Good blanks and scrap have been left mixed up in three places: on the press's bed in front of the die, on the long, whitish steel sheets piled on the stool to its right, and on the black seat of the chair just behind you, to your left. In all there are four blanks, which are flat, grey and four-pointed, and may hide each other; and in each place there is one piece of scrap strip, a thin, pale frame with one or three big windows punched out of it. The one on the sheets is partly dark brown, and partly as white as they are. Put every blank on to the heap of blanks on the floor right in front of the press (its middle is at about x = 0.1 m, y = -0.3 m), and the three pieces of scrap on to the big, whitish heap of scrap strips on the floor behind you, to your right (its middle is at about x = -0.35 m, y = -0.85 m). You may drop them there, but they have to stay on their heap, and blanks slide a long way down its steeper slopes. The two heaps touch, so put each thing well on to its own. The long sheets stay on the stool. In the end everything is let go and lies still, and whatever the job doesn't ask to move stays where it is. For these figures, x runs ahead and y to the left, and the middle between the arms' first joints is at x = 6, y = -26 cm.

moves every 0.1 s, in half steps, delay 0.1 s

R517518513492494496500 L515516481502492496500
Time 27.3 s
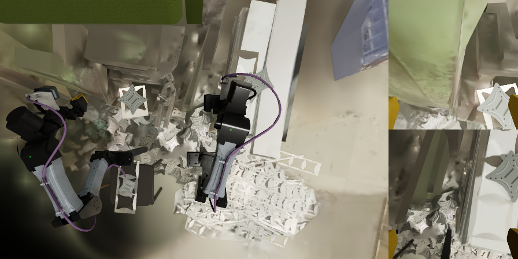C588 R526670286499588548600500501093 L380669288502554584600500498093

R532536526485486491500 L532530462502484492500
R546552537479478489500 L542548462499478488500
R556556541479474487500 L536550472499470486500
R556550541483472485500 L525560485495462482500
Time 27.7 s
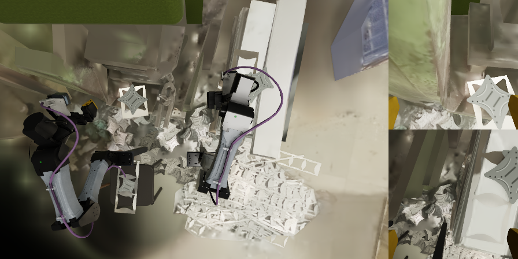C588 R530677290499592538600498507093 L387675283503556583600497498093

R556544541487470487500 L520564499491458484500
R559542545491468484500 L517560511493456486500
R563542545491468484500 L515556519495456488500
R565546544491466486500 L516560529493452488500
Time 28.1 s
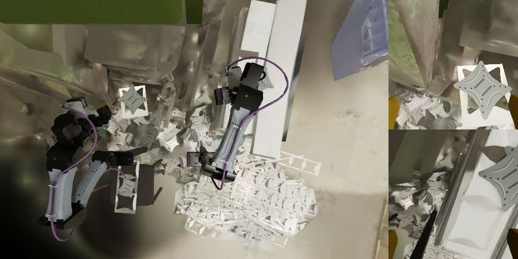C588 R538688295498596526598496521093 L395688280498564577599492509093

R565546544491466486500 L516558535493452490500
R564548542493466488500 L520556537495452490500
R564548538493464488500 L520556539497452490500
R564550538493464488500 L520558539497452490500
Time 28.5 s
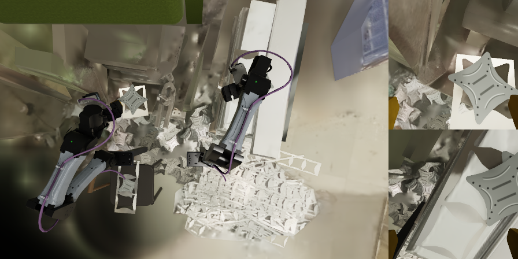C588 R546698301498598518593495537093 L401701284488573567596492526093

R566552536493464488500 L522556539495450490500
R564554536493462490500 L526556537494452492500
R564556534495462490500 L534548538492452492500
R562554531496464492500 L536536538496456492500
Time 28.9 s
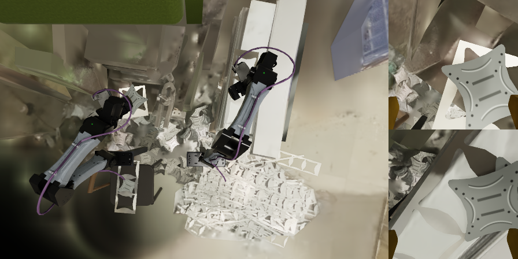C588 R555708306498599512585495552093 L406715288477581554589495545093

R547536523498472492500 L526520527500464494500
R541530520500476494500 L515520513496468498500
R537524518500480494500 L511518509494472500500
R537524516500482494500 L511520509492476502500
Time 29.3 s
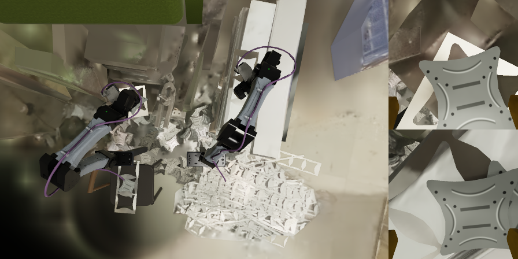C588 R561716309499599510577495564093 L412721294474584548581492559093

R535526514498484496500 L506522500490480505500
R529522510498486496500 L502516496490482507500
R523514509500490498500 L502512494492484506500
R520510507500492498500 L500510494492486506500
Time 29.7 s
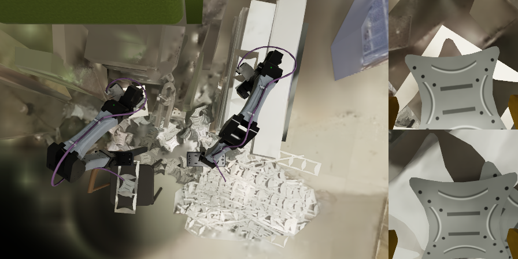C588 R565720311499600509572494570093 L415725296471586543575493566093

R518508505 L498510494492488506500
R518510505498496498500 L498510494490490507500
R518512503 L500512494490490507500
R516508503 L497508490490492507500
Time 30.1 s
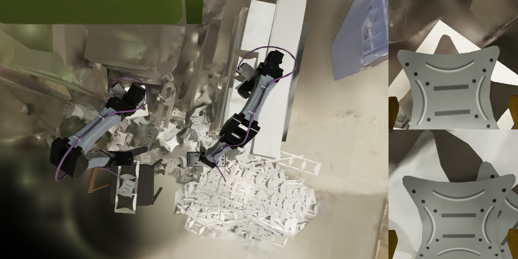C588 R566721312500600510569493572093 L416727297470586540572493569093

R514506501 L495504488492494506500
R512502499 L493500486492496506500
R512502499 L493500486492498506500
R510502499 L493500486492498506500
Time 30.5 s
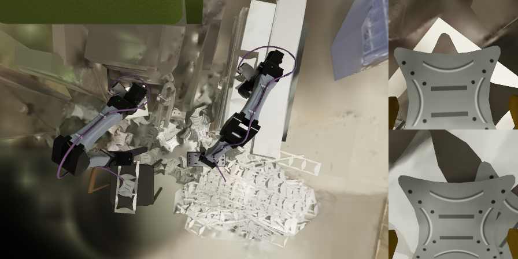C588 R566721312500600509569493572093 L417728297469587539570493571093

R510502499 L493500486492498506500
R508504498 L493500488492498506500
R504504498 L493502490494500506500
L494500494496500504500
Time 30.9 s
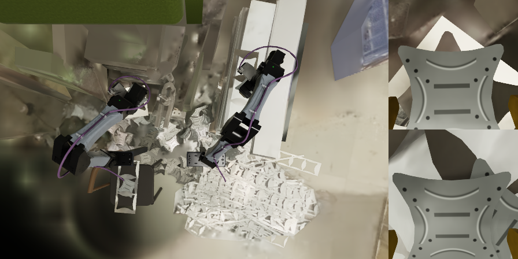C588 R568721312501600509569493572093 L416728296467587537570496571093

L496500496
hold
hold
hold
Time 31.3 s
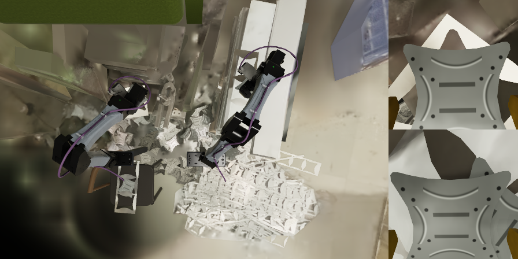C588 R568722312501600509569493572093 L416728295466587535570498572093

hold
R502506498 L502508504
R502510498 L502516506
R504514496 L504520506
R502518494 L506522508
R502518492 L507516510506500496500
R499522490498498500500 L505512510506500496500
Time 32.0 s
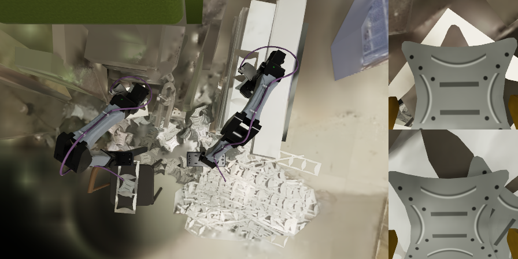C588 R569722312501600510569492572093 L416730295465588533570501571093

R499526488 L504508508506500496500
R501528488 L502508506506500496500
R501520490 L500508506
R502510494 L500510504
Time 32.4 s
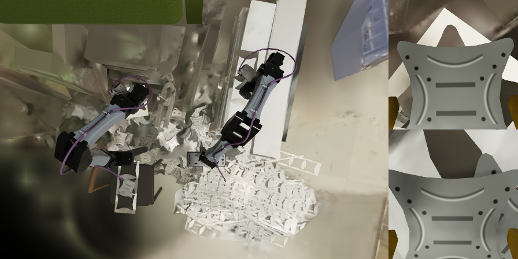C588 R569725311501600509568493573093 L416731296466588534570500571093

R500508494 L500506504
R498506492 L502502504
R496506492 L502498504
R495506490
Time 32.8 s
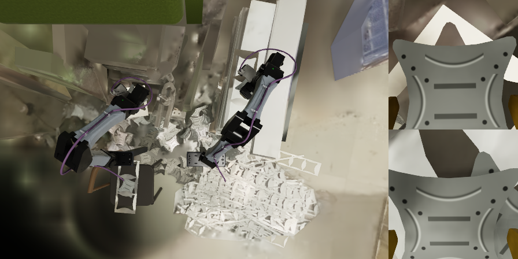C588 R569726312501600510568492573093 L417732296467587535570498571093

R498502492
R500496496
R500492500
R500492500
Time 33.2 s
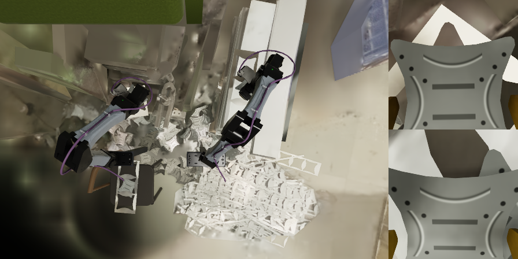C588 R569727311500600508568494573093 L417732296467587536570497571093

R500492500
R500492500
R500492500
R500492500
R500492500
R500492500
R500494500
R500494500
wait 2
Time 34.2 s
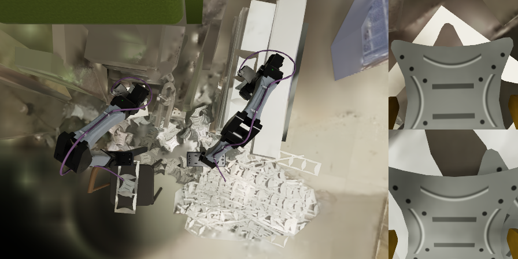C588 R569726311501600509568493573093 L417732296467587536570497571093

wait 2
R500506502500502498500 L500506500
R502512502 L500512500498500500500
R502514504 L500516500
R502510506 L502512502
R502506506 L502512502
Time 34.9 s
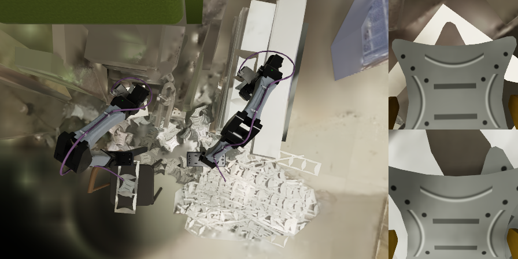C588 R569727310501600509568493573093 L417732296467587536570497571093

R500506504 L502510500
R500506502 L502510500
R500506502 L502510500
R498506502 L500510500
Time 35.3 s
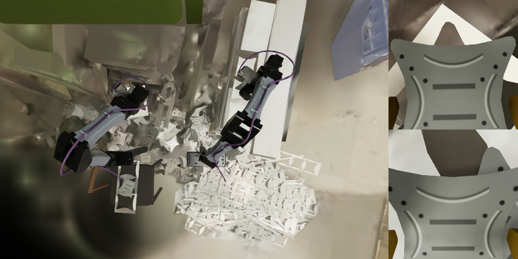C588 R569728311502600509568492573093 L417732296467587536570497571093

R498504502 L500510500
R498504500 L500510500
R498504500 L500510498
R498504500 L500510498
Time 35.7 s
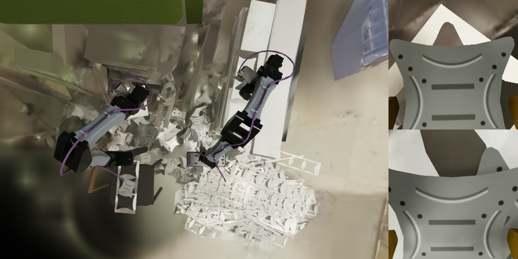C588 R570728311502600509568492572093 L417733296467587536570497571093

R498504500 L500508498
R498504500 L500504498
R498504500
R498504500
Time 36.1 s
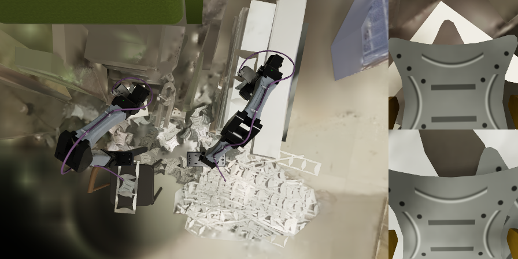C588 R570728311502600509569492572093 L417733296467587536570497571093

R498504500
R500504500
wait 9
R500502500498502500469 L500502500498500500469
R500502500500502500469 L500502500498500500468
R500502502500502500479 L500502498498500500479
R500502502500500500479 L500500500500500500479
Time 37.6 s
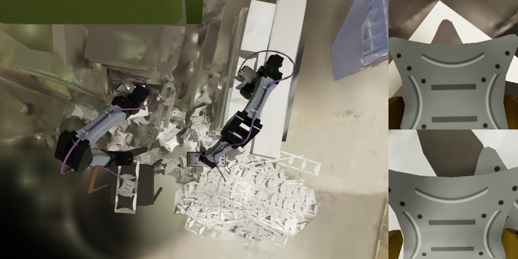C588 R570728311502600510569491572083 L417733296467587536570497571083

R500502500498500500479 L500500500500500500479
L500502498
L500500500
L500502500
L500502498
L500500498
L498500498
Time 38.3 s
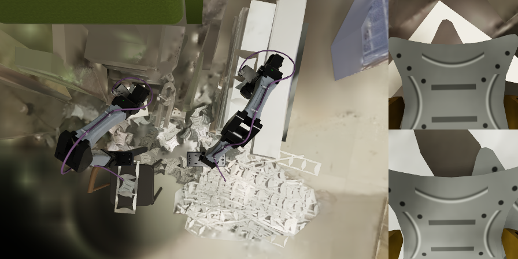C588 R570728311502599510569491572083 L417733296467587536570497571083

L498502498
R487482487 L500502498
R475462477494502500490 L500502498
R454450461492500498490 L498502498
R435438442490500499490
R422428430490498497490
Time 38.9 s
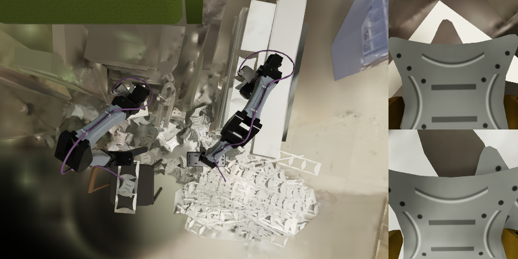C588 R568727310503600507570493571083 L417733296467587536570497571083

R418418431494496496490
R420416436498494494490
R420424436498494494490
R418432435498494494490
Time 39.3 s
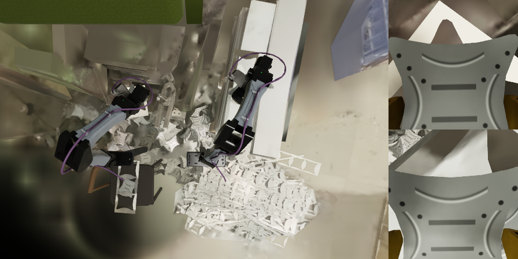C588 R557720302505600503568495573083 L417733296467587536570497571083

R416436435498492494490
R418436435500492494490
R418438436502492494490
R418440435504490494490
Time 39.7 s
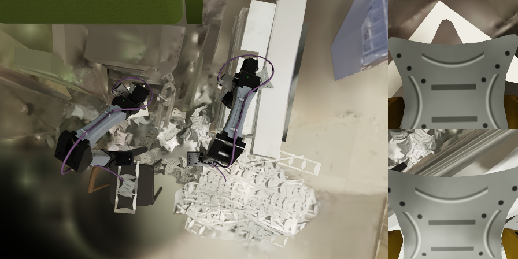C588 R545713296507600502564494577083 L417733296467587536570497571083

R420442434504490494490
R420446432506490496490
R422448430508488496490
R424452428508488496490
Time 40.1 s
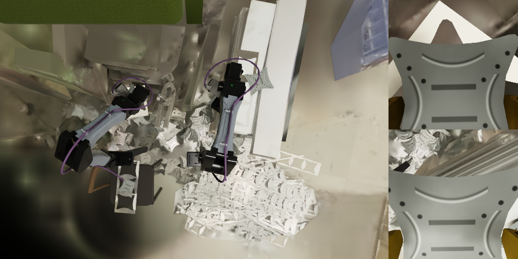C588 R532707290510599505558491581083 L417733296467587536570497571083

R426454428510486495490
R428458426510486497490
R430462426510486497490
R434464424512486499490
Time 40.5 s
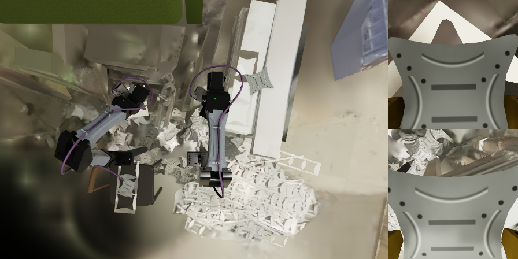C588 R519701282511599510550486585083 L417733296467587536570497571083

R435466422514484501490
R439468419514484503490
R441470419516482505490
R443476417516482507490
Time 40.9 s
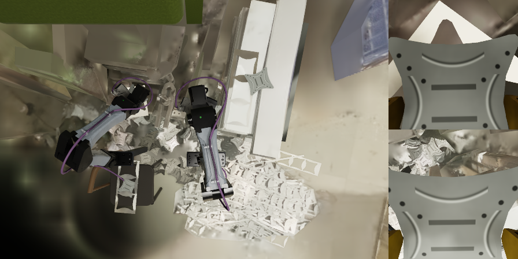C588 R507697273508598518540480590083 L417733296467587536570497571083

R447480417517482509490
R451482417515480513490
R453486417515480515490
R455490416513480517490
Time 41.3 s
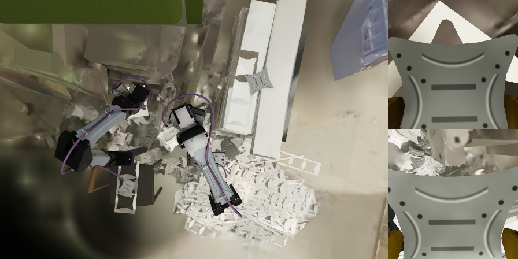C588 R496694262500596526527474593083 L417733296467587536570497571083

R455498416509480520490
R459504418507480520490
R462510422505482522490
R464522426499484520490
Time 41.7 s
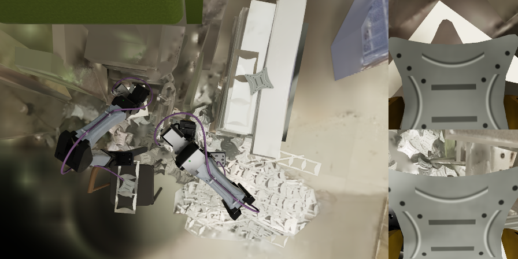C588 R487694249488595528513473596083 L417733296467587536570497571083

R462530434497490518490
R459536440495492518490
R451542449495496516490
R450546459495502516490
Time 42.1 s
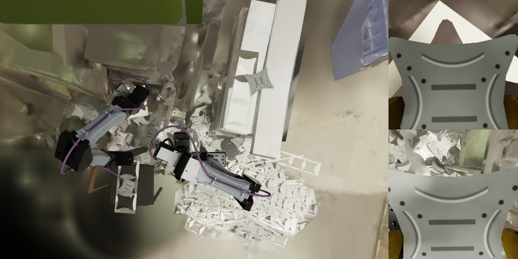C588 R481700236484597521502479598083 L417733296467587536570497571083

R446550463493504514490
R446556467495508512490
R444564467494510508490
R446566467494510508490
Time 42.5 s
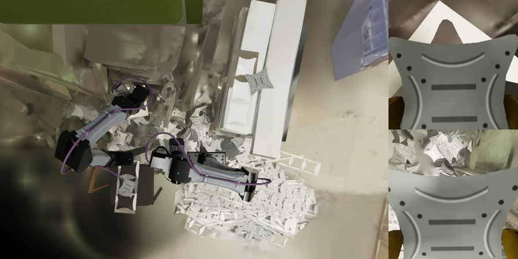C588 R476710229486598516500484599083 L417733296467587536570497571083

R448566473496512508490
R452568475496514508490
R454570475496514508490
R459574476498516506490
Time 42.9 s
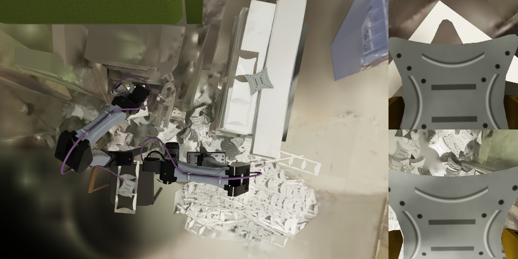C588 R471723224494599514503487599083 L417733296467587536570497571083

R461576478500518506490
R463576480500518508490
R467580484502520508490
R469580488503520510490
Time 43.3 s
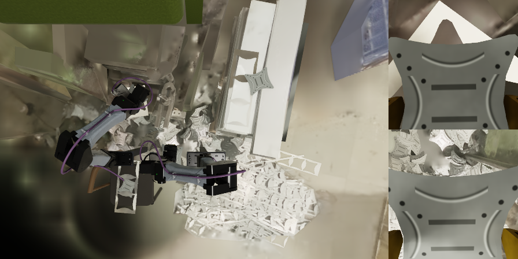C588 R468737221502599513509487599083 L417733296467587536570497571083

R469580488505520510490
R471580492505520510490
R474582493505520512490
R476582495507520512490
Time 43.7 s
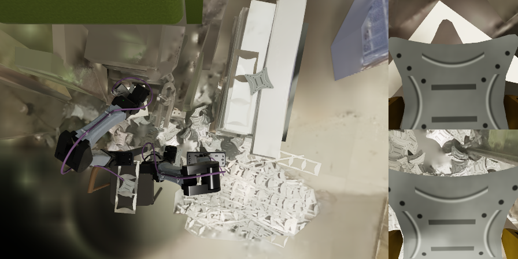C588 R467751219508599514518485597083 L417733296467587536570497571083

R478582497507520514490
R478582497507520516490
R480580499509522518490
R480580501509522518490
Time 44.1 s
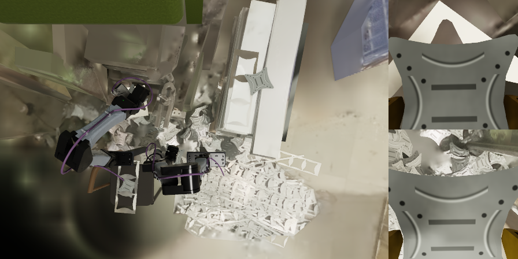C588 R467766218512598516528481594083 L417733296467587536570497571083

R480580501509522520490
R480580503509520520490
R482580503509520522490
R482580503511518523490
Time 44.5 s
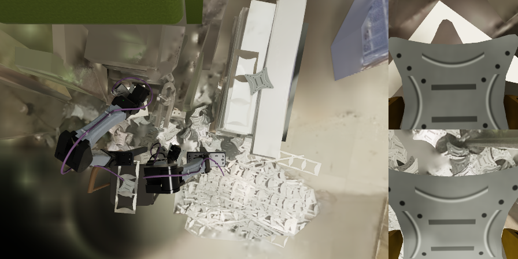C588 R468781219513597519538478590083 L417733296467587536570497571083

R480578503511518523490
R480578501511516525490
R472576500510514528490
R466576498510514531490
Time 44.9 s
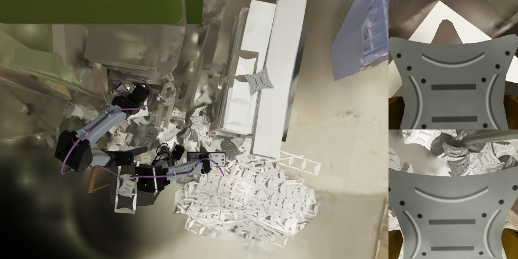C588 R471796219512597523546474585083 L417733296467587536570497571083

R466570496510512531490
R468558496508508530490
R468546496508506528490
R470534498507506524490
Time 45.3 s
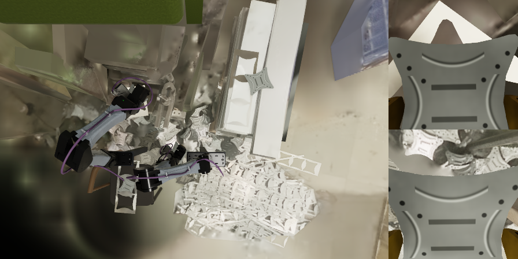C588 R470810218505597526553476581083 L417733296467587536570497571083

R474526497507504520490
R478518499505502518490
R482512499505502516490
R484508501505500514490
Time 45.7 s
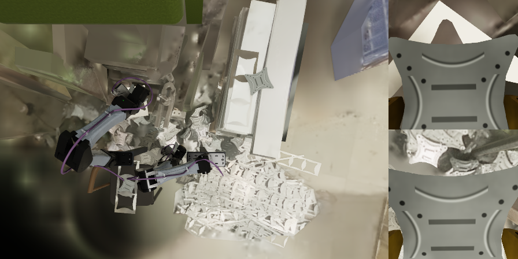C588 R469816218500596527556478580083 L417733296467587536570497571083

R484506499505500512490
R484506499505500512490
R486506499505500512490
R486502501505498510490
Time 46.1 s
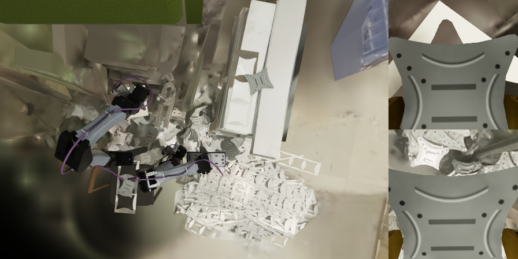C588 R469819217497596528558479579083 L417733296467587536570497571083

R486496501504498508490
R484492501504498508490
R486490501504498508490
R488490503504498506490
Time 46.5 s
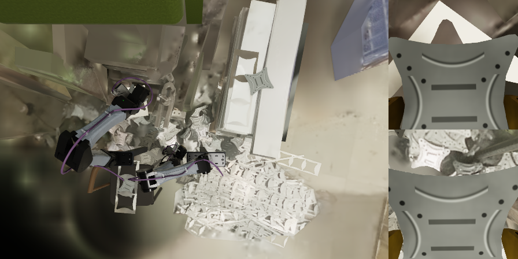C588 R469820217496596528558480579083 L417733296467587536570497571083

R490490503504498506490
R492490502
R494492502
R498492500
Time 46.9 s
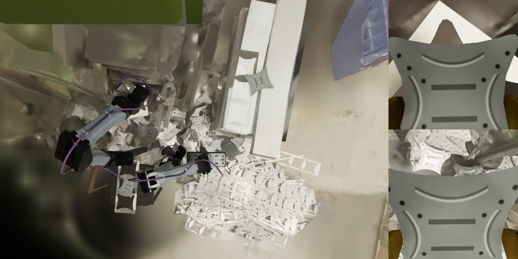C588 R468820217494595529558479579083 L417733296467587536570497571083

R498494500
R496494498
R494496498
R494496498
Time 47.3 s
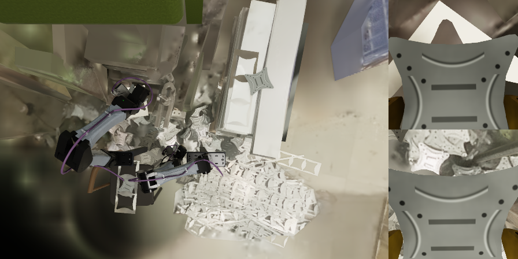C588 R468819218494595530558479579083 L417733296467587536570497571083

R492496498
R492496498
R492498498
hold
hold
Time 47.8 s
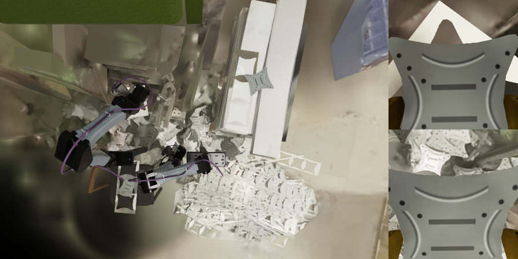C588 R468819218493595530558479579083 L417733296467587536570497571083

hold
R500500502500500500514
R498498502500500500508
R498498500500500500507
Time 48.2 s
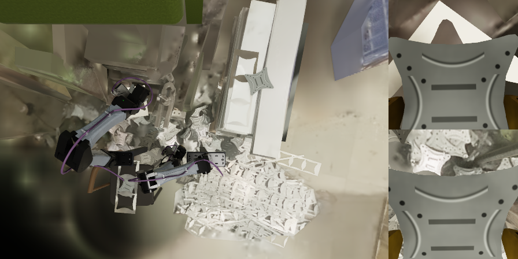C588 R467819218493595530558479579087 L417733296467587536570497571083

hold
R471498486500496504500
R446500473502492508500
R424500462503490512500
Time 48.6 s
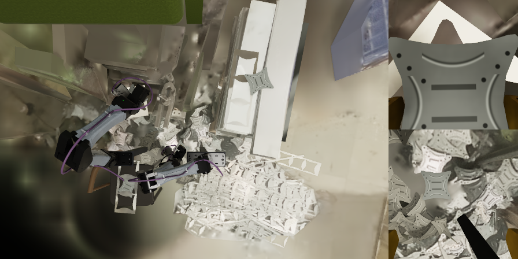C588 R466818217492595530558480579091 L417733296467587536570497571083

R419498456503488512500
R426498458505490510500
R438498463506490508500
R440498463508490506500
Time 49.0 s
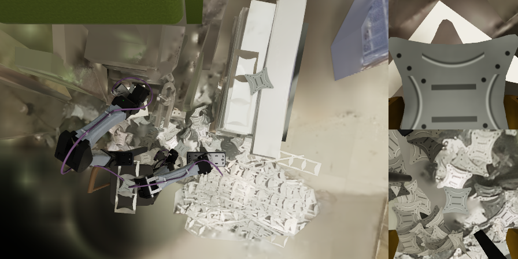C588 R451818209480594528554487583091 L417733296467587536570497571083

R436498462506490506500
R430496460506488506500
R426496460506486506500
R428496460506484506500
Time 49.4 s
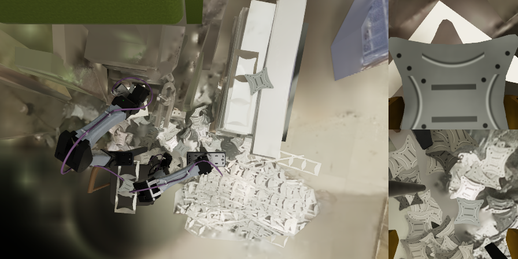C588 R439818203472592528551489585091 L417733296467587536570497571083

R428498460508482504500
R430500462508480502500
R430504462506478500500
R436508466506476498500
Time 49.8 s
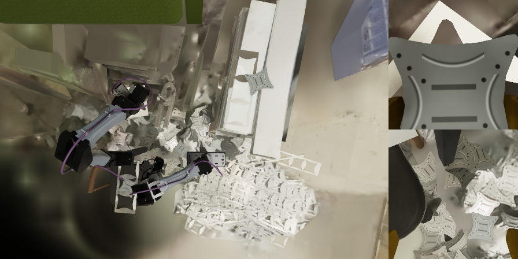C588 R424816195463589526546493589091 L417733296467587536570497571083

R442512465506476496500
R446518467504474492500
R450524467503474490500
R456532468501472488500
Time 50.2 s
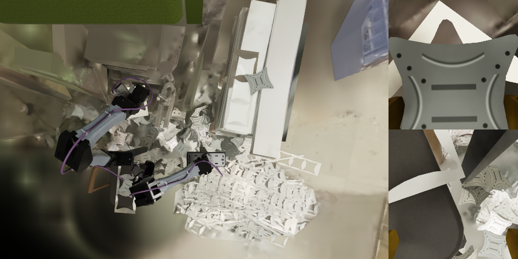C588 R409812189456587523538495593091 L417733296467587536570497571083

R460538466497472486500
R462540466497472484500
R460544468495470484500
R464548474495472486500
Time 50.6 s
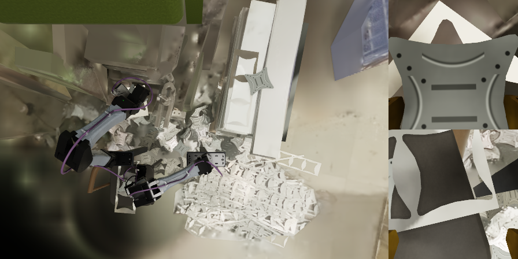C588 R397811181452586516527497596091 L417733296467587536570497571083

R477554483497476486500
R489556489497478486500
R498554492497480486500
R504550496497484486500
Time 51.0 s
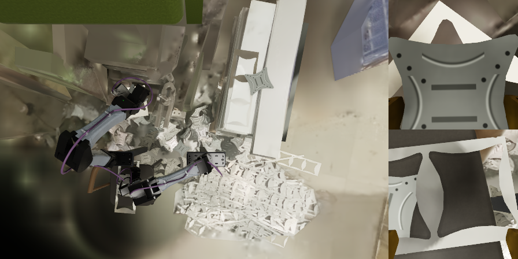C588 R388812177450586510517498598091 L417733296467587536570497571083

R504548498497488488500
R504550498497488490500
R504552498498488492500
R506554498498488492500
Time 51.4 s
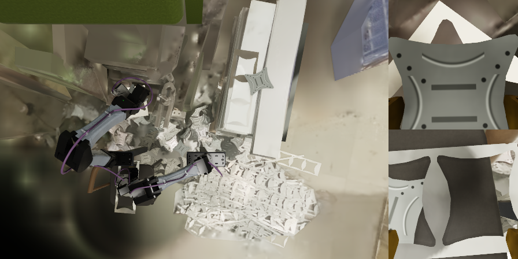C588 R386813175450586508513498599091 L417733296467587536570497571083

R506552500498490492500
R504550498498490492500
R506544500498492492500
R510542503498492492500
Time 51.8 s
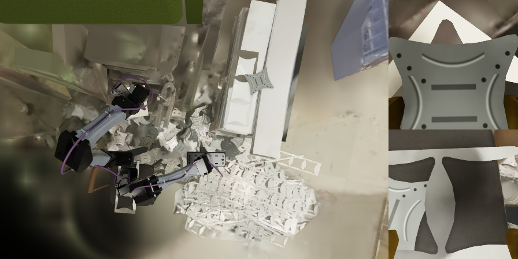C588 R384815174449586507510498599091 L417733296467587536570497571083

R516540505497494490500
R516540505497494490500
R516540505497494490500
R514540505498496492500
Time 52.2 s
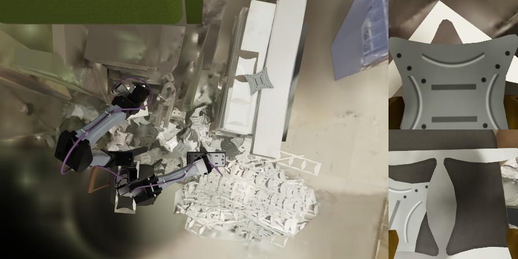C588 R384816174450586506509498600091 L417733296467587536570497571083

R514536507498496492500
R512524505500498494500
R504508500
R496496494
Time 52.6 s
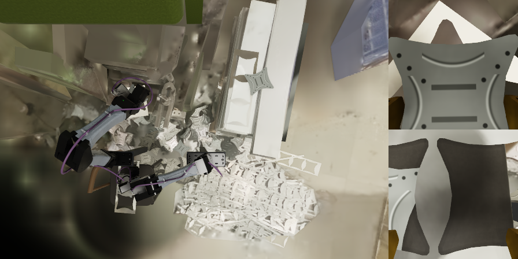C588 R386821176453588505507498600091 L417733296467587536570497571083

R492492494
R496494496
R498496496
R498496496
R498496496
R498496496
R498496498
R498496498
R496496498
R496496498
R496496500
R496496500
R496496500
R498496500
R496496500
R498498500
R481480485498500502466
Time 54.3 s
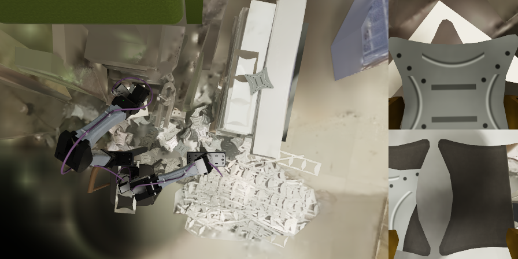C588 R386821175453588505507499600091 L417733296467587536570497571083

R466464472498500502466
R466470472498500502483
R481488479
R507510490502502494500
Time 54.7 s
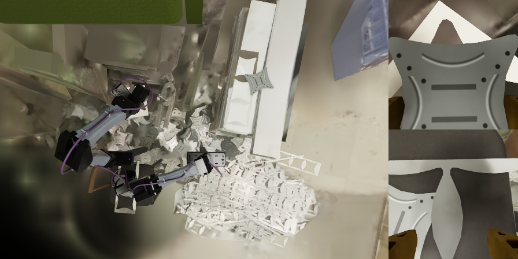C588 R379816172449586503507501600058 L417733296467587536570497571083

R524522495503502490500
R528528498503500490500
R528530500503500490500
R526528503504502492500
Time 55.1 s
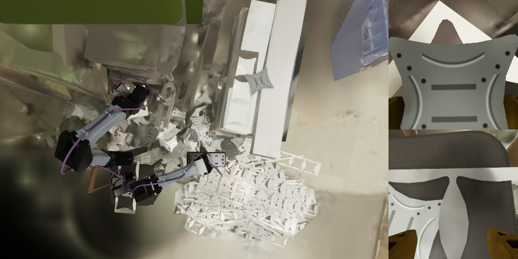C588 R377814171449586503507501600058 L417733296467587536570497571083

R524528503504502492500
R522524503504500494500
R516518501
R506506502
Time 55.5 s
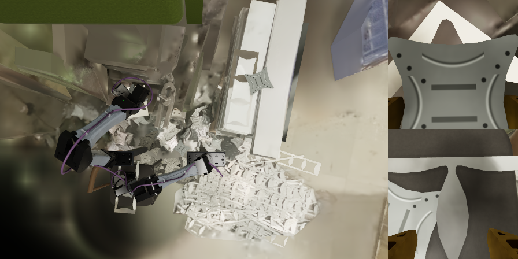C588 R380817171452587503507500600058 L417733296467587536570497571083

hold
hold
hold
hold
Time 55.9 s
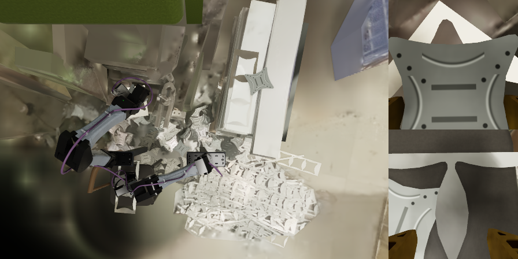C588 R381818171452588504507499600058 L417733296467587536570497571083

hold
R500506502
R502512500
R502514500
R500516500
R496514498
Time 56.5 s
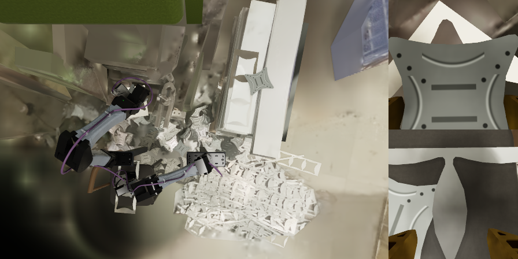C588 R382820172453588505507499600058 L417733296467587536570497571083

R492508496
R492508496
R494510496498502502500
R494508496
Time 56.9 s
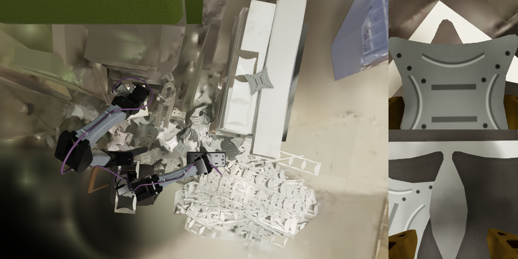C588 R382822172453588505507499600058 L417733296467587536570497571083

R496510496
R498512496
R498514496
R498516498
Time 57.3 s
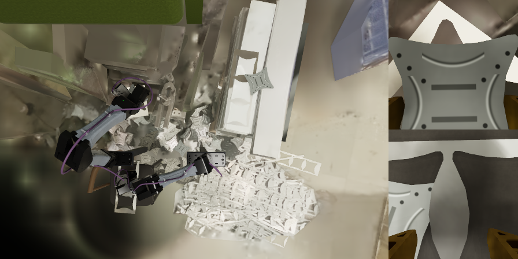C588 R381824172452588505508499600058 L417733296467587536570497571083

R500516498
R500516496
R500516496
R500516498
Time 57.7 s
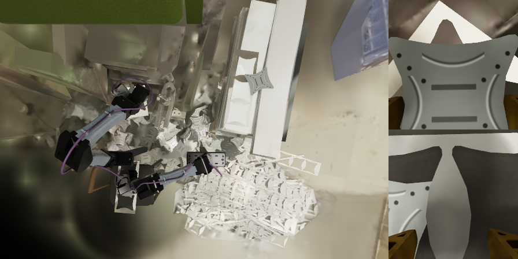C588 R381826172452587505508499600058 L417733296467587536570497571083

R504522500
R500500500500500500500
R500500500
R504502502
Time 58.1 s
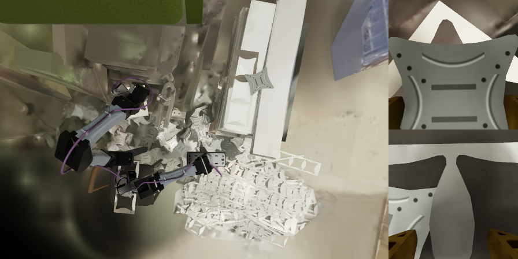C588 R379826171450586504509501600058 L417733296467587536570497571083

R504500502
R504500502500500498460
R504500502500500498460
R504502502500500498462
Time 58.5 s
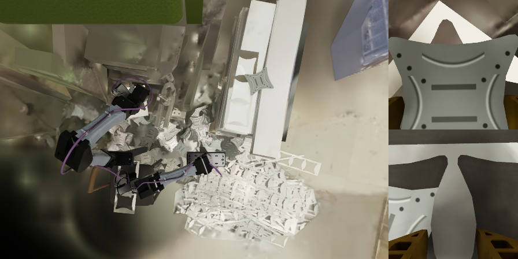C588 R379826171450586504509501600037 L417733296467587536570497571083

R504500502500500498465
R504500502500500498465
R504500502500500498465
R504502502
R504502502
hold
hold
hold
R504502502
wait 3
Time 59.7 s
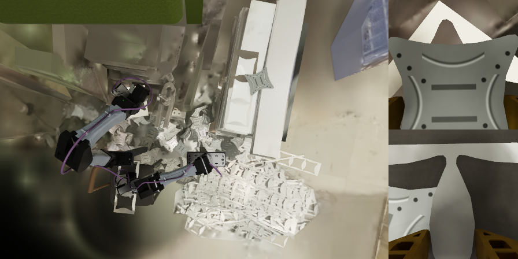C588 R379826171450586504509501600035 L417733296467587536570497571083

R502472500 L495476488
R502444498 L493452478502502500490
R512440471500492498490 L491438454504506496490
R513442439498484502490 L488426433506508494490
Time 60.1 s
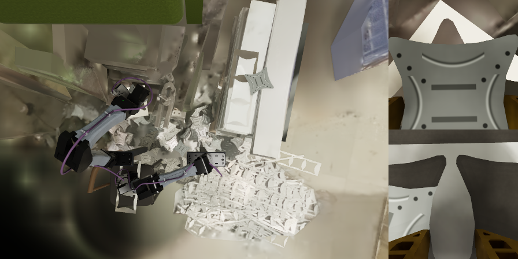C588 R383825172453588505510499600035 L417732295468588536570497571083

R513444411496478504490 L487424419508510494490
R516446393496472504490 L495438412504514492490
R516444387496468504490 L499452406499516490490
R514444391496468504490 L501462404497516486490
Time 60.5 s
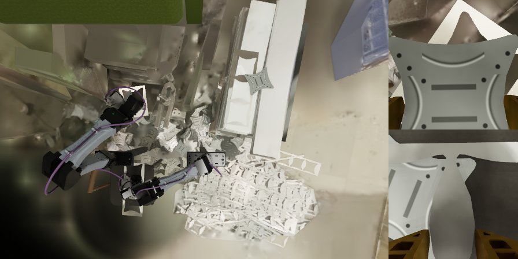C588 R392824165458591504502496600035 L416723284476588541575490565083

R514444395494466506490 L509472403493518484490
R514444395494464506490 L515482403491520482490
R514444393492464506490 L521488405489520481490
R514444389492460508490 L523496405485522481490
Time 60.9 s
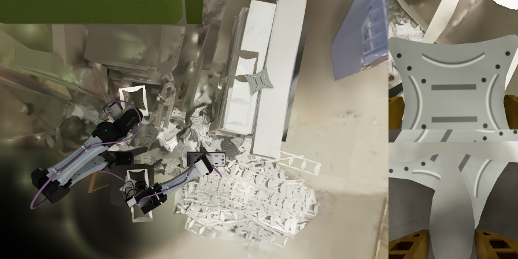C588 R401823154462592501487494599036 L419720270489591541582485555083

R516446387490458509490 L527500406483522479490
R516446387490456509490 L533508410481522481490
R516448385489454511490 L537514412479522481490
R518448385489454511490 L542520420479522485490
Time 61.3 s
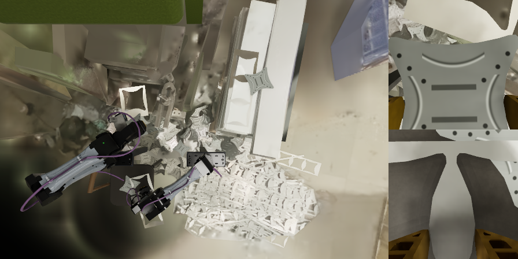C588 R411823144465594496468493595036 L425722256503594534589482542083

R519450383487452511490 L544524425479520485490
R521452381485450511490 L551532437483516489490
R523452380485450511490 L557538449487514491490
R527452380483448513490 L564550464494510494490
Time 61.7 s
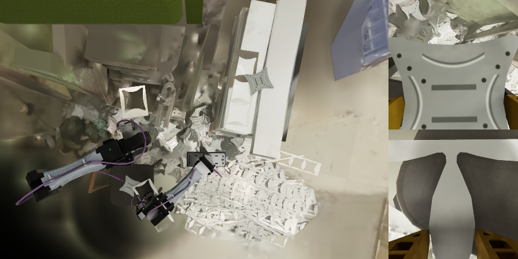C588 R420824134469595491449492586036 L430729244508597521594486530083

R529454378481448511490 L569554476500506492490
R533454380477448511490 L567558486504502494490
R533454378475450511490 L568560494508500494490
R537454382475450511490 L562562501514498493490
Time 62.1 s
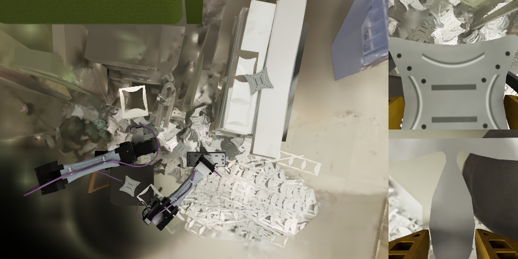C588 R431825126474595485430493571036 L437741238504599516597492522083

R541454379472450510490 L558564505518496495490
R545452379470450510490 L551566509522496497490
R547452379470450508490 L547568513526496497490
R549452383468452508490 L541570514528496496490
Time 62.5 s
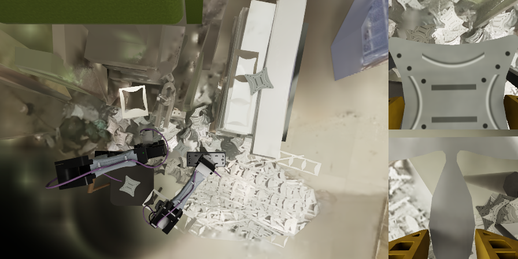C588 R443826119480596479417495555036 L442754236499598518598497519083

R553450383468452506490 L537570514530496496490
R556450387466452506490 L533570514530496496490
R556448385466452506490 L529570514530496496490
R558446387464452506490 L525570513532498496490
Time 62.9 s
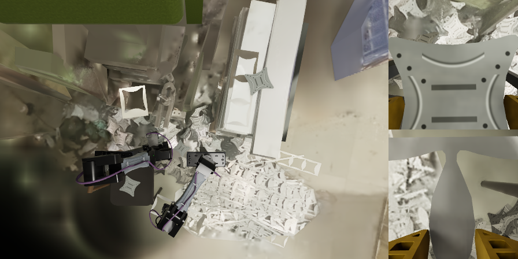C588 R456828112488596473407499536036 L443769235493596526599503516083

R560444386462452506490 L527570511532500496490
R564444390462454504490 L530568506532502494490
R566440390460454504490 L534568504532502494490
R568438390458454504490 L534566498530504494490
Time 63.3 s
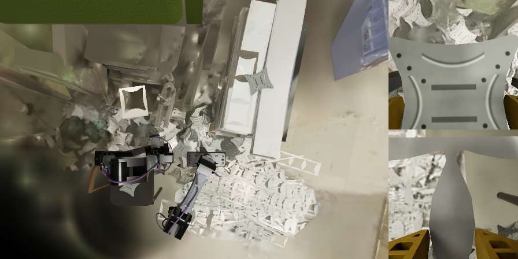C588 R469828108497595467401502516036 L441783233487592536599509513083

R572434390458452502490 L528568492530506494490
R572430390458452502490 L523566489530508494490
R574428388456452500490 L519566485528510494490
R576426392456454500490 L517564483528512492490
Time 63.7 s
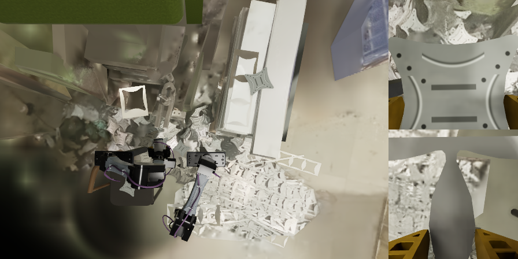C588 R482828104506593463400505496036 L442797229487588545599511506083

R578424391454454499490 L517564481528514490490
R582420393456456496490 L511564479527516486490
R586418393454456495490 L509566479527518484490
R588418395456456492490 L507564480527518480490
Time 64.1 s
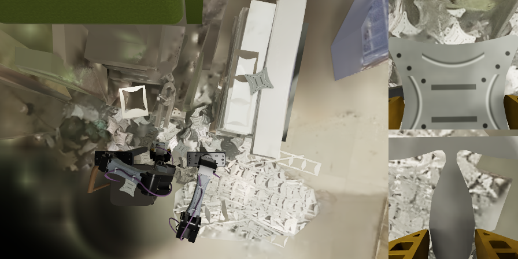C588 R495827101516590460403507476036 L442811224493584553599511496083

R590416397455458488490 L509544487523514481490
R592416399457460486490 L512524495519508483490
R592414399457460484490 L516510501515504483490
R567418402459470488490 L520502505513500485490
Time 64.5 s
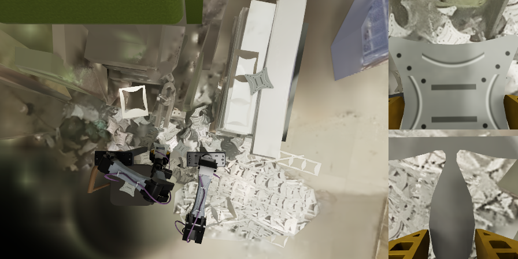C588 R509826098528587459409511460036 L440820220501581558599508487083

R568416398461472484490 L514496507513500487490
R572416398463474482490 L513490509513500489490
R580416399463472480490 L512490507512500491490
R575424414469474480490 L511490509512500493490
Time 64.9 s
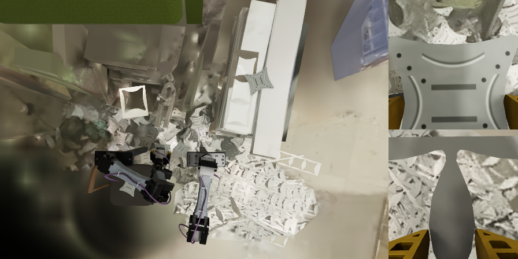C588 R518822094537583458414513450036 L441821220504581559599505487083

R570432430475476479490 L509490510512500493490
R559438439479480481490 L506490508510500495490
R553444443481484481490 L500492506508500498490
R549448447483484483490 L496496506
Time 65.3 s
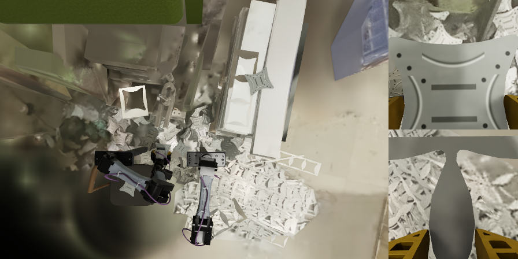C588 R526819089545578457419516443036 L443820220507579561599501488083

R547450451483486483490 L494496506
R544454455485488483490 L492498504
R542458458485488483490 L492498502
R542458458485488483490 L492498502
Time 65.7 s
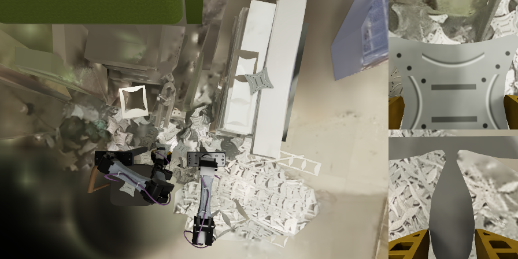C588 R530817088549577459422518440035 L443820221508577563599500488083

R542460456485488483490 L494500502
R538464464487490485490
R532470468487492487490
R526474472489492489490
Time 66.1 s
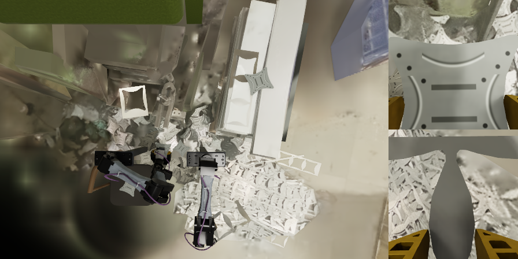C588 R532815086552575459423519439035 L442820221507577563599501488083

R524474473489492489490
R522474471487494489490
R522472469487494489490
R521476473487494491490
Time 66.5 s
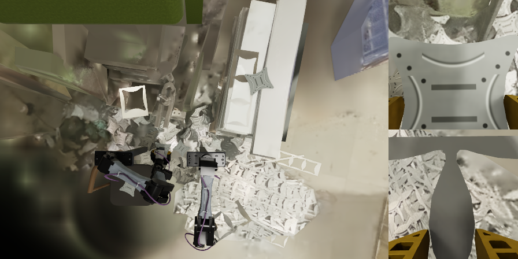C588 R533814085553574459424520438035 L442820221507577563599501488083

R515484481490496493490
R509494489494498496490
R502498494
R500502496
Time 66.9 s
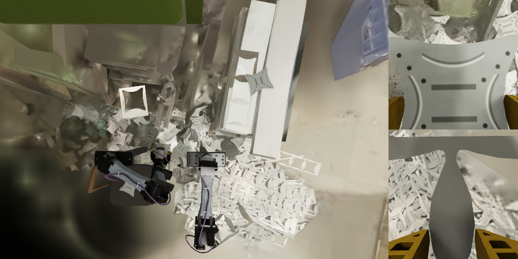C588 R535811083557570458426521436035 L442820221507577563599502488083

R498502496
hold
hold
hold
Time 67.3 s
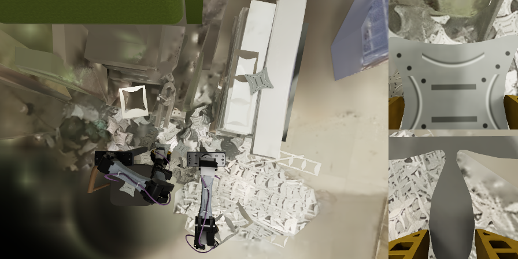C588 R536812082557570457426521435035 L442820221507577563599502488083

hold
R500498500500500500540 L500498500500500502514
R502496502500500500540 L502496502500500502510
R502496502500500500540 L502496502500500502509
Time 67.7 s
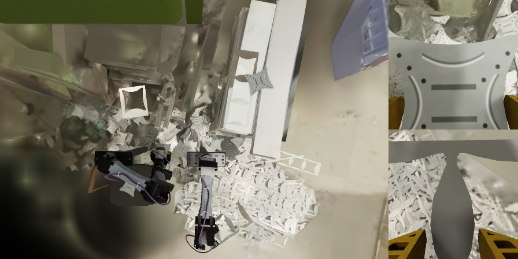C588 R536811082557570457426520435057 L442820221506577563599502488087

R500496504500500502519 L504496502
R483484525512506499514 L510468505494496504500
R467470546524514499506 L517440511488490509500
R451456563532520500500 L527414511483488511500
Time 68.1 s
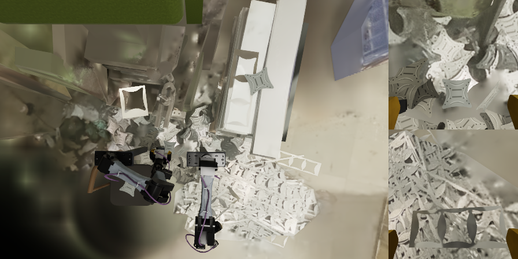C588 R536813085557570458426523437092 L441818222504577563599504489091

R443428551530524500500 L544404500478490507500
R430414534524526503500 L544410494476494505500
R424418538524530505500 L530412494476496507500
R425434554528530506500 L518410497474496509500
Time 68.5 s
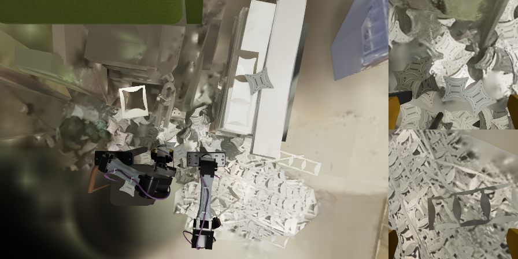C588 R531806095556574464422533447092 L446804225497582557600506495091

R430446570533530508500 L516408497474496509500
R432450576533530510500 L518406497472496506500
R430446576533532510500 L516406497472498502500
R430444574531532510500 L510406497470498502500
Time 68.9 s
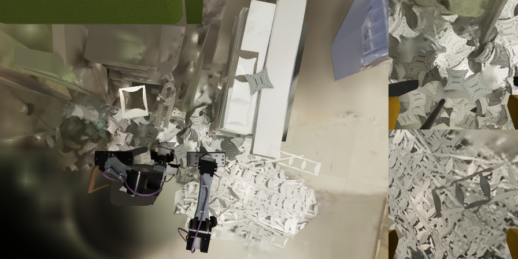C588 R523799104551579466416539462092 L449790226493588548600509499091

R430444574529534510500 L508406500470500500500
R430446580527534513500 L506406500470500498500
R435448584529532512500 L504406500472500494500
R435450586527534513500 L496408502472500494500
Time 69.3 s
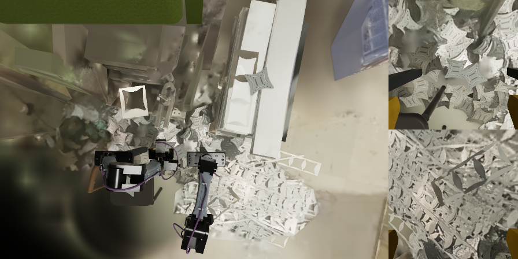C588 R516792114545583468411540479092 L449776228492593536600508500091

R435450586527534513500 L490408507471500492500
R437450590527534513500 L488410509473500491500
R439450592527534513500 L483412511475500489500
R441450593527536513500 L479414513475498487500
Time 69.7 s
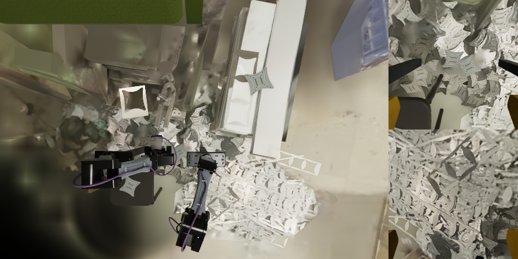C588 R508786124538587468408539496092 L448761231496596526600504503091

R443452597529536510500 L473416516477498487500
R444454599529536510500 L469420522479494487500
R446454603529538510500 L465426524481494485500
R450456605529536510500 L463432526483492487500
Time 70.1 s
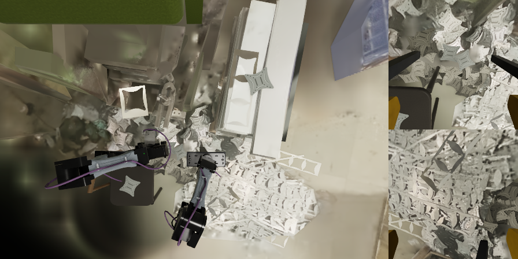C588 R501779134530590469408536515092 L443748237500598518600498509091

R454454607531538508500 L462436528485490487500
R454454607530538506500 L460440530487488487500
R456452611530540506500 L458440534491486484500
R460452614530540504500 L460438538495484484500
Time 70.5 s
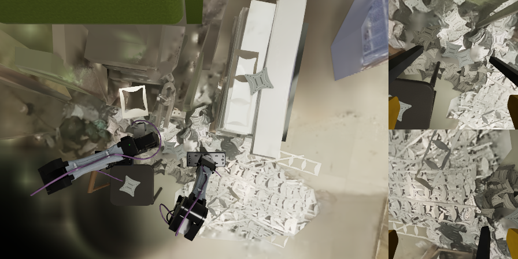C588 R493771144523593469412533534092 L433740243501599512598497520091

R467452618532540502500 L460440538497482484500
R471452618532542500500 L460442540499480484500
R475452620532542498500 L458442542501478484500
R481452623532542498500 L456444543503478484500
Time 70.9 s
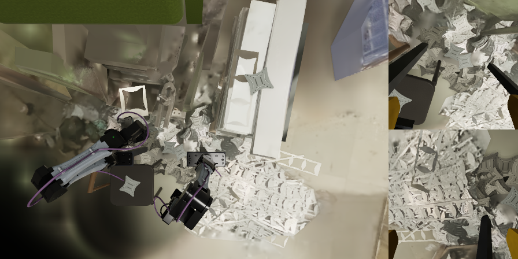C588 R485763154515594470420530553092 L422734250500600509594497535091

R487452623532542496500 L452446541505476486500
R493452625534542494500 L450448537507476488500
R497452626532544492500 L446450533507474488500
R503452628531544490500 L444452533509472489500
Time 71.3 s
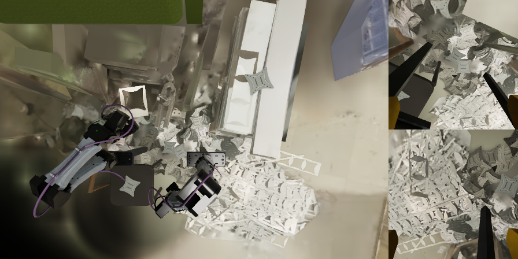C588 R478753164508596472434527570092 L410729255498600508585498552091

R509452626531544488500 L440456529509470489500
R517452623531544486500 L437458526512470491500
R521450621529544486500 L435460522512470493500
R519444617525544489500 L433460520512470493500
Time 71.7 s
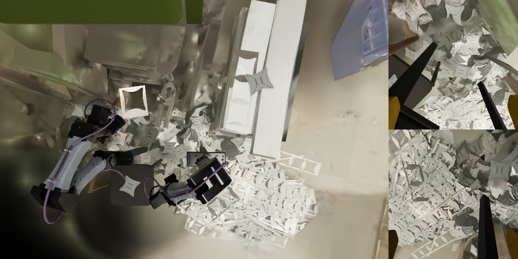C588 R475746177505597475453524585092 L396726257495600505571500570091

R520442613524544491500 L431464514512468495500
R526442611523546489500 L430466510514468495500
R533462586523530489500 L459472512514482497500
R539466580521528487500 L463472512516484497500
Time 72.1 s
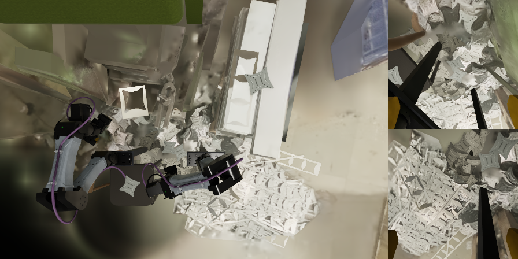C588 R472737190499597478475522594092 L383724255494600501553502585091

R540470576521528487500 L463474512518484499500
R537466580519532489500 L455474511518478499500
R534472564518522491500 L469476516518488499500
R537476556518518491500 L477476517518492501500
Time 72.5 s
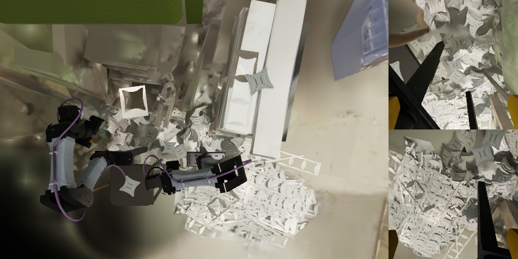C588 R473732197498598480490520597092 L376723252494600499542503591091

R539480552517516489500 L479476519518492501500
R537480552516518491500 L477478517518490501500
R535480550516516491500 L477478519518492501500
R535482546516514491500 L479478521518494503500
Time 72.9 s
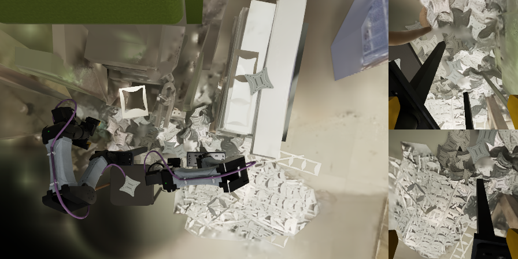C588 R474730201498598481498519598092 L373723250495600498536504593091

R535482544516514491500 L481478521518494503500
R535484544516514493500 L479478521518494503500
R535484544516514493500 L479478521518492503500
R534486538514510493500 L483478523518496503500
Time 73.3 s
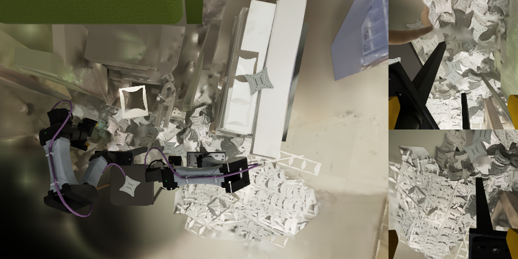C588 R474728203497598482504518598092 L370723249495600498532504595091

R534490532514506491500 L489478527518500503500
R534492528514504491500 L492478529518502503500
R534494526514504491500 L492478529518502503500
R532494526514504491500 L492480529518500503500
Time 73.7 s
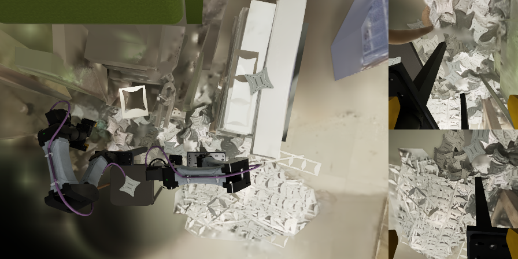C588 R474728204497598483506517598092 L370723249495600498531504595091

R532494526514502493500 L494480528518500503500
R527494522512502493500 L493482524516500503500
R523496517508502494500 L495488520514500503500
R517500511504500494500 L495492516510500503500
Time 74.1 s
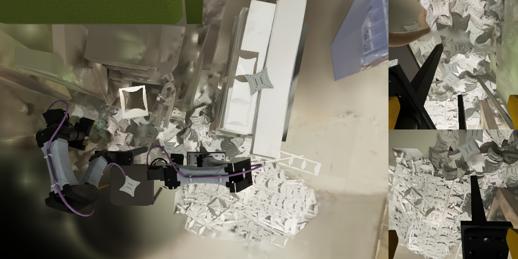C588 R476727207497599487507513599092 L369721250494600501531500595091

R510500505 L497498512506500502500
R506500500 L495498512
R502500498 L497500510
L496500508
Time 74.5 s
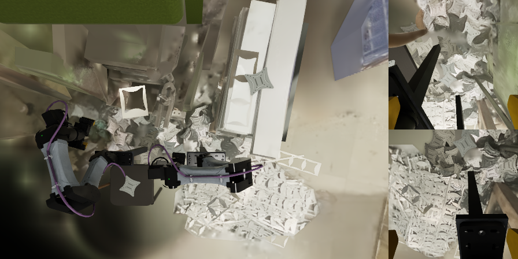C588 R478727208500599489509511599092 L369721251494600504531498595091

L498502504
hold
hold
hold
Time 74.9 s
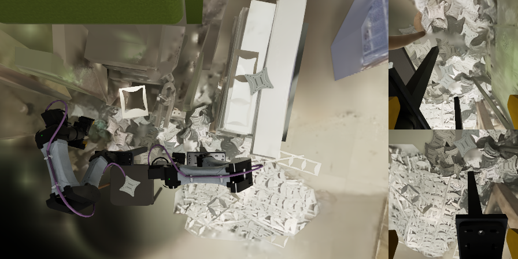C588 R478727208500599489508511599092 L369720252494600505531497595091

R503488522502518500500 L477506481498484500500
R508476544504534500500 L454510465496470500500
R515464561506546500500 L439514447496460498500
R520462565508550500500 L441518441494460498500
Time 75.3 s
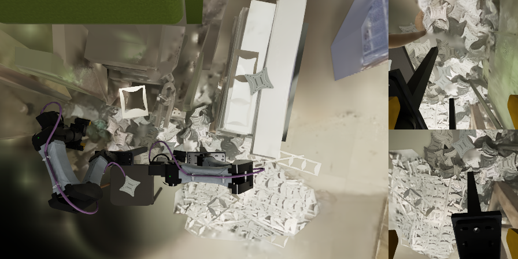C588 R478725212497599489518511598092 L364721249493600505519497598091

R528464565508550496500 L448524435494464496500
R532468564508550494500 L454528432494466494500
R534468564510550493500 L462534426494466494500
R534470562510550493500 L468538426494466492500
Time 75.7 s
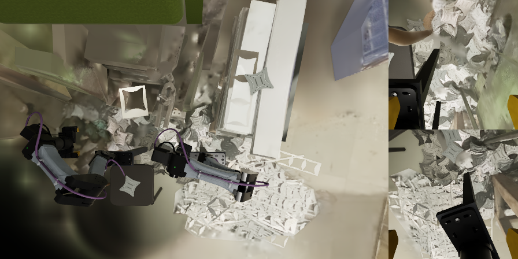C588 R481718223493600494545508589092 L353722239492600502493498600091

R533470560510550493500 L476540423496468492500
R534470562510550493500 L478540423496468494500
R536472562510550491500 L484542423498470494500
R538472562510550491500 L490544424500470494500
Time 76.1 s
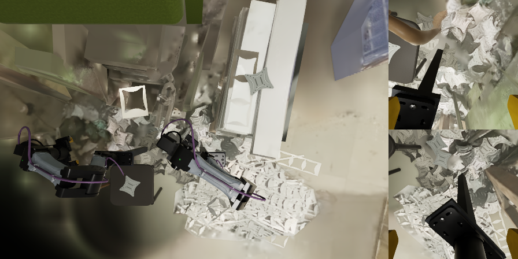C588 R485713234493600501567504574092 L347726226494600499469499595091

R540476562507552490500 L494546424500470494500
R542476564505552488500 L498548426500472494500
R544478566505552488500 L504548426502474496500
R546478566505552488500 L508550427502474496500
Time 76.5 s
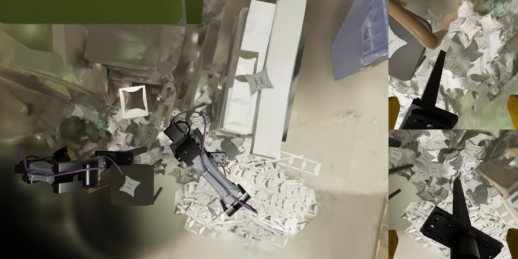C588 R491708244496600507585500553092 L344732212496600497449500586091

R548480565503552488500 L514550429502474496500
R552478567503552488500 L514552431502476496500
R554480569503552486500 L520554433502476498500
R558482569503550486500 L524556433502478498500
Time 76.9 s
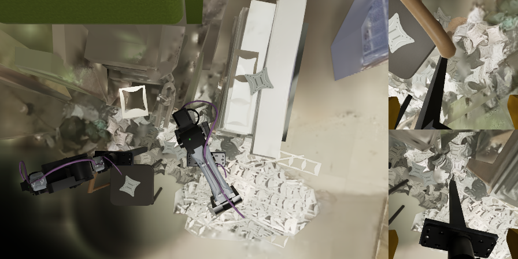C588 R498704255502600509596495527092 L345738199498600497434501575091

R560486567501550486500 L528556436502480498500
R564488567499550486500 L531558438502480498500
R566492566499548486500 L533560440500482500500
R566494566497546486500 L535562442500484500500
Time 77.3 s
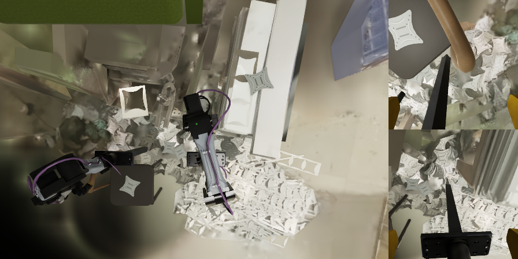C588 R507701266510599509599490502092 L349746187499600497422501563091

R568498564497546486500 L537562446500486500500
R570500564497546486500 L539564448498486500500
R572504562497544486500 L541566452498488500500
R574506562499544488500 L543568453498490500500
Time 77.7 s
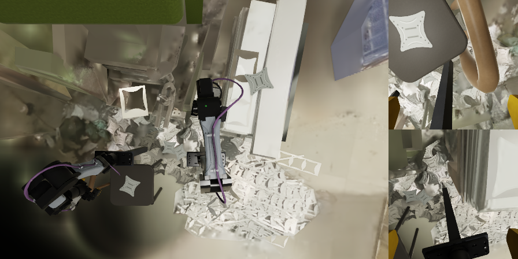C588 R517700277516599505597485480092 L355754177500600496415502552091

R575512560499542488500 L544568455498492498500
R577514560499542488500 L544570457496494498500
R573518560499540488500 L542568462496496498500
R574520562501540490500 L544572463498496498500
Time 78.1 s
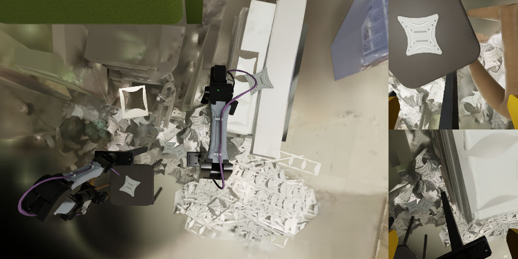C588 R529700286520598500590481461092 L361765168500600496411502545091

R578524562503540490500 L544574465498498498500
R580526562503540490500 L542574464498498496500
R582530564505538488500 L536574462
R582534565505538488500 L532576456494502498500
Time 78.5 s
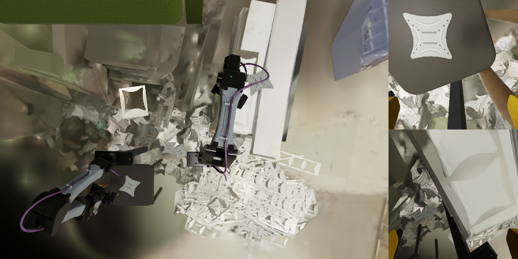C588 R540702293522597496581479445092 L368777163502600498409502541091

R582536564507538490500 L530576458494502498500
R584538563509538489500 L530580466
R586542561509538489500 L528582472498504498500
R585542559509538489500 L529584480
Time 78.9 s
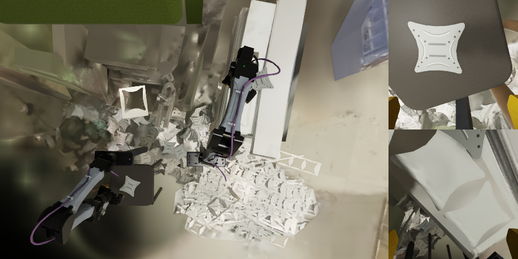C588 R551706301524597494570478432092 L373789157502600497408503539091

R585546559511538489500 L527586484502506500500
R585548557513538489500 L526586493502506500500
R585550557513536489500 L524588497504506500500
R585548557515536489500 L520584507506508502500
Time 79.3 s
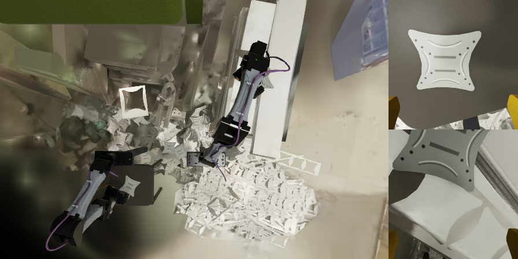C588 R563710308525597493557480420092 L377803153502600497408503540091

R579548554515534489500 L517578513506508502500
R569544546514530491500 L513566519506506502500
R558540541512526491500 L509556522506506504500
R552536537512524491500 L507546522506504504500
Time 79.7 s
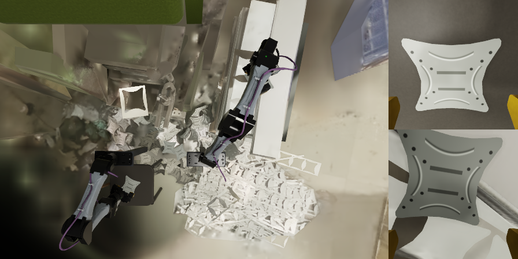C588 R573715314526596496545484412092 L379815151502600498409503542091

R538532526508518494500 L505530524506504502500
R535532524508516494500 L503518526508502502500
R533532524508514494500 L503510526508502502500
R536532526508514494500 L504508528508502502500
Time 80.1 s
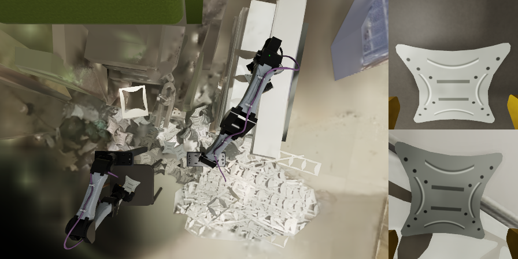C588 R576716317527596498539487409092 L379819150501600497410502543091

R536534526508514494500 L504508532508502502500
R536534526508514496500 L504508534508500502500
R533534524508514496500 L504508532508500502500
R531534524506514496500 L503506524506500500500
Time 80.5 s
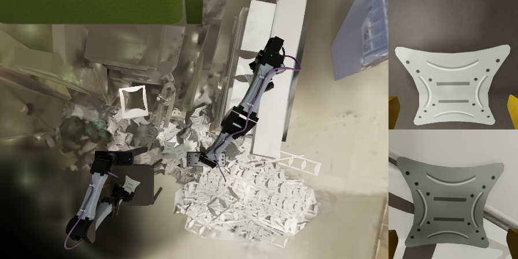C588 R579717318528596499536489407092 L379819151500600498410501543091

R525532521506512496500 L503502518
R521530519504510496500 L501500510
R517530515502508496500 L500500504
R517530513502508496500
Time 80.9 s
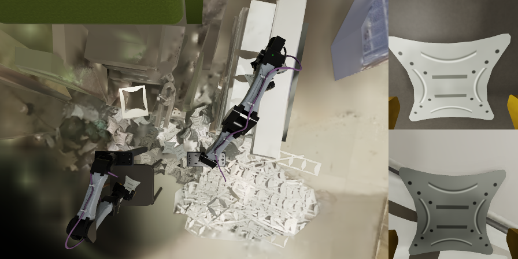C588 R580717319529596500533490406092 L380820153500600500410500543091

R517530513502508496500
R517530513502506496500
R515526511500506498500
R512518507
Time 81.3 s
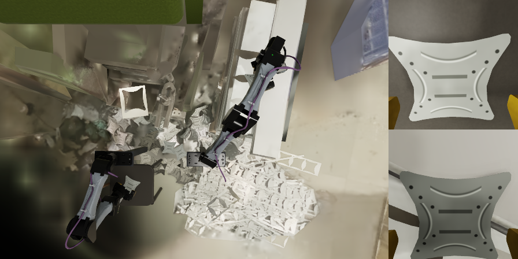C588 R581719321529596500532491406092 L380820153500600500410500543091

R508506502
R506496500
R502492500
R500492500
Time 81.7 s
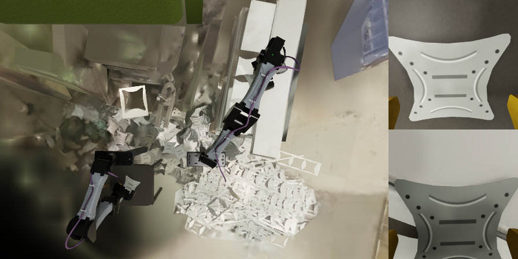C588 R583722321529596499530490405092 L380820153500600500410500543091

R498492500
R498492500
R498494498
R498496498
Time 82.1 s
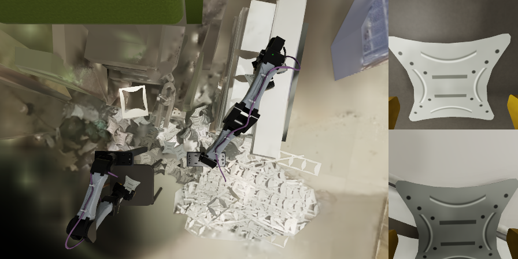C588 R583721321530595499530490405092 L380820153500600500410500543091

R498496498
R498496498
R498496498
R498496498
R498496498
R498496500
R498496500
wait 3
R496502494504498500500 L504510506
R491506490 L509516510504500500500
R487508487 L511520509
R492498494508498500500 L510514503
R496498502510498497500 L508512492
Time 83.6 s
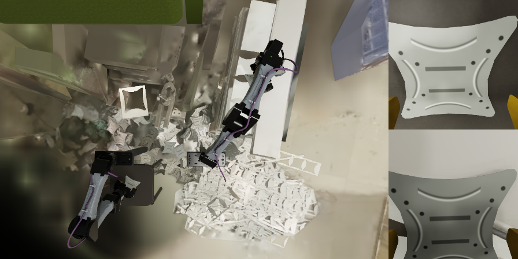C588 R581724319529596497530489405092 L381822157501600504410499543091

R496502502510498499500 L503514488
R498506504508498500500 L503518486
R496508504508498500500 L503518486
R498504504508498500500 L503512484
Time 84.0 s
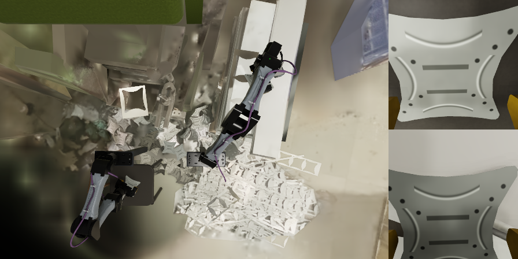C588 R581725318530596499530490405092 L382825158501600505410499543091

R496500502506498502500 L501506480494502500500
R498494504506498502500 L499500478494502500500
R498492504506498502500 L499500478494502500500
R496492504506498502500 L501500482
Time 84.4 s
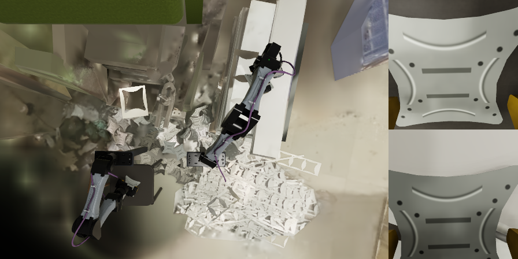C588 R581726318530595499530490405092 L382826158501600505410499543091

R496492504506498502500 L501500484
R496494502 L501500486
R496498500 L501498490
L502498494
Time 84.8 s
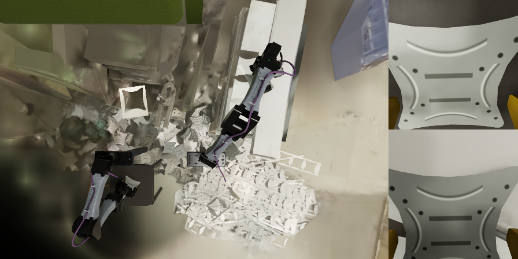C588 R581725319530595502530492405092 L382826157501600504410499543091

R500504500 L500498494
L500498494
L500498496
hold
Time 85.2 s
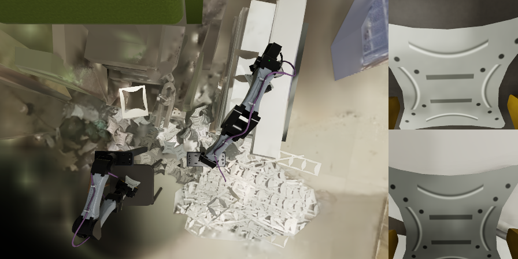C588 R581725318529596502531493405092 L382826157501600503410499543092

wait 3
R502508502 L500504494
R502512502 L499508490498500500500
R504518502500502500500 L499512488496500502500
R504520502 L500512494
R504522500 L502512504
R500522498 L501510510
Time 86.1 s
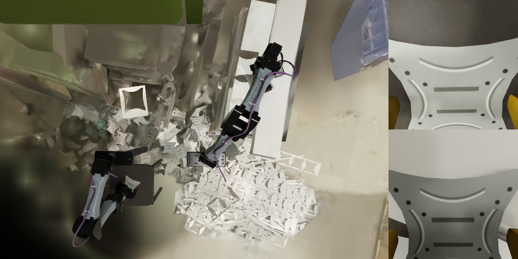C588 R581725319530595504530494405092 L382826153501600500410500543092

R500522496 L501508510
R498522496 L501508510
R498520496 L499508510
R498520496 L498506508
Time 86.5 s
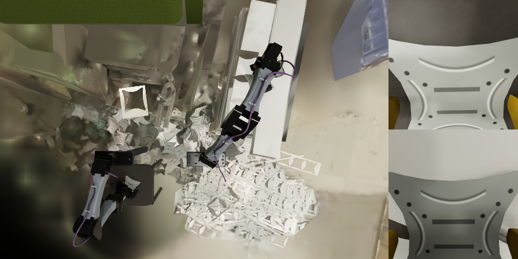C588 R581725319530595504530495405092 L382827154501600500410500543092

R498518496 L498504504
R500516498
R500514498
R500512500
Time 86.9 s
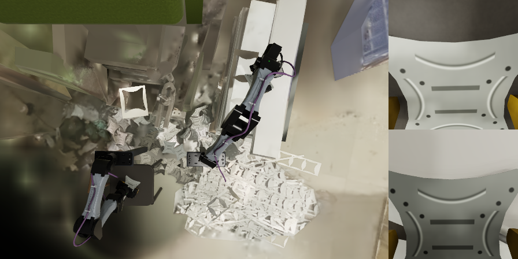C588 R581726319530595504530494405092 L382827155501600501410500543092

R500512500
R500512498
R500510500
R500504500
hold
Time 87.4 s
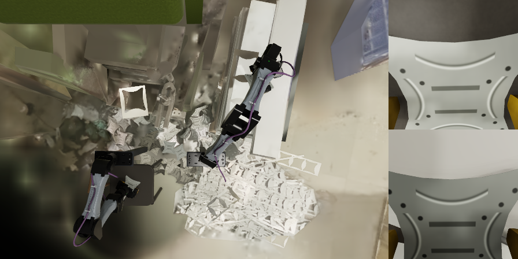C588 R581727319529596503530493405092 L382827155501600501410500543092

hold
R500502500498502500469 L498502502500500500470
R500502500498502500469 L498502502500500500470
R498502500500500500479 L500502500500500500479
R498502500500500500479 L500502500500500500479
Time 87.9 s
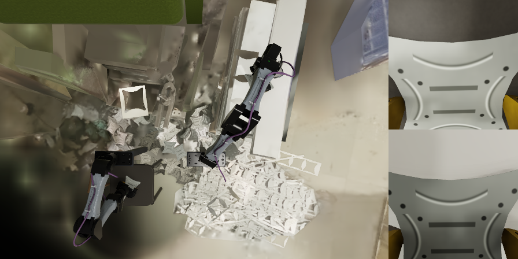C588 R581727319530595503530493405083 L382827155500600501410500543083

R498502500498500500479 L500502502500500500479
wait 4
R485482491496498500490
R473464481494496498490
R454452467492492496490
R437440449488488497490
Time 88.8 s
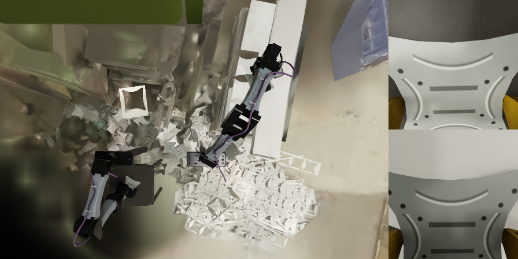C588 R581727319530596502529493405083 L382827155500600501410500543083

R420428436486482497490
R416416437488480495490
R421406440493478490490
R425404440495478488490
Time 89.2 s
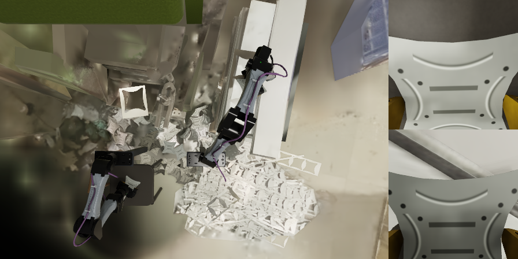C588 R570724312527596497535487407083 L382827155500600501410500543083

R425410440497476490490
R425416440497476490490
R424422438498476492490
R424424438500474492490
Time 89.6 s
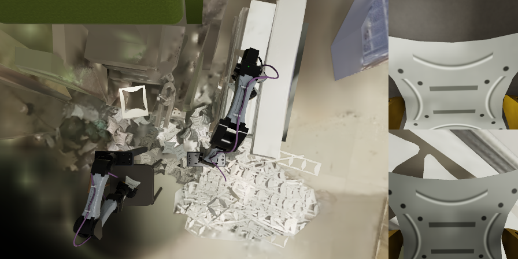C588 R558717306529596498544485412083 L382827155500600501410500543083

R424426436502474492490
R426428434502474492490
R426432434504472492490
R426436434504472494490
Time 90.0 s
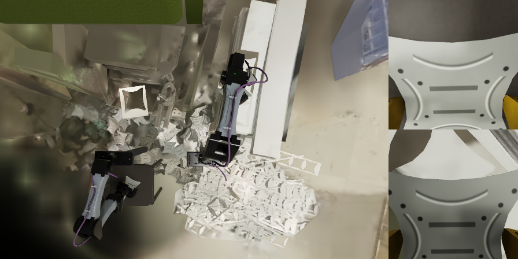C588 R545710300530595502554485417083 L382827155500600501410500543083

R426440432504472494490
R426442432506472496490
R428446428508472498490
R430450428508472498490
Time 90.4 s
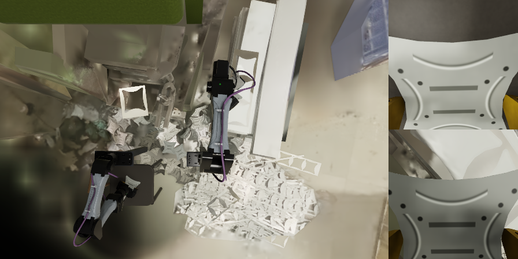C588 R532705294529595509565487426083 L382827155500600501410500543083

R430454426510472501490
R428458426512470503490
R430462424512472505490
R427464422513470509490
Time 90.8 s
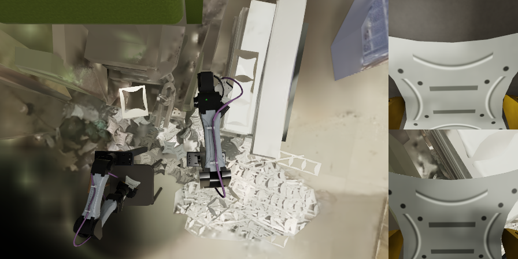C588 R520700286527595518577490436083 L382827155500600501410500543083

R429468420513470511490
R431472420513470513490
R433476418511470515490
R435480418511468517490
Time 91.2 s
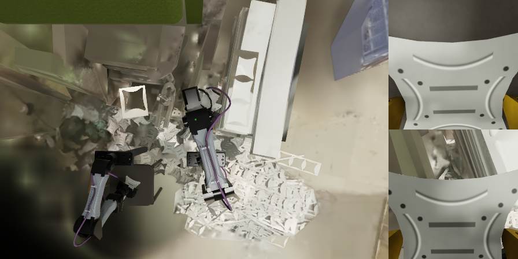C588 R508697277519594528587497450083 L382827155500600501410500543083

R439484415511468519490
R441486413509466520490
R443490411509466522490
R445494413507464524490
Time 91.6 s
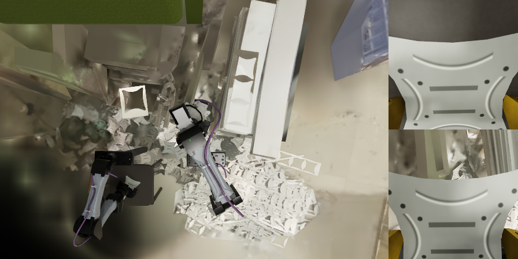C588 R497695267505594535594506468083 L382827155500600501410500543083

R449500411505464524490
R451502413503464524490
R453508413499464524490
R455514416497464524490
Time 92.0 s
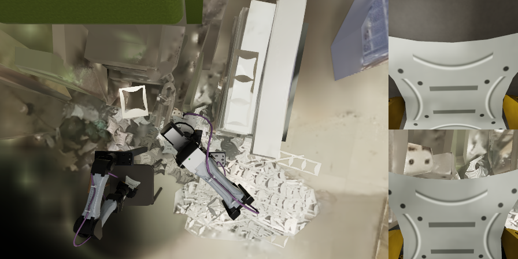C588 R487696254489593535598515489083 L382827155500600501410500543083

R456524422495468520490
R452530427495468520490
R448530435497472520490
R447534443497478520490
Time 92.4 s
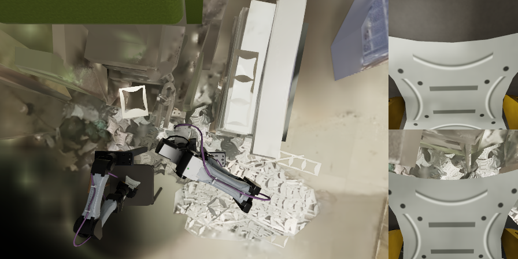C588 R480702241481594527598517509083 L382827155500600501410500543083

R445538449497482518490
R445542455497484516490
R446550461499490512490
R444556465501492510490
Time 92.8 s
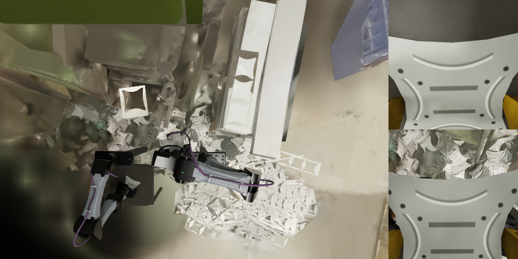C588 R474711232477595520596519521083 L382827155500600501410500543083

R446558469500496508490
R449558479504500508490
R451562485506504508490
R453562487508506508490
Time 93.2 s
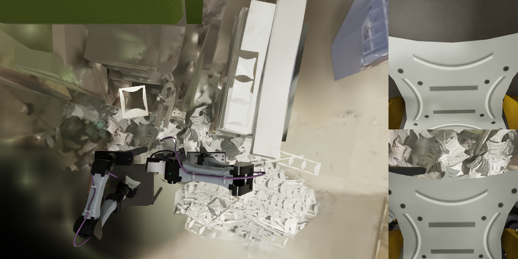C588 R468724226484597517596512524083 L382827155500600501410500543083

R458566492508508508490
R462568498508510508490
R464570502508512508490
R468570508508514508490
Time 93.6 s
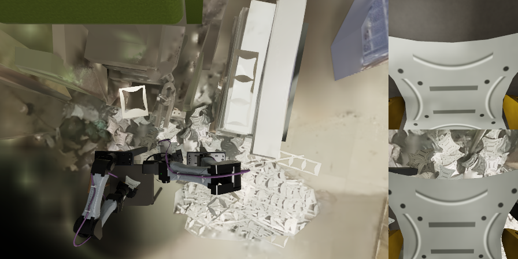C588 R465738224491598519598505521083 L382827155500600501410500543083

R471570512511516509490
R473570516511516509490
R479570519511518509490
R481570525509520510490
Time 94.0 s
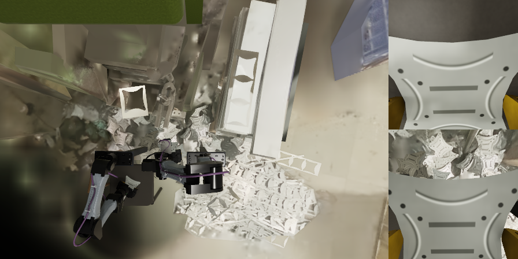C588 R463752225497598522599500513083 L382827155500600501410500543083

R484570529509522510490
R486570533509524510490
R490568537511524509490
R492566539511524509490
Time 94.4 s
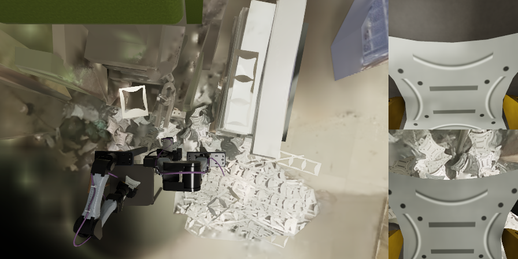C588 R464766227504597523600496503083 L382827155500600501410500543083

R496566540511524511490
R498568542511524511490
R500566542511524509490
R498566542513524511490
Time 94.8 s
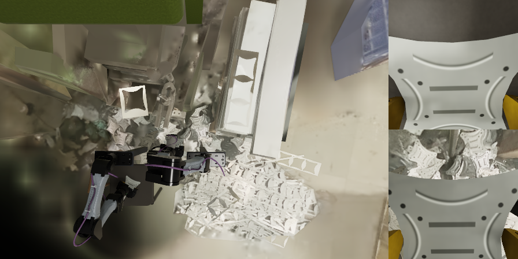C588 R467780232509597524599493490083 L382827155500600501410500543083

R494564542515522511490
R486564543515520513490
R482566543517518515490
R484566543519518515490
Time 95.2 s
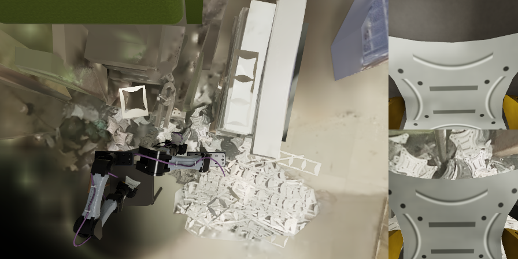C588 R471794236514596525597492478083 L382827155500600501410500543083

R488566543519516515490
R486560541519514515490
R484550537521510515490
R480538533519508513490
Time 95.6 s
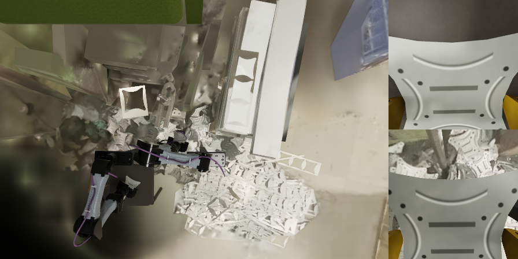C588 R473808240513595529595496470083 L382827155500600501410500543083

R484526529519506511490
R483518527517504509490
R487512525514504507490
R489502523512504505490
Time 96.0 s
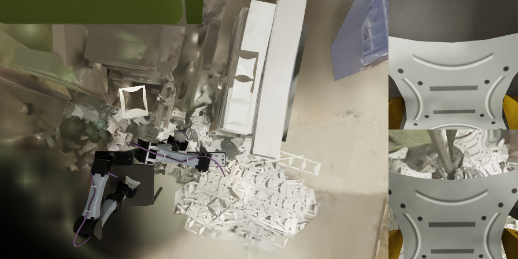C588 R472815242510594533594501467083 L382827155500600501410500543083

R491500521512502505490
R491500521512502503490
R493502518512502503490
R493502518512502503490
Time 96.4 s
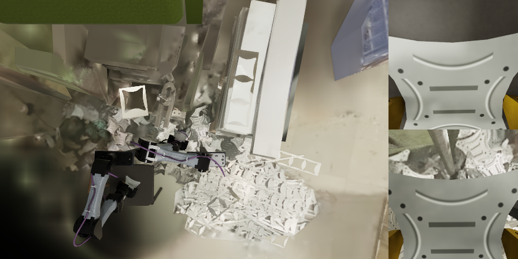C588 R472818243509593535594504466083 L382827155500600501410500543083

R493502518512502503490
R493498516510500501490
R491492517510500501490
R491486515508500502490
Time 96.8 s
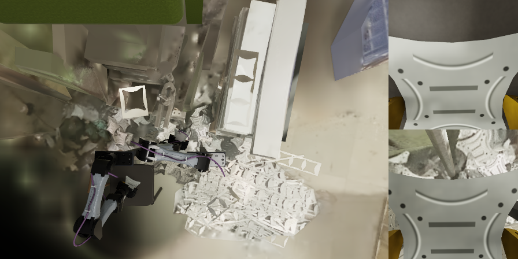C588 R472820243509593536594505465083 L382827155500600501410500543083

R493486514508500502490
R493486514508500502490
R495486514508500500490
R495486512506500500490
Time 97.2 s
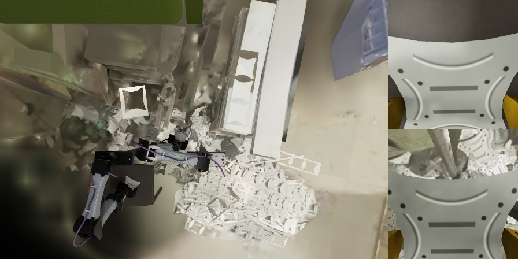C588 R472820244508592537594506466083 L382827155500600501410500543083

R494488508
R494490506
R494490504
R494492502
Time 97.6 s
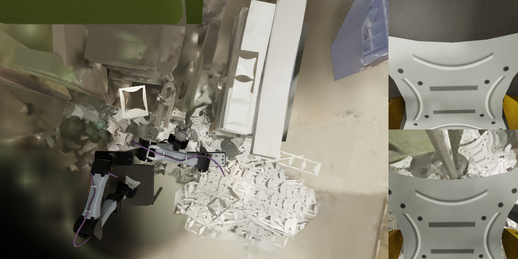C588 R472819245509592539594506465083 L382827155500600501410500543083

R496492500
hold
R504500498
R504500498
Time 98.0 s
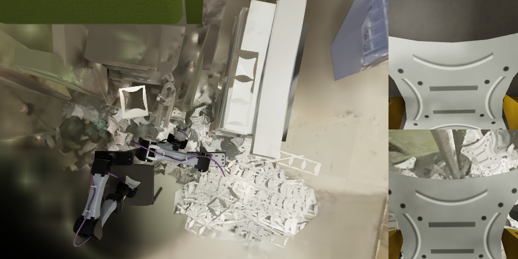C588 R471818245508591540593507465083 L382827155500600501410500543083

R504502498
R504502498
R504502498
R504502498
R504502498
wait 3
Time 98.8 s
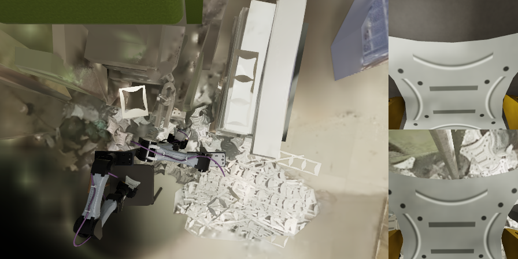C588 R471818245508591540594507465083 L382827155500600501410500543083

hold
hold
R500500500500500500514 L498472498498498500490
R500498502500500500510 L494442492496498500490
R500498502500500500508 L493444488
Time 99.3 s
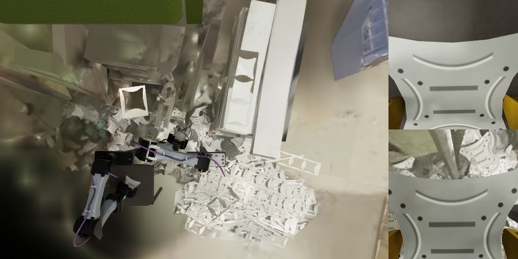C588 R471818245508591540594506465088 L382827155500600501410500543083

L489422475490494499490
L482410465486492499490
R500496502 L478394471488490497490
R491454488494492496500 L472376474486488497490
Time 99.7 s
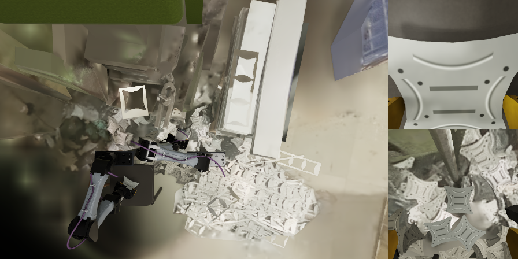C588 R471818245508591540594506466092 L380818154500600498410501543083

R481414477486484493500 L469364482486486497490
R470382468482480493500 L466356498490486497490
R466378462478478493500 L463358510492486496490
R481382453475476491500 L459364522496488498490
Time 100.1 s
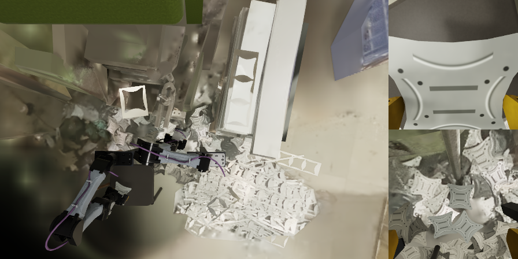C588 R467803245506593537595505470092 L374798151499599488409504540083

R499386448473474487500 L458368532498490498490
R505386446473474489500 L454372545500494498490
R503384446475474491500 L453376555502496498490
R503384442480470493500 L452384569504500498490
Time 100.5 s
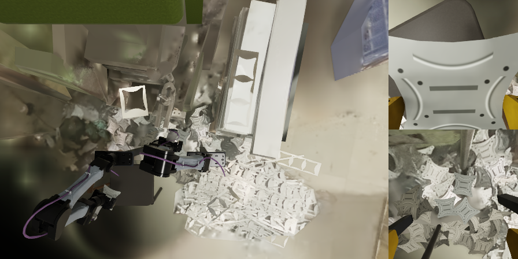C588 R462782241502595530598505480092 L364777152496598482409504541083

R499384442482468495500 L454390577506502498490
R507386440486466495500 L459396588508506498490
R513386439488466493500 L461400594508508498490
R513384441492464494500 L464406600508512498490
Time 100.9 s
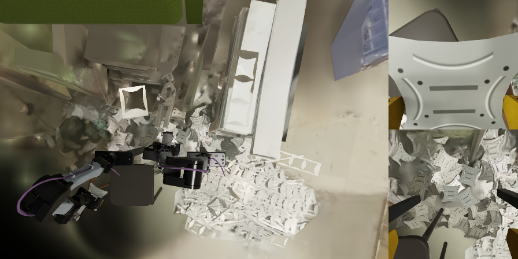C588 R459761234493596526599509495092 L351759160491598480413501549083

R509378445492466496500 L464408600506514498490
R517374455494468498500 L468410602506518498490
R526372462496470498500 L466408602504520500490
R537388476496476496500 L477420593502518500490
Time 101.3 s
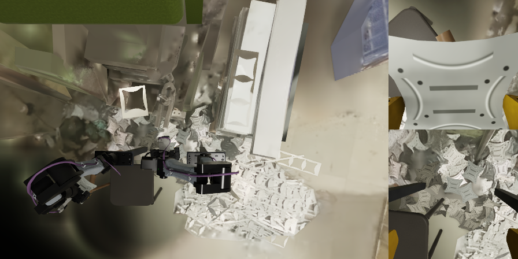C588 R460741229486596525599512510092 L342747176486598484421499561083

R539402486496482496500 L487430587502516500490
R540414492496488496500 L496440578502514500490
R540420504494494498500 L498442578502516500490
R539422514494500502500 L498440578500516502490
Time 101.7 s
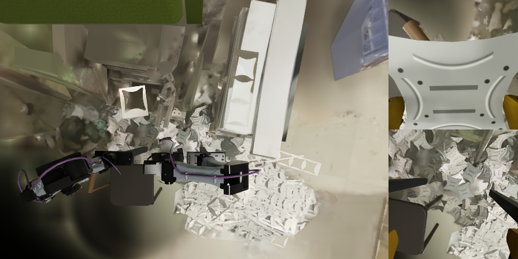C588 R466725228483595524597513518092 L337738190483598488432497573083

R541424524494506504500 L500442578500518504490
R542430530494512506500 L506444578500518504490
R542434536492516508500 L510446578500520504490
R540440540492518508500 L512446577500520504490
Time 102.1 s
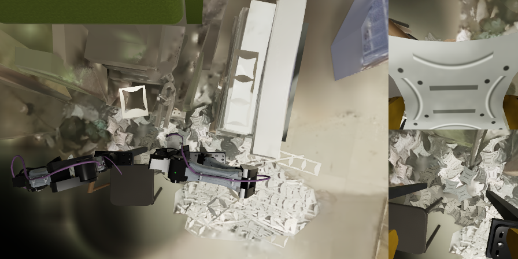C588 R474715234483595526598515510092 L335732204480598493444495583083

R538444542493520510500 L516448575500520506490
R535446544495522512500 L522450575500520506490
R531450548497524514500 L528452575500522506490
R529450550499524514500 L532452572500524506490
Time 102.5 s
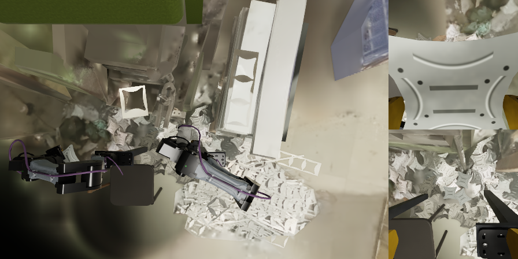C588 R484708243487595528598516491092 L336727219478598498460493591083

R525452555501524516500 L536454570502524506490
R523452559503524516500 L540456568502524506490
R522456565507520516500 L546460566502524504490
R520458571509518514500 L550460563502526504490
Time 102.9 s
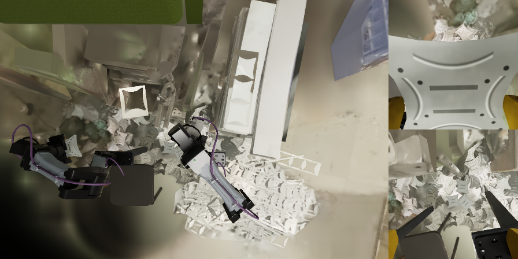C588 R493702252491595531593519470092 L340723233478597504479491597083

R503468552507506512500 L536468536502514506490
R499470554507502510500 L536468528502510506490
R497470556511502511500 L535470524502510506490
R502466564513506511500 L538470530502514506490
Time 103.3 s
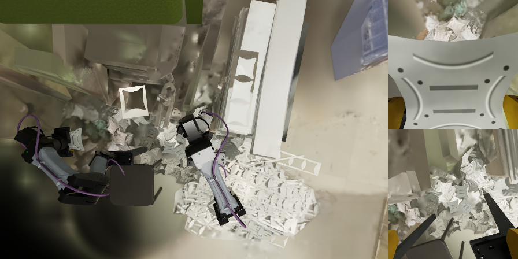C588 R500700258495595531590518460092 L346720242479597509493490599083

R491470555515502511500 L527472517502508506490
R483470551515496513500 L523474509502504506490
R479472549517496513500 L520476507502504506490
R481470551519498513500 L523474509502506506490
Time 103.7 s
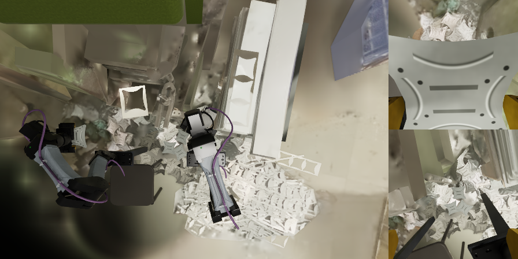C588 R503700261498596529588516456092 L350720247481597511502489599083

R479468551519498513500 L518474507504504508490
R479468551519498513500 L516474505504502508490
R479470551519498513500 L516476503504502508490
R479470549519498513500 L516476503502502506490
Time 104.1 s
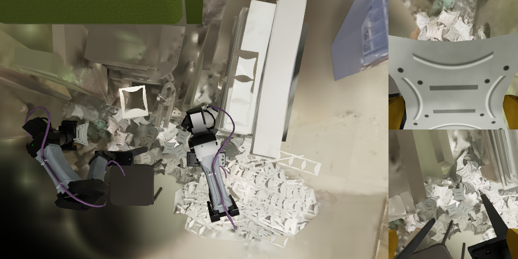C588 R504699263498595530588516455092 L353719250481597513507488599083

R479470551519498513500 L516478501502502506490
R479470549517496513500 L512478497502500506490
R477472547517496513500 L508478494502498506490
R474472544519496513500 L504478492502496506490
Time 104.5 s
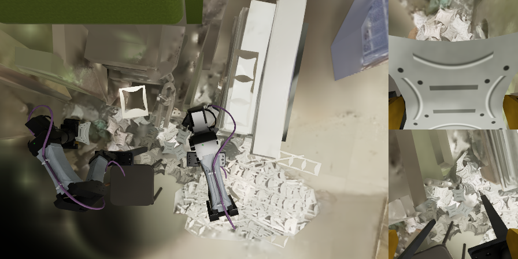C588 R505699264498595530587516454092 L355719252482597514511488599083

R474472542519496513500 L504478492502496506490
R474472542519496513500 L502478492502496508490
R474472542519496513500 L504478492502496508490
R476476537517496511500 L502482492502496506490
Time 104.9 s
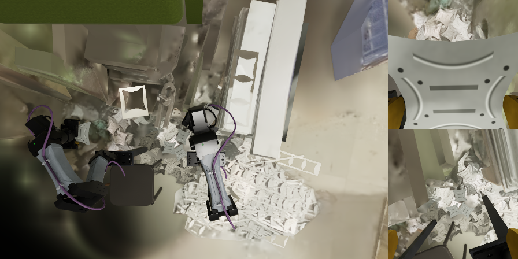C588 R504698265497595531587518455092 L355718251481597514511488599083

R482484529513498509500 L500488494
R489490519506498506500 L500496496
R495494510
R498498504
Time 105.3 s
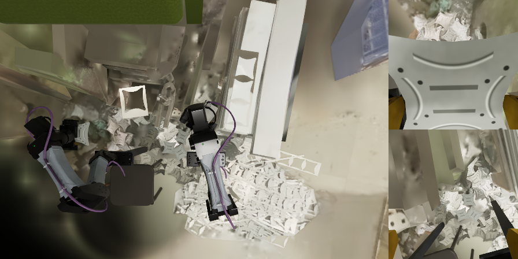C588 R502696269492593536587524457092 L356716251479597515509487599083

hold
hold
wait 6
L523500521502514500490
L546498539504528500490
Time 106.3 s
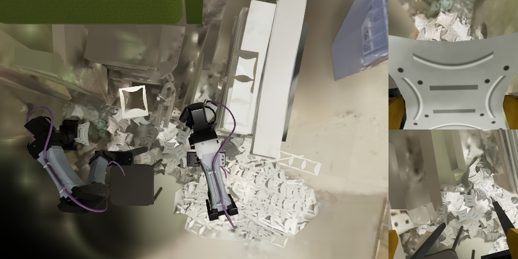C588 R502696269492592537587525458092 L356716251479597514510487599083

L542498534504524500490
L548498529504524498490
L556500531504526498490
L576502534502536496490
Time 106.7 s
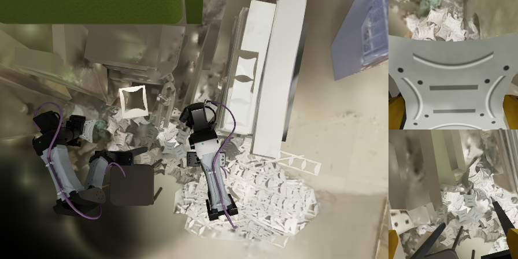C588 R502696269492592537587525457092 L363716257482596519526486596083

L582504531502536496490
L583508521502534494490
L585510513500532494490
L584514505500532494490
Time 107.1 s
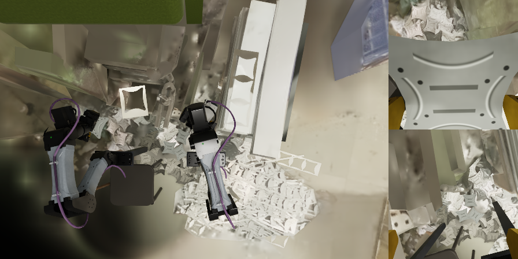C588 R502696269492592537587525457092 L378715263489596525548484586083

L586518501498534494490
L584524493496532494490
L583530487496532494490
L583534479494532496490
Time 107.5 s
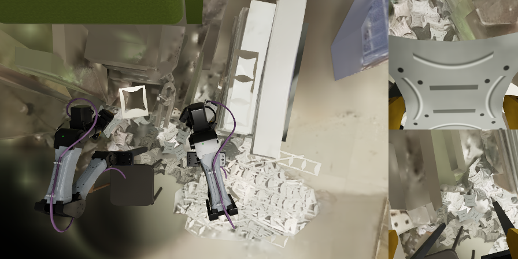C588 R502696269492592537587525457092 L393716264497596527566482573083

L583536479496532496490
L581536479496530496490
L577538482498528496490
L577542478498528496490
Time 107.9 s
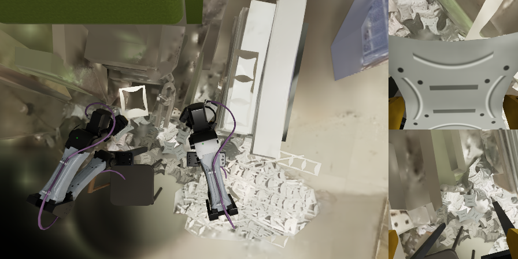C588 R502696269492592537587525457092 L407719260504597524581483556083

L577546474498526498490
L575548472498526498490
L571550472498524498490
L568552470500520498490
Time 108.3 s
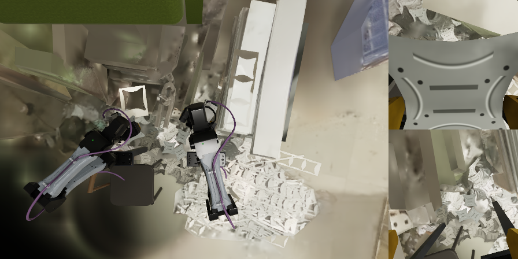C588 R502696269492593537587525457092 L420724254509597520590483540083

L566554468500520498490
L564560466500516498490
L560566467500514498490
L558568467500512498490
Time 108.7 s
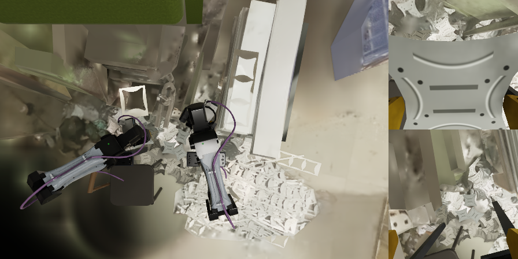C588 R502696269492593537587525457092 L430730247512598517595484526083

L552574471500506500490
L551580475
L547584479502498500490
L539590486504492498490
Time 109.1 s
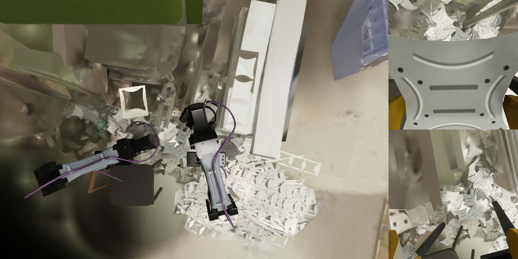C588 R502696269492593537587524457092 L439741241510598514597487519083

L534592494504488498490
L528594498506484498490
L522596503506482496490
L516598507508480496490
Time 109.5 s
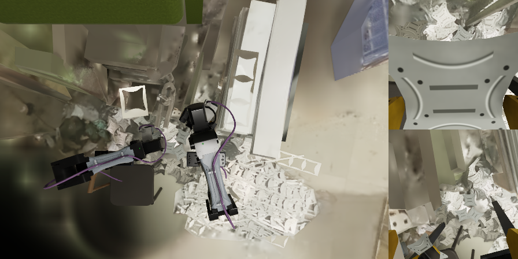C588 R502696269492593537587524457092 L444754239507599515597490523083

L511596511508478496490
L507596514508476496490
L501596514508474496490
L497596514508474496490
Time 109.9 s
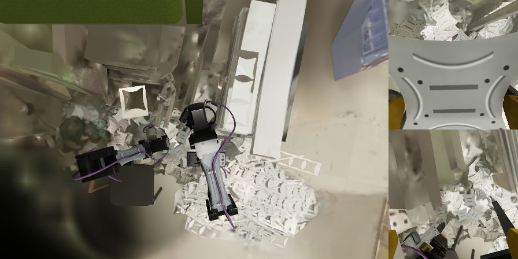C588 R502696269492593537587524457092 L446769240505598517594490532083

L491594515508474496490
L489592517510474493490
L491590519510474491490
L493586516510476491490
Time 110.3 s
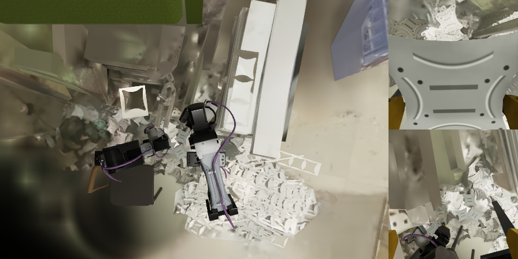C588 R502696269492593537587524457092 L444785241501598519590491542083

L495576516509478489490
L495564514509480489490
L491554513508484492490
L487544511506486496490
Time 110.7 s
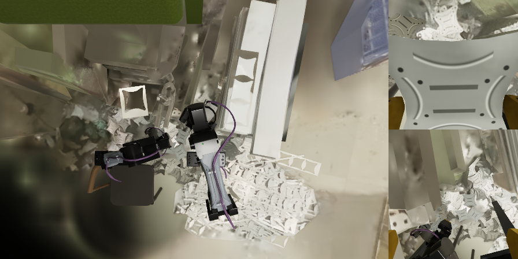C588 R502696269492593537587524457092 L444797242502598522586487550083

L482538509506488498490
L480532505504490500490
L474528501504492502490
L472526500504492502490
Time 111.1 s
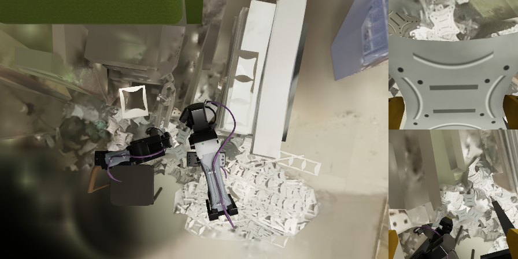C588 R502696269492593537587524457092 L445802243505597524583483553083

L470526500502492502490
L470526498502494504490
L472524498502494504490
L472518498502496504490
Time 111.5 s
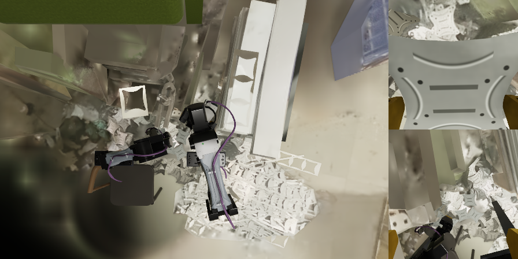C588 R502696269492593537587524457092 L444805243505597525581482555083

L472512498
L470508498502498506490
L468508498500498506490
L468508498500498506490
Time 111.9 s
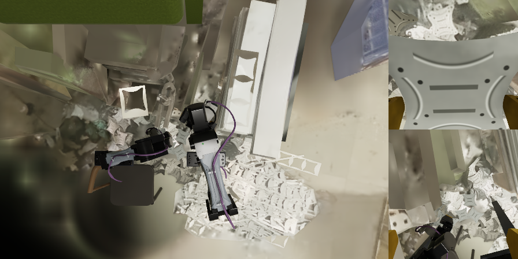C588 R502696269492593537587524457092 L445805244506597525580480556083

L468508496500498508490
L474508497500498506490
L476504497
L482502497
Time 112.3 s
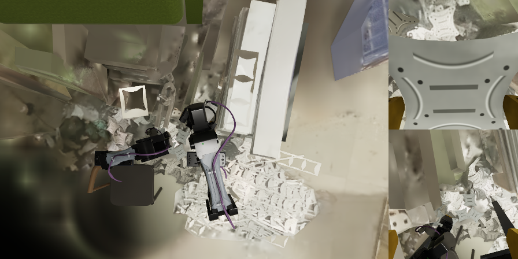C588 R502696269492593537587524457092 L444806244505596526580481556083

L488500499
L494500500
hold
hold
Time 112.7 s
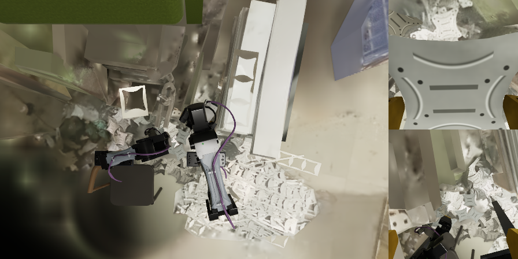C588 R502696269492593537587524457092 L442807244504597526580482557083

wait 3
R517510521496502492460 L498500500500502500514
R536520540489500487460 L498498500500502500508
R549530559485496483469 L498498500500502500506
R554532571485492481488
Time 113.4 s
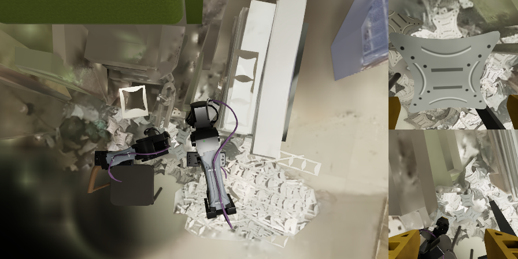C588 R505698271495594533587520454050 L441806244504597526580482557090

R553522579489486481494 L502496502
R553514583497484482500 L500468506504500504500
R557512589499482484500 L499438510506496506500
R561518587497482482500 L501412514508496508500
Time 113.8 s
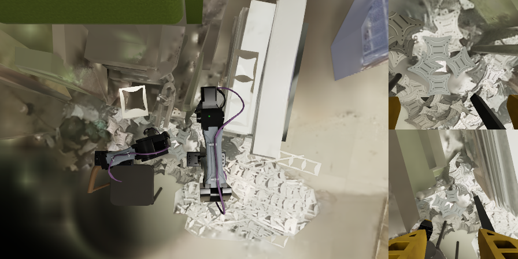C588 R514705279501598520589508455041 L440805244503596526580482557090

R565520586497480482500 L503400518510492505500
R565522586499478484500 L493402518512490507500
R567524584499478484500 L477408513511488511500
R569524584501476484500 L471410514511488511500
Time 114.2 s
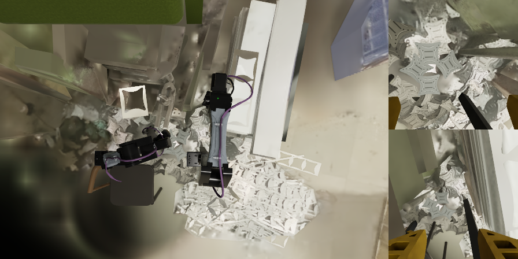C588 R523710289504599514592501461041 L444790247505594533578476558090

R569524586501476484500 L473408514511488509500
R571524586503476484500 L473406516511488509500
R571528586503474484500 L473406516511492509500
R573530582503474486500 L469406514511494509500
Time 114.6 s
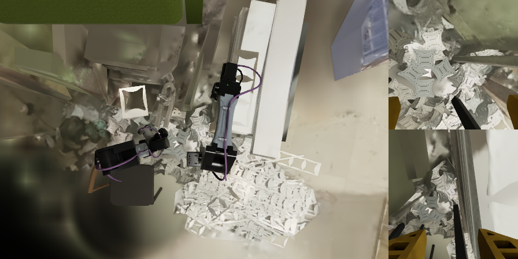C588 R532715298507599511595497470041 L442776250503592539575472560090

R573532582503474486500 L463408510509498512500
R564530573503478488500 L458408506507502514500
R554528563503480490500 L454408507507506516500
R545526556501482490500 L450410505505510518500
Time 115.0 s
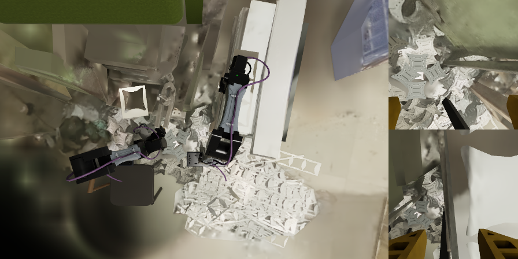C588 R541720307509599511598494479041 L441761253505590544573467559090

R533518544504486492500 L444414505505516520500
R522512535504490492500 L438416505503520522500
R515506525504494494500 L438416507503522524500
R513504523504496494500 L435420512502524528500
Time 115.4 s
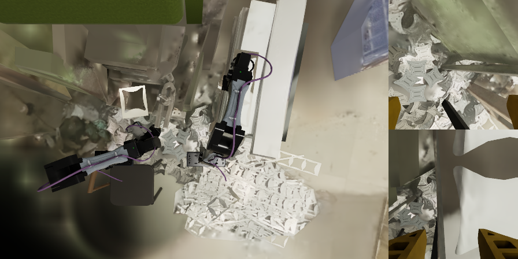C588 R544722310509599512599492485041 L436747255506588548576465555090

R513504523504498494500 L433424518502528530500
R513504523504500494500 L439420523502530528500
R511506519 L442422533500530528500
R509506514 L444428539500532528500
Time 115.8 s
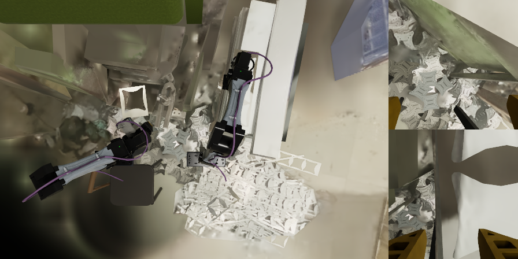C588 R545723312511599513599491486041 L427737259501587549583472548090

R504502506 L446436541498534528500
R502500504 L450446545495538526500
L457450553493538522500
L465454558493540518500
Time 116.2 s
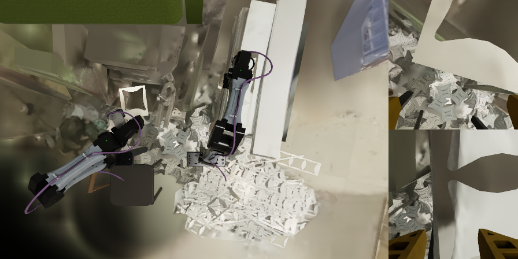C588 R546723313512598513599490486041 L415729268492586550590485541090

L473466560497542514500
L483478559497542510500
L495484556500540506500
L507478560506536500500
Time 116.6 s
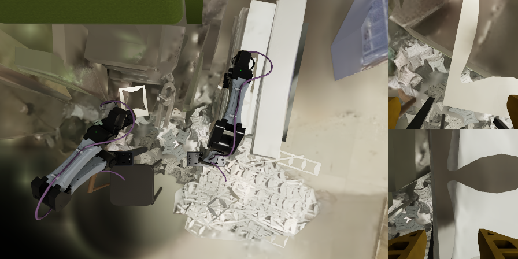C588 R546723313512598513598490486041 L405728275486588545595498532090

L517470559512532493500
L521468559514526491500
L523470555514522491500
L523470551513520489500
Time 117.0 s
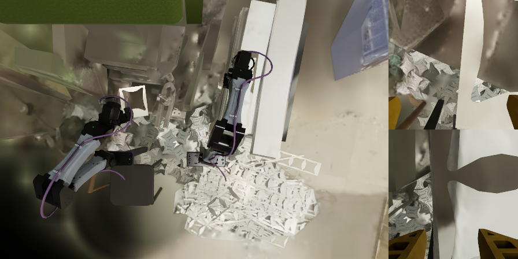C588 R546723313512598513598490486041 L402730279488589544597503522090

L523470549515518489500
L521470549515516489500
L523470549515516489500
L521472547515514489500
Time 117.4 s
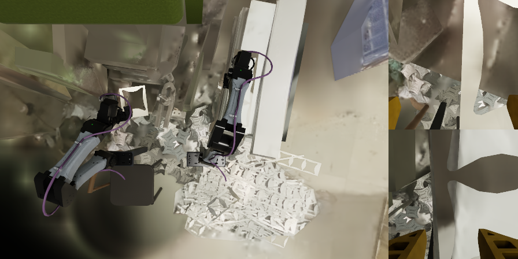C588 R546723313512598513598490486041 L401731282489589544598503518090

L524468543515512489500
L526466539515512489500
L526466535515510487500
L526466533515508487500
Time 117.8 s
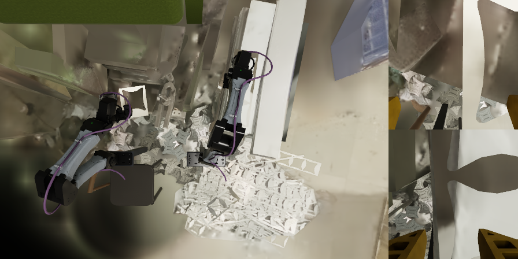C588 R546723313512598513598490486041 L401731284490589545599503515090

L526466533515508487500
L526466531513508489500
L522468527513506489500
L515476519510504493500
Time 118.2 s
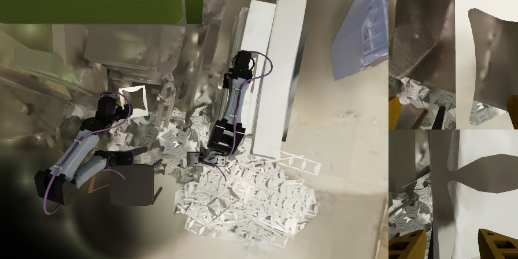C588 R546723313512598513598490486041 L402729286493588547599500513090

L508488508506502496500
L504492504
L502492502
L500494500
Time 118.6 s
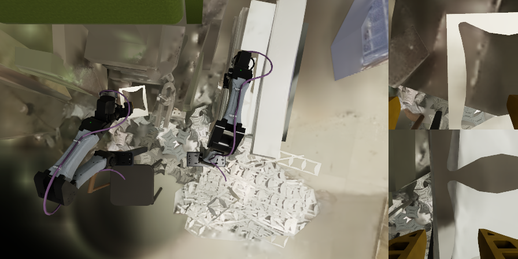C588 R546723313512598513598490486041 L404728288496587550599498512090

hold
hold
hold
hold
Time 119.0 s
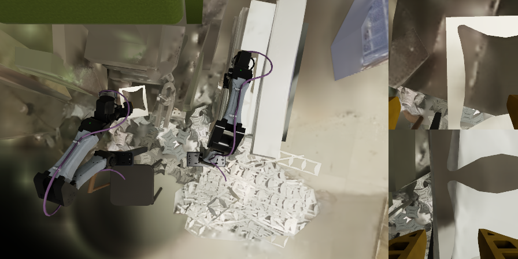C588 R546723313512598513598490486041 L404727288496586551599497512090

R496502494501500510500
R493506490501498518500
R493506488501500520500
R491510484501498524500
R487514481499498526500
R485514483499496522500
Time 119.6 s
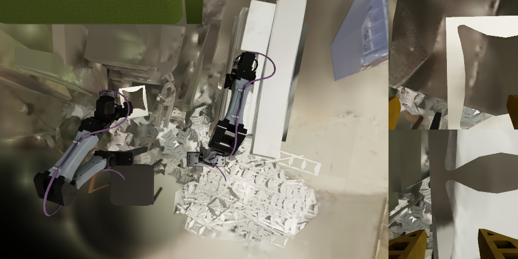C588 R547723313506599515599496485041 L404727288496586551599497512090

R483520481497498518500
R481524481495496514500
R483530481495498512500
R487530485497498510500
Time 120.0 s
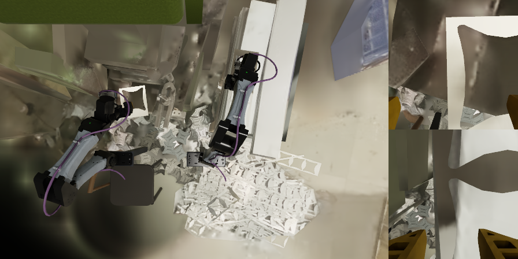C588 R547724312501599516599502486041 L404727288496586551599497512090

R489532487496498508500
R492532492498498506500
R492532494500500506500
R492532494
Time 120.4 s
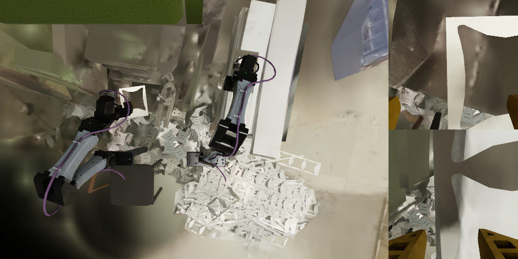C588 R546727311499599514599503486041 L404727288496586551599497512090

R492530494
R492530494
R492524494
R492520494498500506500
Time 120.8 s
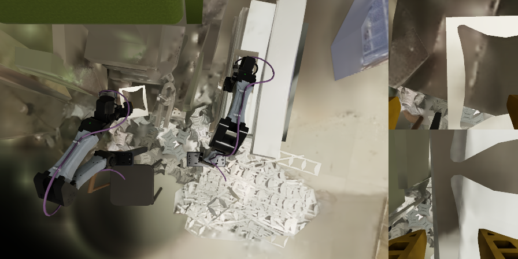C588 R546729311499599515599503486041 L404727288496586551599497512090

R492516496500500506500
R492514496500500506500
R492516494500500506500
R492516494500500506500
R500500500500500500500
hold
R500498500
R500496498
R500494498
R500492498
R500492498
R498490496
R498488496
R498486496
R498484496
R498482494
R498482494
R498482496500500500460 L502508502500500500460
R498482496500500500460 L504512502500500500460
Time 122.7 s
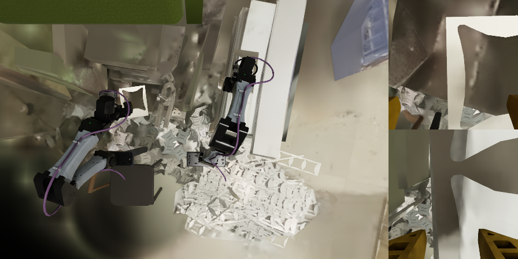C588 R546730311499599515599503486029 L404727288496586551599497512080

R500482496500500500482 L504516504500500500472
R500482498502500500487 L504520504500500500491
R500482498502500500487 L504526506
R500484498502500500487 L506526506
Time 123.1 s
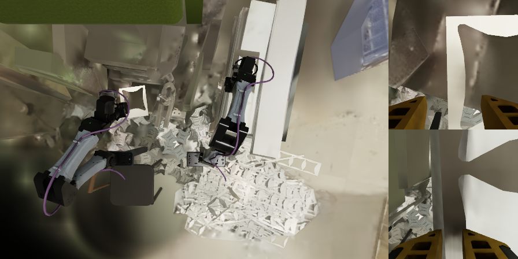C588 R546730311499599514599503486013 L404727288496586550599497512043

R500486500 L506530506
R500486500 L506532506
R500488500 L504528504
R500490502 L504528504
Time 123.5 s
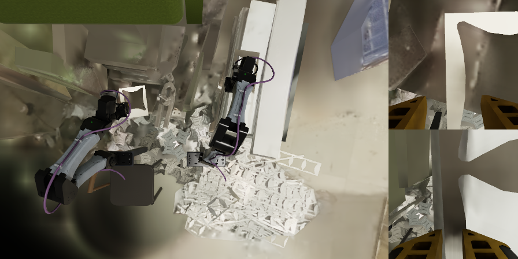C588 R546729311499599514599503486013 L404729288496587550599498512043

R500492502 L504528506
R500496502 L504532506
L504534504
L504534504
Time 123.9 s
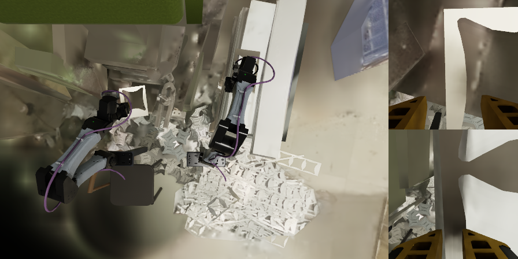C588 R545728311499599515599503486013 L404732288496587550599498512043

L504532504
L506532506
L506532506
L504528504
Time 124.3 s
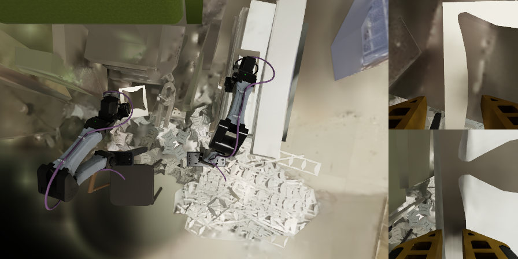C588 R545728311499599515599503486013 L404734289496586550599497512043

L502528498
L500500500500500500500
L500500500
hold
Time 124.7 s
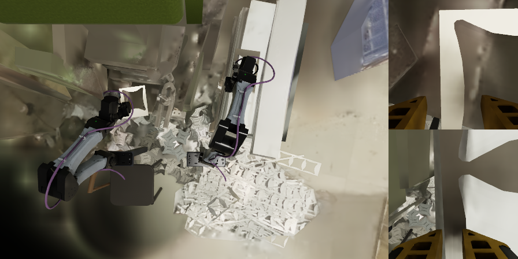C588 R545728311499599515599503486013 L405734290497585552599496512043

hold
L500502500500500500460
L500502500500500500460
L500502500500500500479
L500502500500500500487
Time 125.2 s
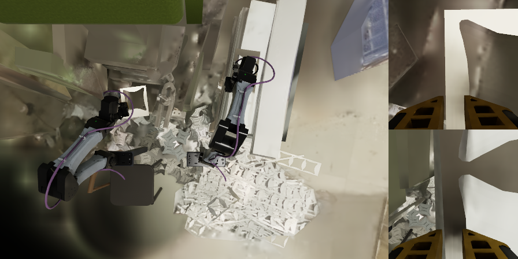C588 R545728311499599515599503486013 L405734290497585552599496512013

L500500500500500500487
L500502500500500500487
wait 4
L499482478
L498464456500500498490
L497442440493498488490
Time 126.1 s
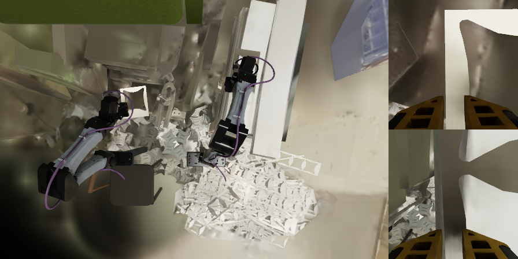C588 R545728311499599515599503486013 L405733289497585552599496512013

L494434432487496479490
L494440430478496471490
L510442429480500471490
L528446424482508471490
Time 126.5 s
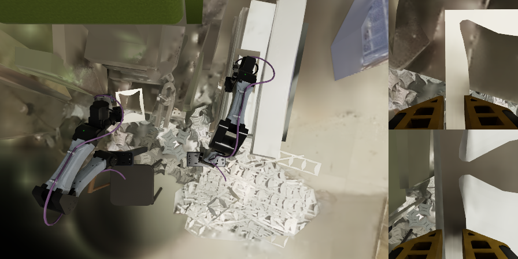C588 R545728311499599515599503486013 L404721282504586552598487513013

L540448424484514471490
L552448427486520473490
L562450430491524474490
L568452434493528478490
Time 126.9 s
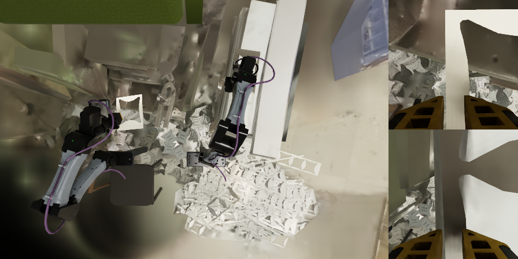C588 R545728311499599515599503486013 L409712272519586548597475507013

L569454438497530480490
L567454442499530480490
L569458444501532482490
L571458446503532482490
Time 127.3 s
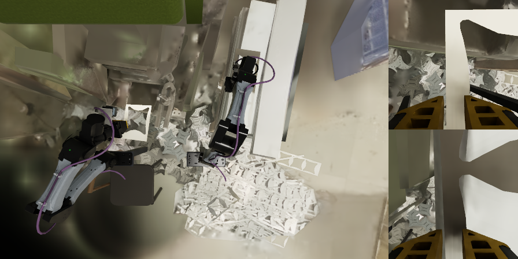C588 R545728311499599515599503486013 L420705263535584542594467489013

L550468463501522486490
L544470469503518488490
L541470474503516488490
L546470471505520488490
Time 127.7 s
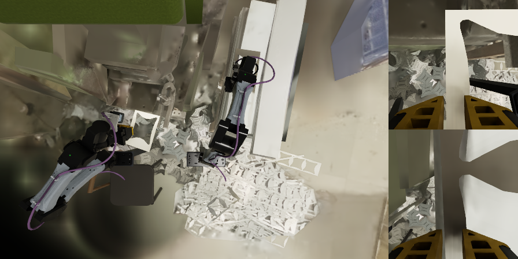C588 R545728311499599515599503486013 L428702257545581537589462475013

L531472484505512490490
L527472488505508490490
L528472490505508490490
L530472490507508490490
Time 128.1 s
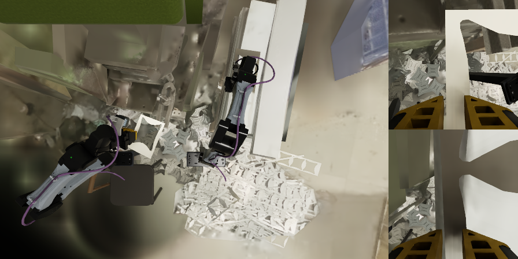C588 R545728311499599515599503486013 L433700253550580533586460467013

L528474494507506490490
L524474499507504490490
L524472503507504490490
L526470503509504487490
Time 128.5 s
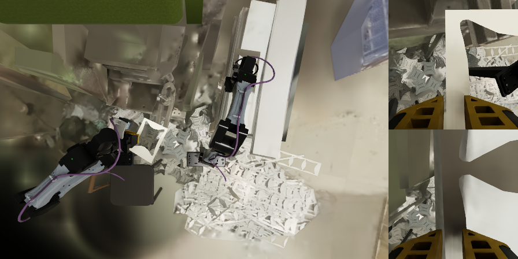C588 R545728311499599515599503486013 L436700250552580529583459462013

L528470502509506487490
L524474507509502489490
L519474513509500489490
L517474515509498489490
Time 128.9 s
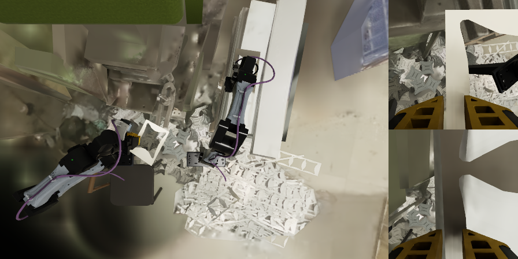C588 R545728311499599515599503486013 L437699248554580528582459459013

L517474515509498489490
L517474515509498489490
L517474515509498489490
L515478513507498490490
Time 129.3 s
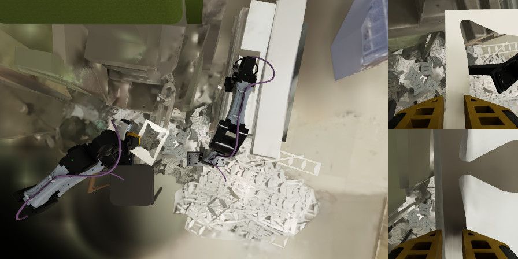C588 R545728311499599515599503486013 L438698248555579528581458459013

L509486510506498494490
L504494506
L500496504
hold
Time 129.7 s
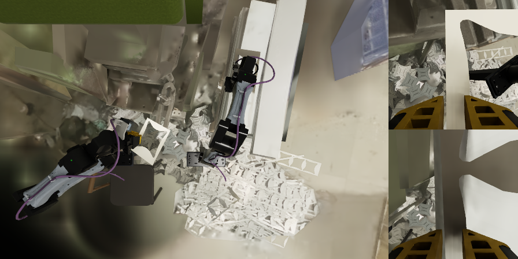C588 R545728311499599515599503486013 L440696249558576531580456458013

hold
hold
L521496481500510498490
L546488461502522494490
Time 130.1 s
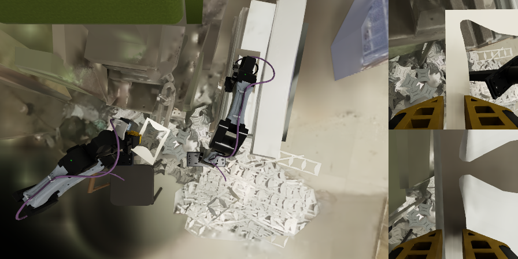C588 R545728311499599515599503486013 L440695249558575531579456458013

R500500498 L559482451504528492490
L565478450503528490490
L565480452503524490490
L565480452501524490490
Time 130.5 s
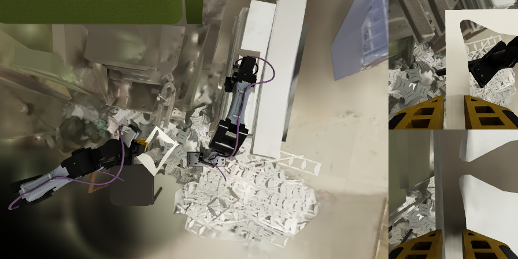C588 R545728311499599515599503486013 L449693240565573521569454444013

L565480448501522488490
L565482448501520488490
L567480444501520488490
L567484444499518490490
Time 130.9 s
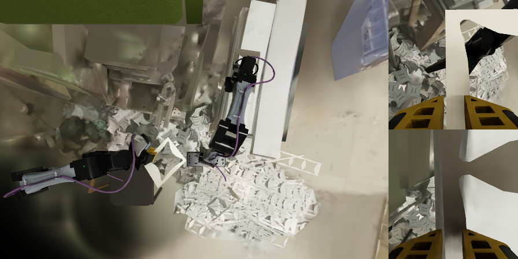C588 R545728311499599515599503486013 L459691230570571511558452434013

L567486444499516490490
L565490444497516490490
L565494442498514492490
L565496440498514492490
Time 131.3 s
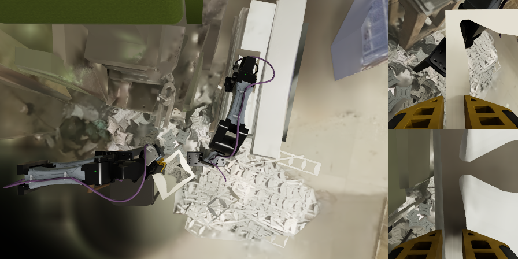C588 R546728311499599515599503486013 L469691220573569501549450428013

L565498438498514492490
L565502440498512494490
L565506440498510496490
L565508440498508496490
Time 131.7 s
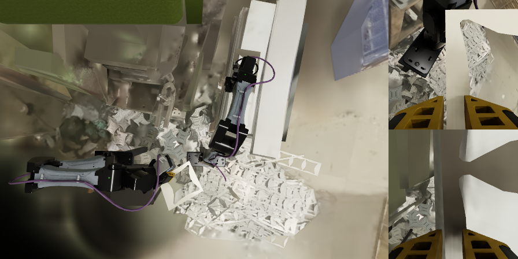C588 R546728311499599515599503486013 L479692209573568493541449425013

R500492498 L561514440498506496490
R500484498 L561518440498506498490
R500476500 L561522442498504498490
R521462485499498490490 L561526442500504500490
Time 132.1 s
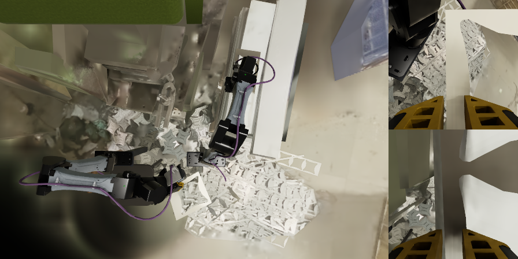C588 R546727311499599515599503486013 L488696198572569488537448423013

R542448470499496478490 L559532443
R560442455498496470490 L557534445500502502490
R567446444496498466490 L557538447502500502490
R569458436492498466490 L555542449502500504490
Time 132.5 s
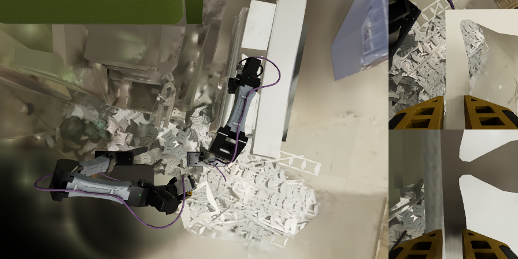C588 R550719307506598518599497486013 L497701187570570486535449421013

R568474428488500469490 L553544447
R566482424486502473490 L549552449504498504490
R566482422487504475490 L549556451506496506490
R564480424487504477490 L549558451506496506490
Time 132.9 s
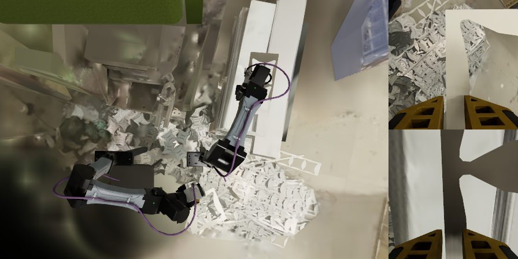C588 R560713297518597517598484485013 L505708178568572486535451420013

R562482422489504479490 L545562453506496506490
R560488421489506483490 L542566456508496508490
R558492419489508485490 L540568458510494507490
R558494421489508487490 L538572458510494507490
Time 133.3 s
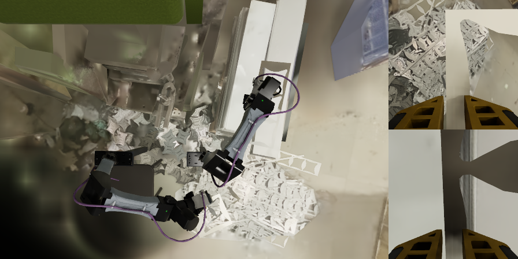C588 R569709285526595515595477480013 L513717169566574488536454419013

R554496421489510489490 L532578460513494509490
R552498421491510488490 L528582462515494511490
R550502419493510490490 L526586464515494511490
R548504419494512492490 L518592467517494513490
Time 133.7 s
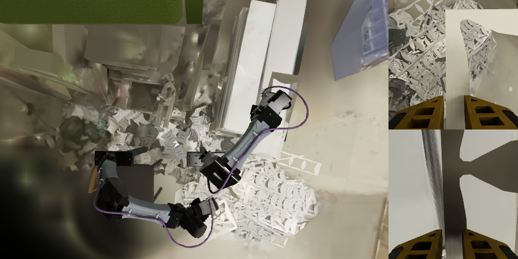C588 R577707272530595511593473474013 L521726159566575491537457418013

R550504425496512494490 L510600471519492515490
R548506429500510494490 L505604474521494515490
R546510429502510496490 L501608476523494517490
R544510431504510496490 L499610480523496517490
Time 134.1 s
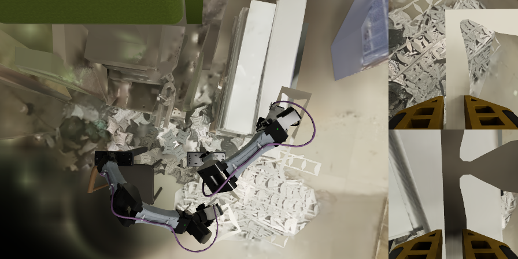C588 R584707257532595505589472465013 L527736150566575494539460417013

R549508437506510496490 L497610480525496517490
R551510439508508496490 L491614482525498517490
R551510439508508496490 L489614483525498515490
R551514439506506498490 L483616483525500515490
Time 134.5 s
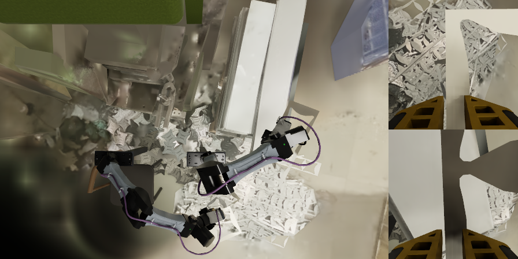C588 R590708243531595503586473456013 L531748142565576498539465415013

R553516441506504498490 L481618483525502513490
R555520441504504498490 L481616483525504513490
R559524441502502500490 L479616481525508511490
R563528440502502500490 L477614477523512511490
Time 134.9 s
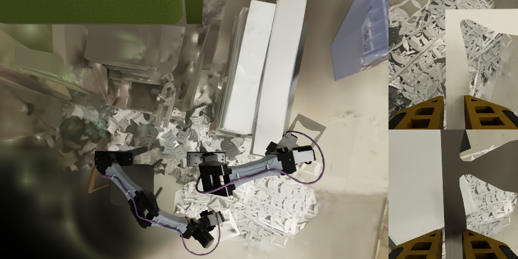C588 R594709230531595503582475449013 L532760134566575500537468413013

R569524440502500500490 L475614477525514509490
R573522440502500498490 L475598485523514509490
R573524440500498496490 L474586495523514509490
R569528438500498498490 L474572501521512509490
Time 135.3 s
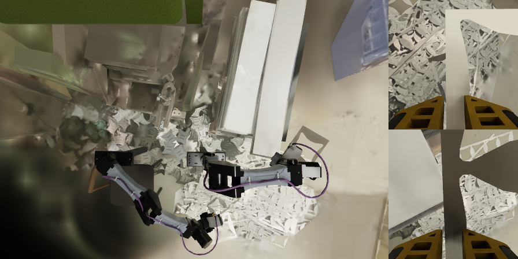C588 R600713218528596501580478445013 L532771126568574498530469410013

R565536436500496500490 L481556511519508509490
R566538434500496500490 L481548515517506509490
R564542434500494500490 L479544521517504511490
R558548435500494502490 L477546523517504511490
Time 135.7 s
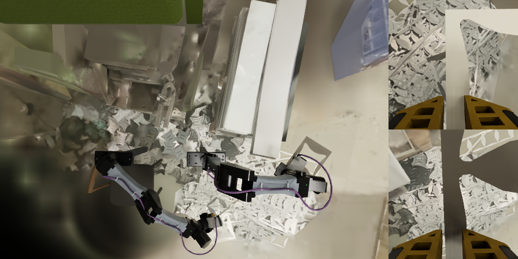C588 R606717206525597500579480443013 L532773124568573496527470409013

R556554435500494502490 L477546523517504511490
R552556435500492504490 L477546523517504511490
R548564435502492504490 L477546521515502511490
R544568435502492504490 L479542521515500511490
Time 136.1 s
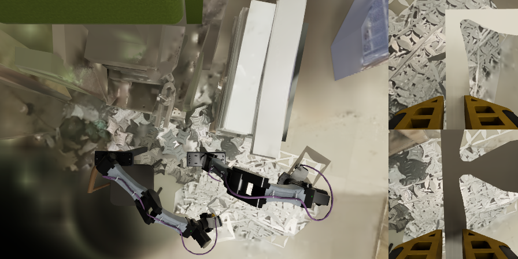C588 R611724195521598500580483443013 L531774125568573497526472408013

R539572438502492506490 L481536517511500509490
R533576440504490506490 L489518511506500506490
R529580442504490506490 L500494500
R523584445504490508490 L506484496
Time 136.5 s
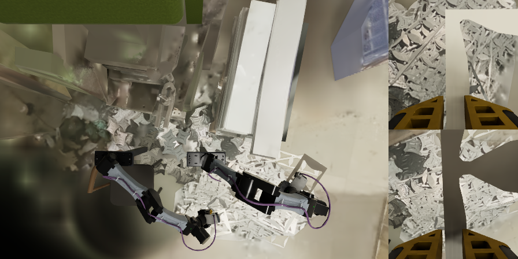C588 R614732184516599501581487443013 L528781128563577502527480406013

R517588447506490508490 L506484494
R513592449508490508490 L506484494
R509594451508490508490 L506484494
R505598454508488506490 L506484494
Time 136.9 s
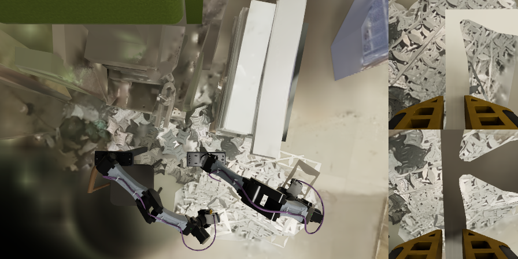C588 R614743174511599503583492445013 L528781128564577502527480406013

R502600458508488506490 L506486496
R498602460510488505490 L506486496
R496602460510490505490 L506486496
R494604462510490505490 L506486496
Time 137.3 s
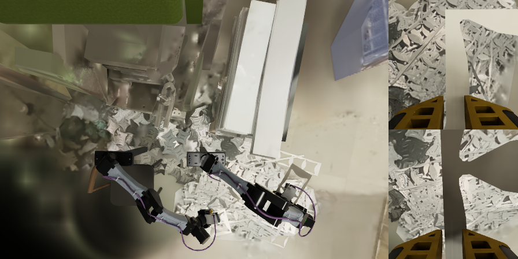C588 R612755166507600506585497447013 L528781128564577502527480406013

R490604465510488505490 L506486496
R486606467512488503490 L506486496
R484608469512488503490 L506486496
R482608469510488503490 L504488496
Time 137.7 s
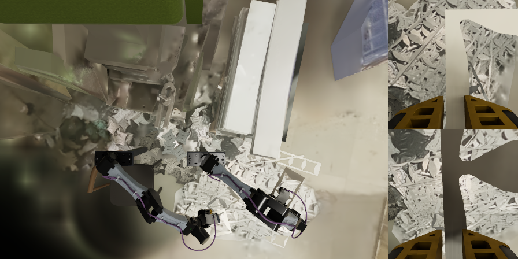C588 R610767158505599509586500450013 L528781128564577502527480406013

R482610469510488501490 L504490498
R480610471508488500490 L502492498
R480610471508488500490 L502492498
R480610469508488498490 L502492498
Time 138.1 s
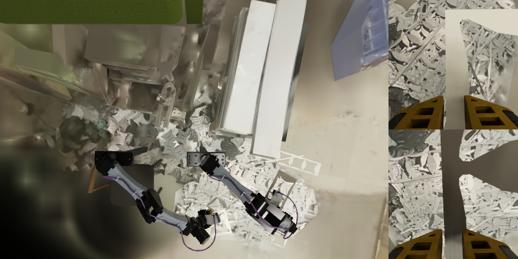C588 R606779151504599511588502453013 L528781128564577501527479406013

R482604469506488498490 L502492498
R483596477506490496490 L502492498
R483586485506490498490 L502494498
R487576491506490498490
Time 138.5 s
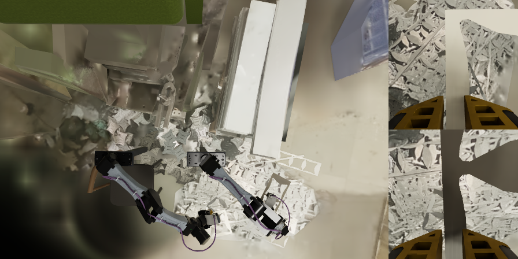C588 R604789144505599511590500455013 L529780127564577501527479406013

R492570496504492498490
R490564501506494498490
R488562505506494500490
R488560507506496500490
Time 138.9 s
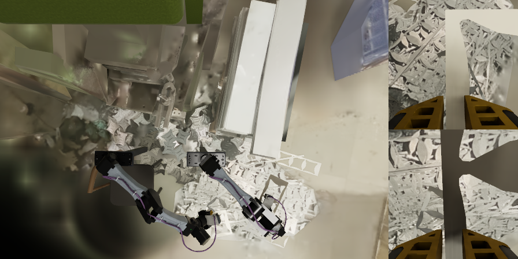C588 R603794140507599510591497458013 L529779127564577501527479406013

R488558509506496502490
R486558509506496502490
R486558509506496502490
R485556511508496502490
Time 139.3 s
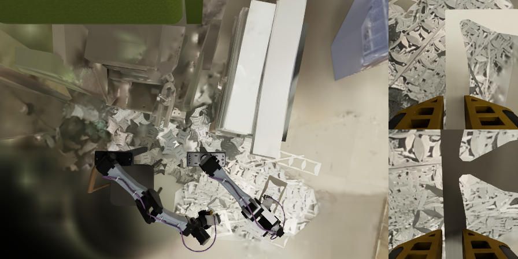C588 R603796138508599509591496459013 L529779127564577501527479406013

R485552515508498502490
R487550519508498504490
R489546523508498504490
R489546523508498504490
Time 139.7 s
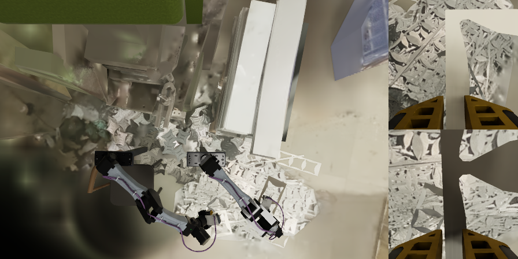C588 R603797136509599508591495459013 L529779127564577501527479406013

R489546525508498504490
R489546525508498504490
R489542523508498504490
R493526518506498502490
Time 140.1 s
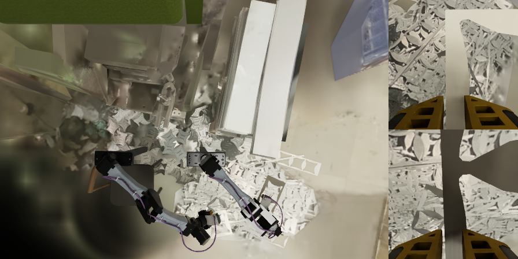C588 R602801138508599510591497460013 L529779127564576501527479406013

R500508508
R506496502
R506496500
R504496500
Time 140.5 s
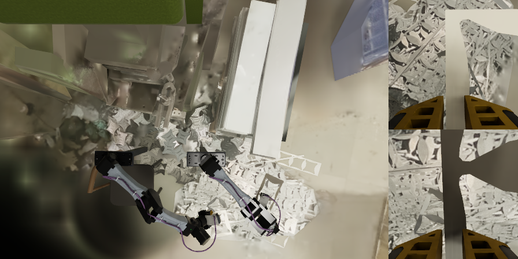C588 R601804139507599512592498460013 L529779127564576501527479406013

R502496498
R502496498
R502496498
R502496498
R502496498
R502496498
R500496498
R500496498
R502496498
R502496500
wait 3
R502496500500500500540 L500500502500500500540
R504494500500500500540 L500498504500500500540
R502492500500500500540 L500498504500500500540
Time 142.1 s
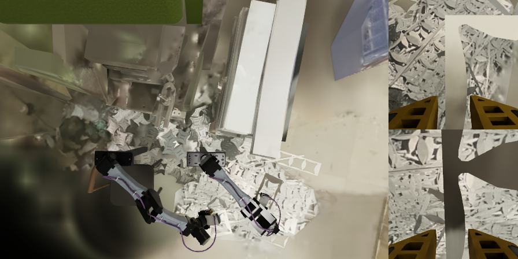C588 R601804139508599512592498460037 L529779127564576501527479406037

R502492500500500500540 L500498504500500500540
R489452511502500504535 L495454510502500504535
R479410521506500506515 L487410517506500506516
R468372530508500508500 L483368519504500506500
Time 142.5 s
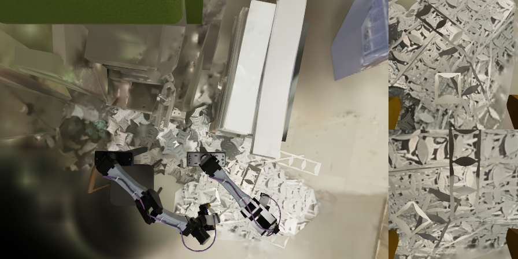C588 R600802140507599513592498460091 L528779128563578502527481406091

R466352534508500508500 L481340519504500504500
R462366540509500510500 L477358523504500506500
R453390549511500511500 L470394530507500510500
R454440545513500513500 L468462530511500513500
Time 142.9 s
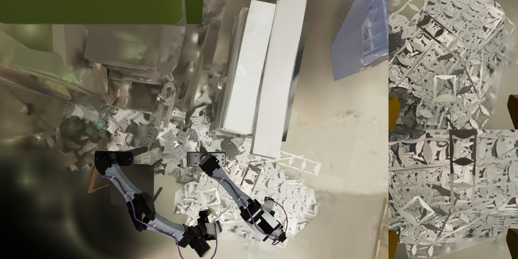C588 R599779141509599511592497460092 L527752129565576501527478406091

R460476538513500513500 L470508528511500515500
R470498530511500513500 L475530523511500513500
R472502528511500511500 L479528521509500512500
R473502526509500512500 L485520517507500510500
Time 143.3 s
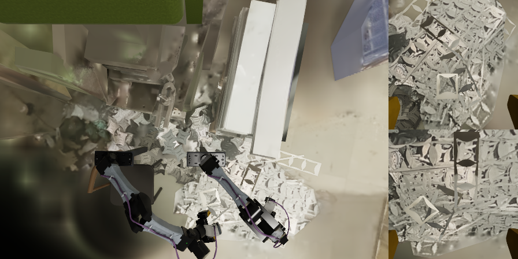C588 R597774143507599513592499460092 L525748130563578502527481406091

R473502524509500510500 L489512515506500508500
R477500519506500508500 L491508511504500506500
R487498513504500506500 L494506508
R496494502 L496504506
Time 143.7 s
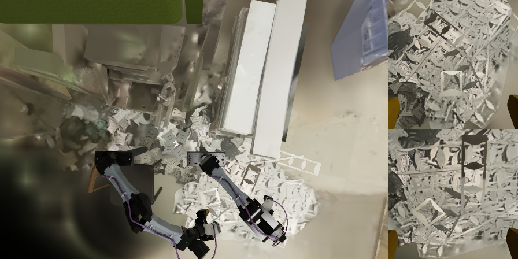C588 R594775146503599517592504460092 L523750132561579504528484405091

R500492498
R504492496 L500496500
R504494494 L502492498
R504496494 L502492498
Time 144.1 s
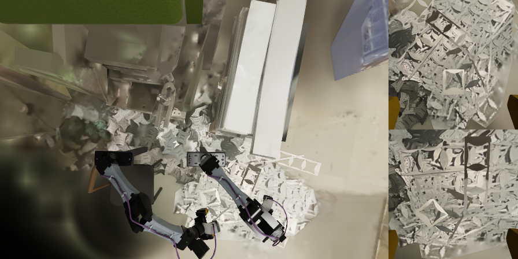C588 R593774147502598518591505460092 L523751132560580505528485405091

R502498496 L502494498
R502498496 L502492498
R502498496 L502494498
R502498496 L502496498
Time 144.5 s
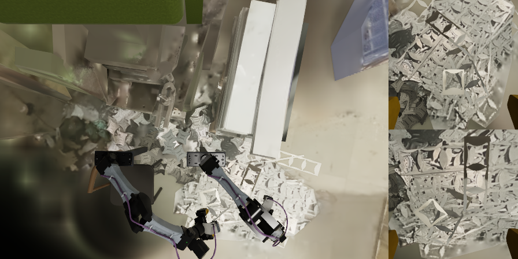C588 R593774147503598518592505460092 L523750132560580505528485405091

R502500496
R502498496
R502498496
R502498496
R502498496
R502498496
R502498496
R502500498
hold
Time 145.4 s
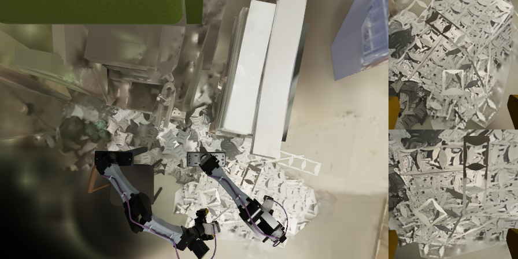C588 R594774146503598517592504460092 L523750132560580504528484405091

hold
hold
hold
hold
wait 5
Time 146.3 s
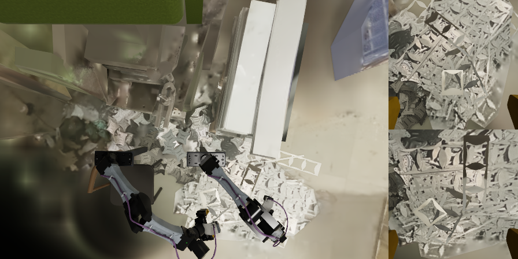C588 R594774146503599517592504460092 L523750132560580504528484405091

hold
hold
hold
hold
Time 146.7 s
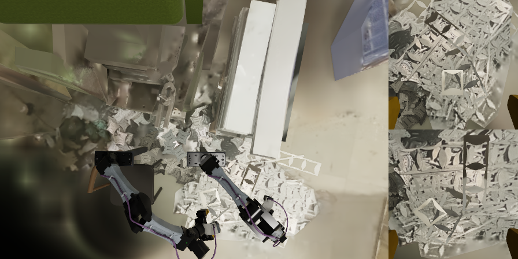C588 R594774146503599517592504460092 L523749132560580504528484405091

done
